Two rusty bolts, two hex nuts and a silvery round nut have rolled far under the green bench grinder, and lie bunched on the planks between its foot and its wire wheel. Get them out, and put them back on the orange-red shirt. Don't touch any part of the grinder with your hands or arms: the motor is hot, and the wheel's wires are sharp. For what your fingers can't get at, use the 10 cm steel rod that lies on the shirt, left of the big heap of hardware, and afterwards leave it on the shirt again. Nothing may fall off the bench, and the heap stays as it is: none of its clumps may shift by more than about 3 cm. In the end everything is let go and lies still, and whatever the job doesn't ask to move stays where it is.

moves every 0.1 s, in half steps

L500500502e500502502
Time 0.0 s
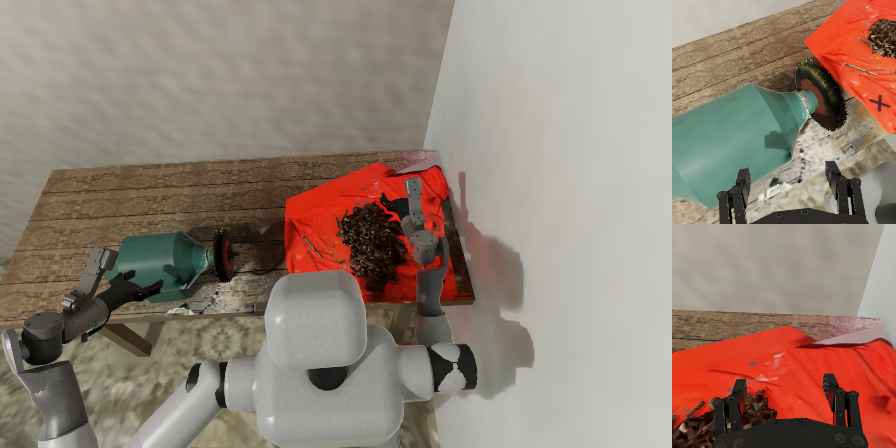C557 R539746440481529594598500519073e558768310 L380714354526560576594501467073e383713239

L503504508502500498500e498510504
L506506517505500494500e497520510
L511508525507500493500e494530515
L516510536509500491500e491538523
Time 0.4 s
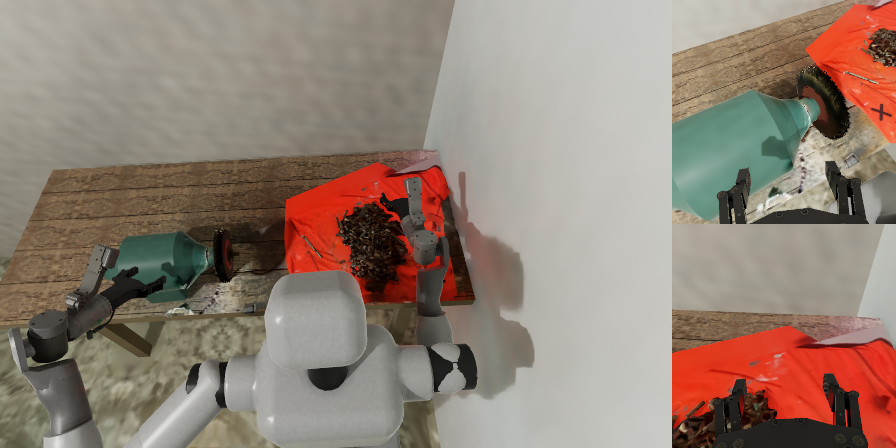C557 R539746440481529594598500519073e558768310 L381716358527556578595499468073e382718242

L524510543511502489500e491544529
L531508550513504489500e490548537
L538506556513504489500e487550545
L546502561513506489500e486550553
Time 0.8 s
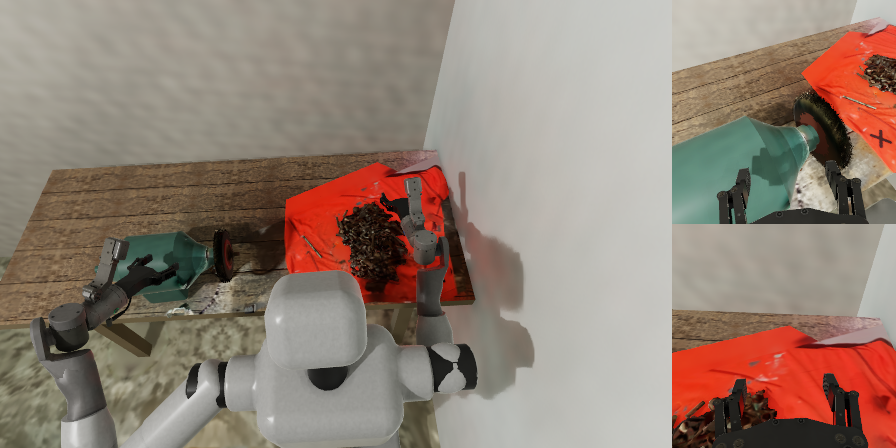C557 R539746440481529594598500519073e558768310 L386717368532547582594494467073e380727250

L555498564513508489500e485548561
L563494567511508491500e485544567
L571488566511510493500e484540573
L578482563513512495500e486534577
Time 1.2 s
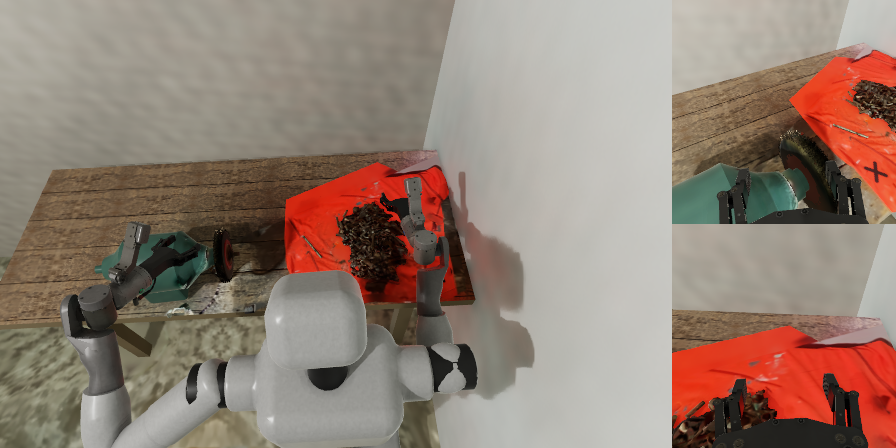C557 R539746440481529594598500519073e558768310 L397717380538539584592492462073e377735261

L582478559512510499500e485526579
L587474556510510503500e485516581
L587472548509512507500e485508583
L584472541509512509500e485500579
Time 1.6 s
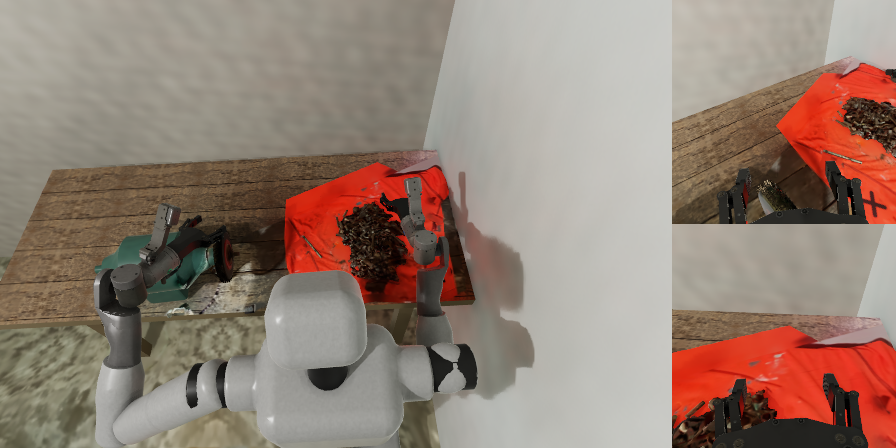C557 R539746440481529594598500519073e558768310 L415712393543534584589497455073e374739279

L579472535509510511500e486492573
L573474528509508513500e489486569
L568474523508506515500e489482565
L560478519508506515500e490478559
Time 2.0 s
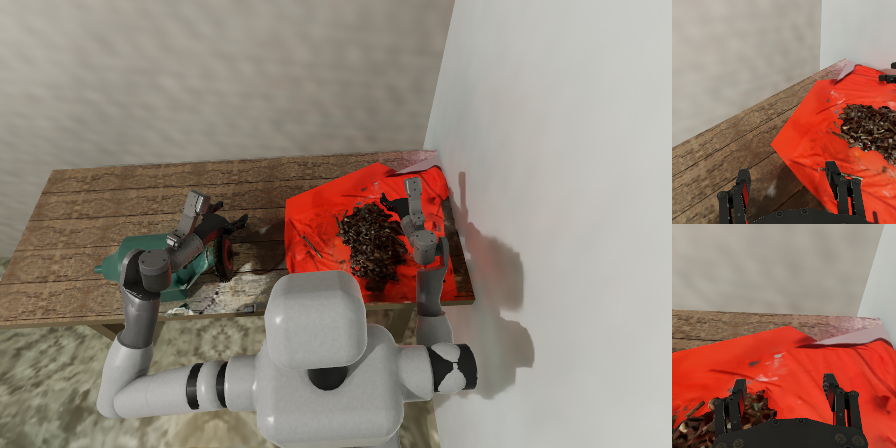C557 R539746440481529594598500519073e558768310 L429707399543533584587507452073e372737292

L551480514506504517500e491476549
L543482509506502515500e491474545
L533484508506502515500e492476535
L528488505505502513500e495478528
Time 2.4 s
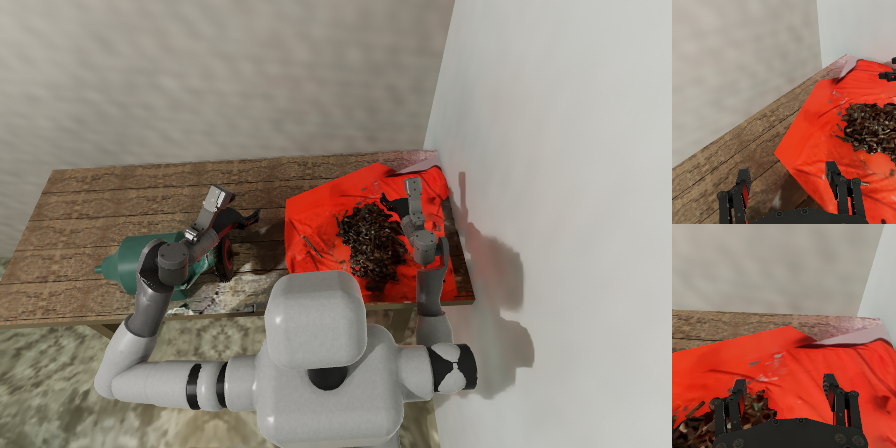C557 R539746440481529594598500519073e558768310 L436704401541534585586517451073e370733300

L520490504505500511500e496480522
L514494502503500508500e497486514
L508496501e497492508
Le500496504
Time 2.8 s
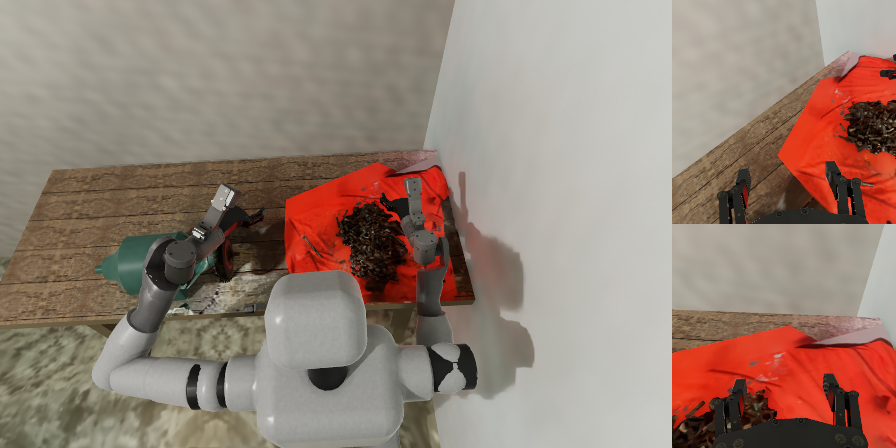C557 R539746440481529594598500519073e558768310 L439703402540534585584523452073e370730304

hold
hold
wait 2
L497506508500496500500e502506500
L490522533501490494500e512522505
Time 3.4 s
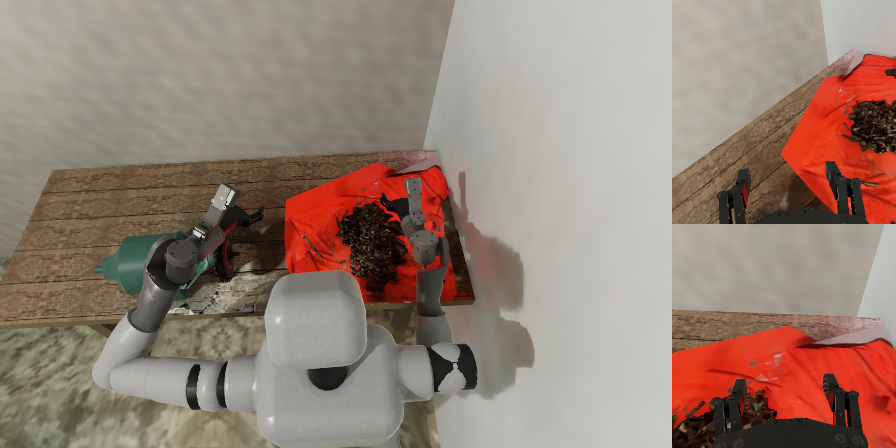C557 R539746440481529594598500519073e558768310 L438703402538534586585523453073e370730304

L485550563500482486500e527548511
L481588582496474479500e543568513
L488626589492468479500e559584512
L503664583490464481500e575592510
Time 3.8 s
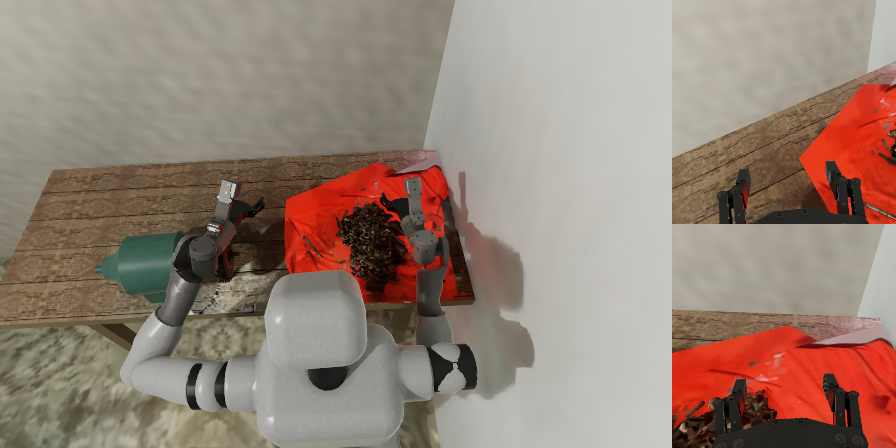C557 R539746440481529594598500519073e558768310 L432718419523530593595514472073e378742307

L530690562488462483500e592596502
L559704529485464486500e605594493
L593694496487468491500e616586486
L618672466490472495500e621574479
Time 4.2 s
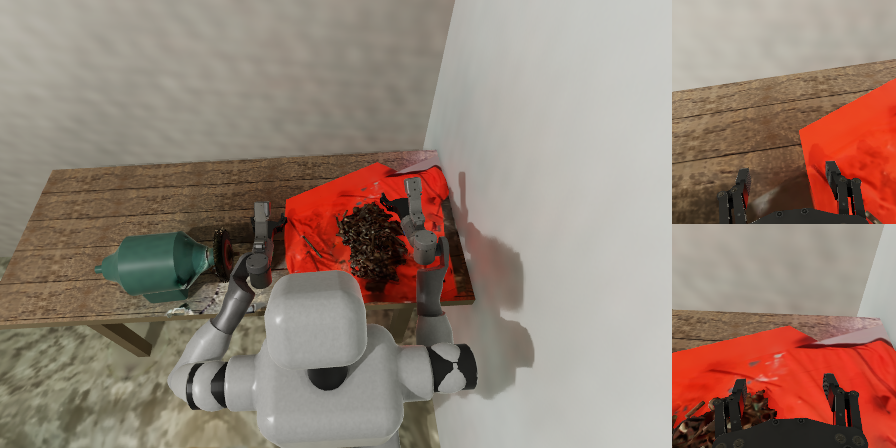C557 R539746440481529594598500519073e558768310 L440755428497534594600505501073e398761306

L637636440494476495500e624560473
L645596425496480496500e618546468
L637558420501486494500e608532469
L621528427505490492500e588520471
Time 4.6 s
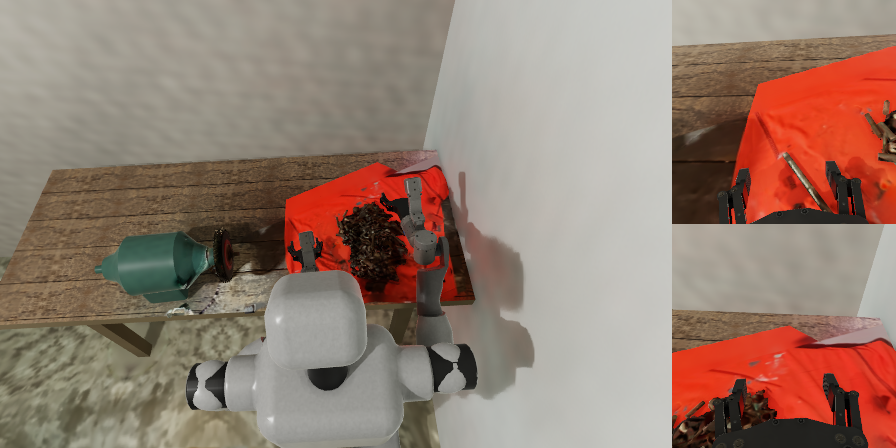C557 R539746440481529594598500519073e558768310 L468774413481533592598502519073e423771300

L589512439505492494500e567510477
L556504462e542506486
L524504484e517502494
L506502497
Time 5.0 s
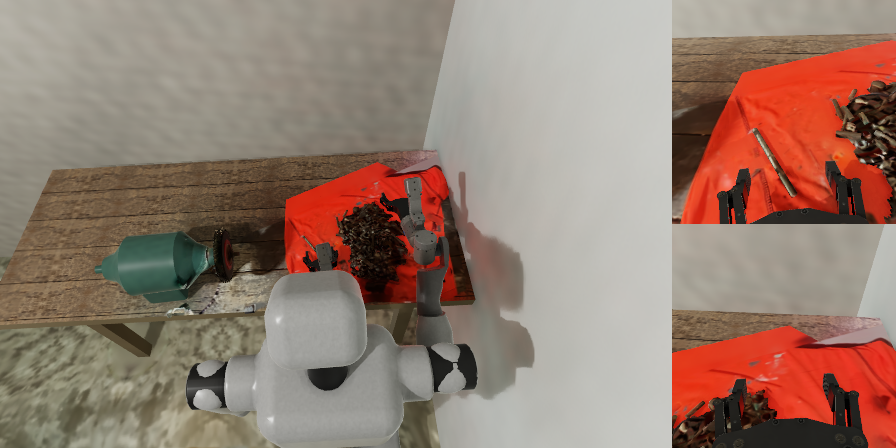C557 R539746440481529594598500519073e558768310 L477775406479532592598500522073e431772298

hold
hold
hold
L500510504500498498460
L499522508498498498460
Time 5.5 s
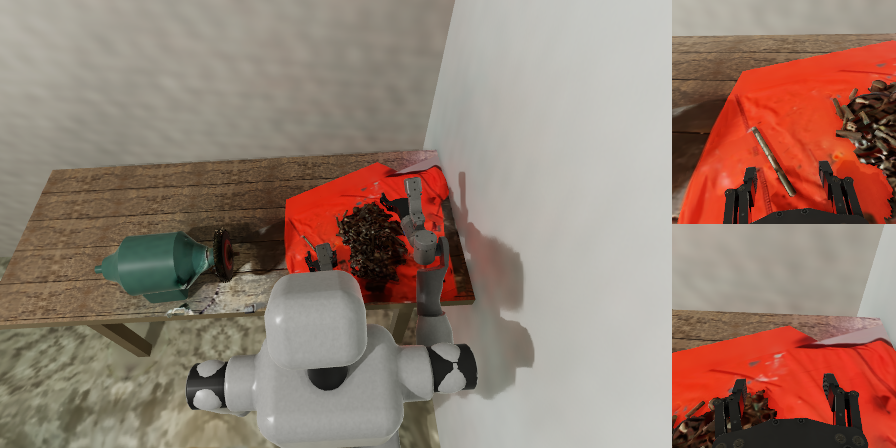C557 R539746440481529594598500519073e558768310 L478777407479532592597500522051e432772297

L497526510496500498469
L497518510498500498488e516502484
L495516506e516502482
L498526498
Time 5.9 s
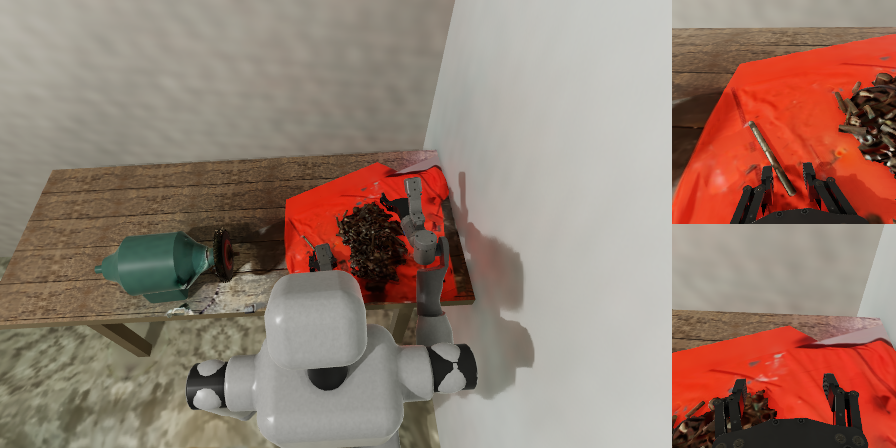C557 R539746440481529594598500519073e558768310 L477781408479533592597499522030e433772295

L498516500
L496506500500500500489
L496502500500500500489
L498502502500500500488
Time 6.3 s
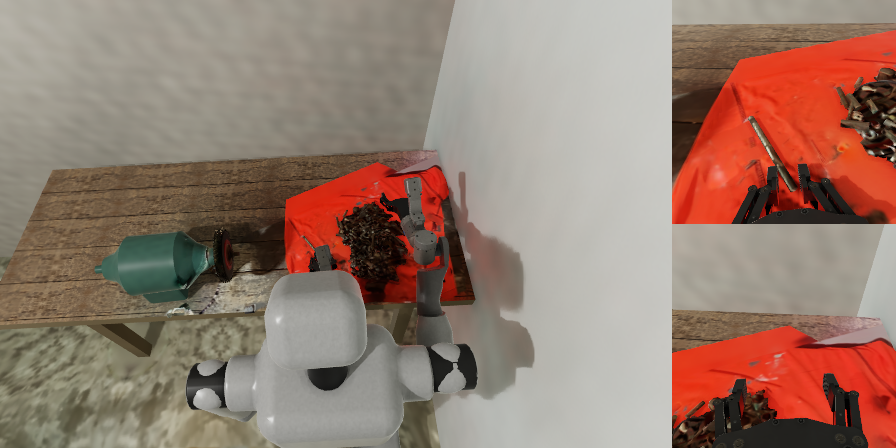C557 R539746440481529594598500519073e558768310 L477782408479534592597499522019e433772295

L502500502500500500493
L496500498500500500495e507500489
L490500495e504502484
L487502493
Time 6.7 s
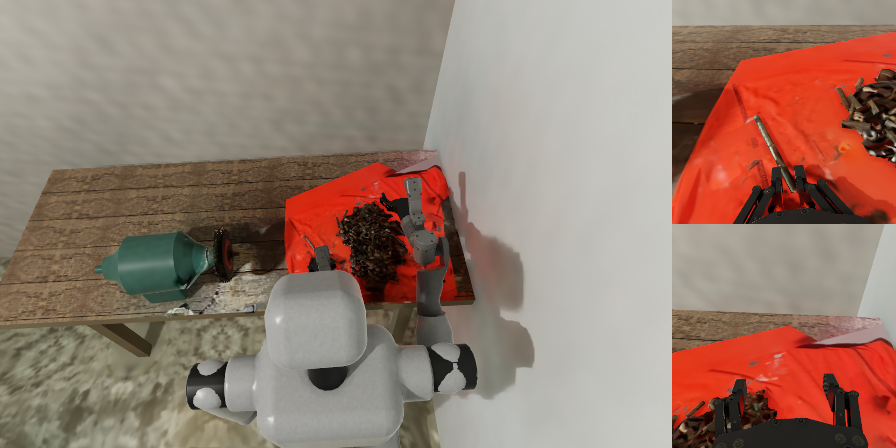C557 R539746440481529594598500519073e558768310 L476782408480533592598499522013e433773293

L487504493
L487504493
L488504495
L490506495
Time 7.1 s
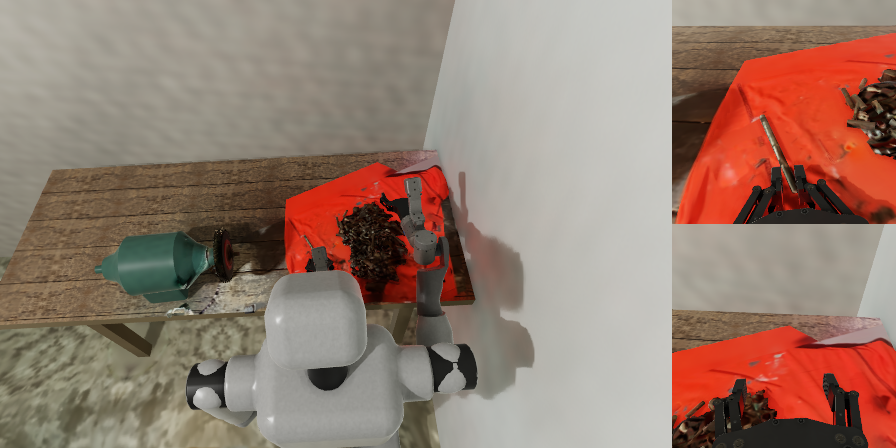C557 R539746440481529594598500519073e558768310 L475781407480533592598498522013e432773292

L490506495
L488506495
L488506497
L488506497e503500488
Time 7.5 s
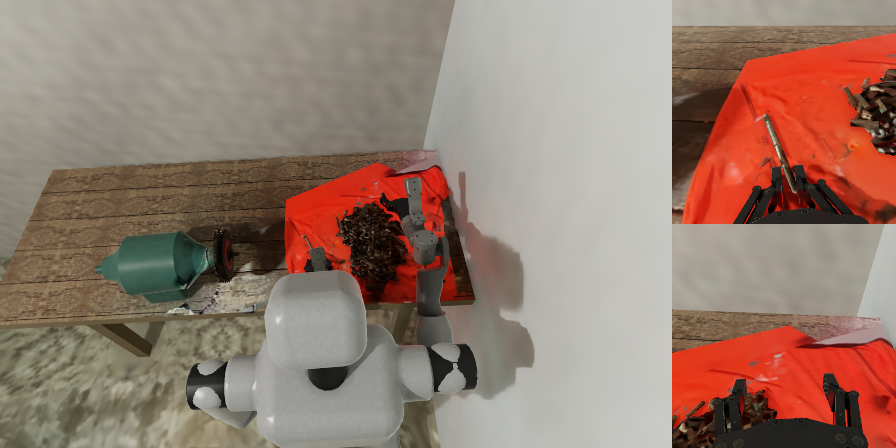C557 R539746440481529594598500519073e558768310 L474781406480533592598498522013e431773291

L488506497e503500486
L490508495
L490508497
L488508497
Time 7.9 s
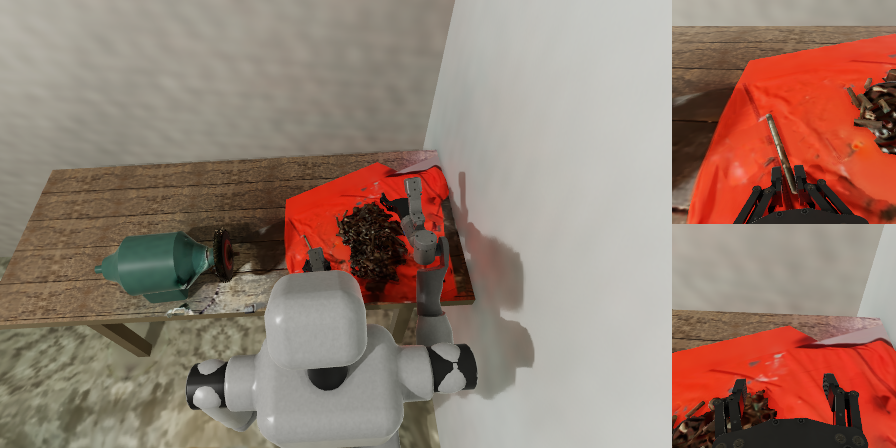C557 R539746440481529594598500519073e558768310 L473781406480533592598498522013e431773289

L488508495
L488508495
L488508497
L488508497
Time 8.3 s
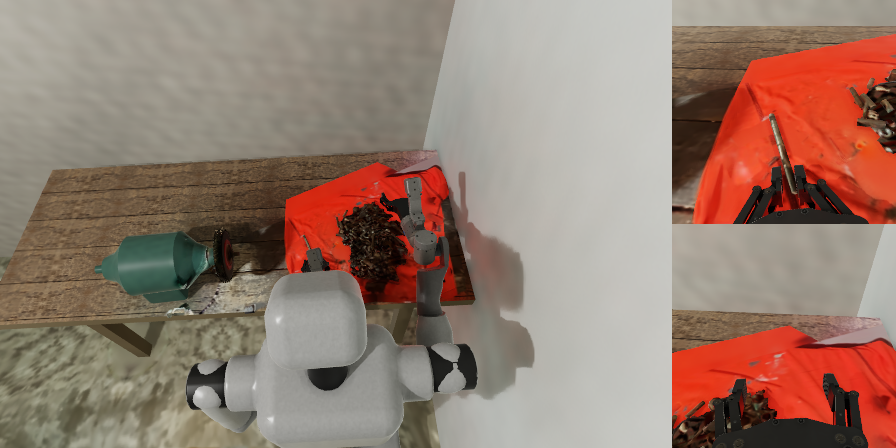C557 R539746440481529594598500519073e558768310 L472781406480533592598498522013e430773289

L488508497
L490508497498498502487
L492508497498498502487
L496508498498498502494
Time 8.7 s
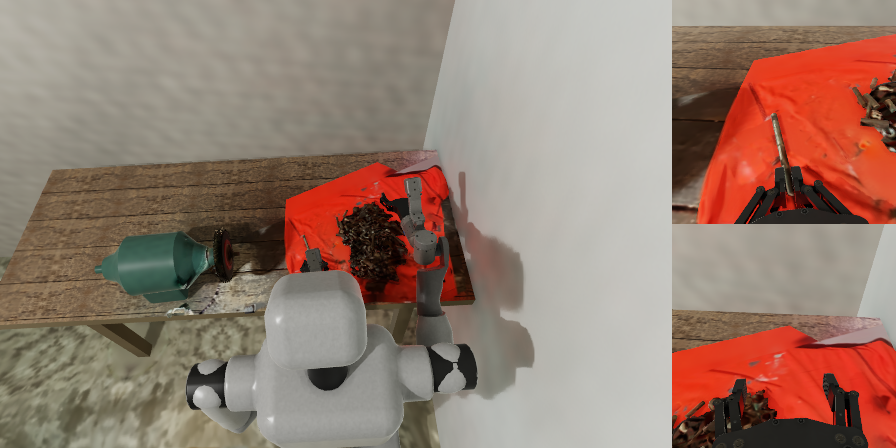C557 R539746440481529594598500519073e558768310 L471781405480533592597498522007e430773288

L496508498498498502494
L496508498498500502494
L496506498
L496506498
L496506498
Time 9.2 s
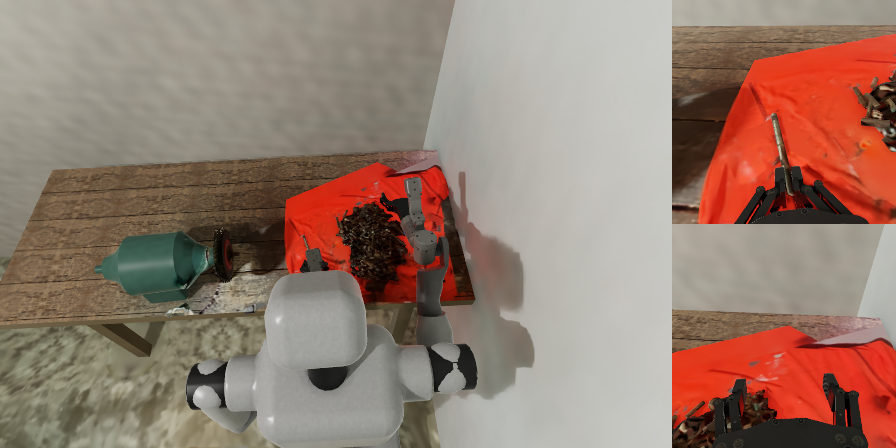C557 R539746440481529594598500519073e558768310 L471781405479533592597499522007e430773288

L496506498
L496506498
L496506498
L498506498
L498506498
L498506498
L498506498
L498506498498500500520
L498504498498500500520
L496504500498492502515
L498498502500484502500
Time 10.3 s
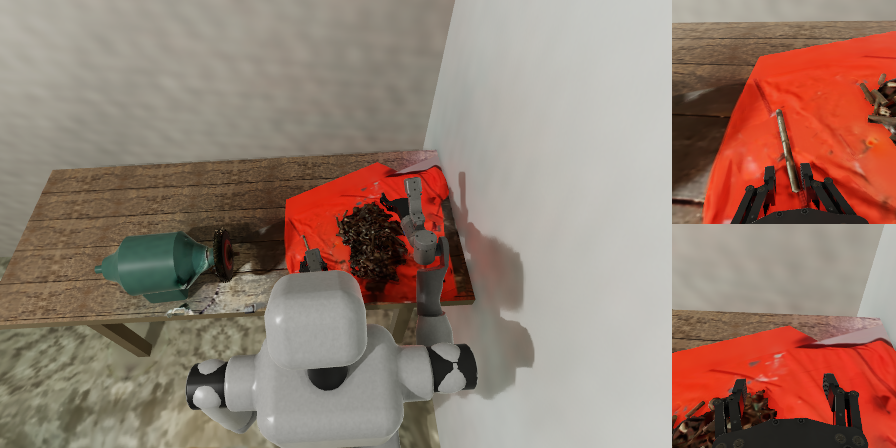C557 R539746440481529594598500519073e558768310 L469782405475534591596500527025e431773288

L504500502500490500500
L508504503
L500500500
hold
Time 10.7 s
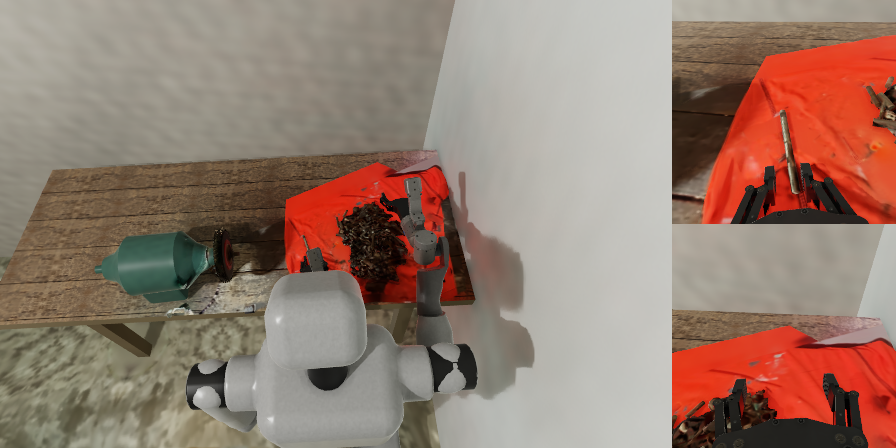C557 R539746440481529594598500519073e558768310 L469782405472534590596500529025e434773289

hold
hold
hold
L504500502500500500488
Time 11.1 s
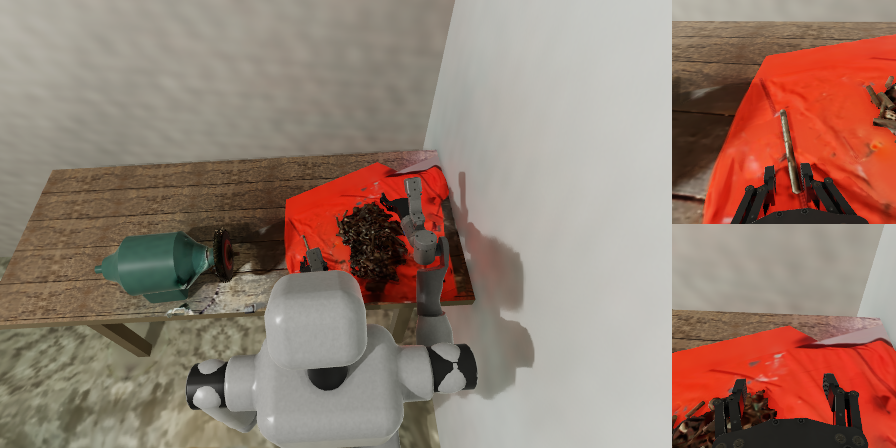C557 R539746440481529594598500519073e558768310 L469782405473534590596500529023e434773289

L506500503500500500488
L508500503500498500492
L508498503
L508498503
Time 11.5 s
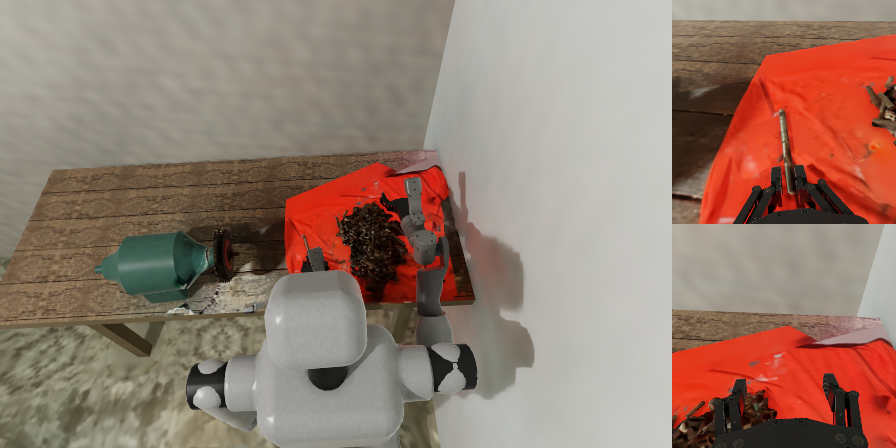C557 R539746440481529594598500519073e558768310 L470782405471534590595500530013e435773290

L506500501
L504500500
L504500500500502500487
L504500500500502500487
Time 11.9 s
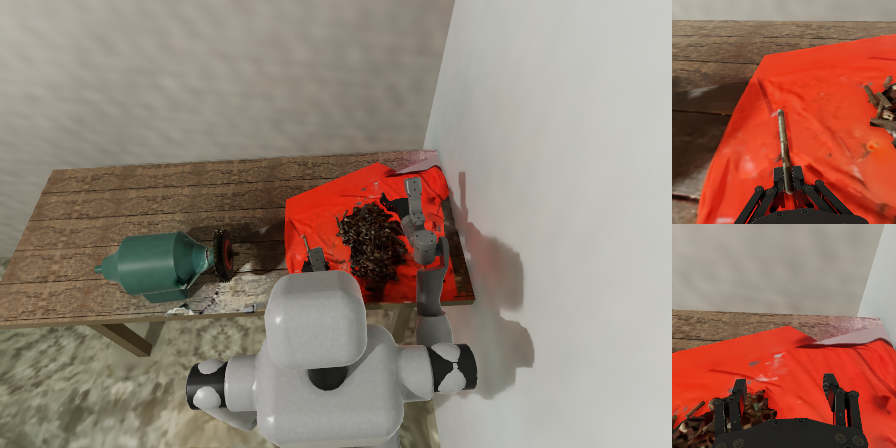C557 R539746440481529594598500519073e558768310 L470783405472534590595500530009e435773290

L502500500500500500492e507500493
L502500500500500500492e507500493
L500500500500500500492
hold
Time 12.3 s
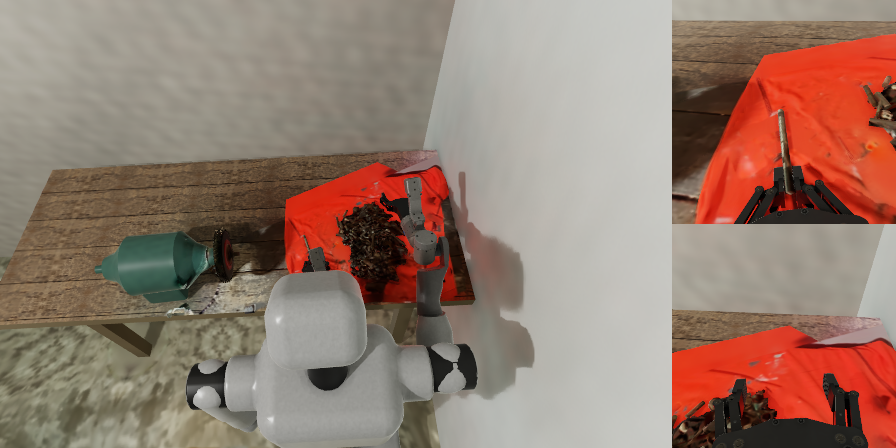C557 R539746440481529594598500519073e558768310 L471782405472534590595500530009e436773289

L500498500
hold
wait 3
L496484479508510499492
L492468459514520500492
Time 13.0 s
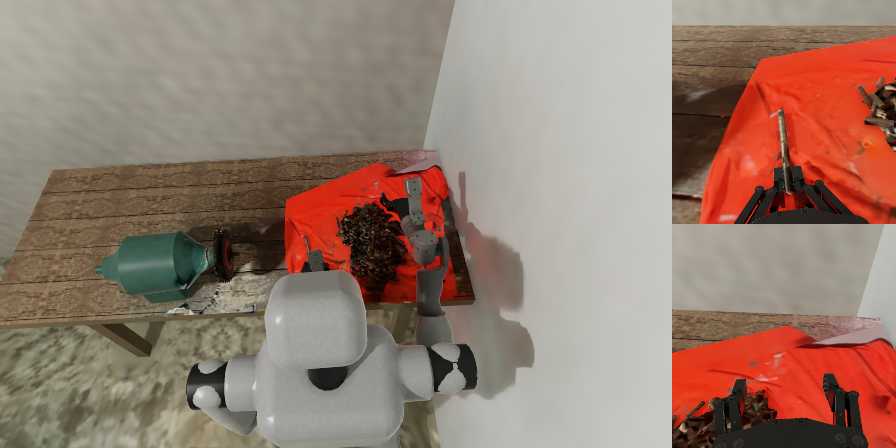C557 R539746440481529594598500519073e558768310 L471781404475532591596500527009e433773287

L490462447516524500492
L492460447516524500492
L492462447518524500492
L492462447518524500492e412466454
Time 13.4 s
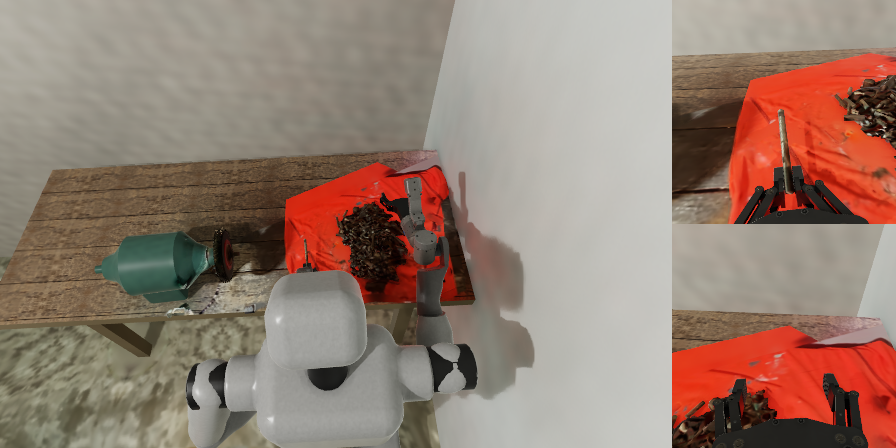C557 R539746440481529594598500519073e558768310 L469773392493519598600497507009e412768277

L492464445516524502492e414458459
L490464445516524502492
L492462447516524500492
L492464447516524500492
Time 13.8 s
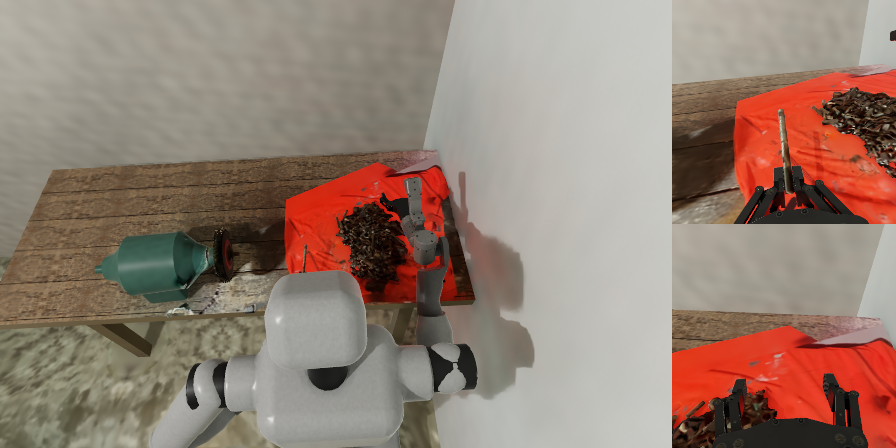C557 R539746440481529594598500519073e558768310 L467765381511507599599497489009e394758270

L492464445516524502492
L492464445516524502492
L495478469508514501492
L497494492
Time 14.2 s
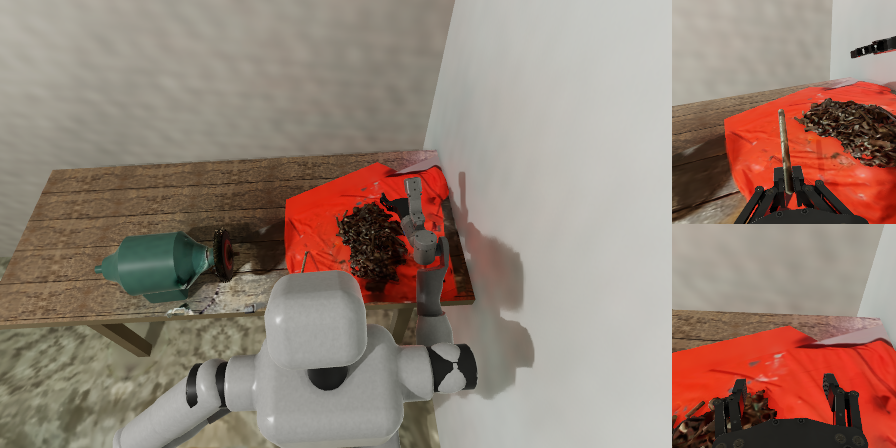C557 R539746440481529594598500519073e558768310 L466760373523500597597499477009e382746269

L500496500
hold
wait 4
L498498504e502502498
L491500509500498498492e507502491
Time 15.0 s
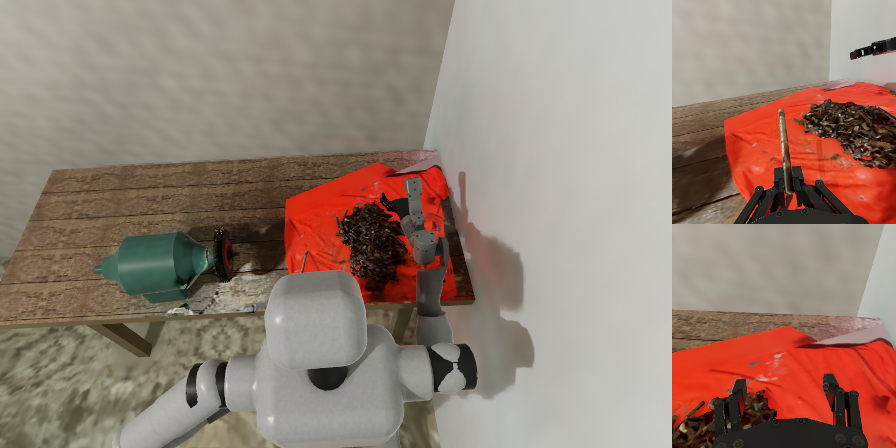C557 R539746440481529594598500519073e558768310 L465760374523499597597499477009e382746268

L478506514496494496492e515504477
L468510521495490493492e520506466
L453514525493488493492e525504456
L437520525493484493492e530500447
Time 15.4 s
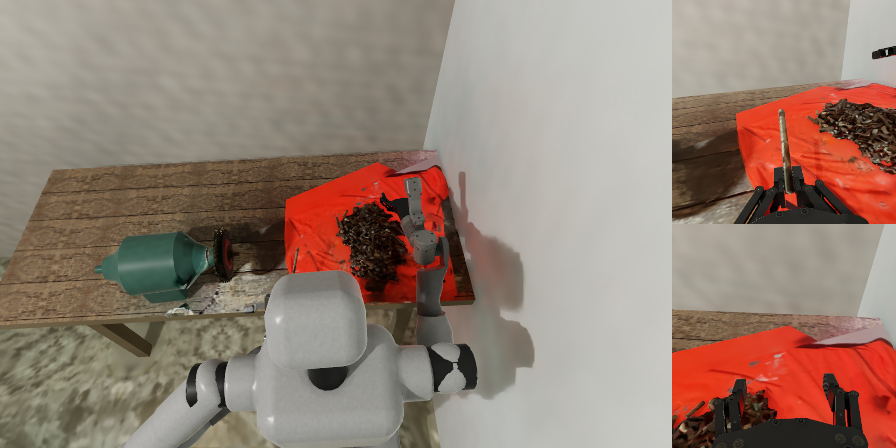C557 R539746440481529594598500519073e558768310 L458762378517502598598494483009e387747261

L417524523493482493492e535494439
L402530518490480495492e537488434
L385534508488478497492e540482430
L374538496488476499492e542474428
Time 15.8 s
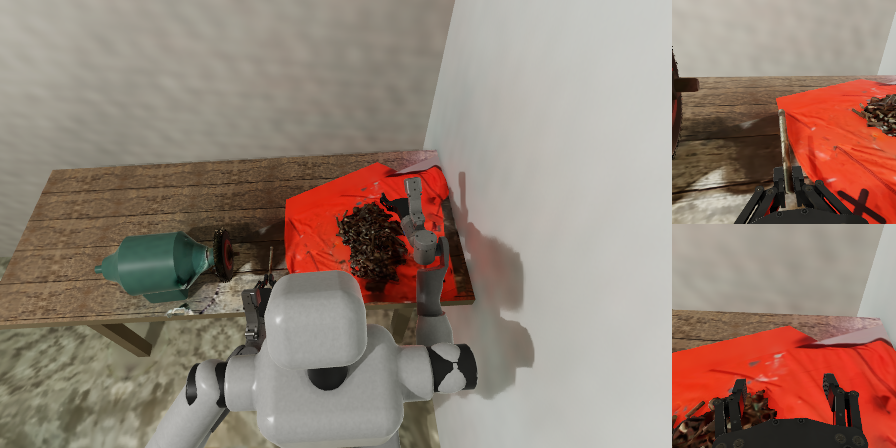C557 R539746440481529594598500519073e558768310 L439767381504508600599489497009e394744248

L361538483488476503492e544468430
L356536470488476503492e544460430
L358532458487476505492e543456436
L365524449489480509492e540454444
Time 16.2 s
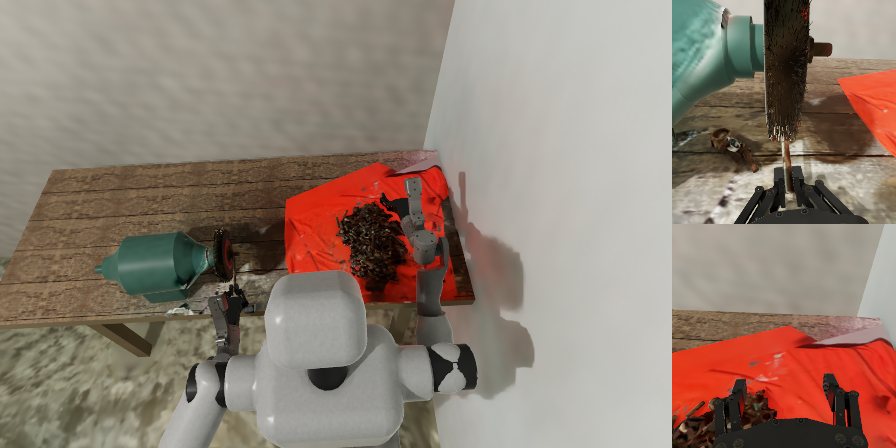C557 R539746440481529594598500519073e558768310 L411773375489516598599491512009e403737235

L375516444489482511492e538452450
L389512444489484509492e533456459
L411506448491488507492e528462467
L432502458493490507492e521470476
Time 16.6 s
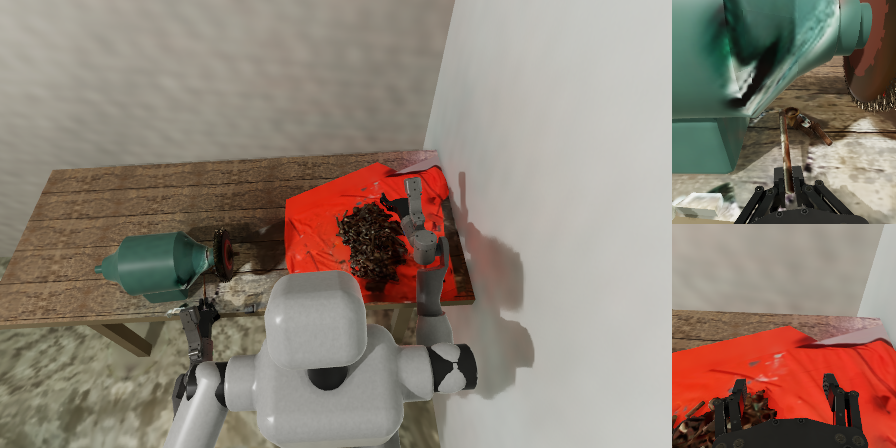C557 R539746440481529594598500519073e558768310 L393775366480521596598497521009e408729228

L459502473495494506492e513482487
L483502488e505494494
L494502495
hold
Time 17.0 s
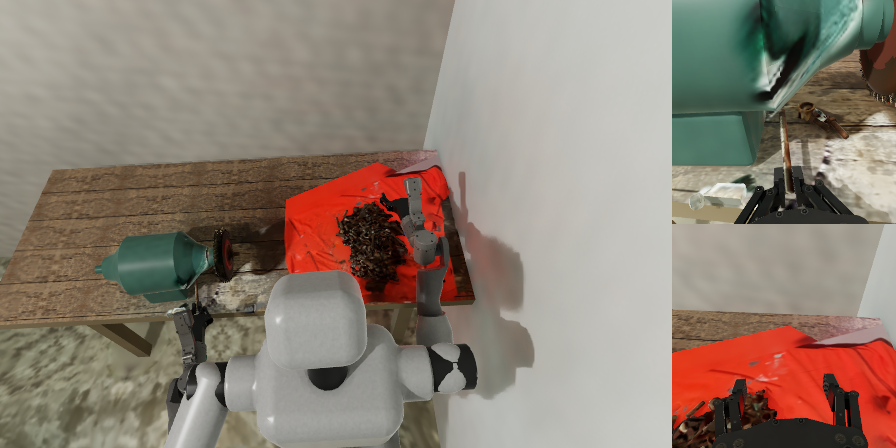C557 R539746440481529594598500519073e558768310 L388775363477522595597500523009e410727226

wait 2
L499504512
L500506522498498498492
L501506530
L503504528498498500492
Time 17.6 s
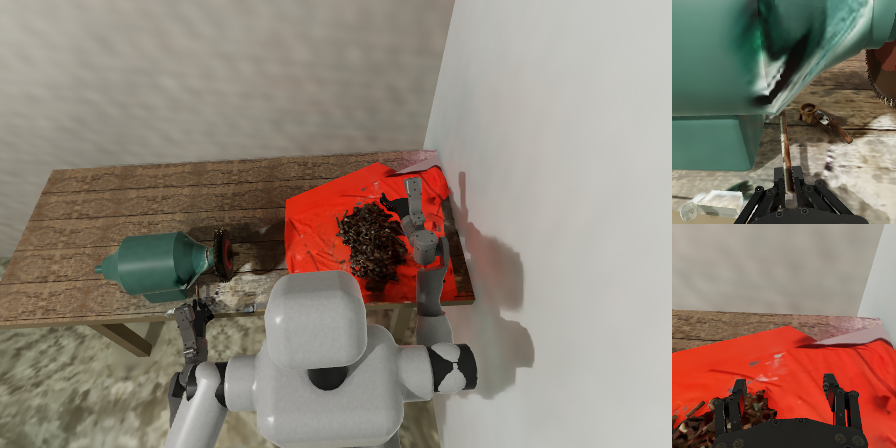C557 R539746440481529594598500519073e558768310 L387777366476524594597500525009e408731229

L503506528
L505504531498500498492
L503506530
L501504528498500500492
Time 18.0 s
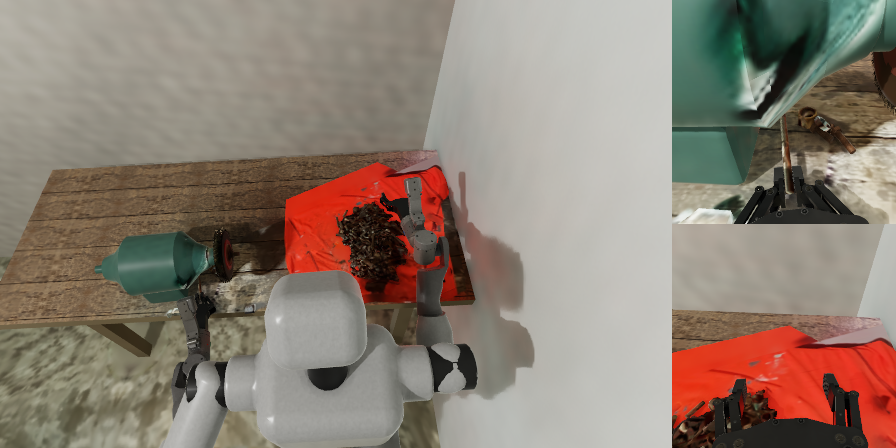C557 R539746440481529594598500519073e558768310 L387778371475525594597499526009e406736232

L501508528496500500492
L501510528494500497492
L501510528
L502504518
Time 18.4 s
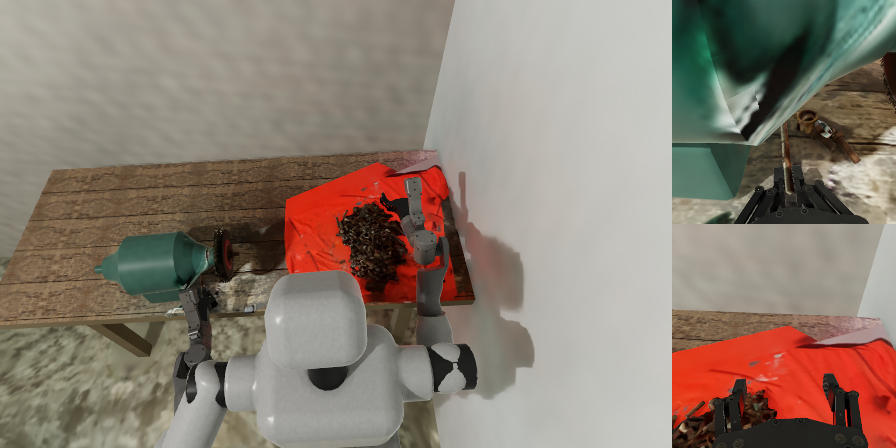C557 R539746440481529594598500519073e558768310 L387780377475529593597499526009e403741237

L500508518494500499492
L498514522490500499492
L499508524494500499492
L512502519498508500492
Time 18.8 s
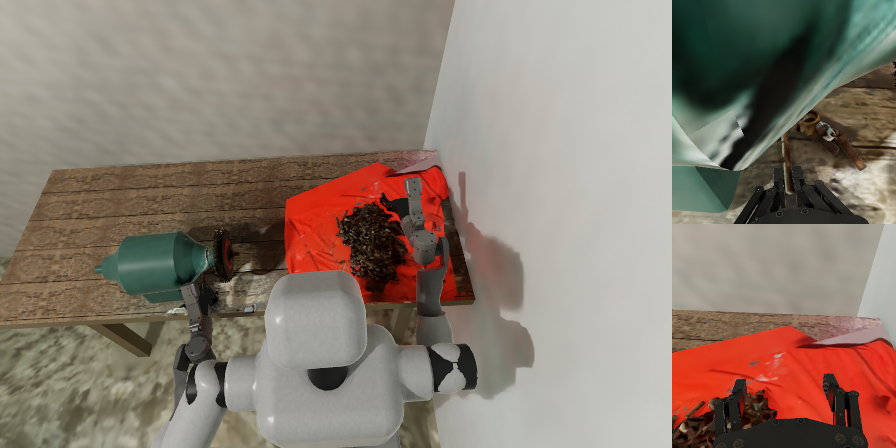C557 R539746440481529594598500519073e558768310 L387782380476534591597499525009e401743241

L524500519500516500492
L519500514500516500492
L519498512500516500492
L523498513500518502492
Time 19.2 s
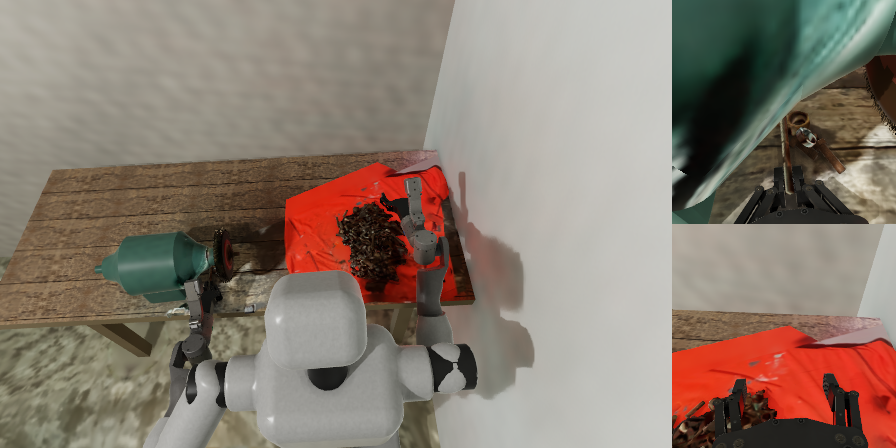C557 R539746440481529594598500519073e558768310 L392782383488534593599499513009e397742243

L519500510500516502492
L521500508500516500492
L526500505500518500492
L522500502500514500492
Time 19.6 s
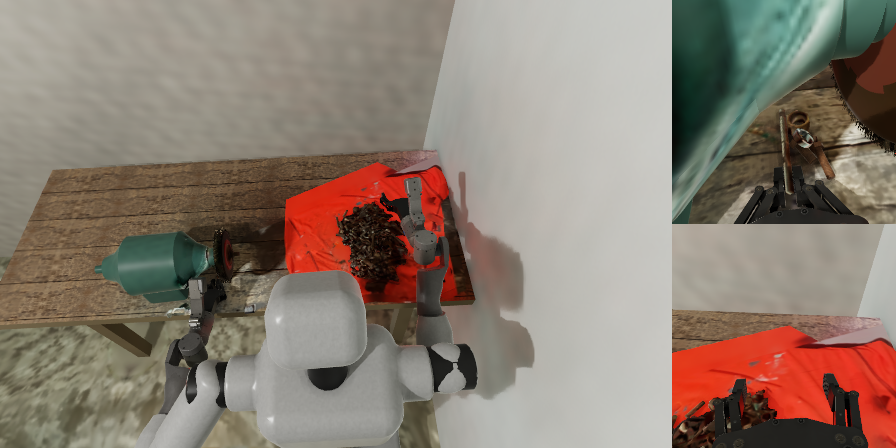C557 R539746440481529594598500519073e558768310 L397782385498533594600499502009e394740244

L520500498500508500492
L526500497
L528502497
L527502493e496496498
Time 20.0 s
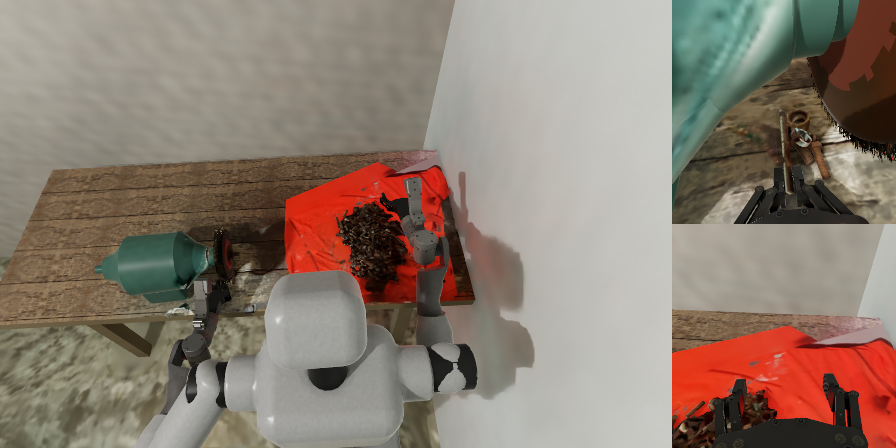C557 R539746440481529594598500519073e558768310 L401782384501533594600499499009e394740244

L529500491e500496496
L527500493
L526500497498498500492
L528502497
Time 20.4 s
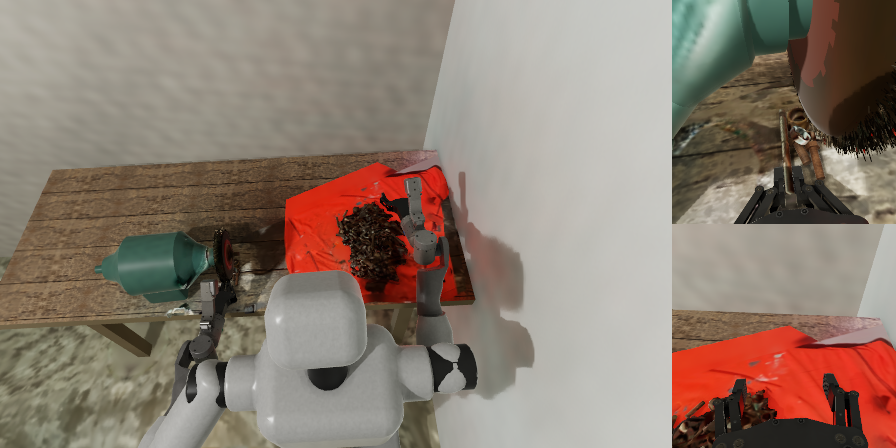C557 R539746440481529594598500519073e558768310 L406783383500534594600500500009e394740243

L530498499500498500492
L528498501
L532498501502498498492
L528498503
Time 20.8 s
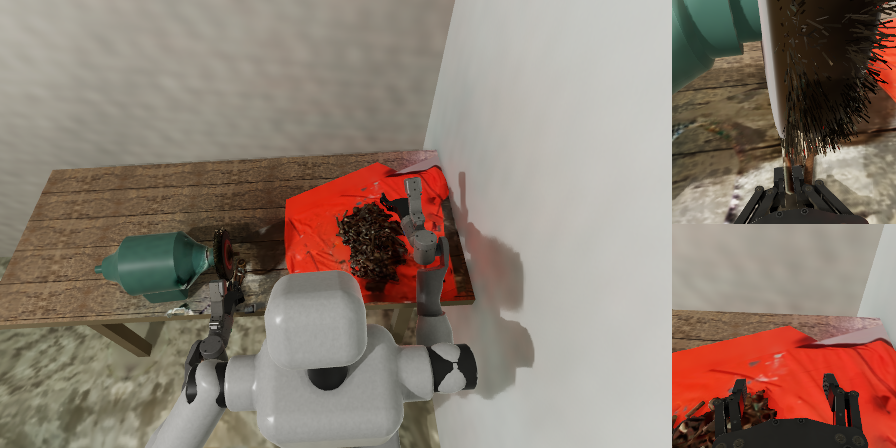C557 R539746440481529594598500519073e558768310 L411783383498534594600500502009e396742243

L528498503500498498492
L530498503
L528498503500498500492
L528498503
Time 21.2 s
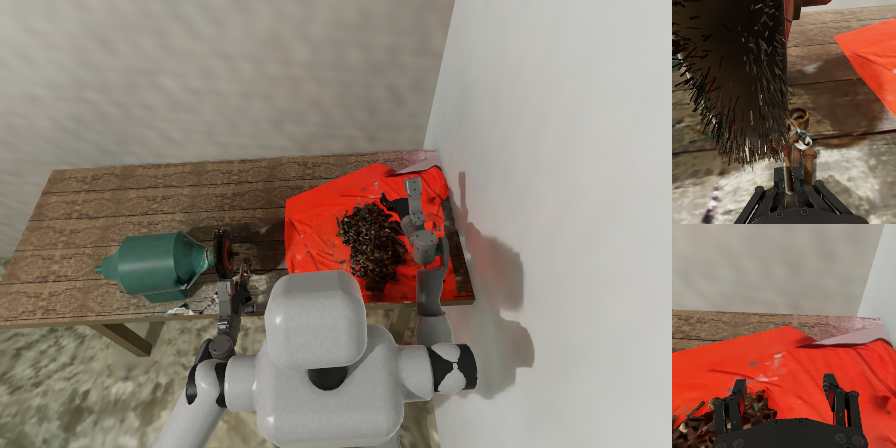C557 R539746440481529594598500519073e558768310 L416783383496534594600500504009e398745244

L532498505
L528498505500498498492
L525498507
L529498507
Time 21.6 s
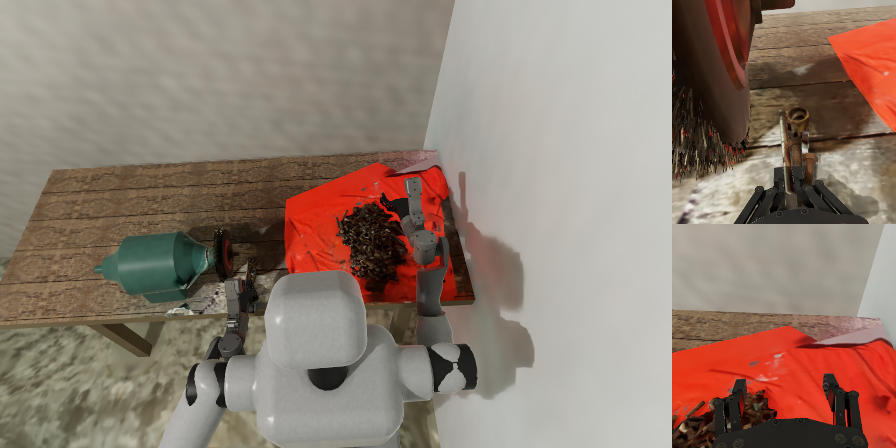C557 R539746440481529594598500519073e558768310 L420783384495534594600500505009e400747246

L527496507
L527496507
L529498507
L527498507500498500492
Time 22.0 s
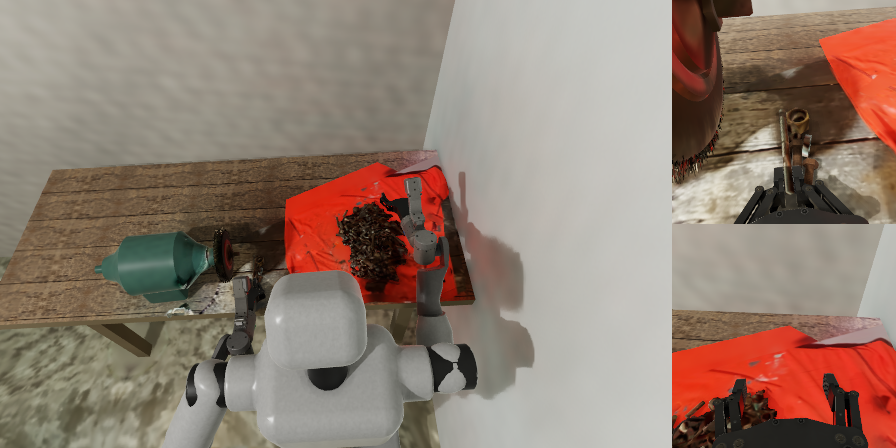C557 R539746440481529594598500519073e558768310 L426782385495534594600500505009e402750248

L527498507
L529498507
L526500505
L526500505
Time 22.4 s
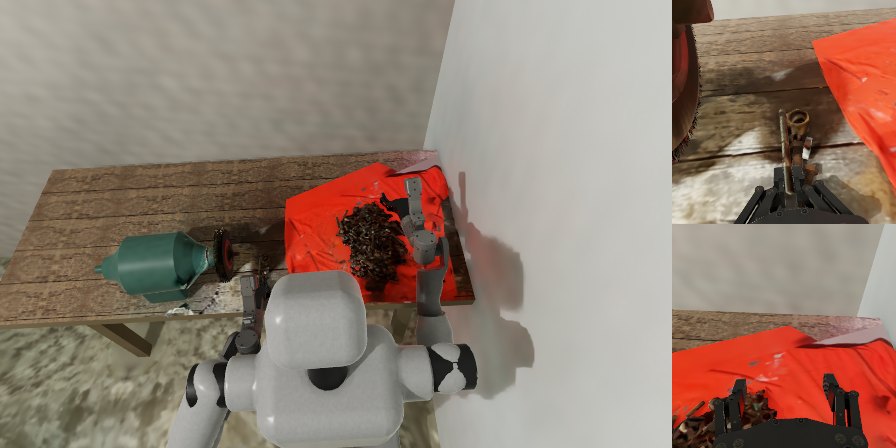C557 R539746440481529594598500519073e558768310 L431782386494534594600500506009e405754250

L529500507500498500492
L527500507
L521464506510502499492
L515428506520502500492
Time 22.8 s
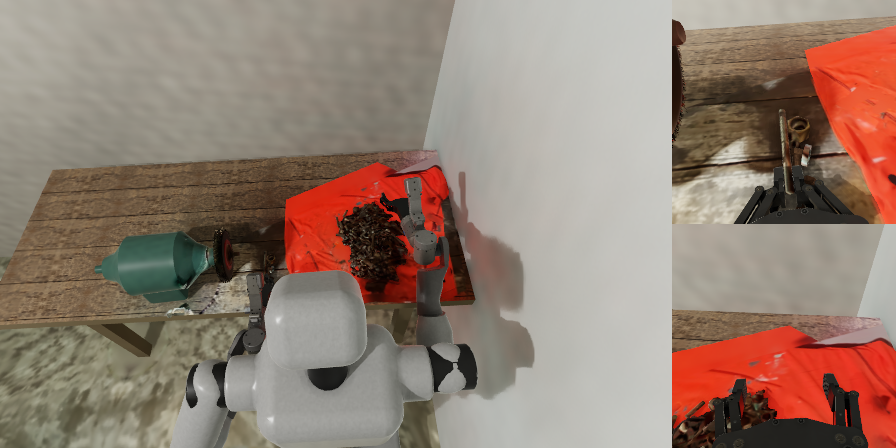C557 R539746440481529594598500519073e558768310 L435780387493531595600500507009e407756251

L543422511520504500492
L569438515516508500492
L549464511510506499492
L516488504
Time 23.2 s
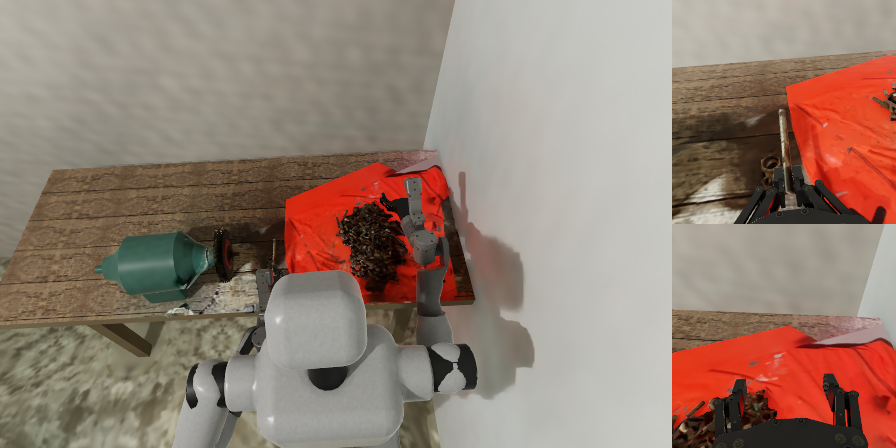C557 R539746440481529594598500519073e558768310 L444767390497520598600499504009e409758254

hold
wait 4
L513506505498502498492e503508510
L548522519494504495492e510524539
L591536532488510495492e516540572
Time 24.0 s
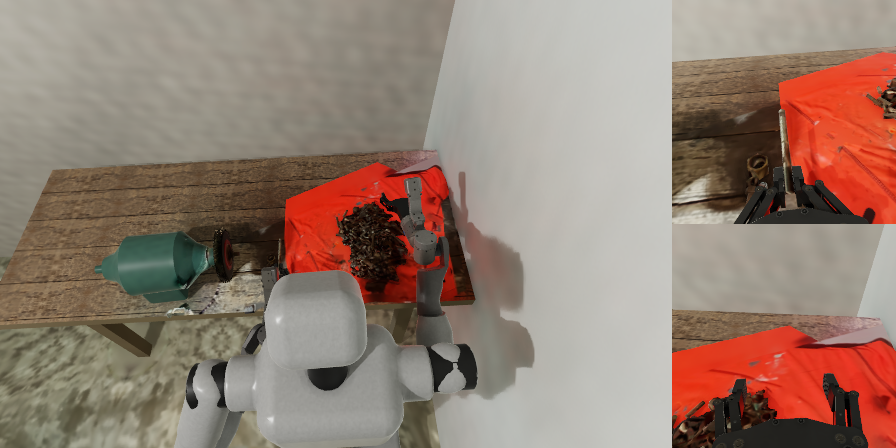C557 R539746440481529594598500519073e558768310 L448770391497522598600498503009e410761257

L627538536488518497492e520546597
L637528535492522501492e519540605
L622520527493520505492e518528596
L581506517497514508492e513516566
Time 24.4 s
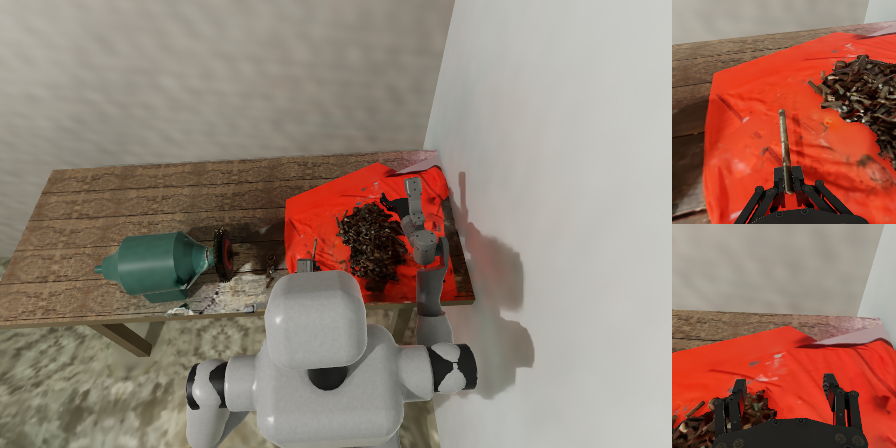C557 R539746440481529594598500519073e558768310 L475777398511530595599499489009e413769277

L533500508500506504492e505506529
L508500503
hold
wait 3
L500510498498502500492
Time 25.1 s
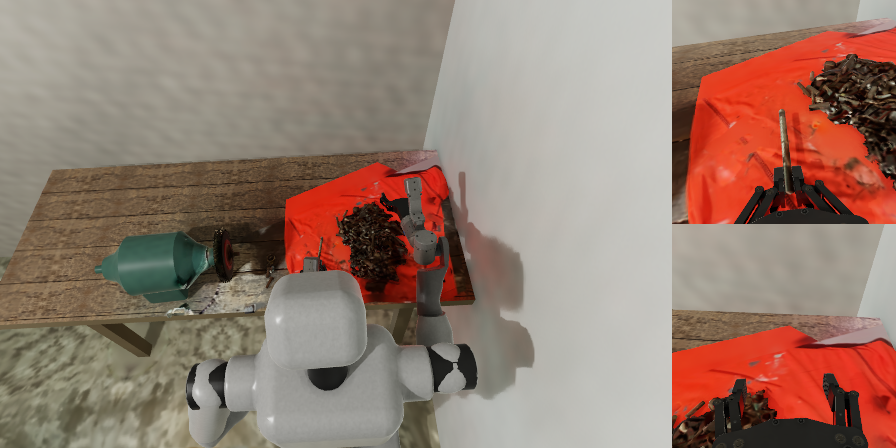C557 R539746440481529594598500519073e558768310 L477777398512530595599500488009e414769280

L500520498496502500492
L498526500494500501492
L496528500494500501492
L498516500496500500516
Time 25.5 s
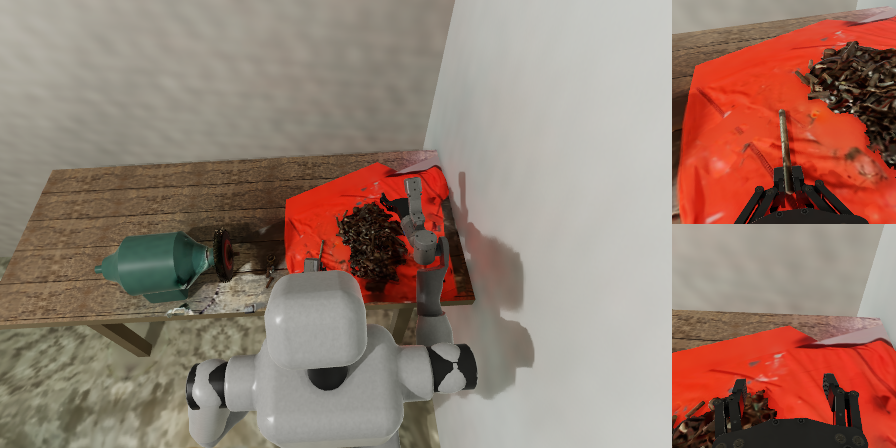C557 R539746440481529594598500519073e558768310 L477781398512534593599499487010e414769280

L498504500500500500516
L483476494502500500540
L469456487502500500540
L452450483504500500539
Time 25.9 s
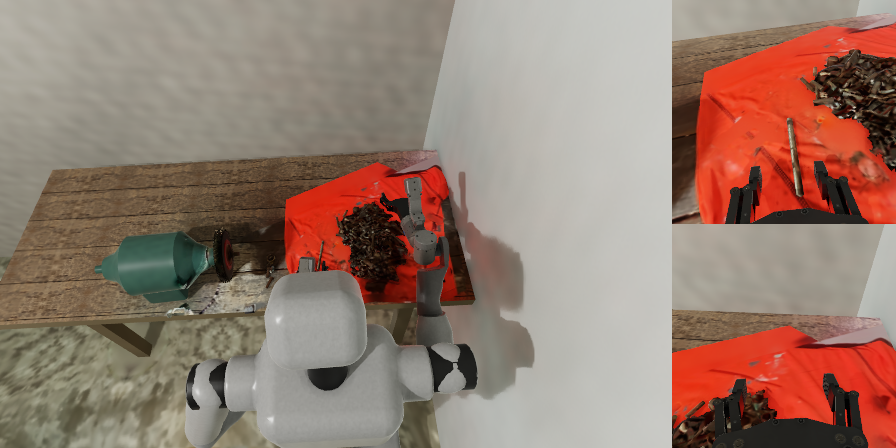C557 R539746440481529594598500519073e558768310 L473776397513532594599499487057e411768278

L444454480506500501521
L463476486504500500509
L488494495
hold
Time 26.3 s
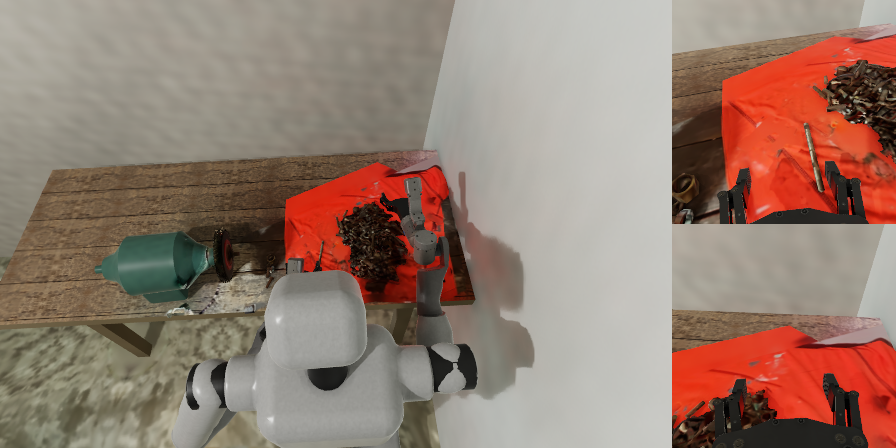C557 R539746440481529594598500519073e558768310 L468771395513530595599499487072e406765275

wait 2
L486504498500498500500e497496488
L454510497506494499500e490486459
L416516491514492502500e482470426
L396522479515494508500e478454407
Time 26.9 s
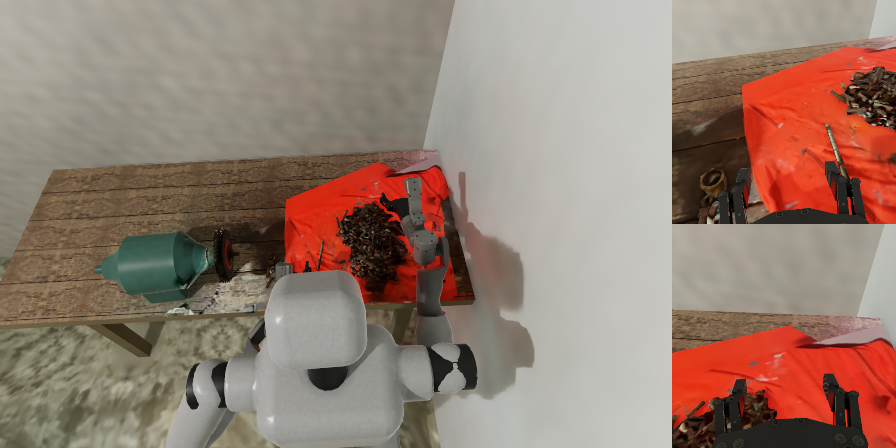C557 R539746440481529594598500519073e558768310 L460771395510524597599499489072e404763268

L401522467516500516500e478446407
L421516463514504518500e480446423
L451514471507504513500e487462450
L477510485501502506500e494482479
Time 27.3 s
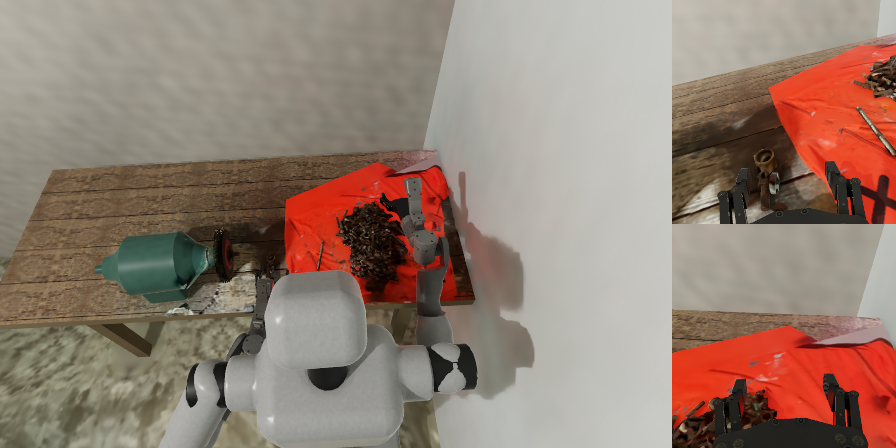C557 R539746440481529594598500519073e558768310 L444773389511514598599510488072e400753252

L492506495
hold
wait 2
L496500496e490492501
L488496485498500496500e460472502
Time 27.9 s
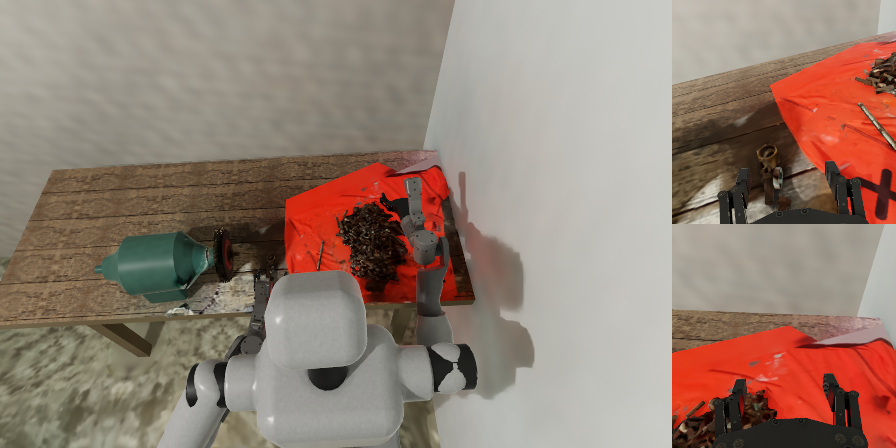C557 R539746440481529594598500519073e558768310 L443774387511514598599510488072e397750252

L481494472495500489500e431448507
L480496464493502487500e418434513
L484500466491502489500e426434518
L490502477493502493500e452454515
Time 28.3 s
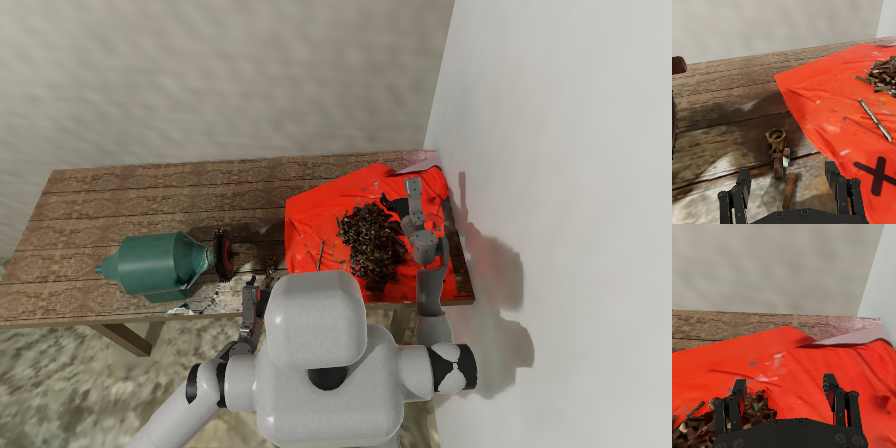C557 R539746440481529594598500519073e558768310 L439774382512518598599501488072e384740254

L497500490e481480506
L498500498
hold
hold
hold
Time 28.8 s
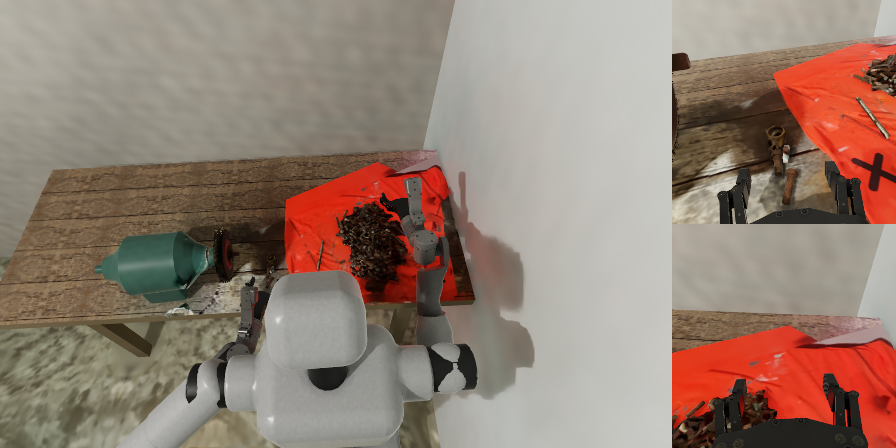C557 R539746440481529594598500519073e558768310 L438774380513519597599499487072e382737255

L499510506492508503460
L499522510481514504460
L497508510489510505464
L499508508496504504483
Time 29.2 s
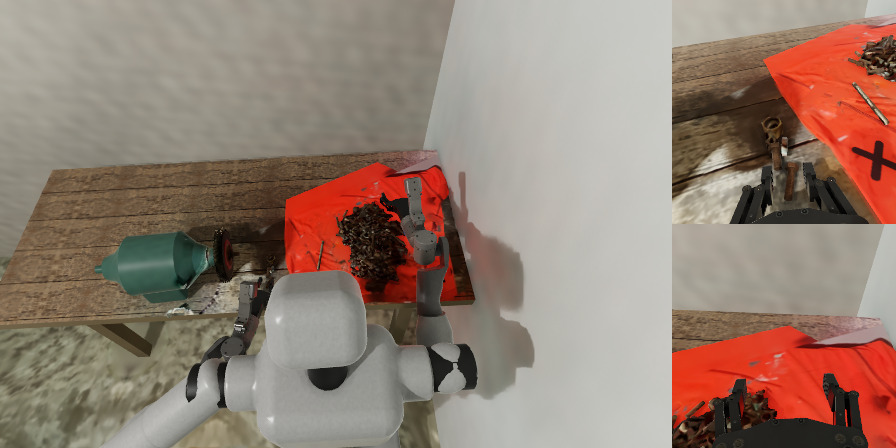C557 R539746440481529594598500519073e558768310 L438777382519528594598500481027e378735258

L502522504494500501493
L500516502
L500518502494500501500
L500526504492500501500
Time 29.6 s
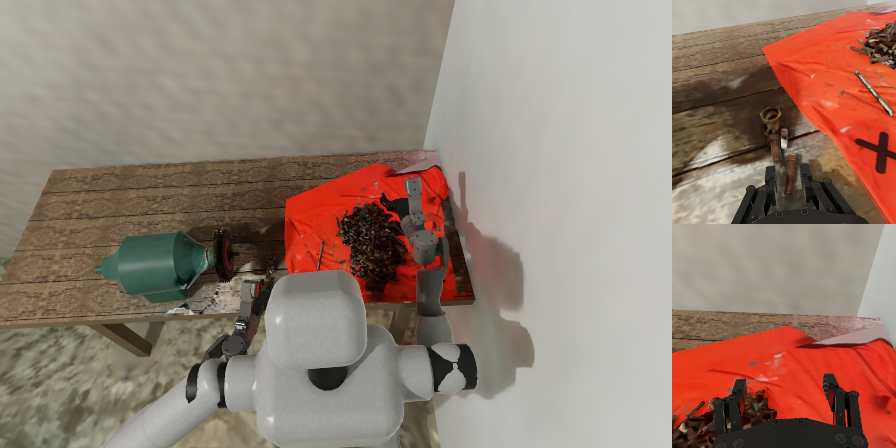C557 R539746440481529594598500519073e558768310 L438781382518532593598500481023e379736259

L502516504
L502506502498500500477
L502502500498500500477
L502500500500500500488
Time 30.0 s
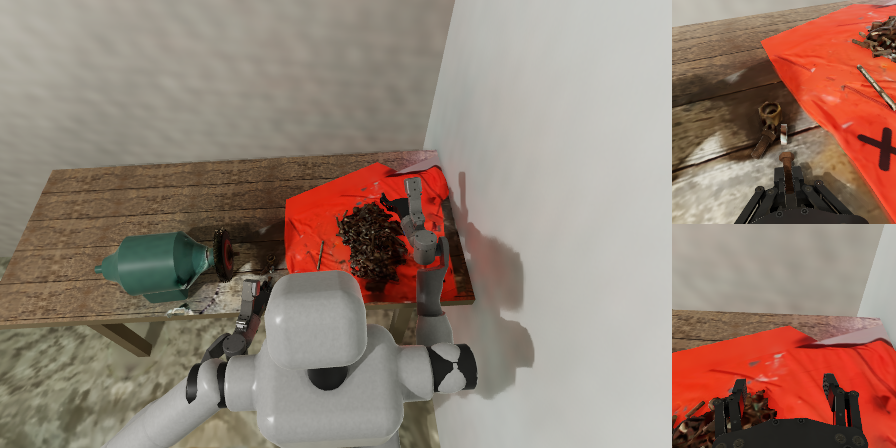C557 R539746440481529594598500519073e558768310 L438783383518534592598500481008e379737260

L500500500500500500493
L500500500500500500493
L500500500500500500493
L500482500504500498493
L500462500510500499493
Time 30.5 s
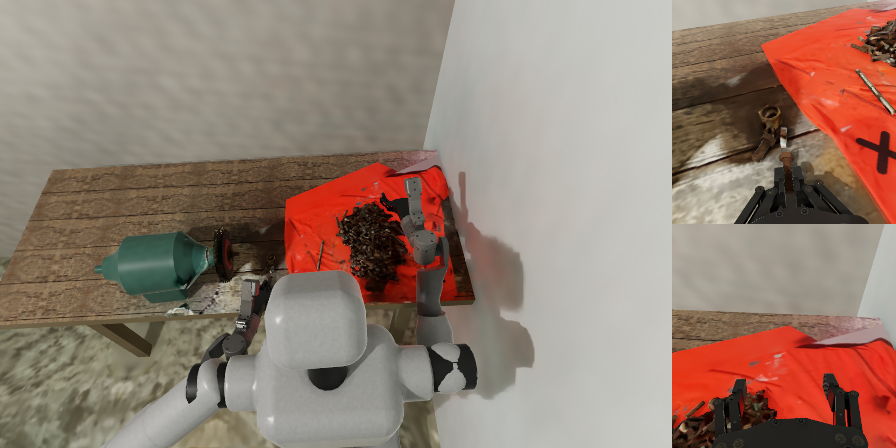C557 R539746440481529594598500519073e558768310 L438780383518532593598500481008e380738260

L523456511514500498493
L548458519516500498493
L562456525515500496493
L562456525513500495493
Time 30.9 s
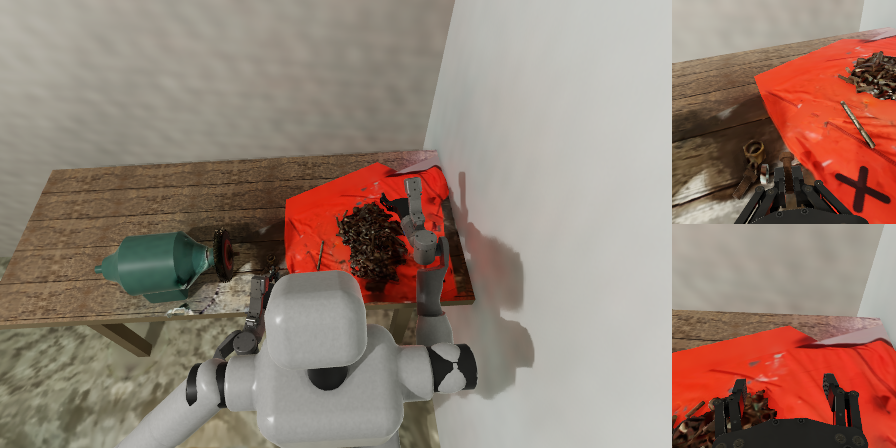C557 R539746440481529594598500519073e558768310 L447772386518522596598501481008e384744261

L536472516508500497493
L513490505
hold
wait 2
L510508503496500500493
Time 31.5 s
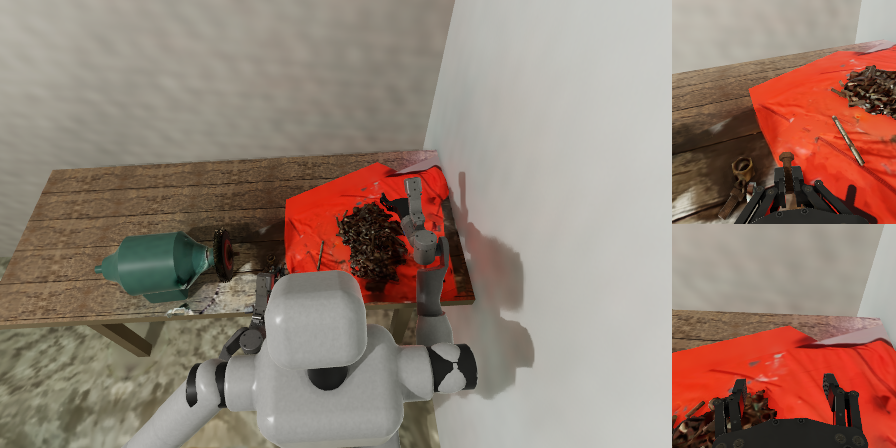C557 R539746440481529594598500519073e558768310 L450769388519520596598500481008e387748263

L517516506494500501493
L521516508492500501493
L521516510492500501493
L523516511494500499493
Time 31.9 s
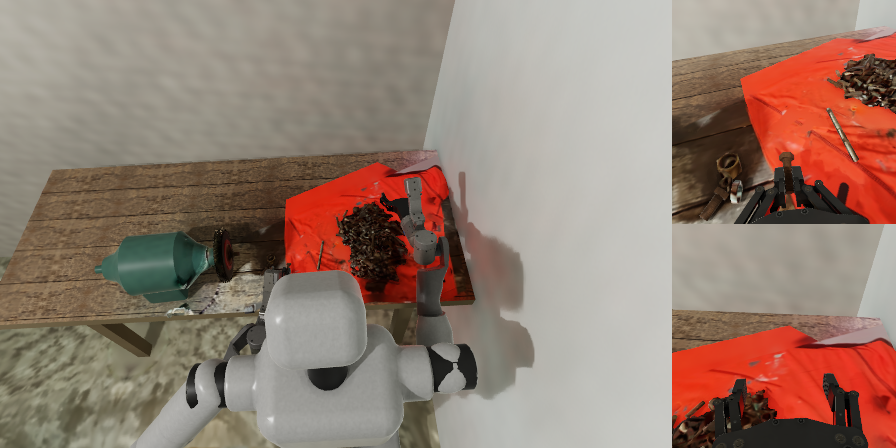C557 R539746440481529594598500519073e558768310 L455773389518525595598500481008e390753266

L521518508492502501493
L521518508492502501493
L521514510492500501493
L523518511492500501493
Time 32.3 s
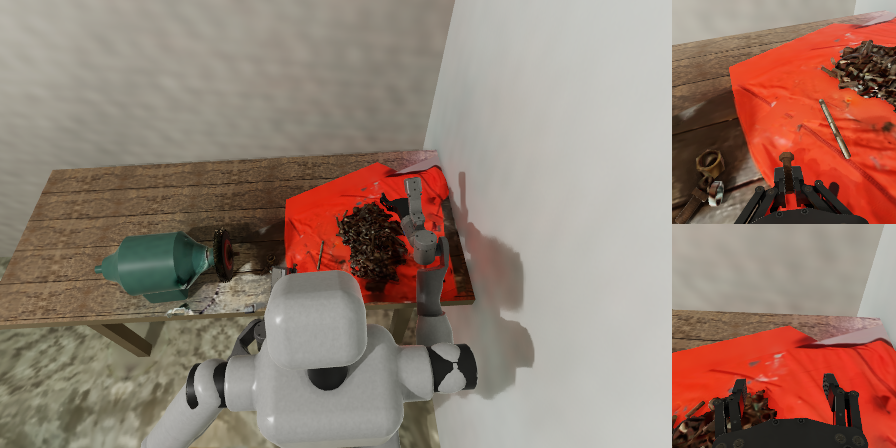C557 R539746440481529594598500519073e558768310 L459777391519531593598500480008e394757269

L523516511494500499493
L517522508
L512524505
L508518503
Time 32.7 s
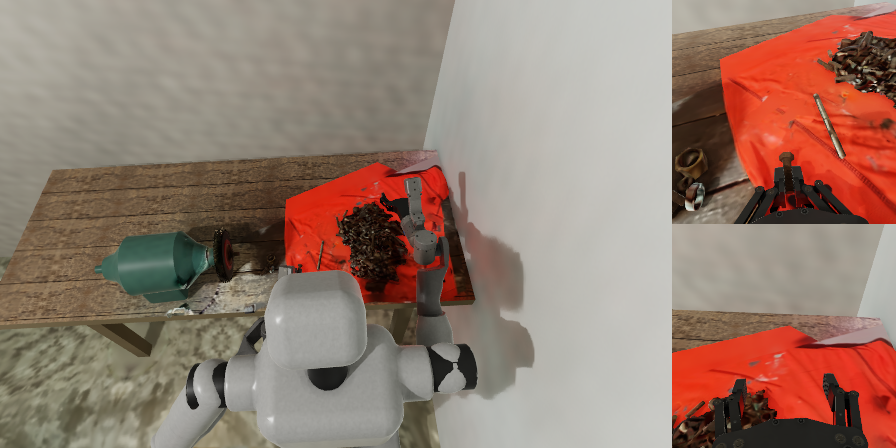C557 R539746440481529594598500519073e558768310 L462781393518533592598500481008e397760271

L504506500498500500514
L502498500500500500513
L500482500500500500514
L500468500500500500506
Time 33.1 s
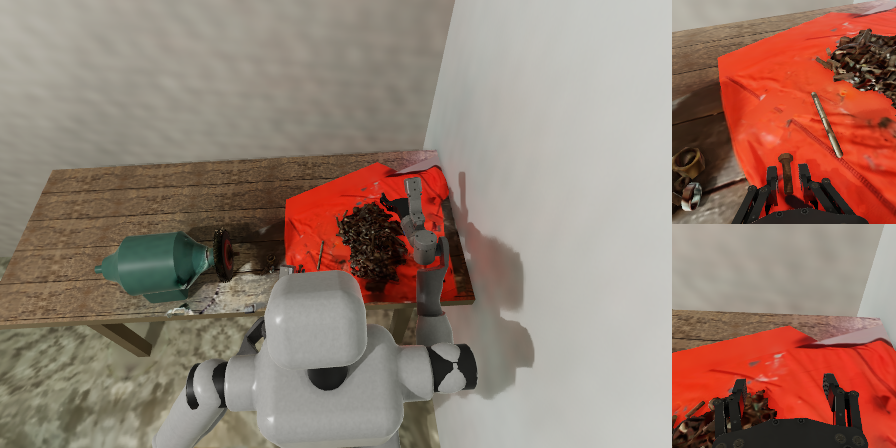C557 R539746440481529594598500519073e558768310 L462780392518534592598500480022e397760271

L466450502506500499540
L429442504508500497540
L445468502506500501536
L482490500504500502518
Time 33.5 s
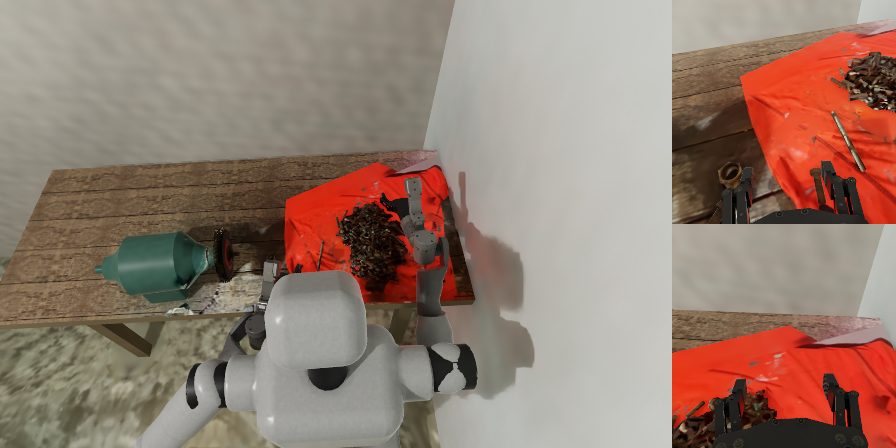C557 R539746440481529594598500519073e558768310 L453772393519530594598500480068e391755269

L500502498500500500507
hold
hold
hold
L484508496e487488495
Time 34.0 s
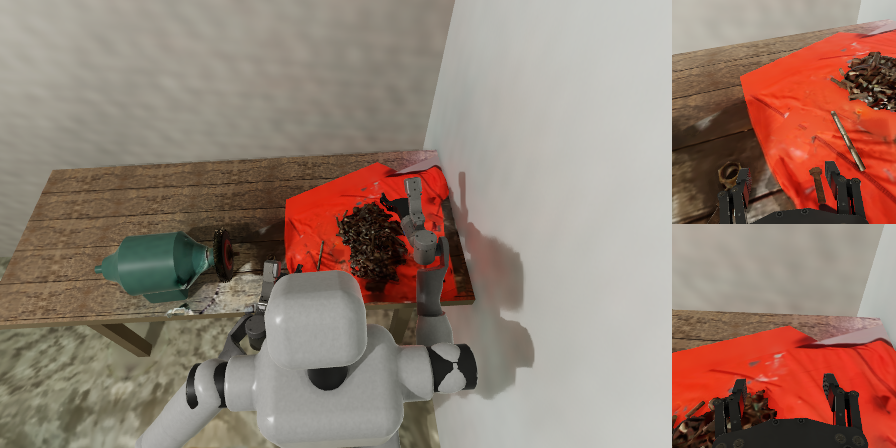C557 R539746440481529594598500519073e558768310 L453772393519530594598500480072e391755269

L451516489498498500500e455456487
L415520483e425418484
L403510484502500504500e414394491
L419500489e425396504
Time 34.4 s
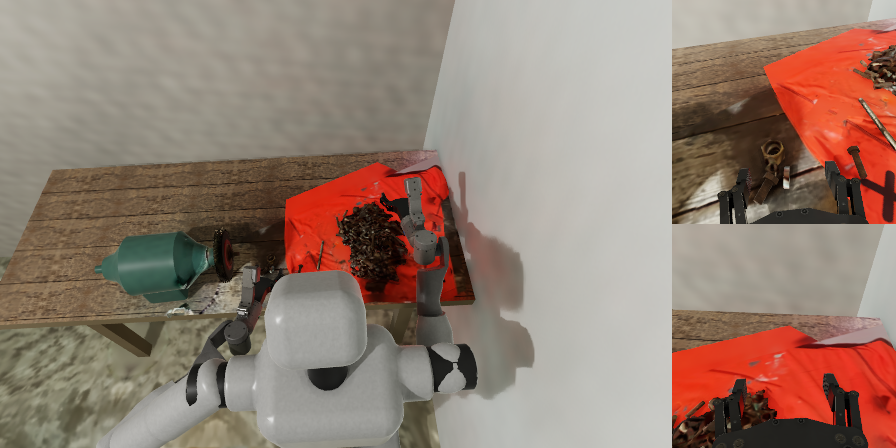C557 R539746440481529594598500519073e558768310 L438774390518530594598498481072e378739266

L450496495502502504500e453428509
L480496498e481468504
L496500498
hold
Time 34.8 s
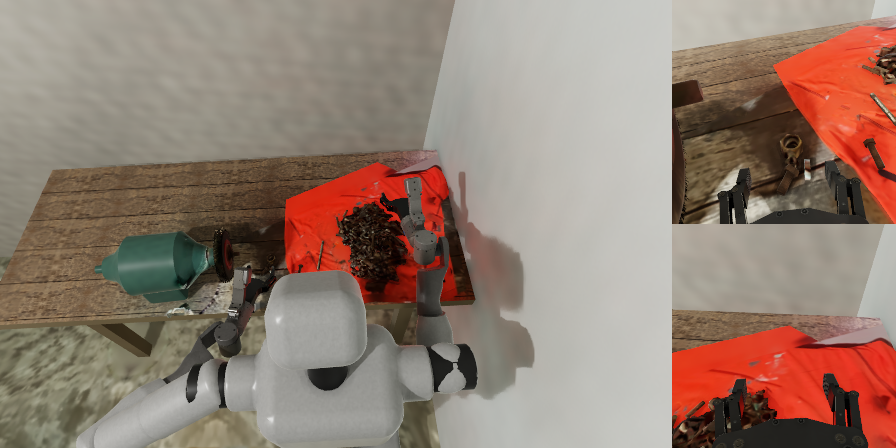C557 R539746440481529594598500519073e558768310 L434774390519529594598500481072e373732267

hold
hold
L497502508494502501460
L497508512486504502460
L494506517485506504466
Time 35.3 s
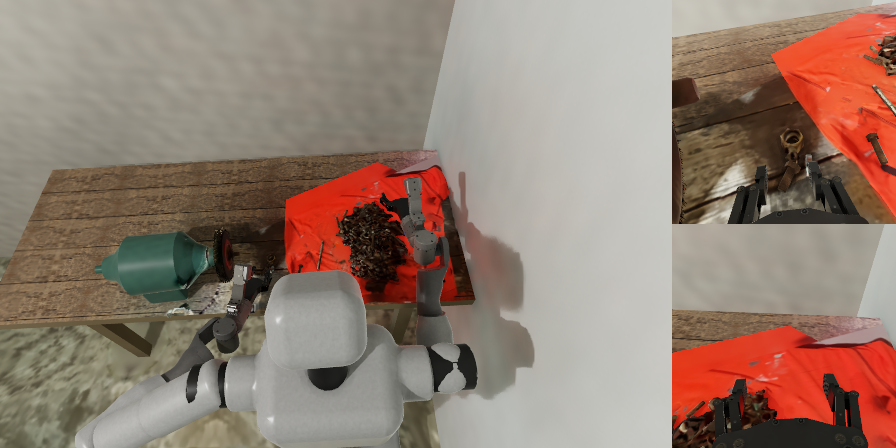C557 R539746440481529594598500519073e558768310 L433776391520537591598499479035e372731269

L496504518485506504485
L494512515492502503495
L499518512
L502518502
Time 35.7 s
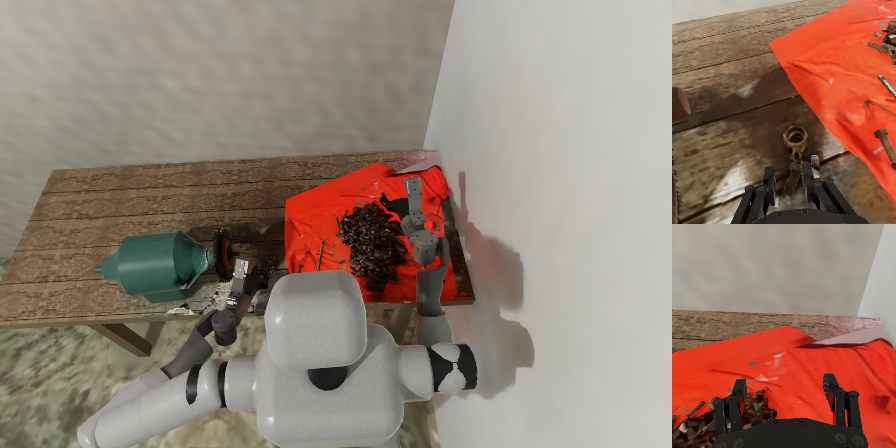C557 R539746440481529594598500519073e558768310 L433779393521542589597500477026e371732272

L502518502
L500522504
L500518502
L500506502500500500474
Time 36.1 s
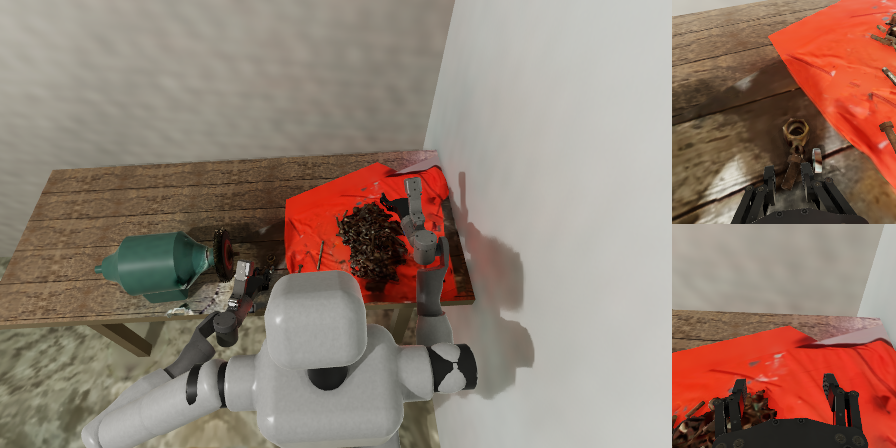C557 R539746440481529594598500519073e558768310 L433782393521542588597500477020e372734272

L502500502502500500474
L502500500500500500486
L500502500500500500492
L500502500500500500492
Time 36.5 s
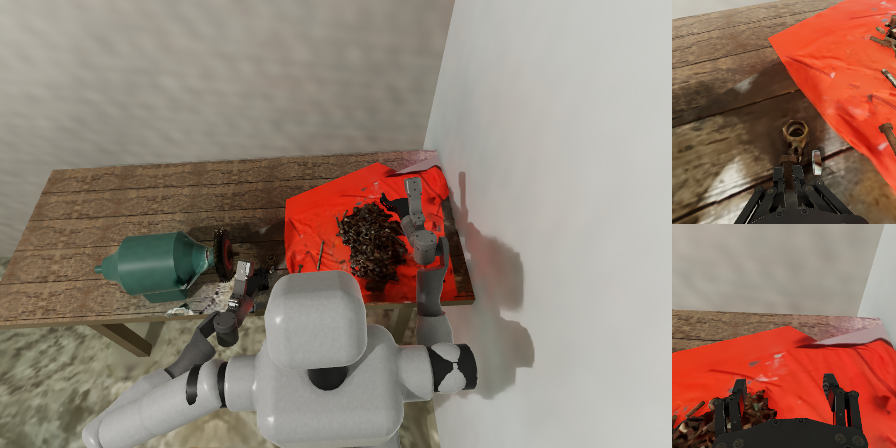C557 R539746440481529594598500519073e558768310 L433782393521541589597500477009e373734272

L500502500500500500492
L500484500
L500466500
L524450519
L551448534506500499492
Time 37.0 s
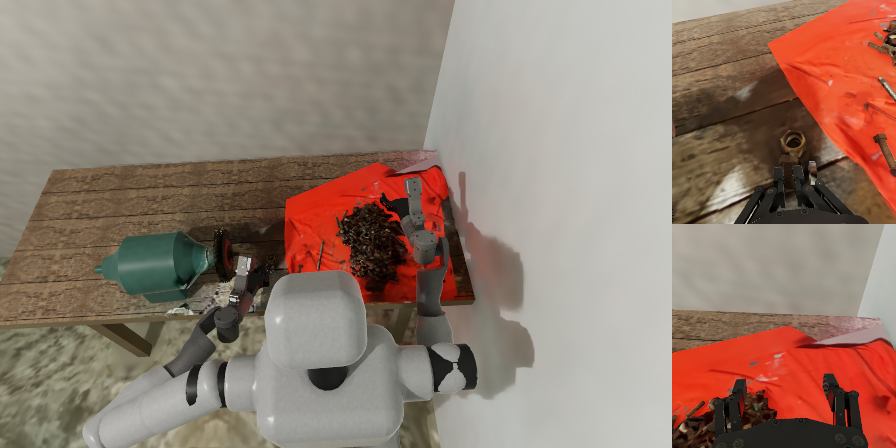C557 R539746440481529594598500519073e558768310 L434778394520543588597501477009e372735273

L566440543508502497492
L566442543508502497492
L539458530506500497492
L515480512
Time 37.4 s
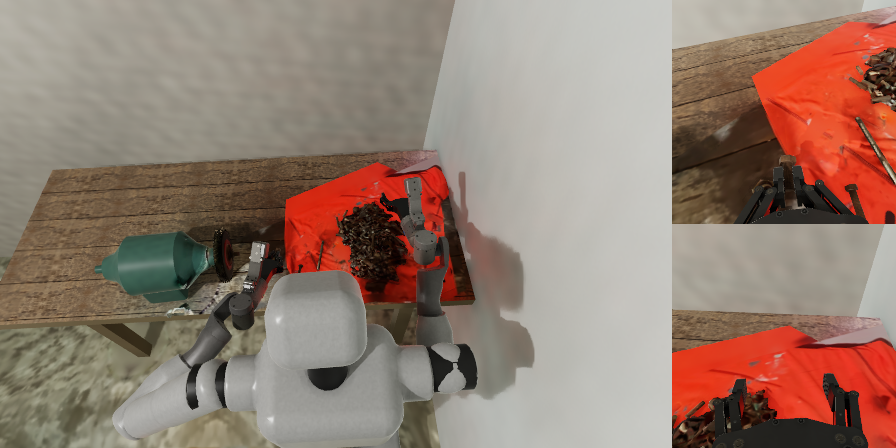C557 R539746440481529594598500519073e558768310 L445769401522539590597499477009e379747281

L502494502
hold
hold
L500496502
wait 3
L508506505
L515514510
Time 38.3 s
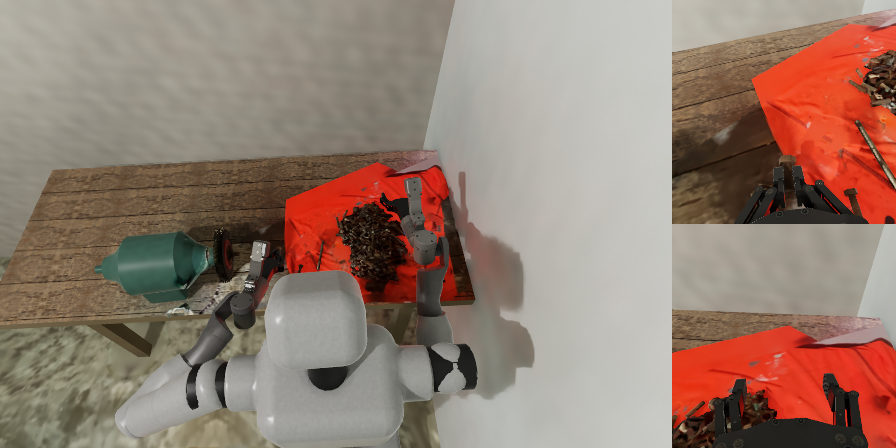C557 R539746440481529594598500519073e558768310 L446769402521538590597500477009e380748283

L519520512
L519520512498500502492
L521520512
L519518512
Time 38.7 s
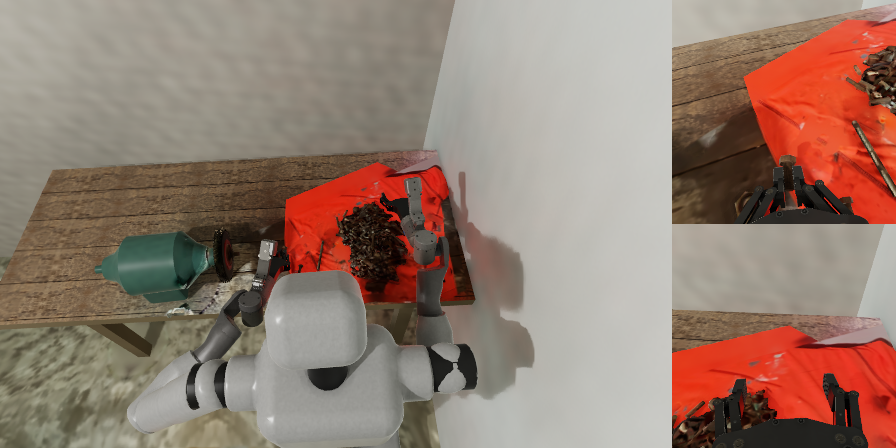C557 R539746440481529594598500519073e558768310 L450772405521539590597500477009e384752286

L517520512496500500492
L517520512
L519518512
L519520512
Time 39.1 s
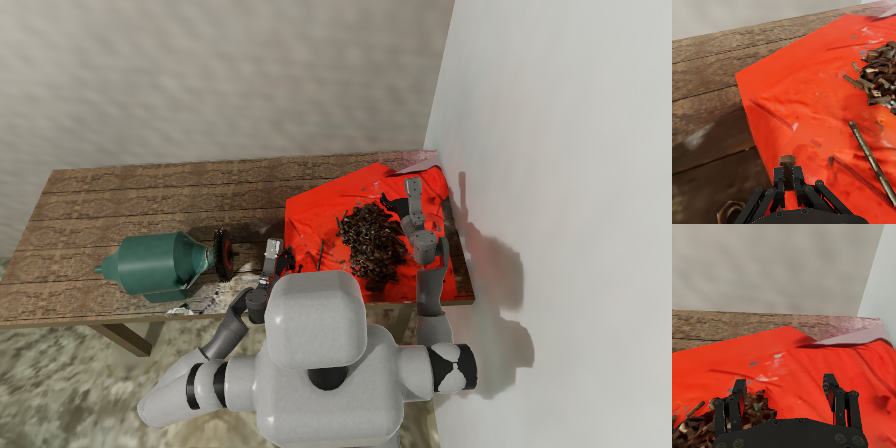C557 R539746440481529594598500519073e558768310 L453775407521540589597500477009e387755288

L521520512498500502492
L517518510
L513522507
L509528507
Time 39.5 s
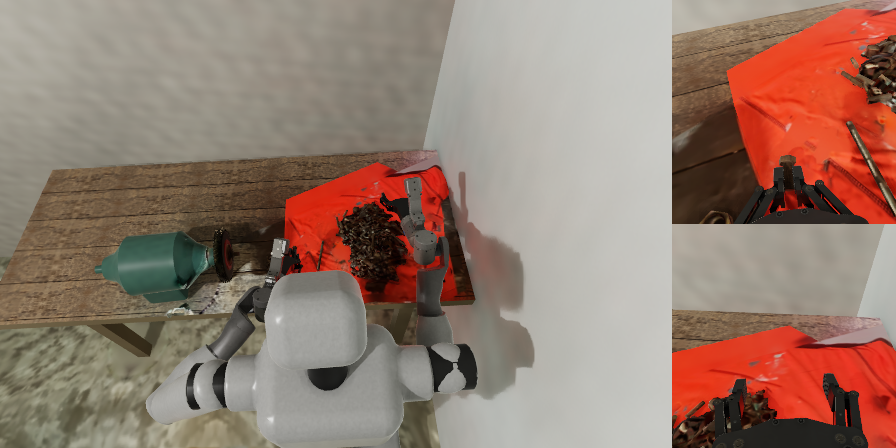C557 R539746440481529594598500519073e558768310 L457780409521541589597500477009e391758291

L508520503
L504508500498500500514
L502500500498500500513
L500486500500500500514
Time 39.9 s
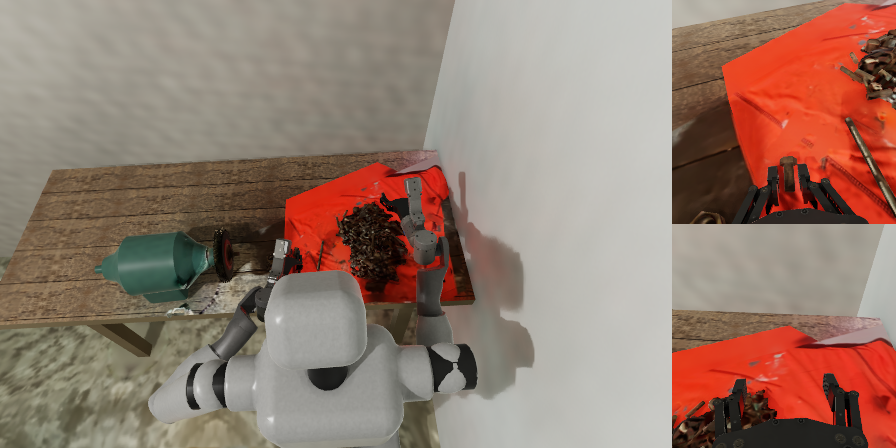C557 R539746440481529594598500519073e558768310 L458781409521542589597500477021e391758291

L498470500500500500506
L472454479504500498540
L444444458508500499540
L459472467504500500535
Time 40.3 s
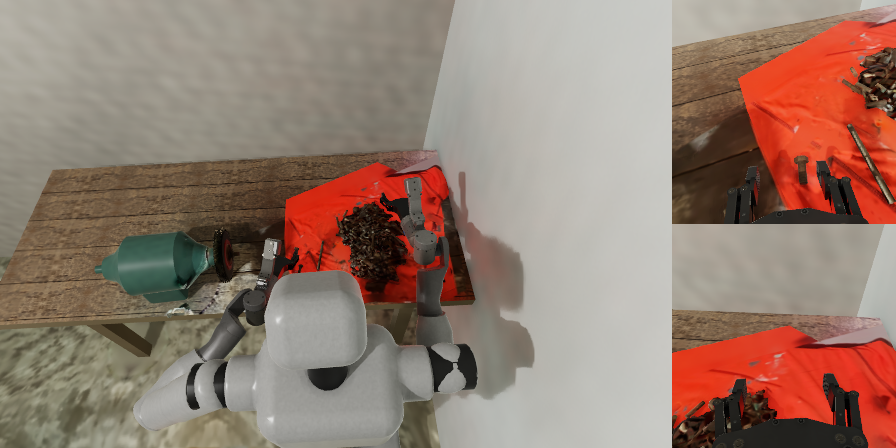C557 R539746440481529594598500519073e558768310 L452773406521538590597500477056e386754287

L487496489500500500516
L498504498500500500506
hold
L500504498
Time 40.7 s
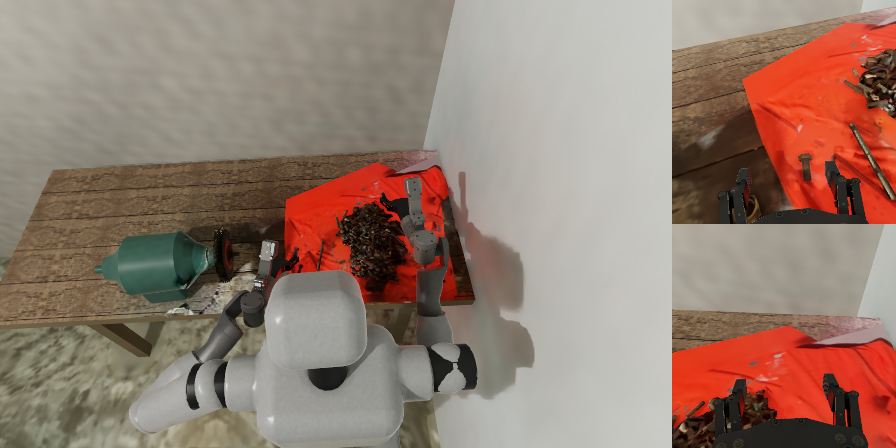C557 R539746440481529594598500519073e558768310 L451771404521538590597500477072e384752285

L500504498
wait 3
L491504493500498500500e493492489
L469510474504494498500e478474465
L450512456510492497500e464452442
L450514442510494499500e458436437
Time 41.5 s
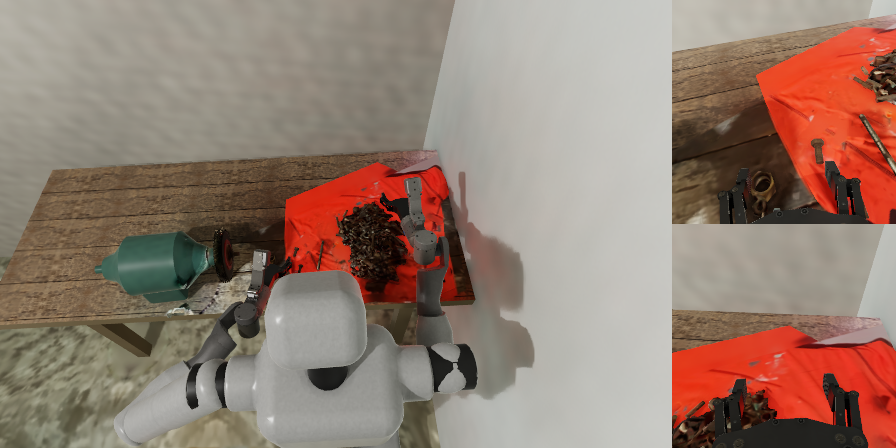C557 R539746440481529594598500519073e558768310 L444773399518532593598500481072e379746278

L464510442508496499500e463436450
L480504458506498499500e475454469
L492504481e489480487
L496500496
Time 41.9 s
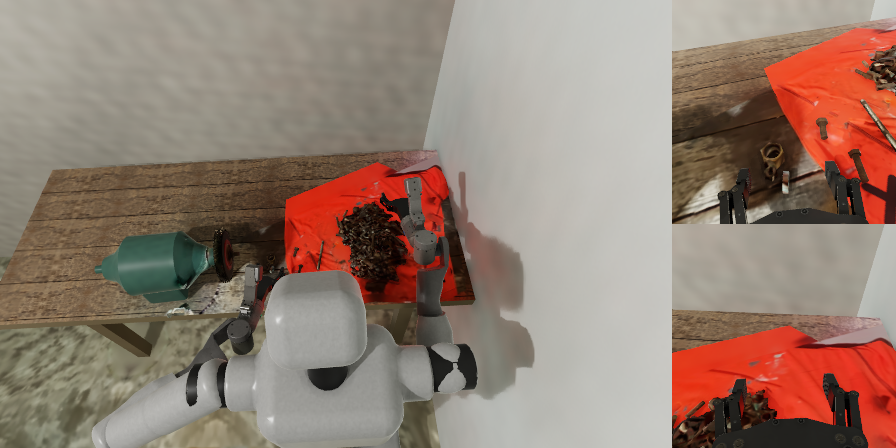C557 R539746440481529594598500519073e558768310 L440774392517529594598500482072e375738272

L498496500
L500496502
L500496502
L500496502
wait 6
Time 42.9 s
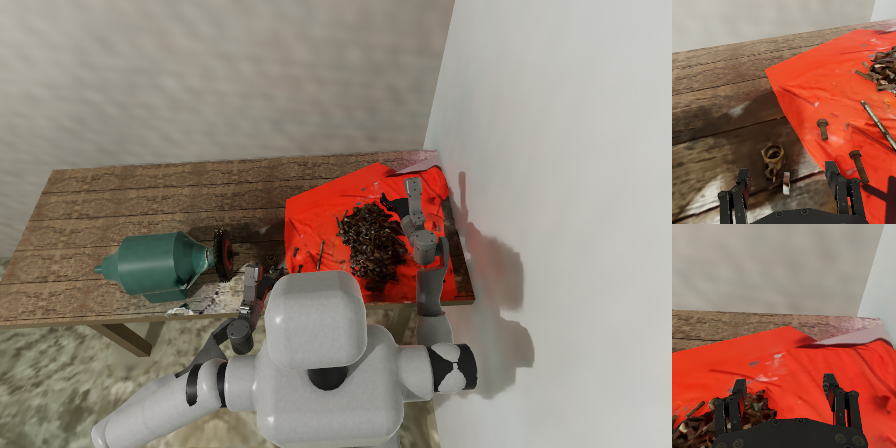C557 R539746440481529594598500519073e558768310 L440774392517529594598500482072e375738272

L499504508494504501460
L498508518490508503460
L496512518496506504463
L497522510500502502482
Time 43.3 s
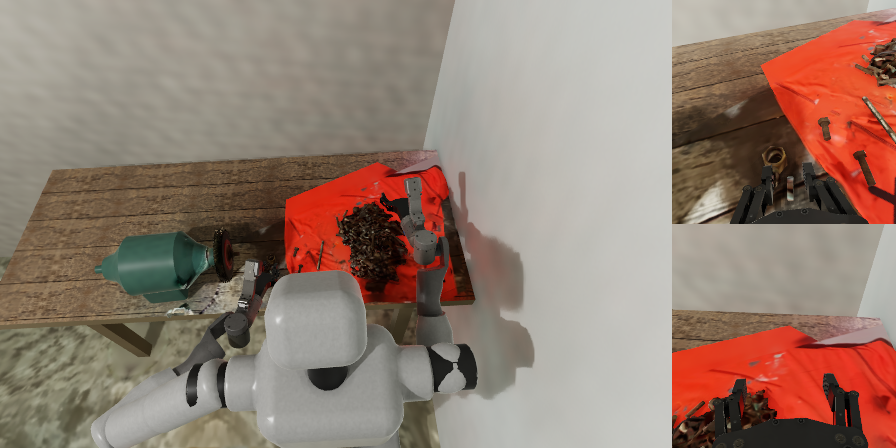C557 R539746440481529594598500519073e558768310 L440776394520533592598500479027e374738274

L502528500498500500493
L502528500
L502530502
L500528500
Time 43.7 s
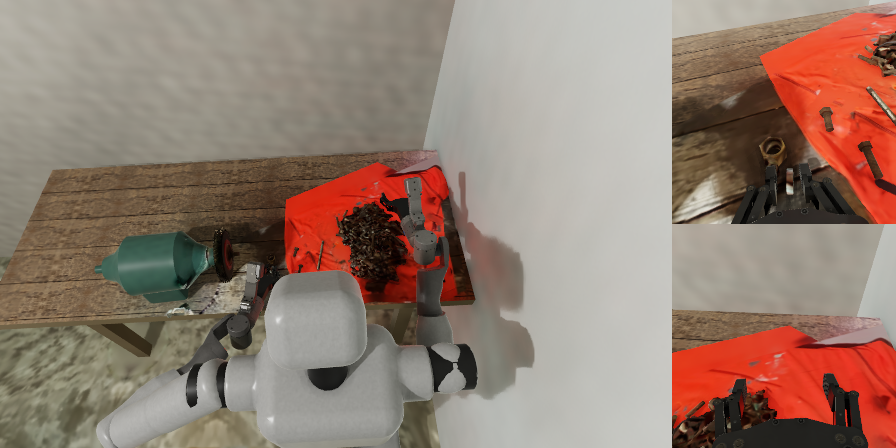C557 R539746440481529594598500519073e558768310 L440780395520533592598500479023e376740274

L500516498498500500477
L502506498500500500477
L502502500500502500489
L500504500498500500495
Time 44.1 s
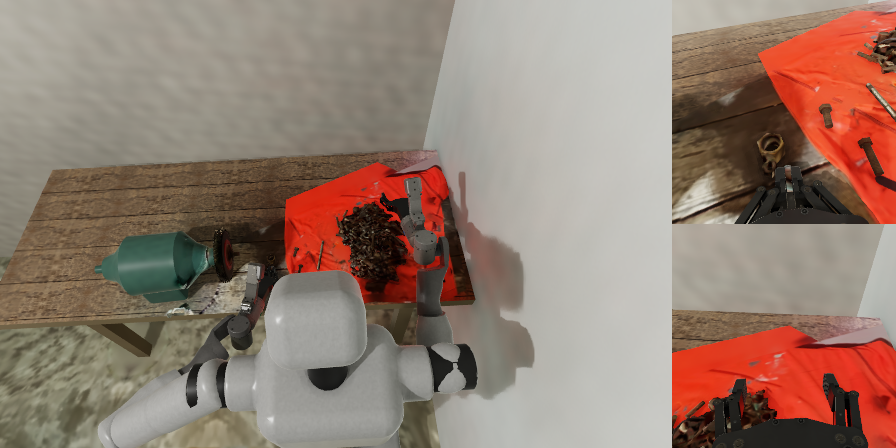C557 R539746440481529594598500519073e558768310 L440782395520533592598500479006e376741274

L498502500500500500495
L500502498500500500495
L500486498
L500468498
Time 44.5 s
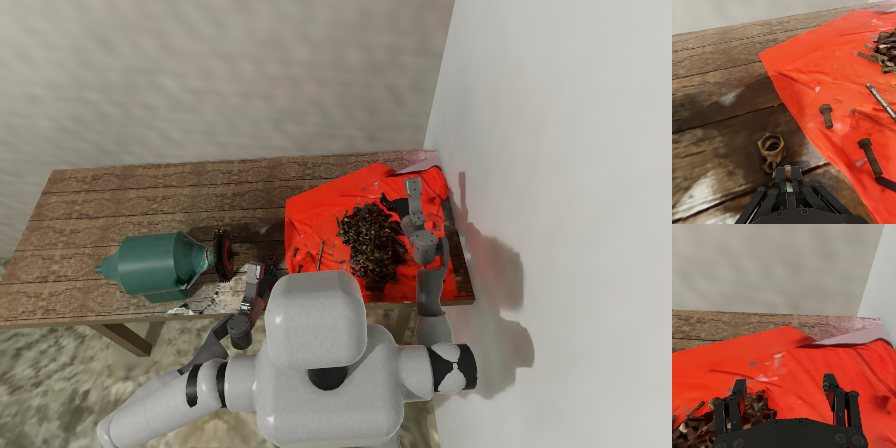C557 R539746440481529594598500519073e558768310 L440780395520534592598500479006e376742275

L529450515502500498495
L557448530504500498495
L572442538508502497495
L572440538508502497495
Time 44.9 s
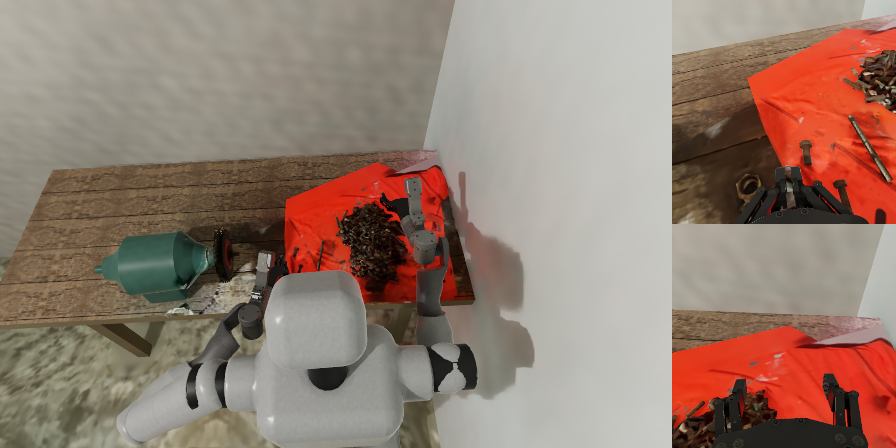C557 R539746440481529594598500519073e558768310 L450771400520532593598501479006e381749280

L544462523
L517482508
hold
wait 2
L510506503
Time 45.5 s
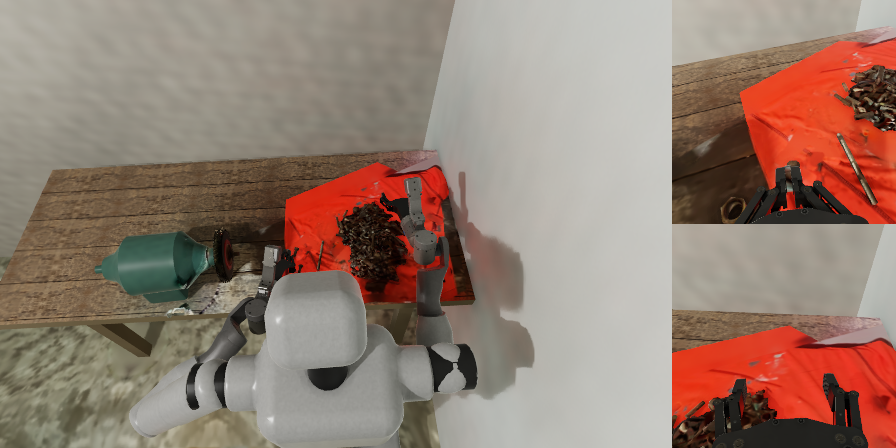C557 R539746440481529594598500519073e558768310 L454768402521530593598500478006e385753284

L517514508498500500495
L521518510
L521516512
L521518510498500500495
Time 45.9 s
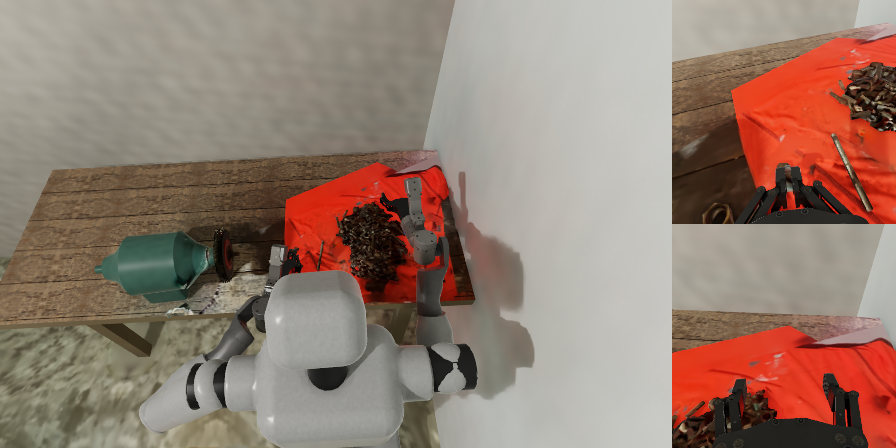C557 R539746440481529594598500519073e558768310 L458771404521531593598500478006e389756286

L521520510
L513512507
L515512508498498500495
L519514510
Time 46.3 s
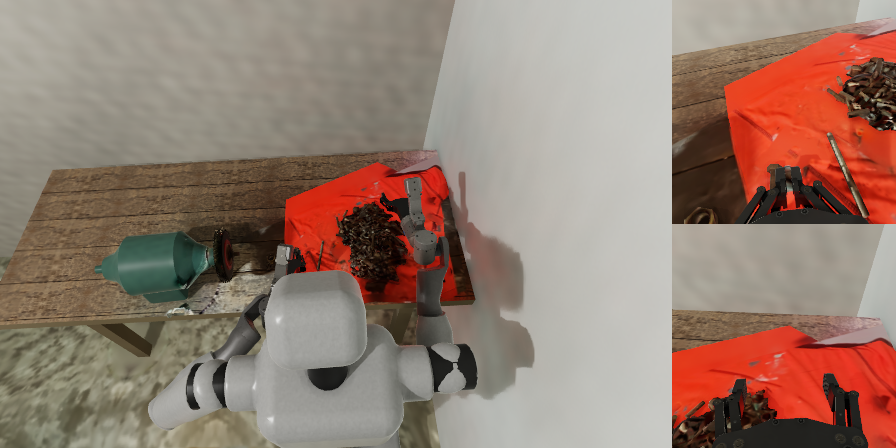C557 R539746440481529594598500519073e558768310 L462774406520532593598500479006e392759288

L523516511498500500495
L521518510
L521516510498500502495
L521518510
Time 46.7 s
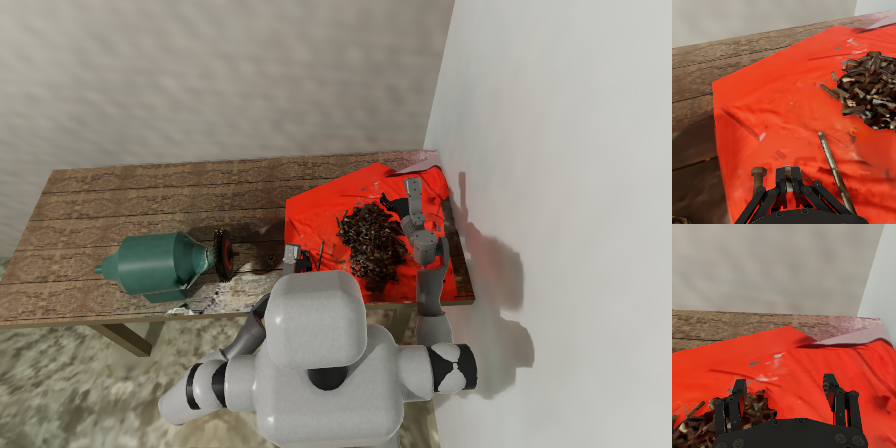C557 R539746440481529594598500519073e558768310 L466778408519534592598500479006e396762291

L513510507
L510516505
L510522505
L510518503
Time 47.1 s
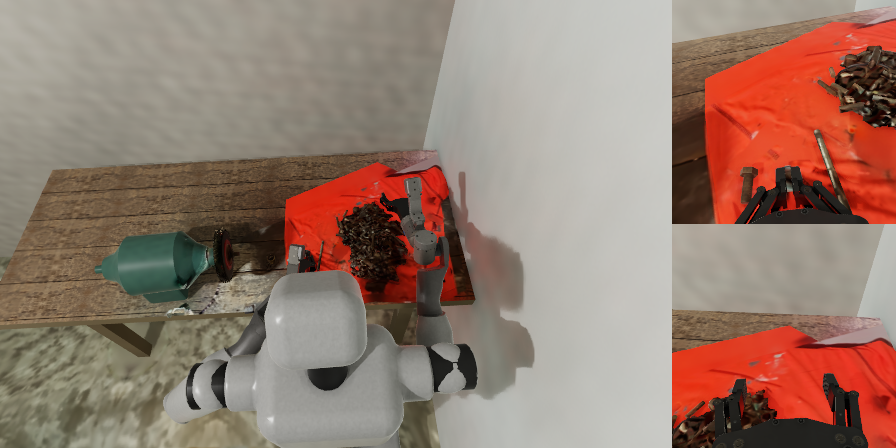C557 R539746440481529594598500519073e558768310 L468781409519534592598500479006e398763292

L504506502498500500514
L502500500498500500513
L500478500500500500514
L500454502502500498506
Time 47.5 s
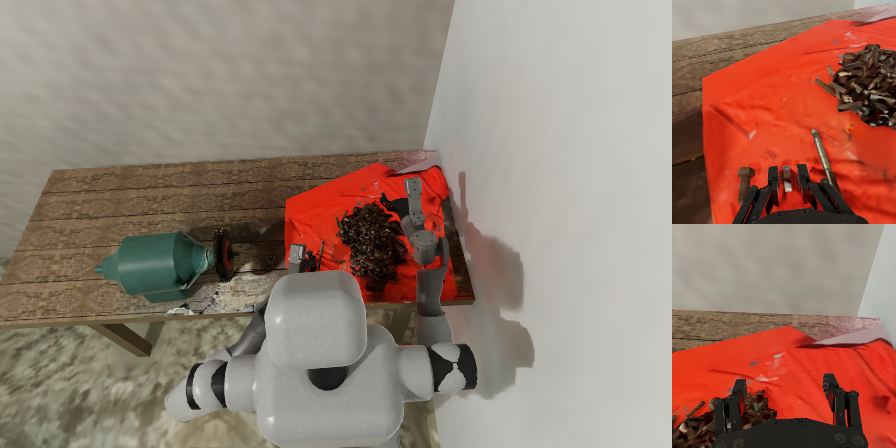C557 R539746440481529594598500519073e558768310 L469779409519535592598500479020e398763292

L466440494506500497540
L431440485508500497540
L447468488506500501538
L482490496502500502520
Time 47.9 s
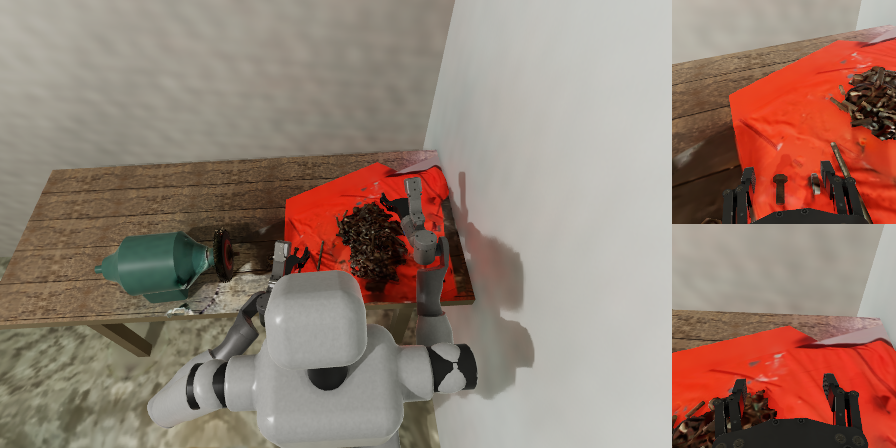C557 R539746440481529594598500519073e558768310 L460770407520531593598500479067e391759289

L500500498500500500508
hold
hold
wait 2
L483504494500496500500e493494489
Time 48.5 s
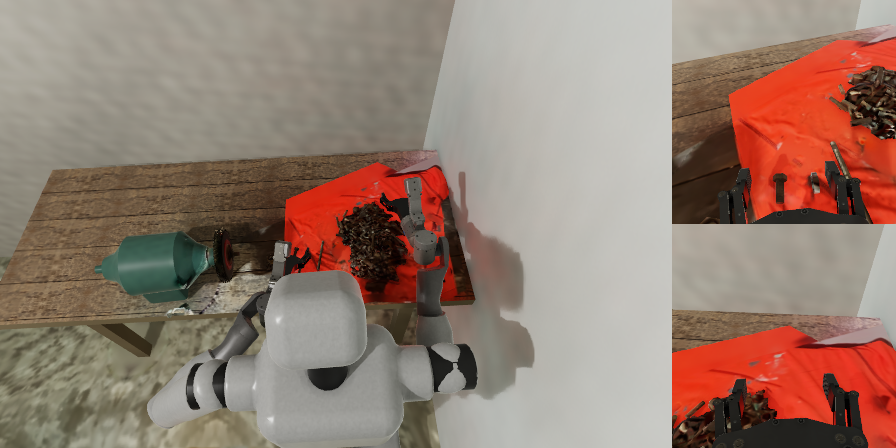C557 R539746440481529594598500519073e558768310 L460770407520531593598500479072e391759289

L444514480500488498500e476478463
L405522464500482500500e457458437
L393522452500480502500e449444430
L407514452502484502500e452440441
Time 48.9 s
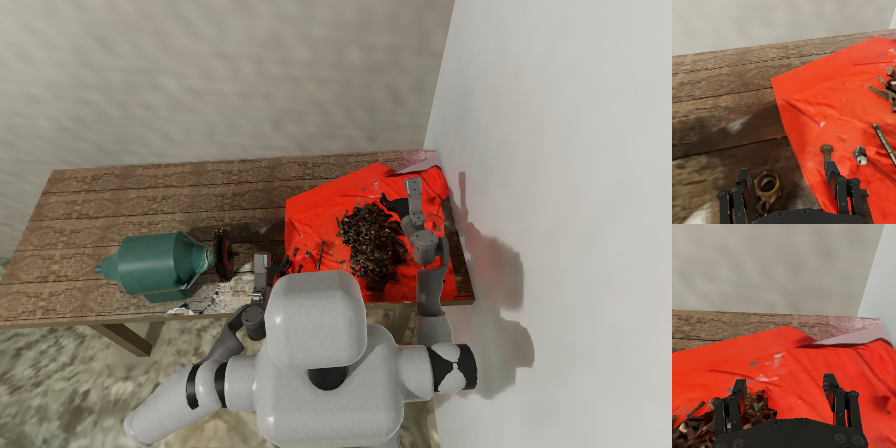C557 R539746440481529594598500519073e558768310 L442773400508529595600499492072e383751278

L441510466500492502500e468456462
L476506483e488480485
L494500497
hold
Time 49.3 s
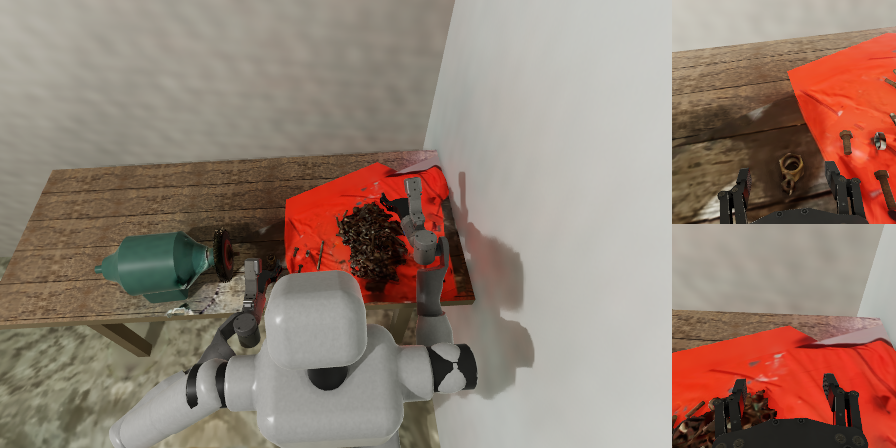C557 R539746440481529594598500519073e558768310 L437774397506529596600500494072e380746274

hold
hold
L501512506496500500460
L501522512494500501460
L500524516492500501469
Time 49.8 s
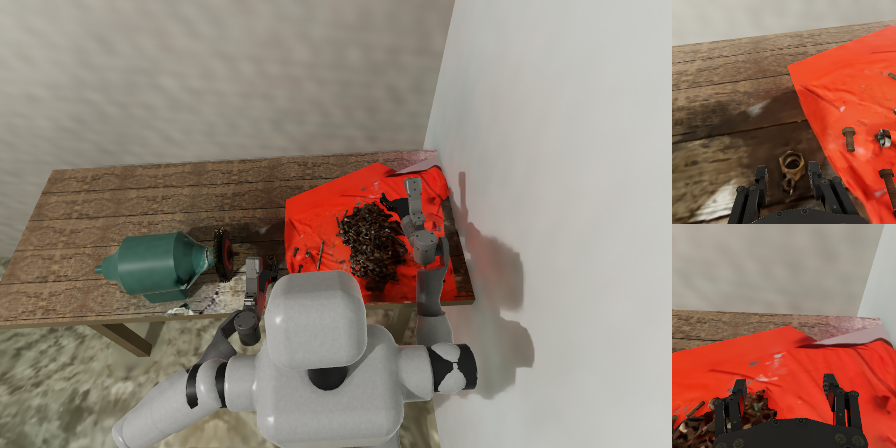C557 R539746440481529594598500519073e558768310 L437777398505532594600500494036e381747275

L501516510494500499488
L501512506
L502522504
L502526504
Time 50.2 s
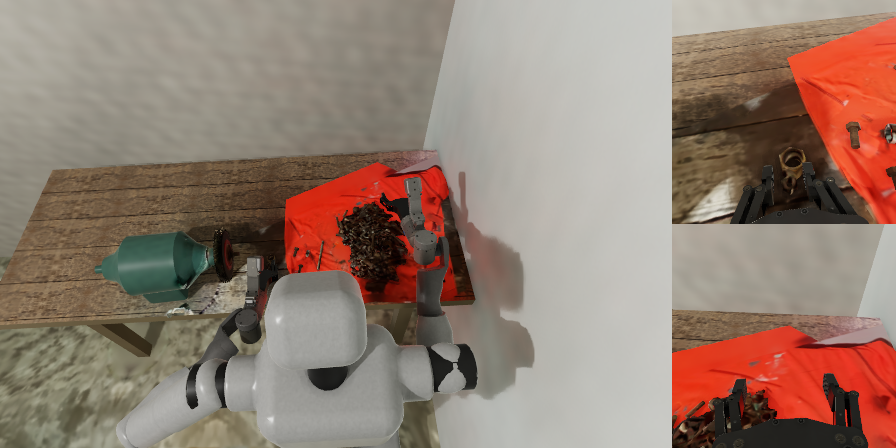C557 R539746440481529594598500519073e558768310 L436780399505534594600500494029e382749276

L502526504
L502516502500500500471
L500506500500500500471
L502500500500500500484
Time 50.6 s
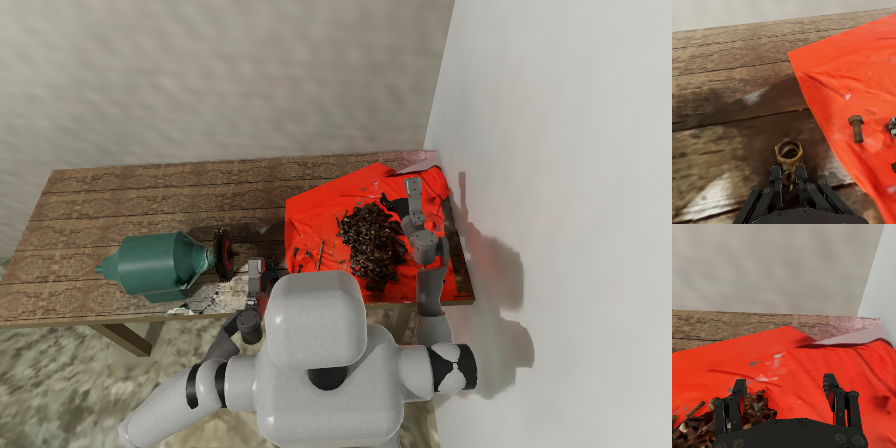C557 R539746440481529594598500519073e558768310 L437783400505534594600500494014e383749276

L502500500500500500486
L500500500500500500486
L500500500500500500486
L500482500
L500464500
L517448530504500500490
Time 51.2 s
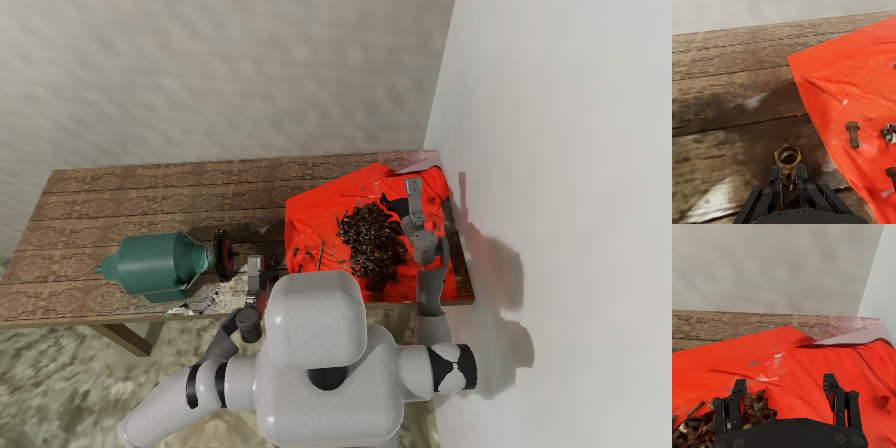C557 R539746440481529594598500519073e558768310 L437779400505534594600500494014e383750278

L534446556506500501490
L545442567506500499490
L545444567506500499490
L528464541
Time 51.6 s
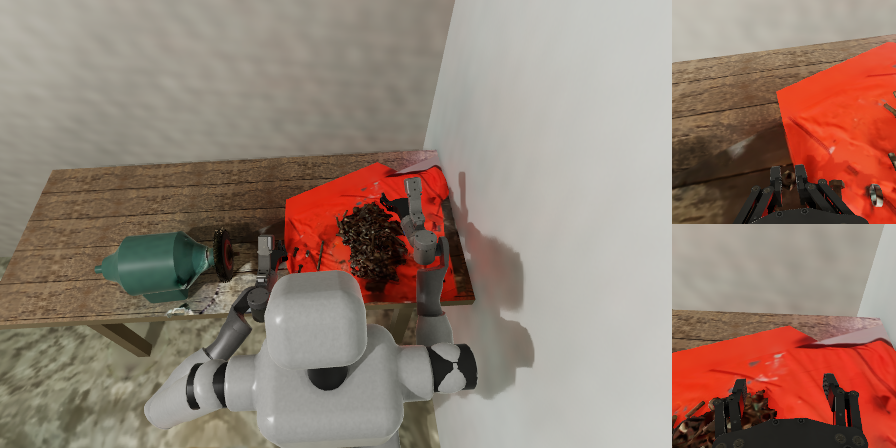C557 R539746440481529594598500519073e558768310 L445768412505531595600500494014e390758288

L509486513
hold
hold
L505508509
L510516515
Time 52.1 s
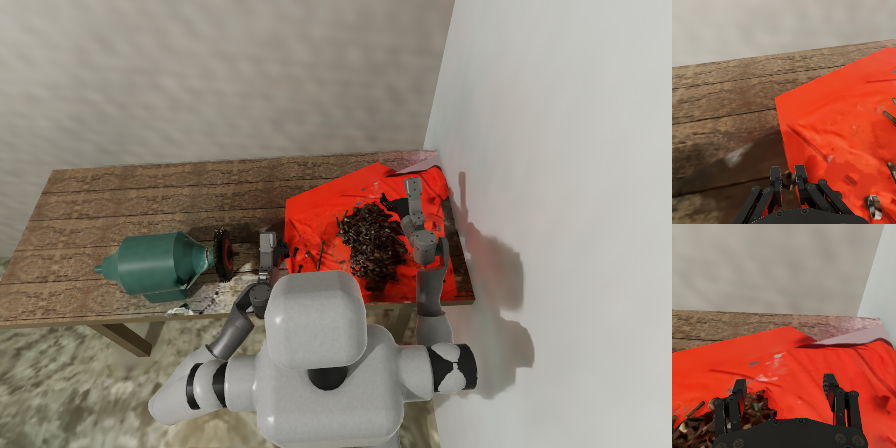C557 R539746440481529594598500519073e558768310 L446768414505530595600500494014e392759290

L514518520
L514518520498500500490
L514518520
L516518520
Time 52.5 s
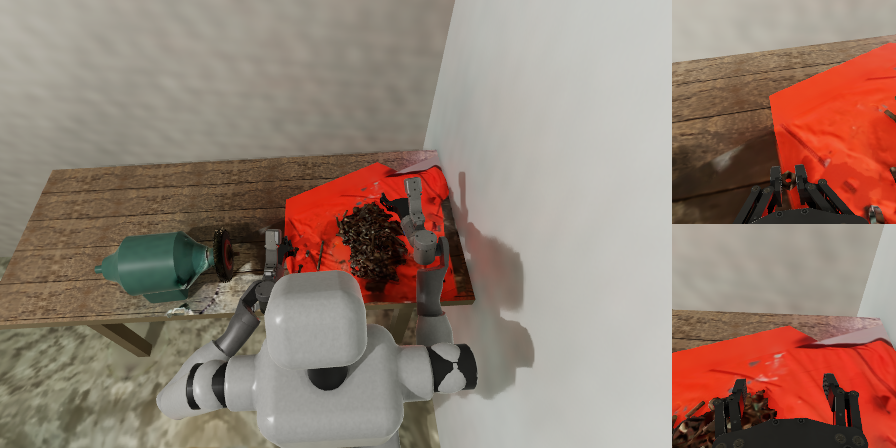C557 R539746440481529594598500519073e558768310 L448772417505531595600500495014e395761294

L511512513498500500490
L511510513
L512514517
L514518520498500500490
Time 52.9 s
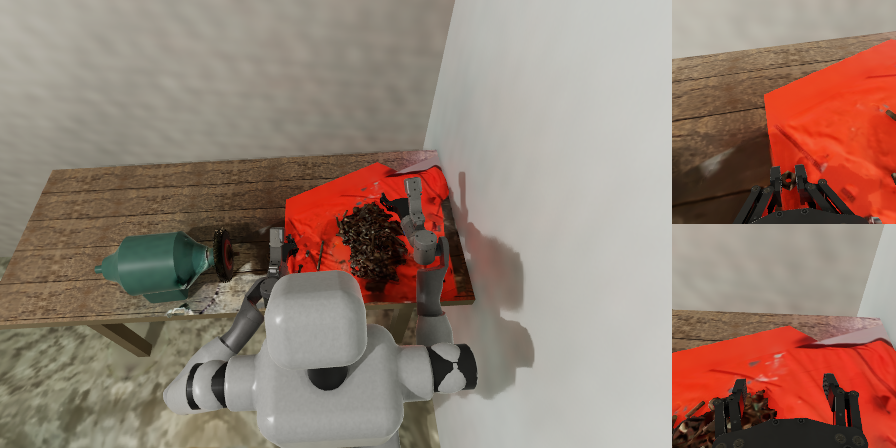C557 R539746440481529594598500519073e558768310 L451775421505532595600500495014e398762297

L514518520
L514516522
L514518520498500500490
L509512513
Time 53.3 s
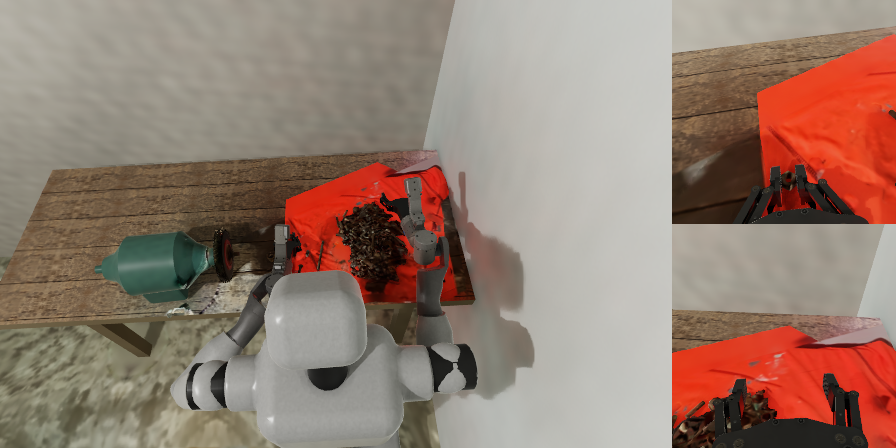C557 R539746440481529594598500519073e558768310 L453779425505533594600500495015e401763300

L507514509
L507522509
L507518507
L504508502500500500514
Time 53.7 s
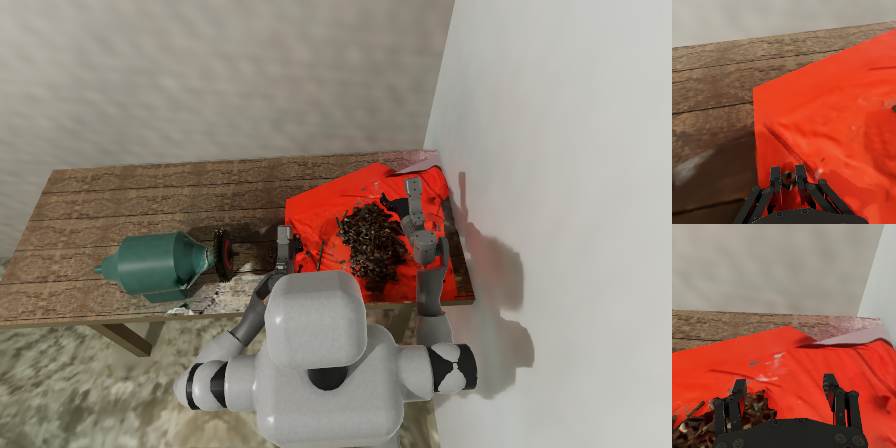C557 R539746440481529594598500519073e558768310 L454782426505534594600500495015e402764301

L502498502500500498513
L500488500500500498514
L500476500500500500506
L477458475504500500540
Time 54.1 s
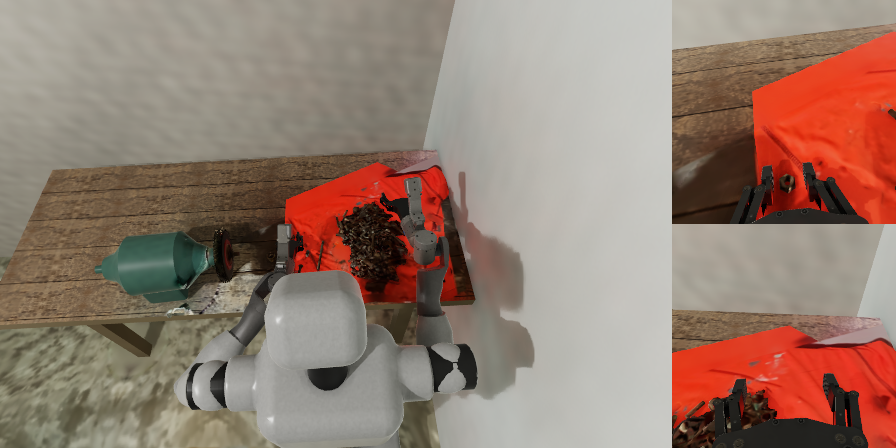C557 R539746440481529594598500519073e558768310 L454779425505533594600500495036e402764301

L451444450508500499540
L462470462506500501530
L487492487502500500511
hold
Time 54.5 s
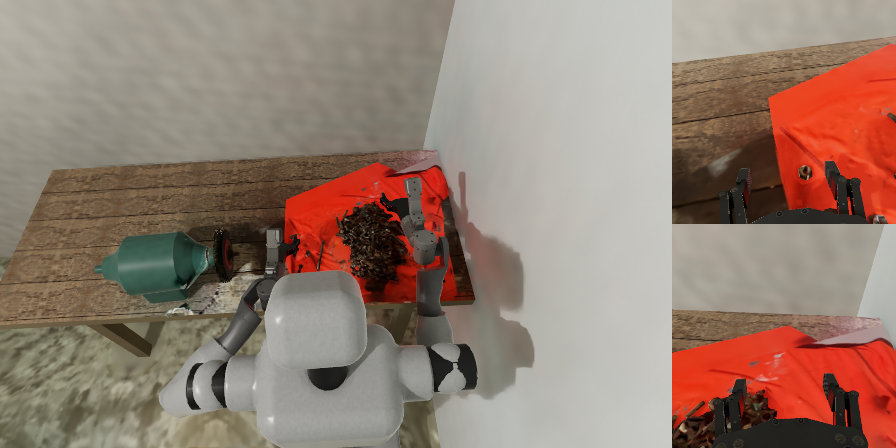C557 R539746440481529594598500519073e558768310 L449773420505530595600500495072e395761295

hold
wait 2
L482504480500498500500e484492478
L449508436502494500500e453468437
L434508402502494500500e429444408
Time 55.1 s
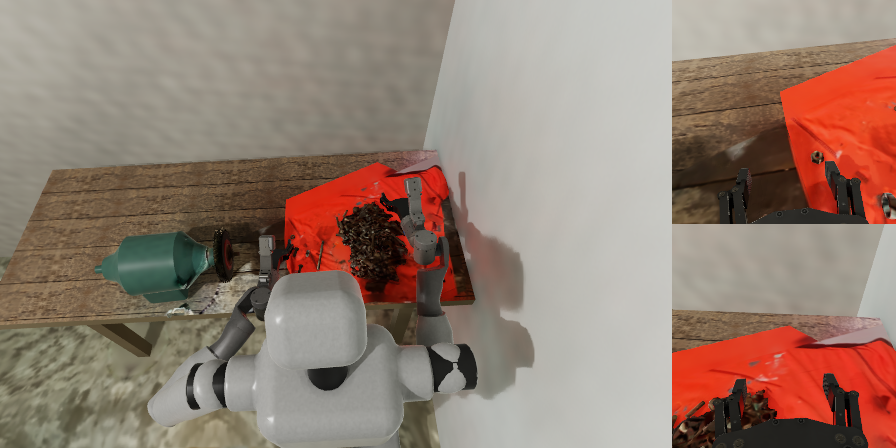C557 R539746440481529594598500519073e558768310 L442773412503529596600499497072e391758289

L453506412e442446425
L482502458e474472465
L497502490
hold
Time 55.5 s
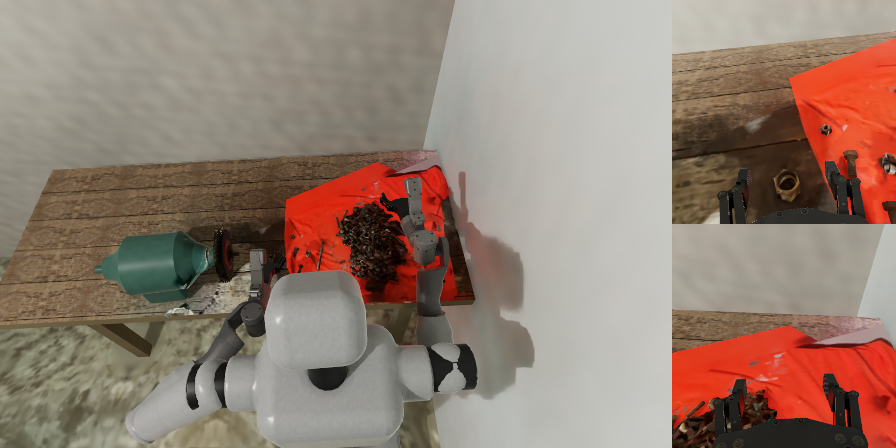C557 R539746440481529594598500519073e558768310 L438774404503529596600499497072e384752280

hold
hold
L497508508496498502468
L496516518492498501468
L498512518494500499479
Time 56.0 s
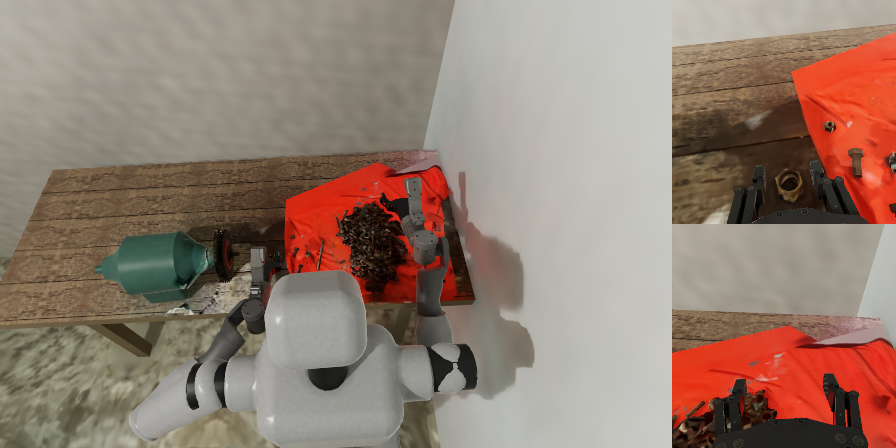C557 R539746440481529594598500519073e558768310 L438776405502532595600500498044e385753282

L501514510
L499522506
L502528504
L502530504
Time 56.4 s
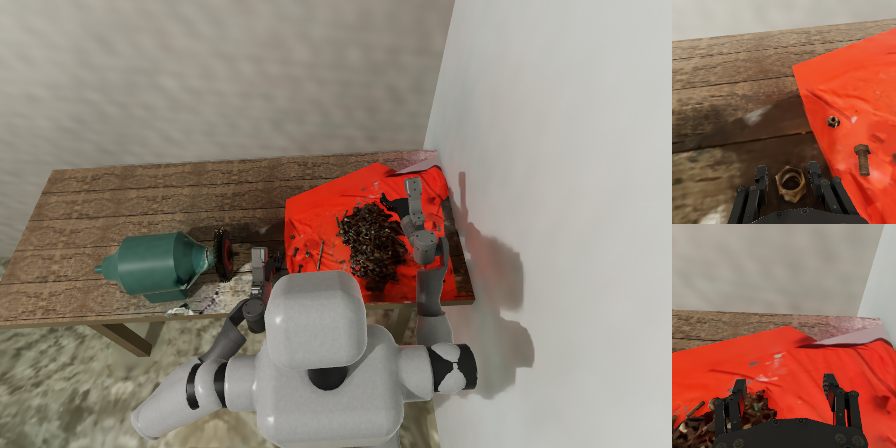C557 R539746440481529594598500519073e558768310 L438780407502533594600500498040e386754282

L502518502498500500460
L502506500498500500460
L502500502500500500473
L502500502500500500474
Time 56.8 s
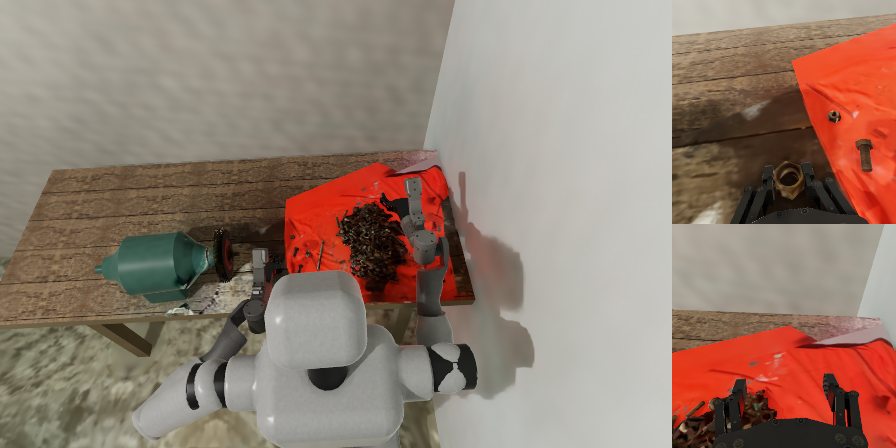C557 R539746440481529594598500519073e558768310 L438782407502534594600500498027e387754283

L502498500500500500474
L502480500
L502464500
L515448532504500500490
L532444558506500501490
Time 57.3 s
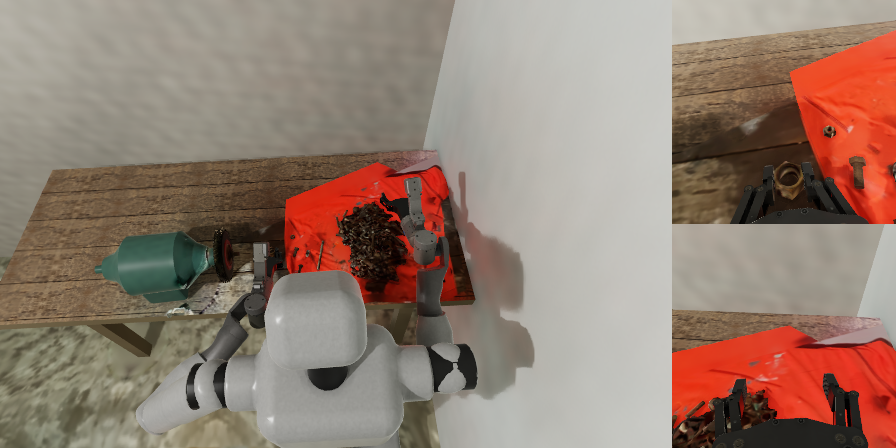C557 R539746440481529594598500519073e558768310 L440775410502534594600500498027e388756287

L545440571508500499490
L545440571506500499490
L526462543
L508484515
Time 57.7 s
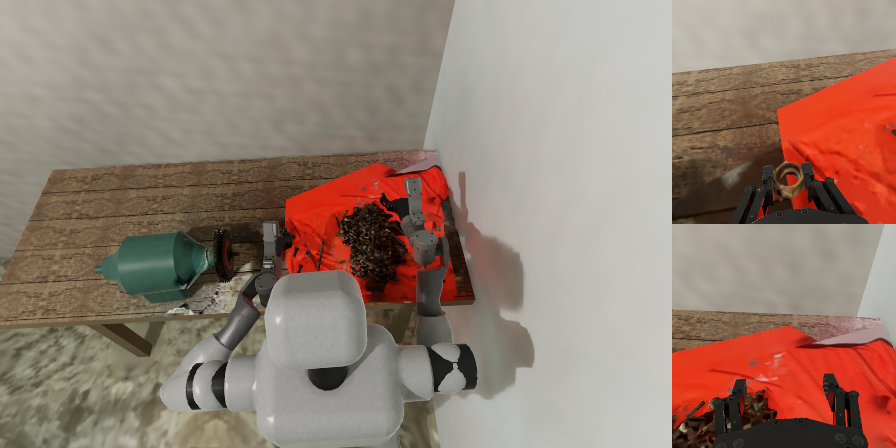C557 R539746440481529594598500519073e558768310 L447766421502530595600500498027e396761298

hold
hold
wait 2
L505506509
L510514517
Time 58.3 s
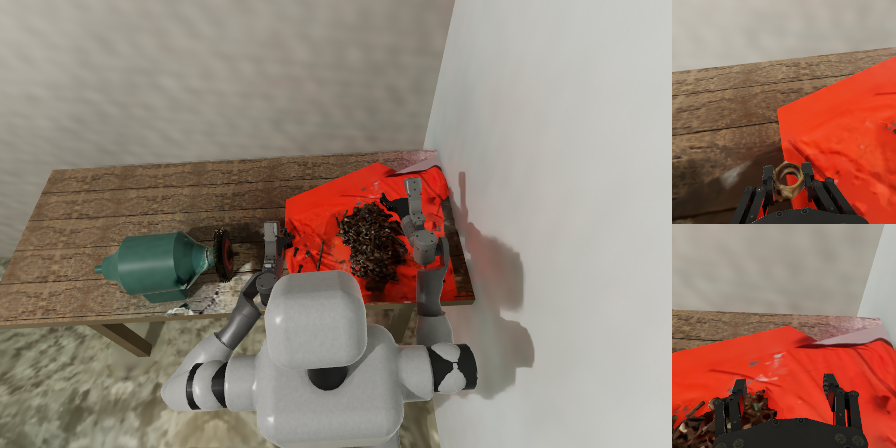C557 R539746440481529594598500519073e558768310 L447767422502531595600500498027e396761299

L514516520
L514516520498500500490
L514516522
L514516522
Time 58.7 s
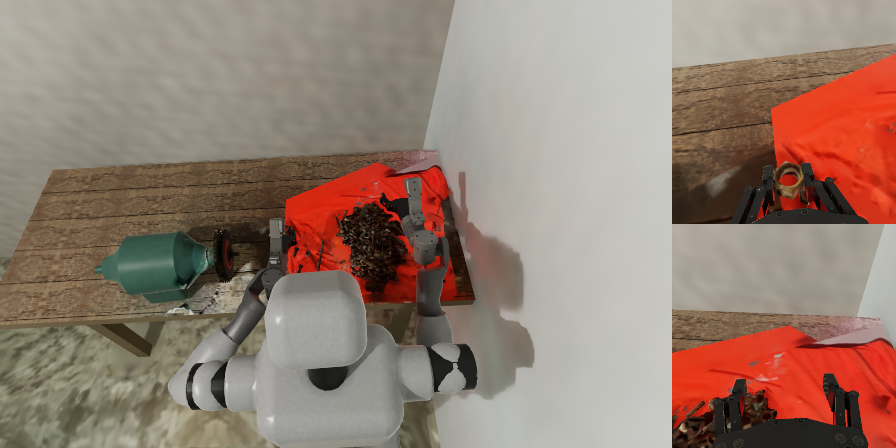C557 R539746440481529594598500519073e558768310 L450771426501532595600500499027e400762302

L510514515
L510514515498502500490
L512514519
L514516522
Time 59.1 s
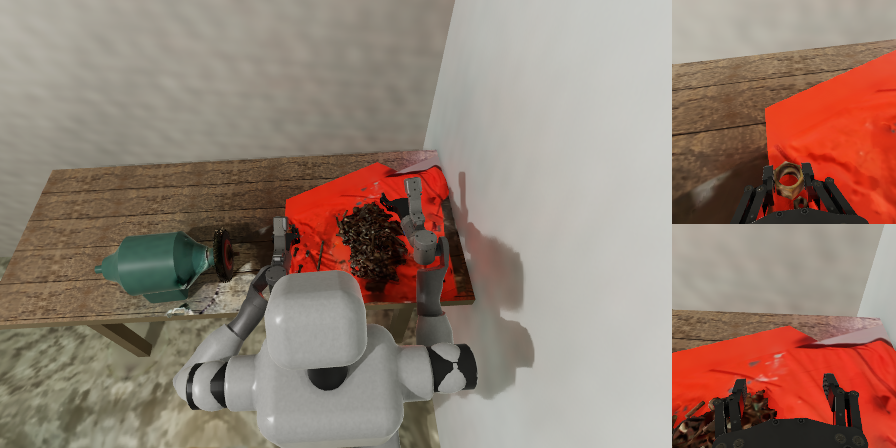C557 R539746440481529594598500519073e558768310 L452774430502532595600500498027e402763305

L514516520
L514516520498500500490
L514516522
L510512517
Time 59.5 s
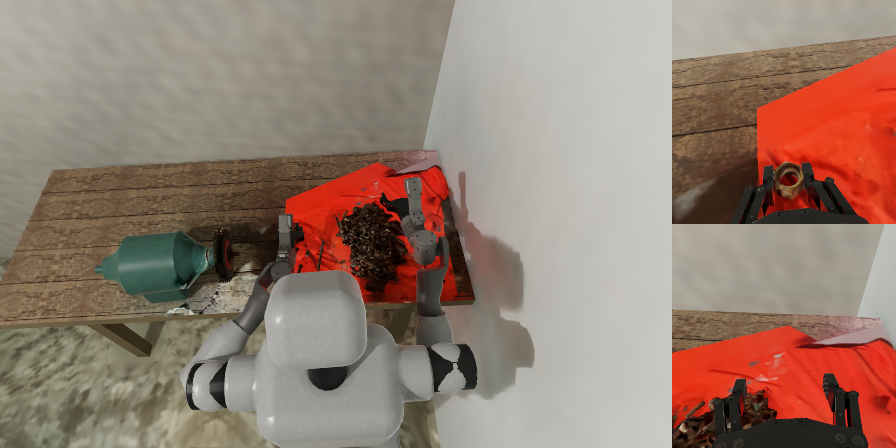C557 R539746440481529594598500519073e558768310 L455778434502533594600500498027e405764309

L507518511
L507522509
L505518507
L502506502500500500514
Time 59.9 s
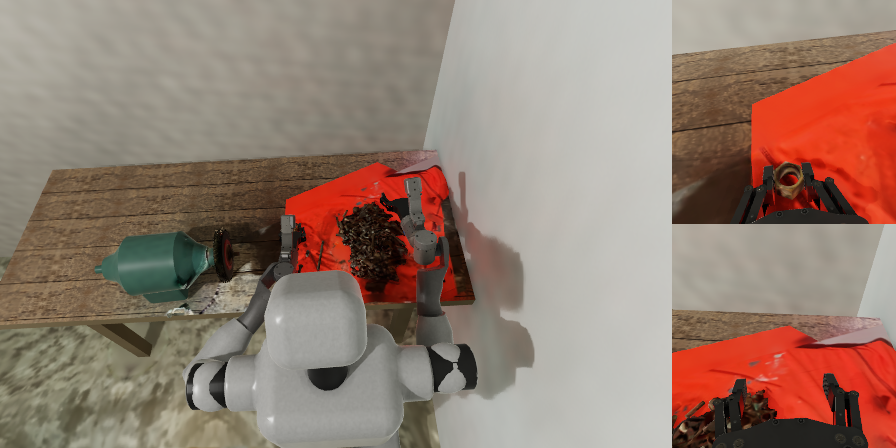C557 R539746440481529594598500519073e558768310 L456781435502534594600500498027e406764310

L500498502500500500513
L502484500500500500515
L502470500500500500506
L500446484506500499532
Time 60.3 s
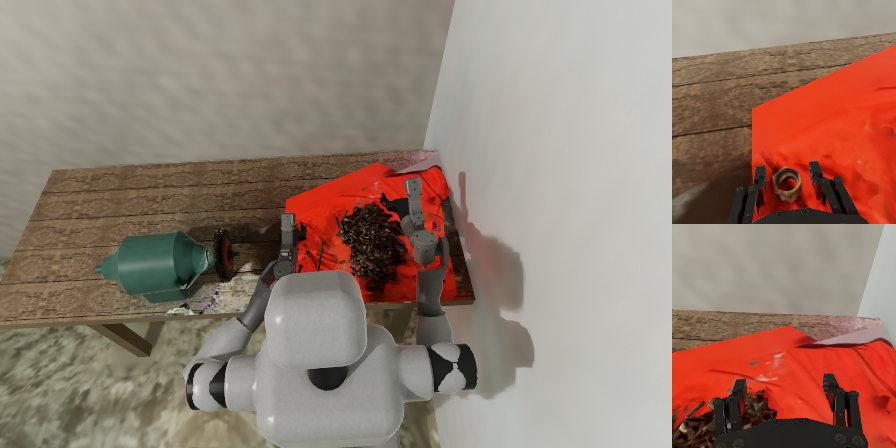C557 R539746440481529594598500519073e558768310 L456777435502533594600500498048e406764310

L497432468510500499530
L497434457512500499519
L497434457512500499500
L499462474506500499500
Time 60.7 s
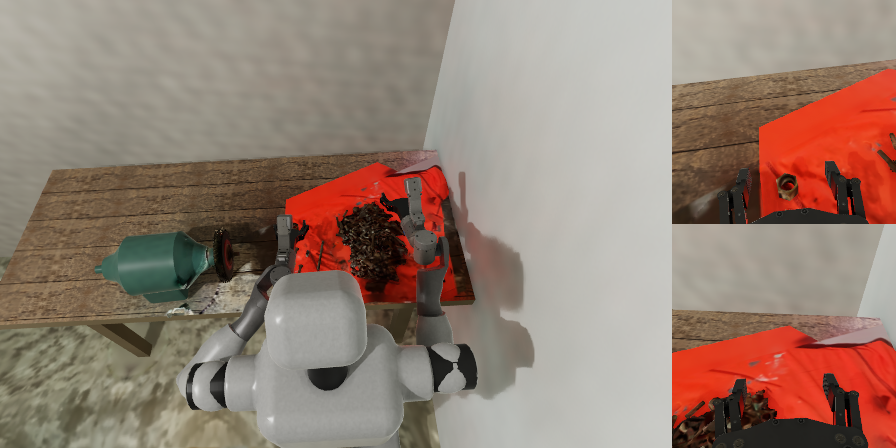C557 R539746440481529594598500519073e558768310 L456764427502526597600500498072e403763306

L499488492
L496502498
hold
hold
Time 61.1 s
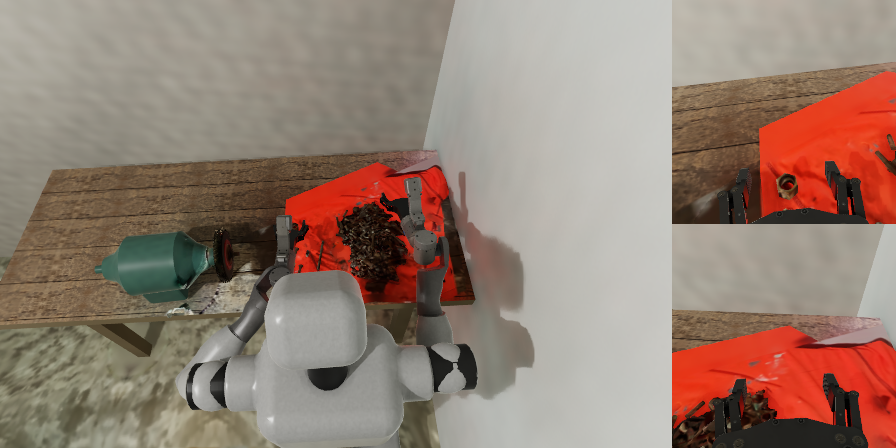C557 R539746440481529594598500519073e558768310 L456763427502526597600500498072e403763305

hold
hold
hold
hold
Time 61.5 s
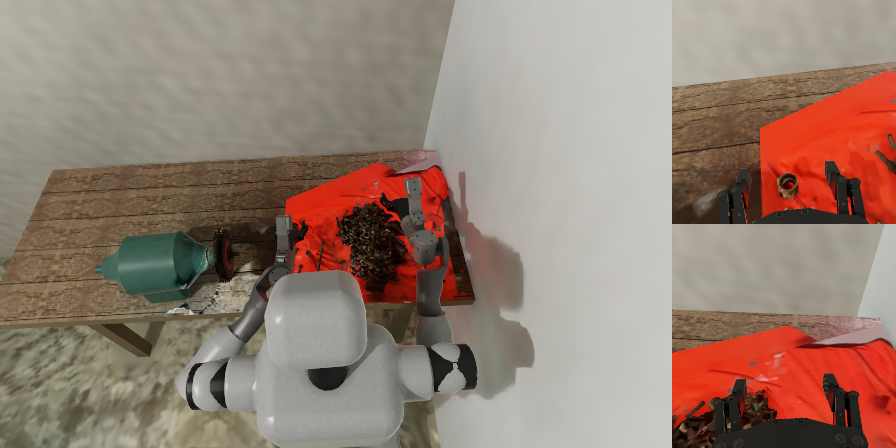C557 R539746440481529594598500519073e558768310 L456763427502526597600500498072e403763305

hold
hold
hold
hold
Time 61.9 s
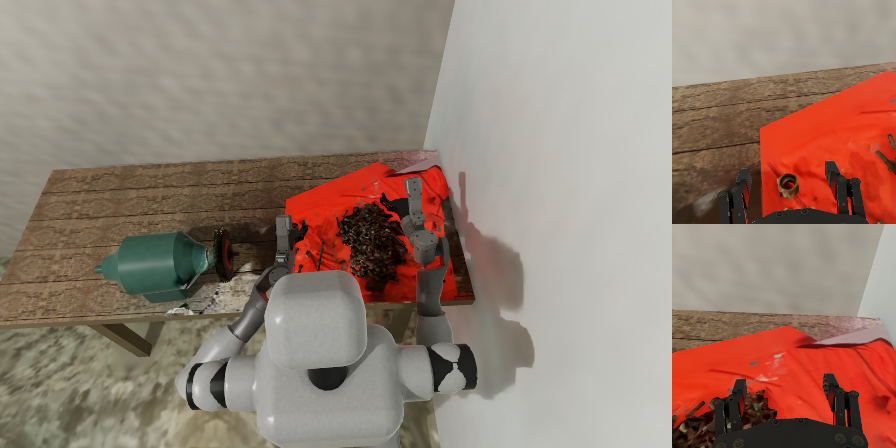C557 R539746440481529594598500519073e558768310 L456763427502526597600500498072e403763305

hold
hold
hold
hold
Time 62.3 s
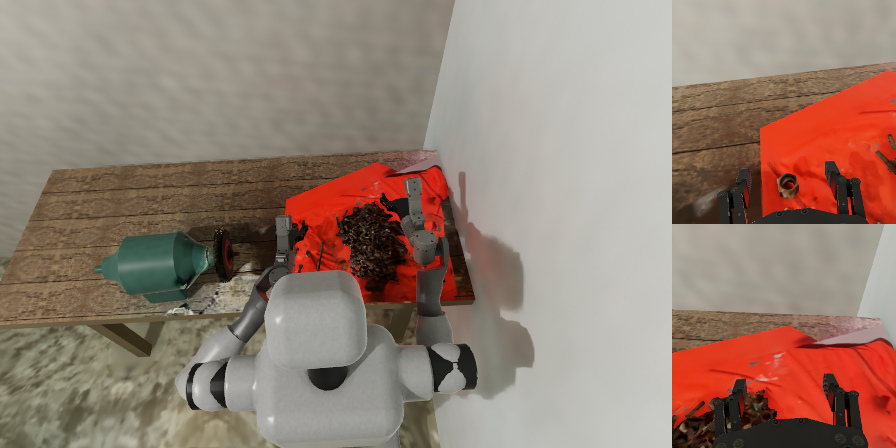C557 R539746440481529594598500519073e558768310 L456763427502525597600500498072e403763305

done
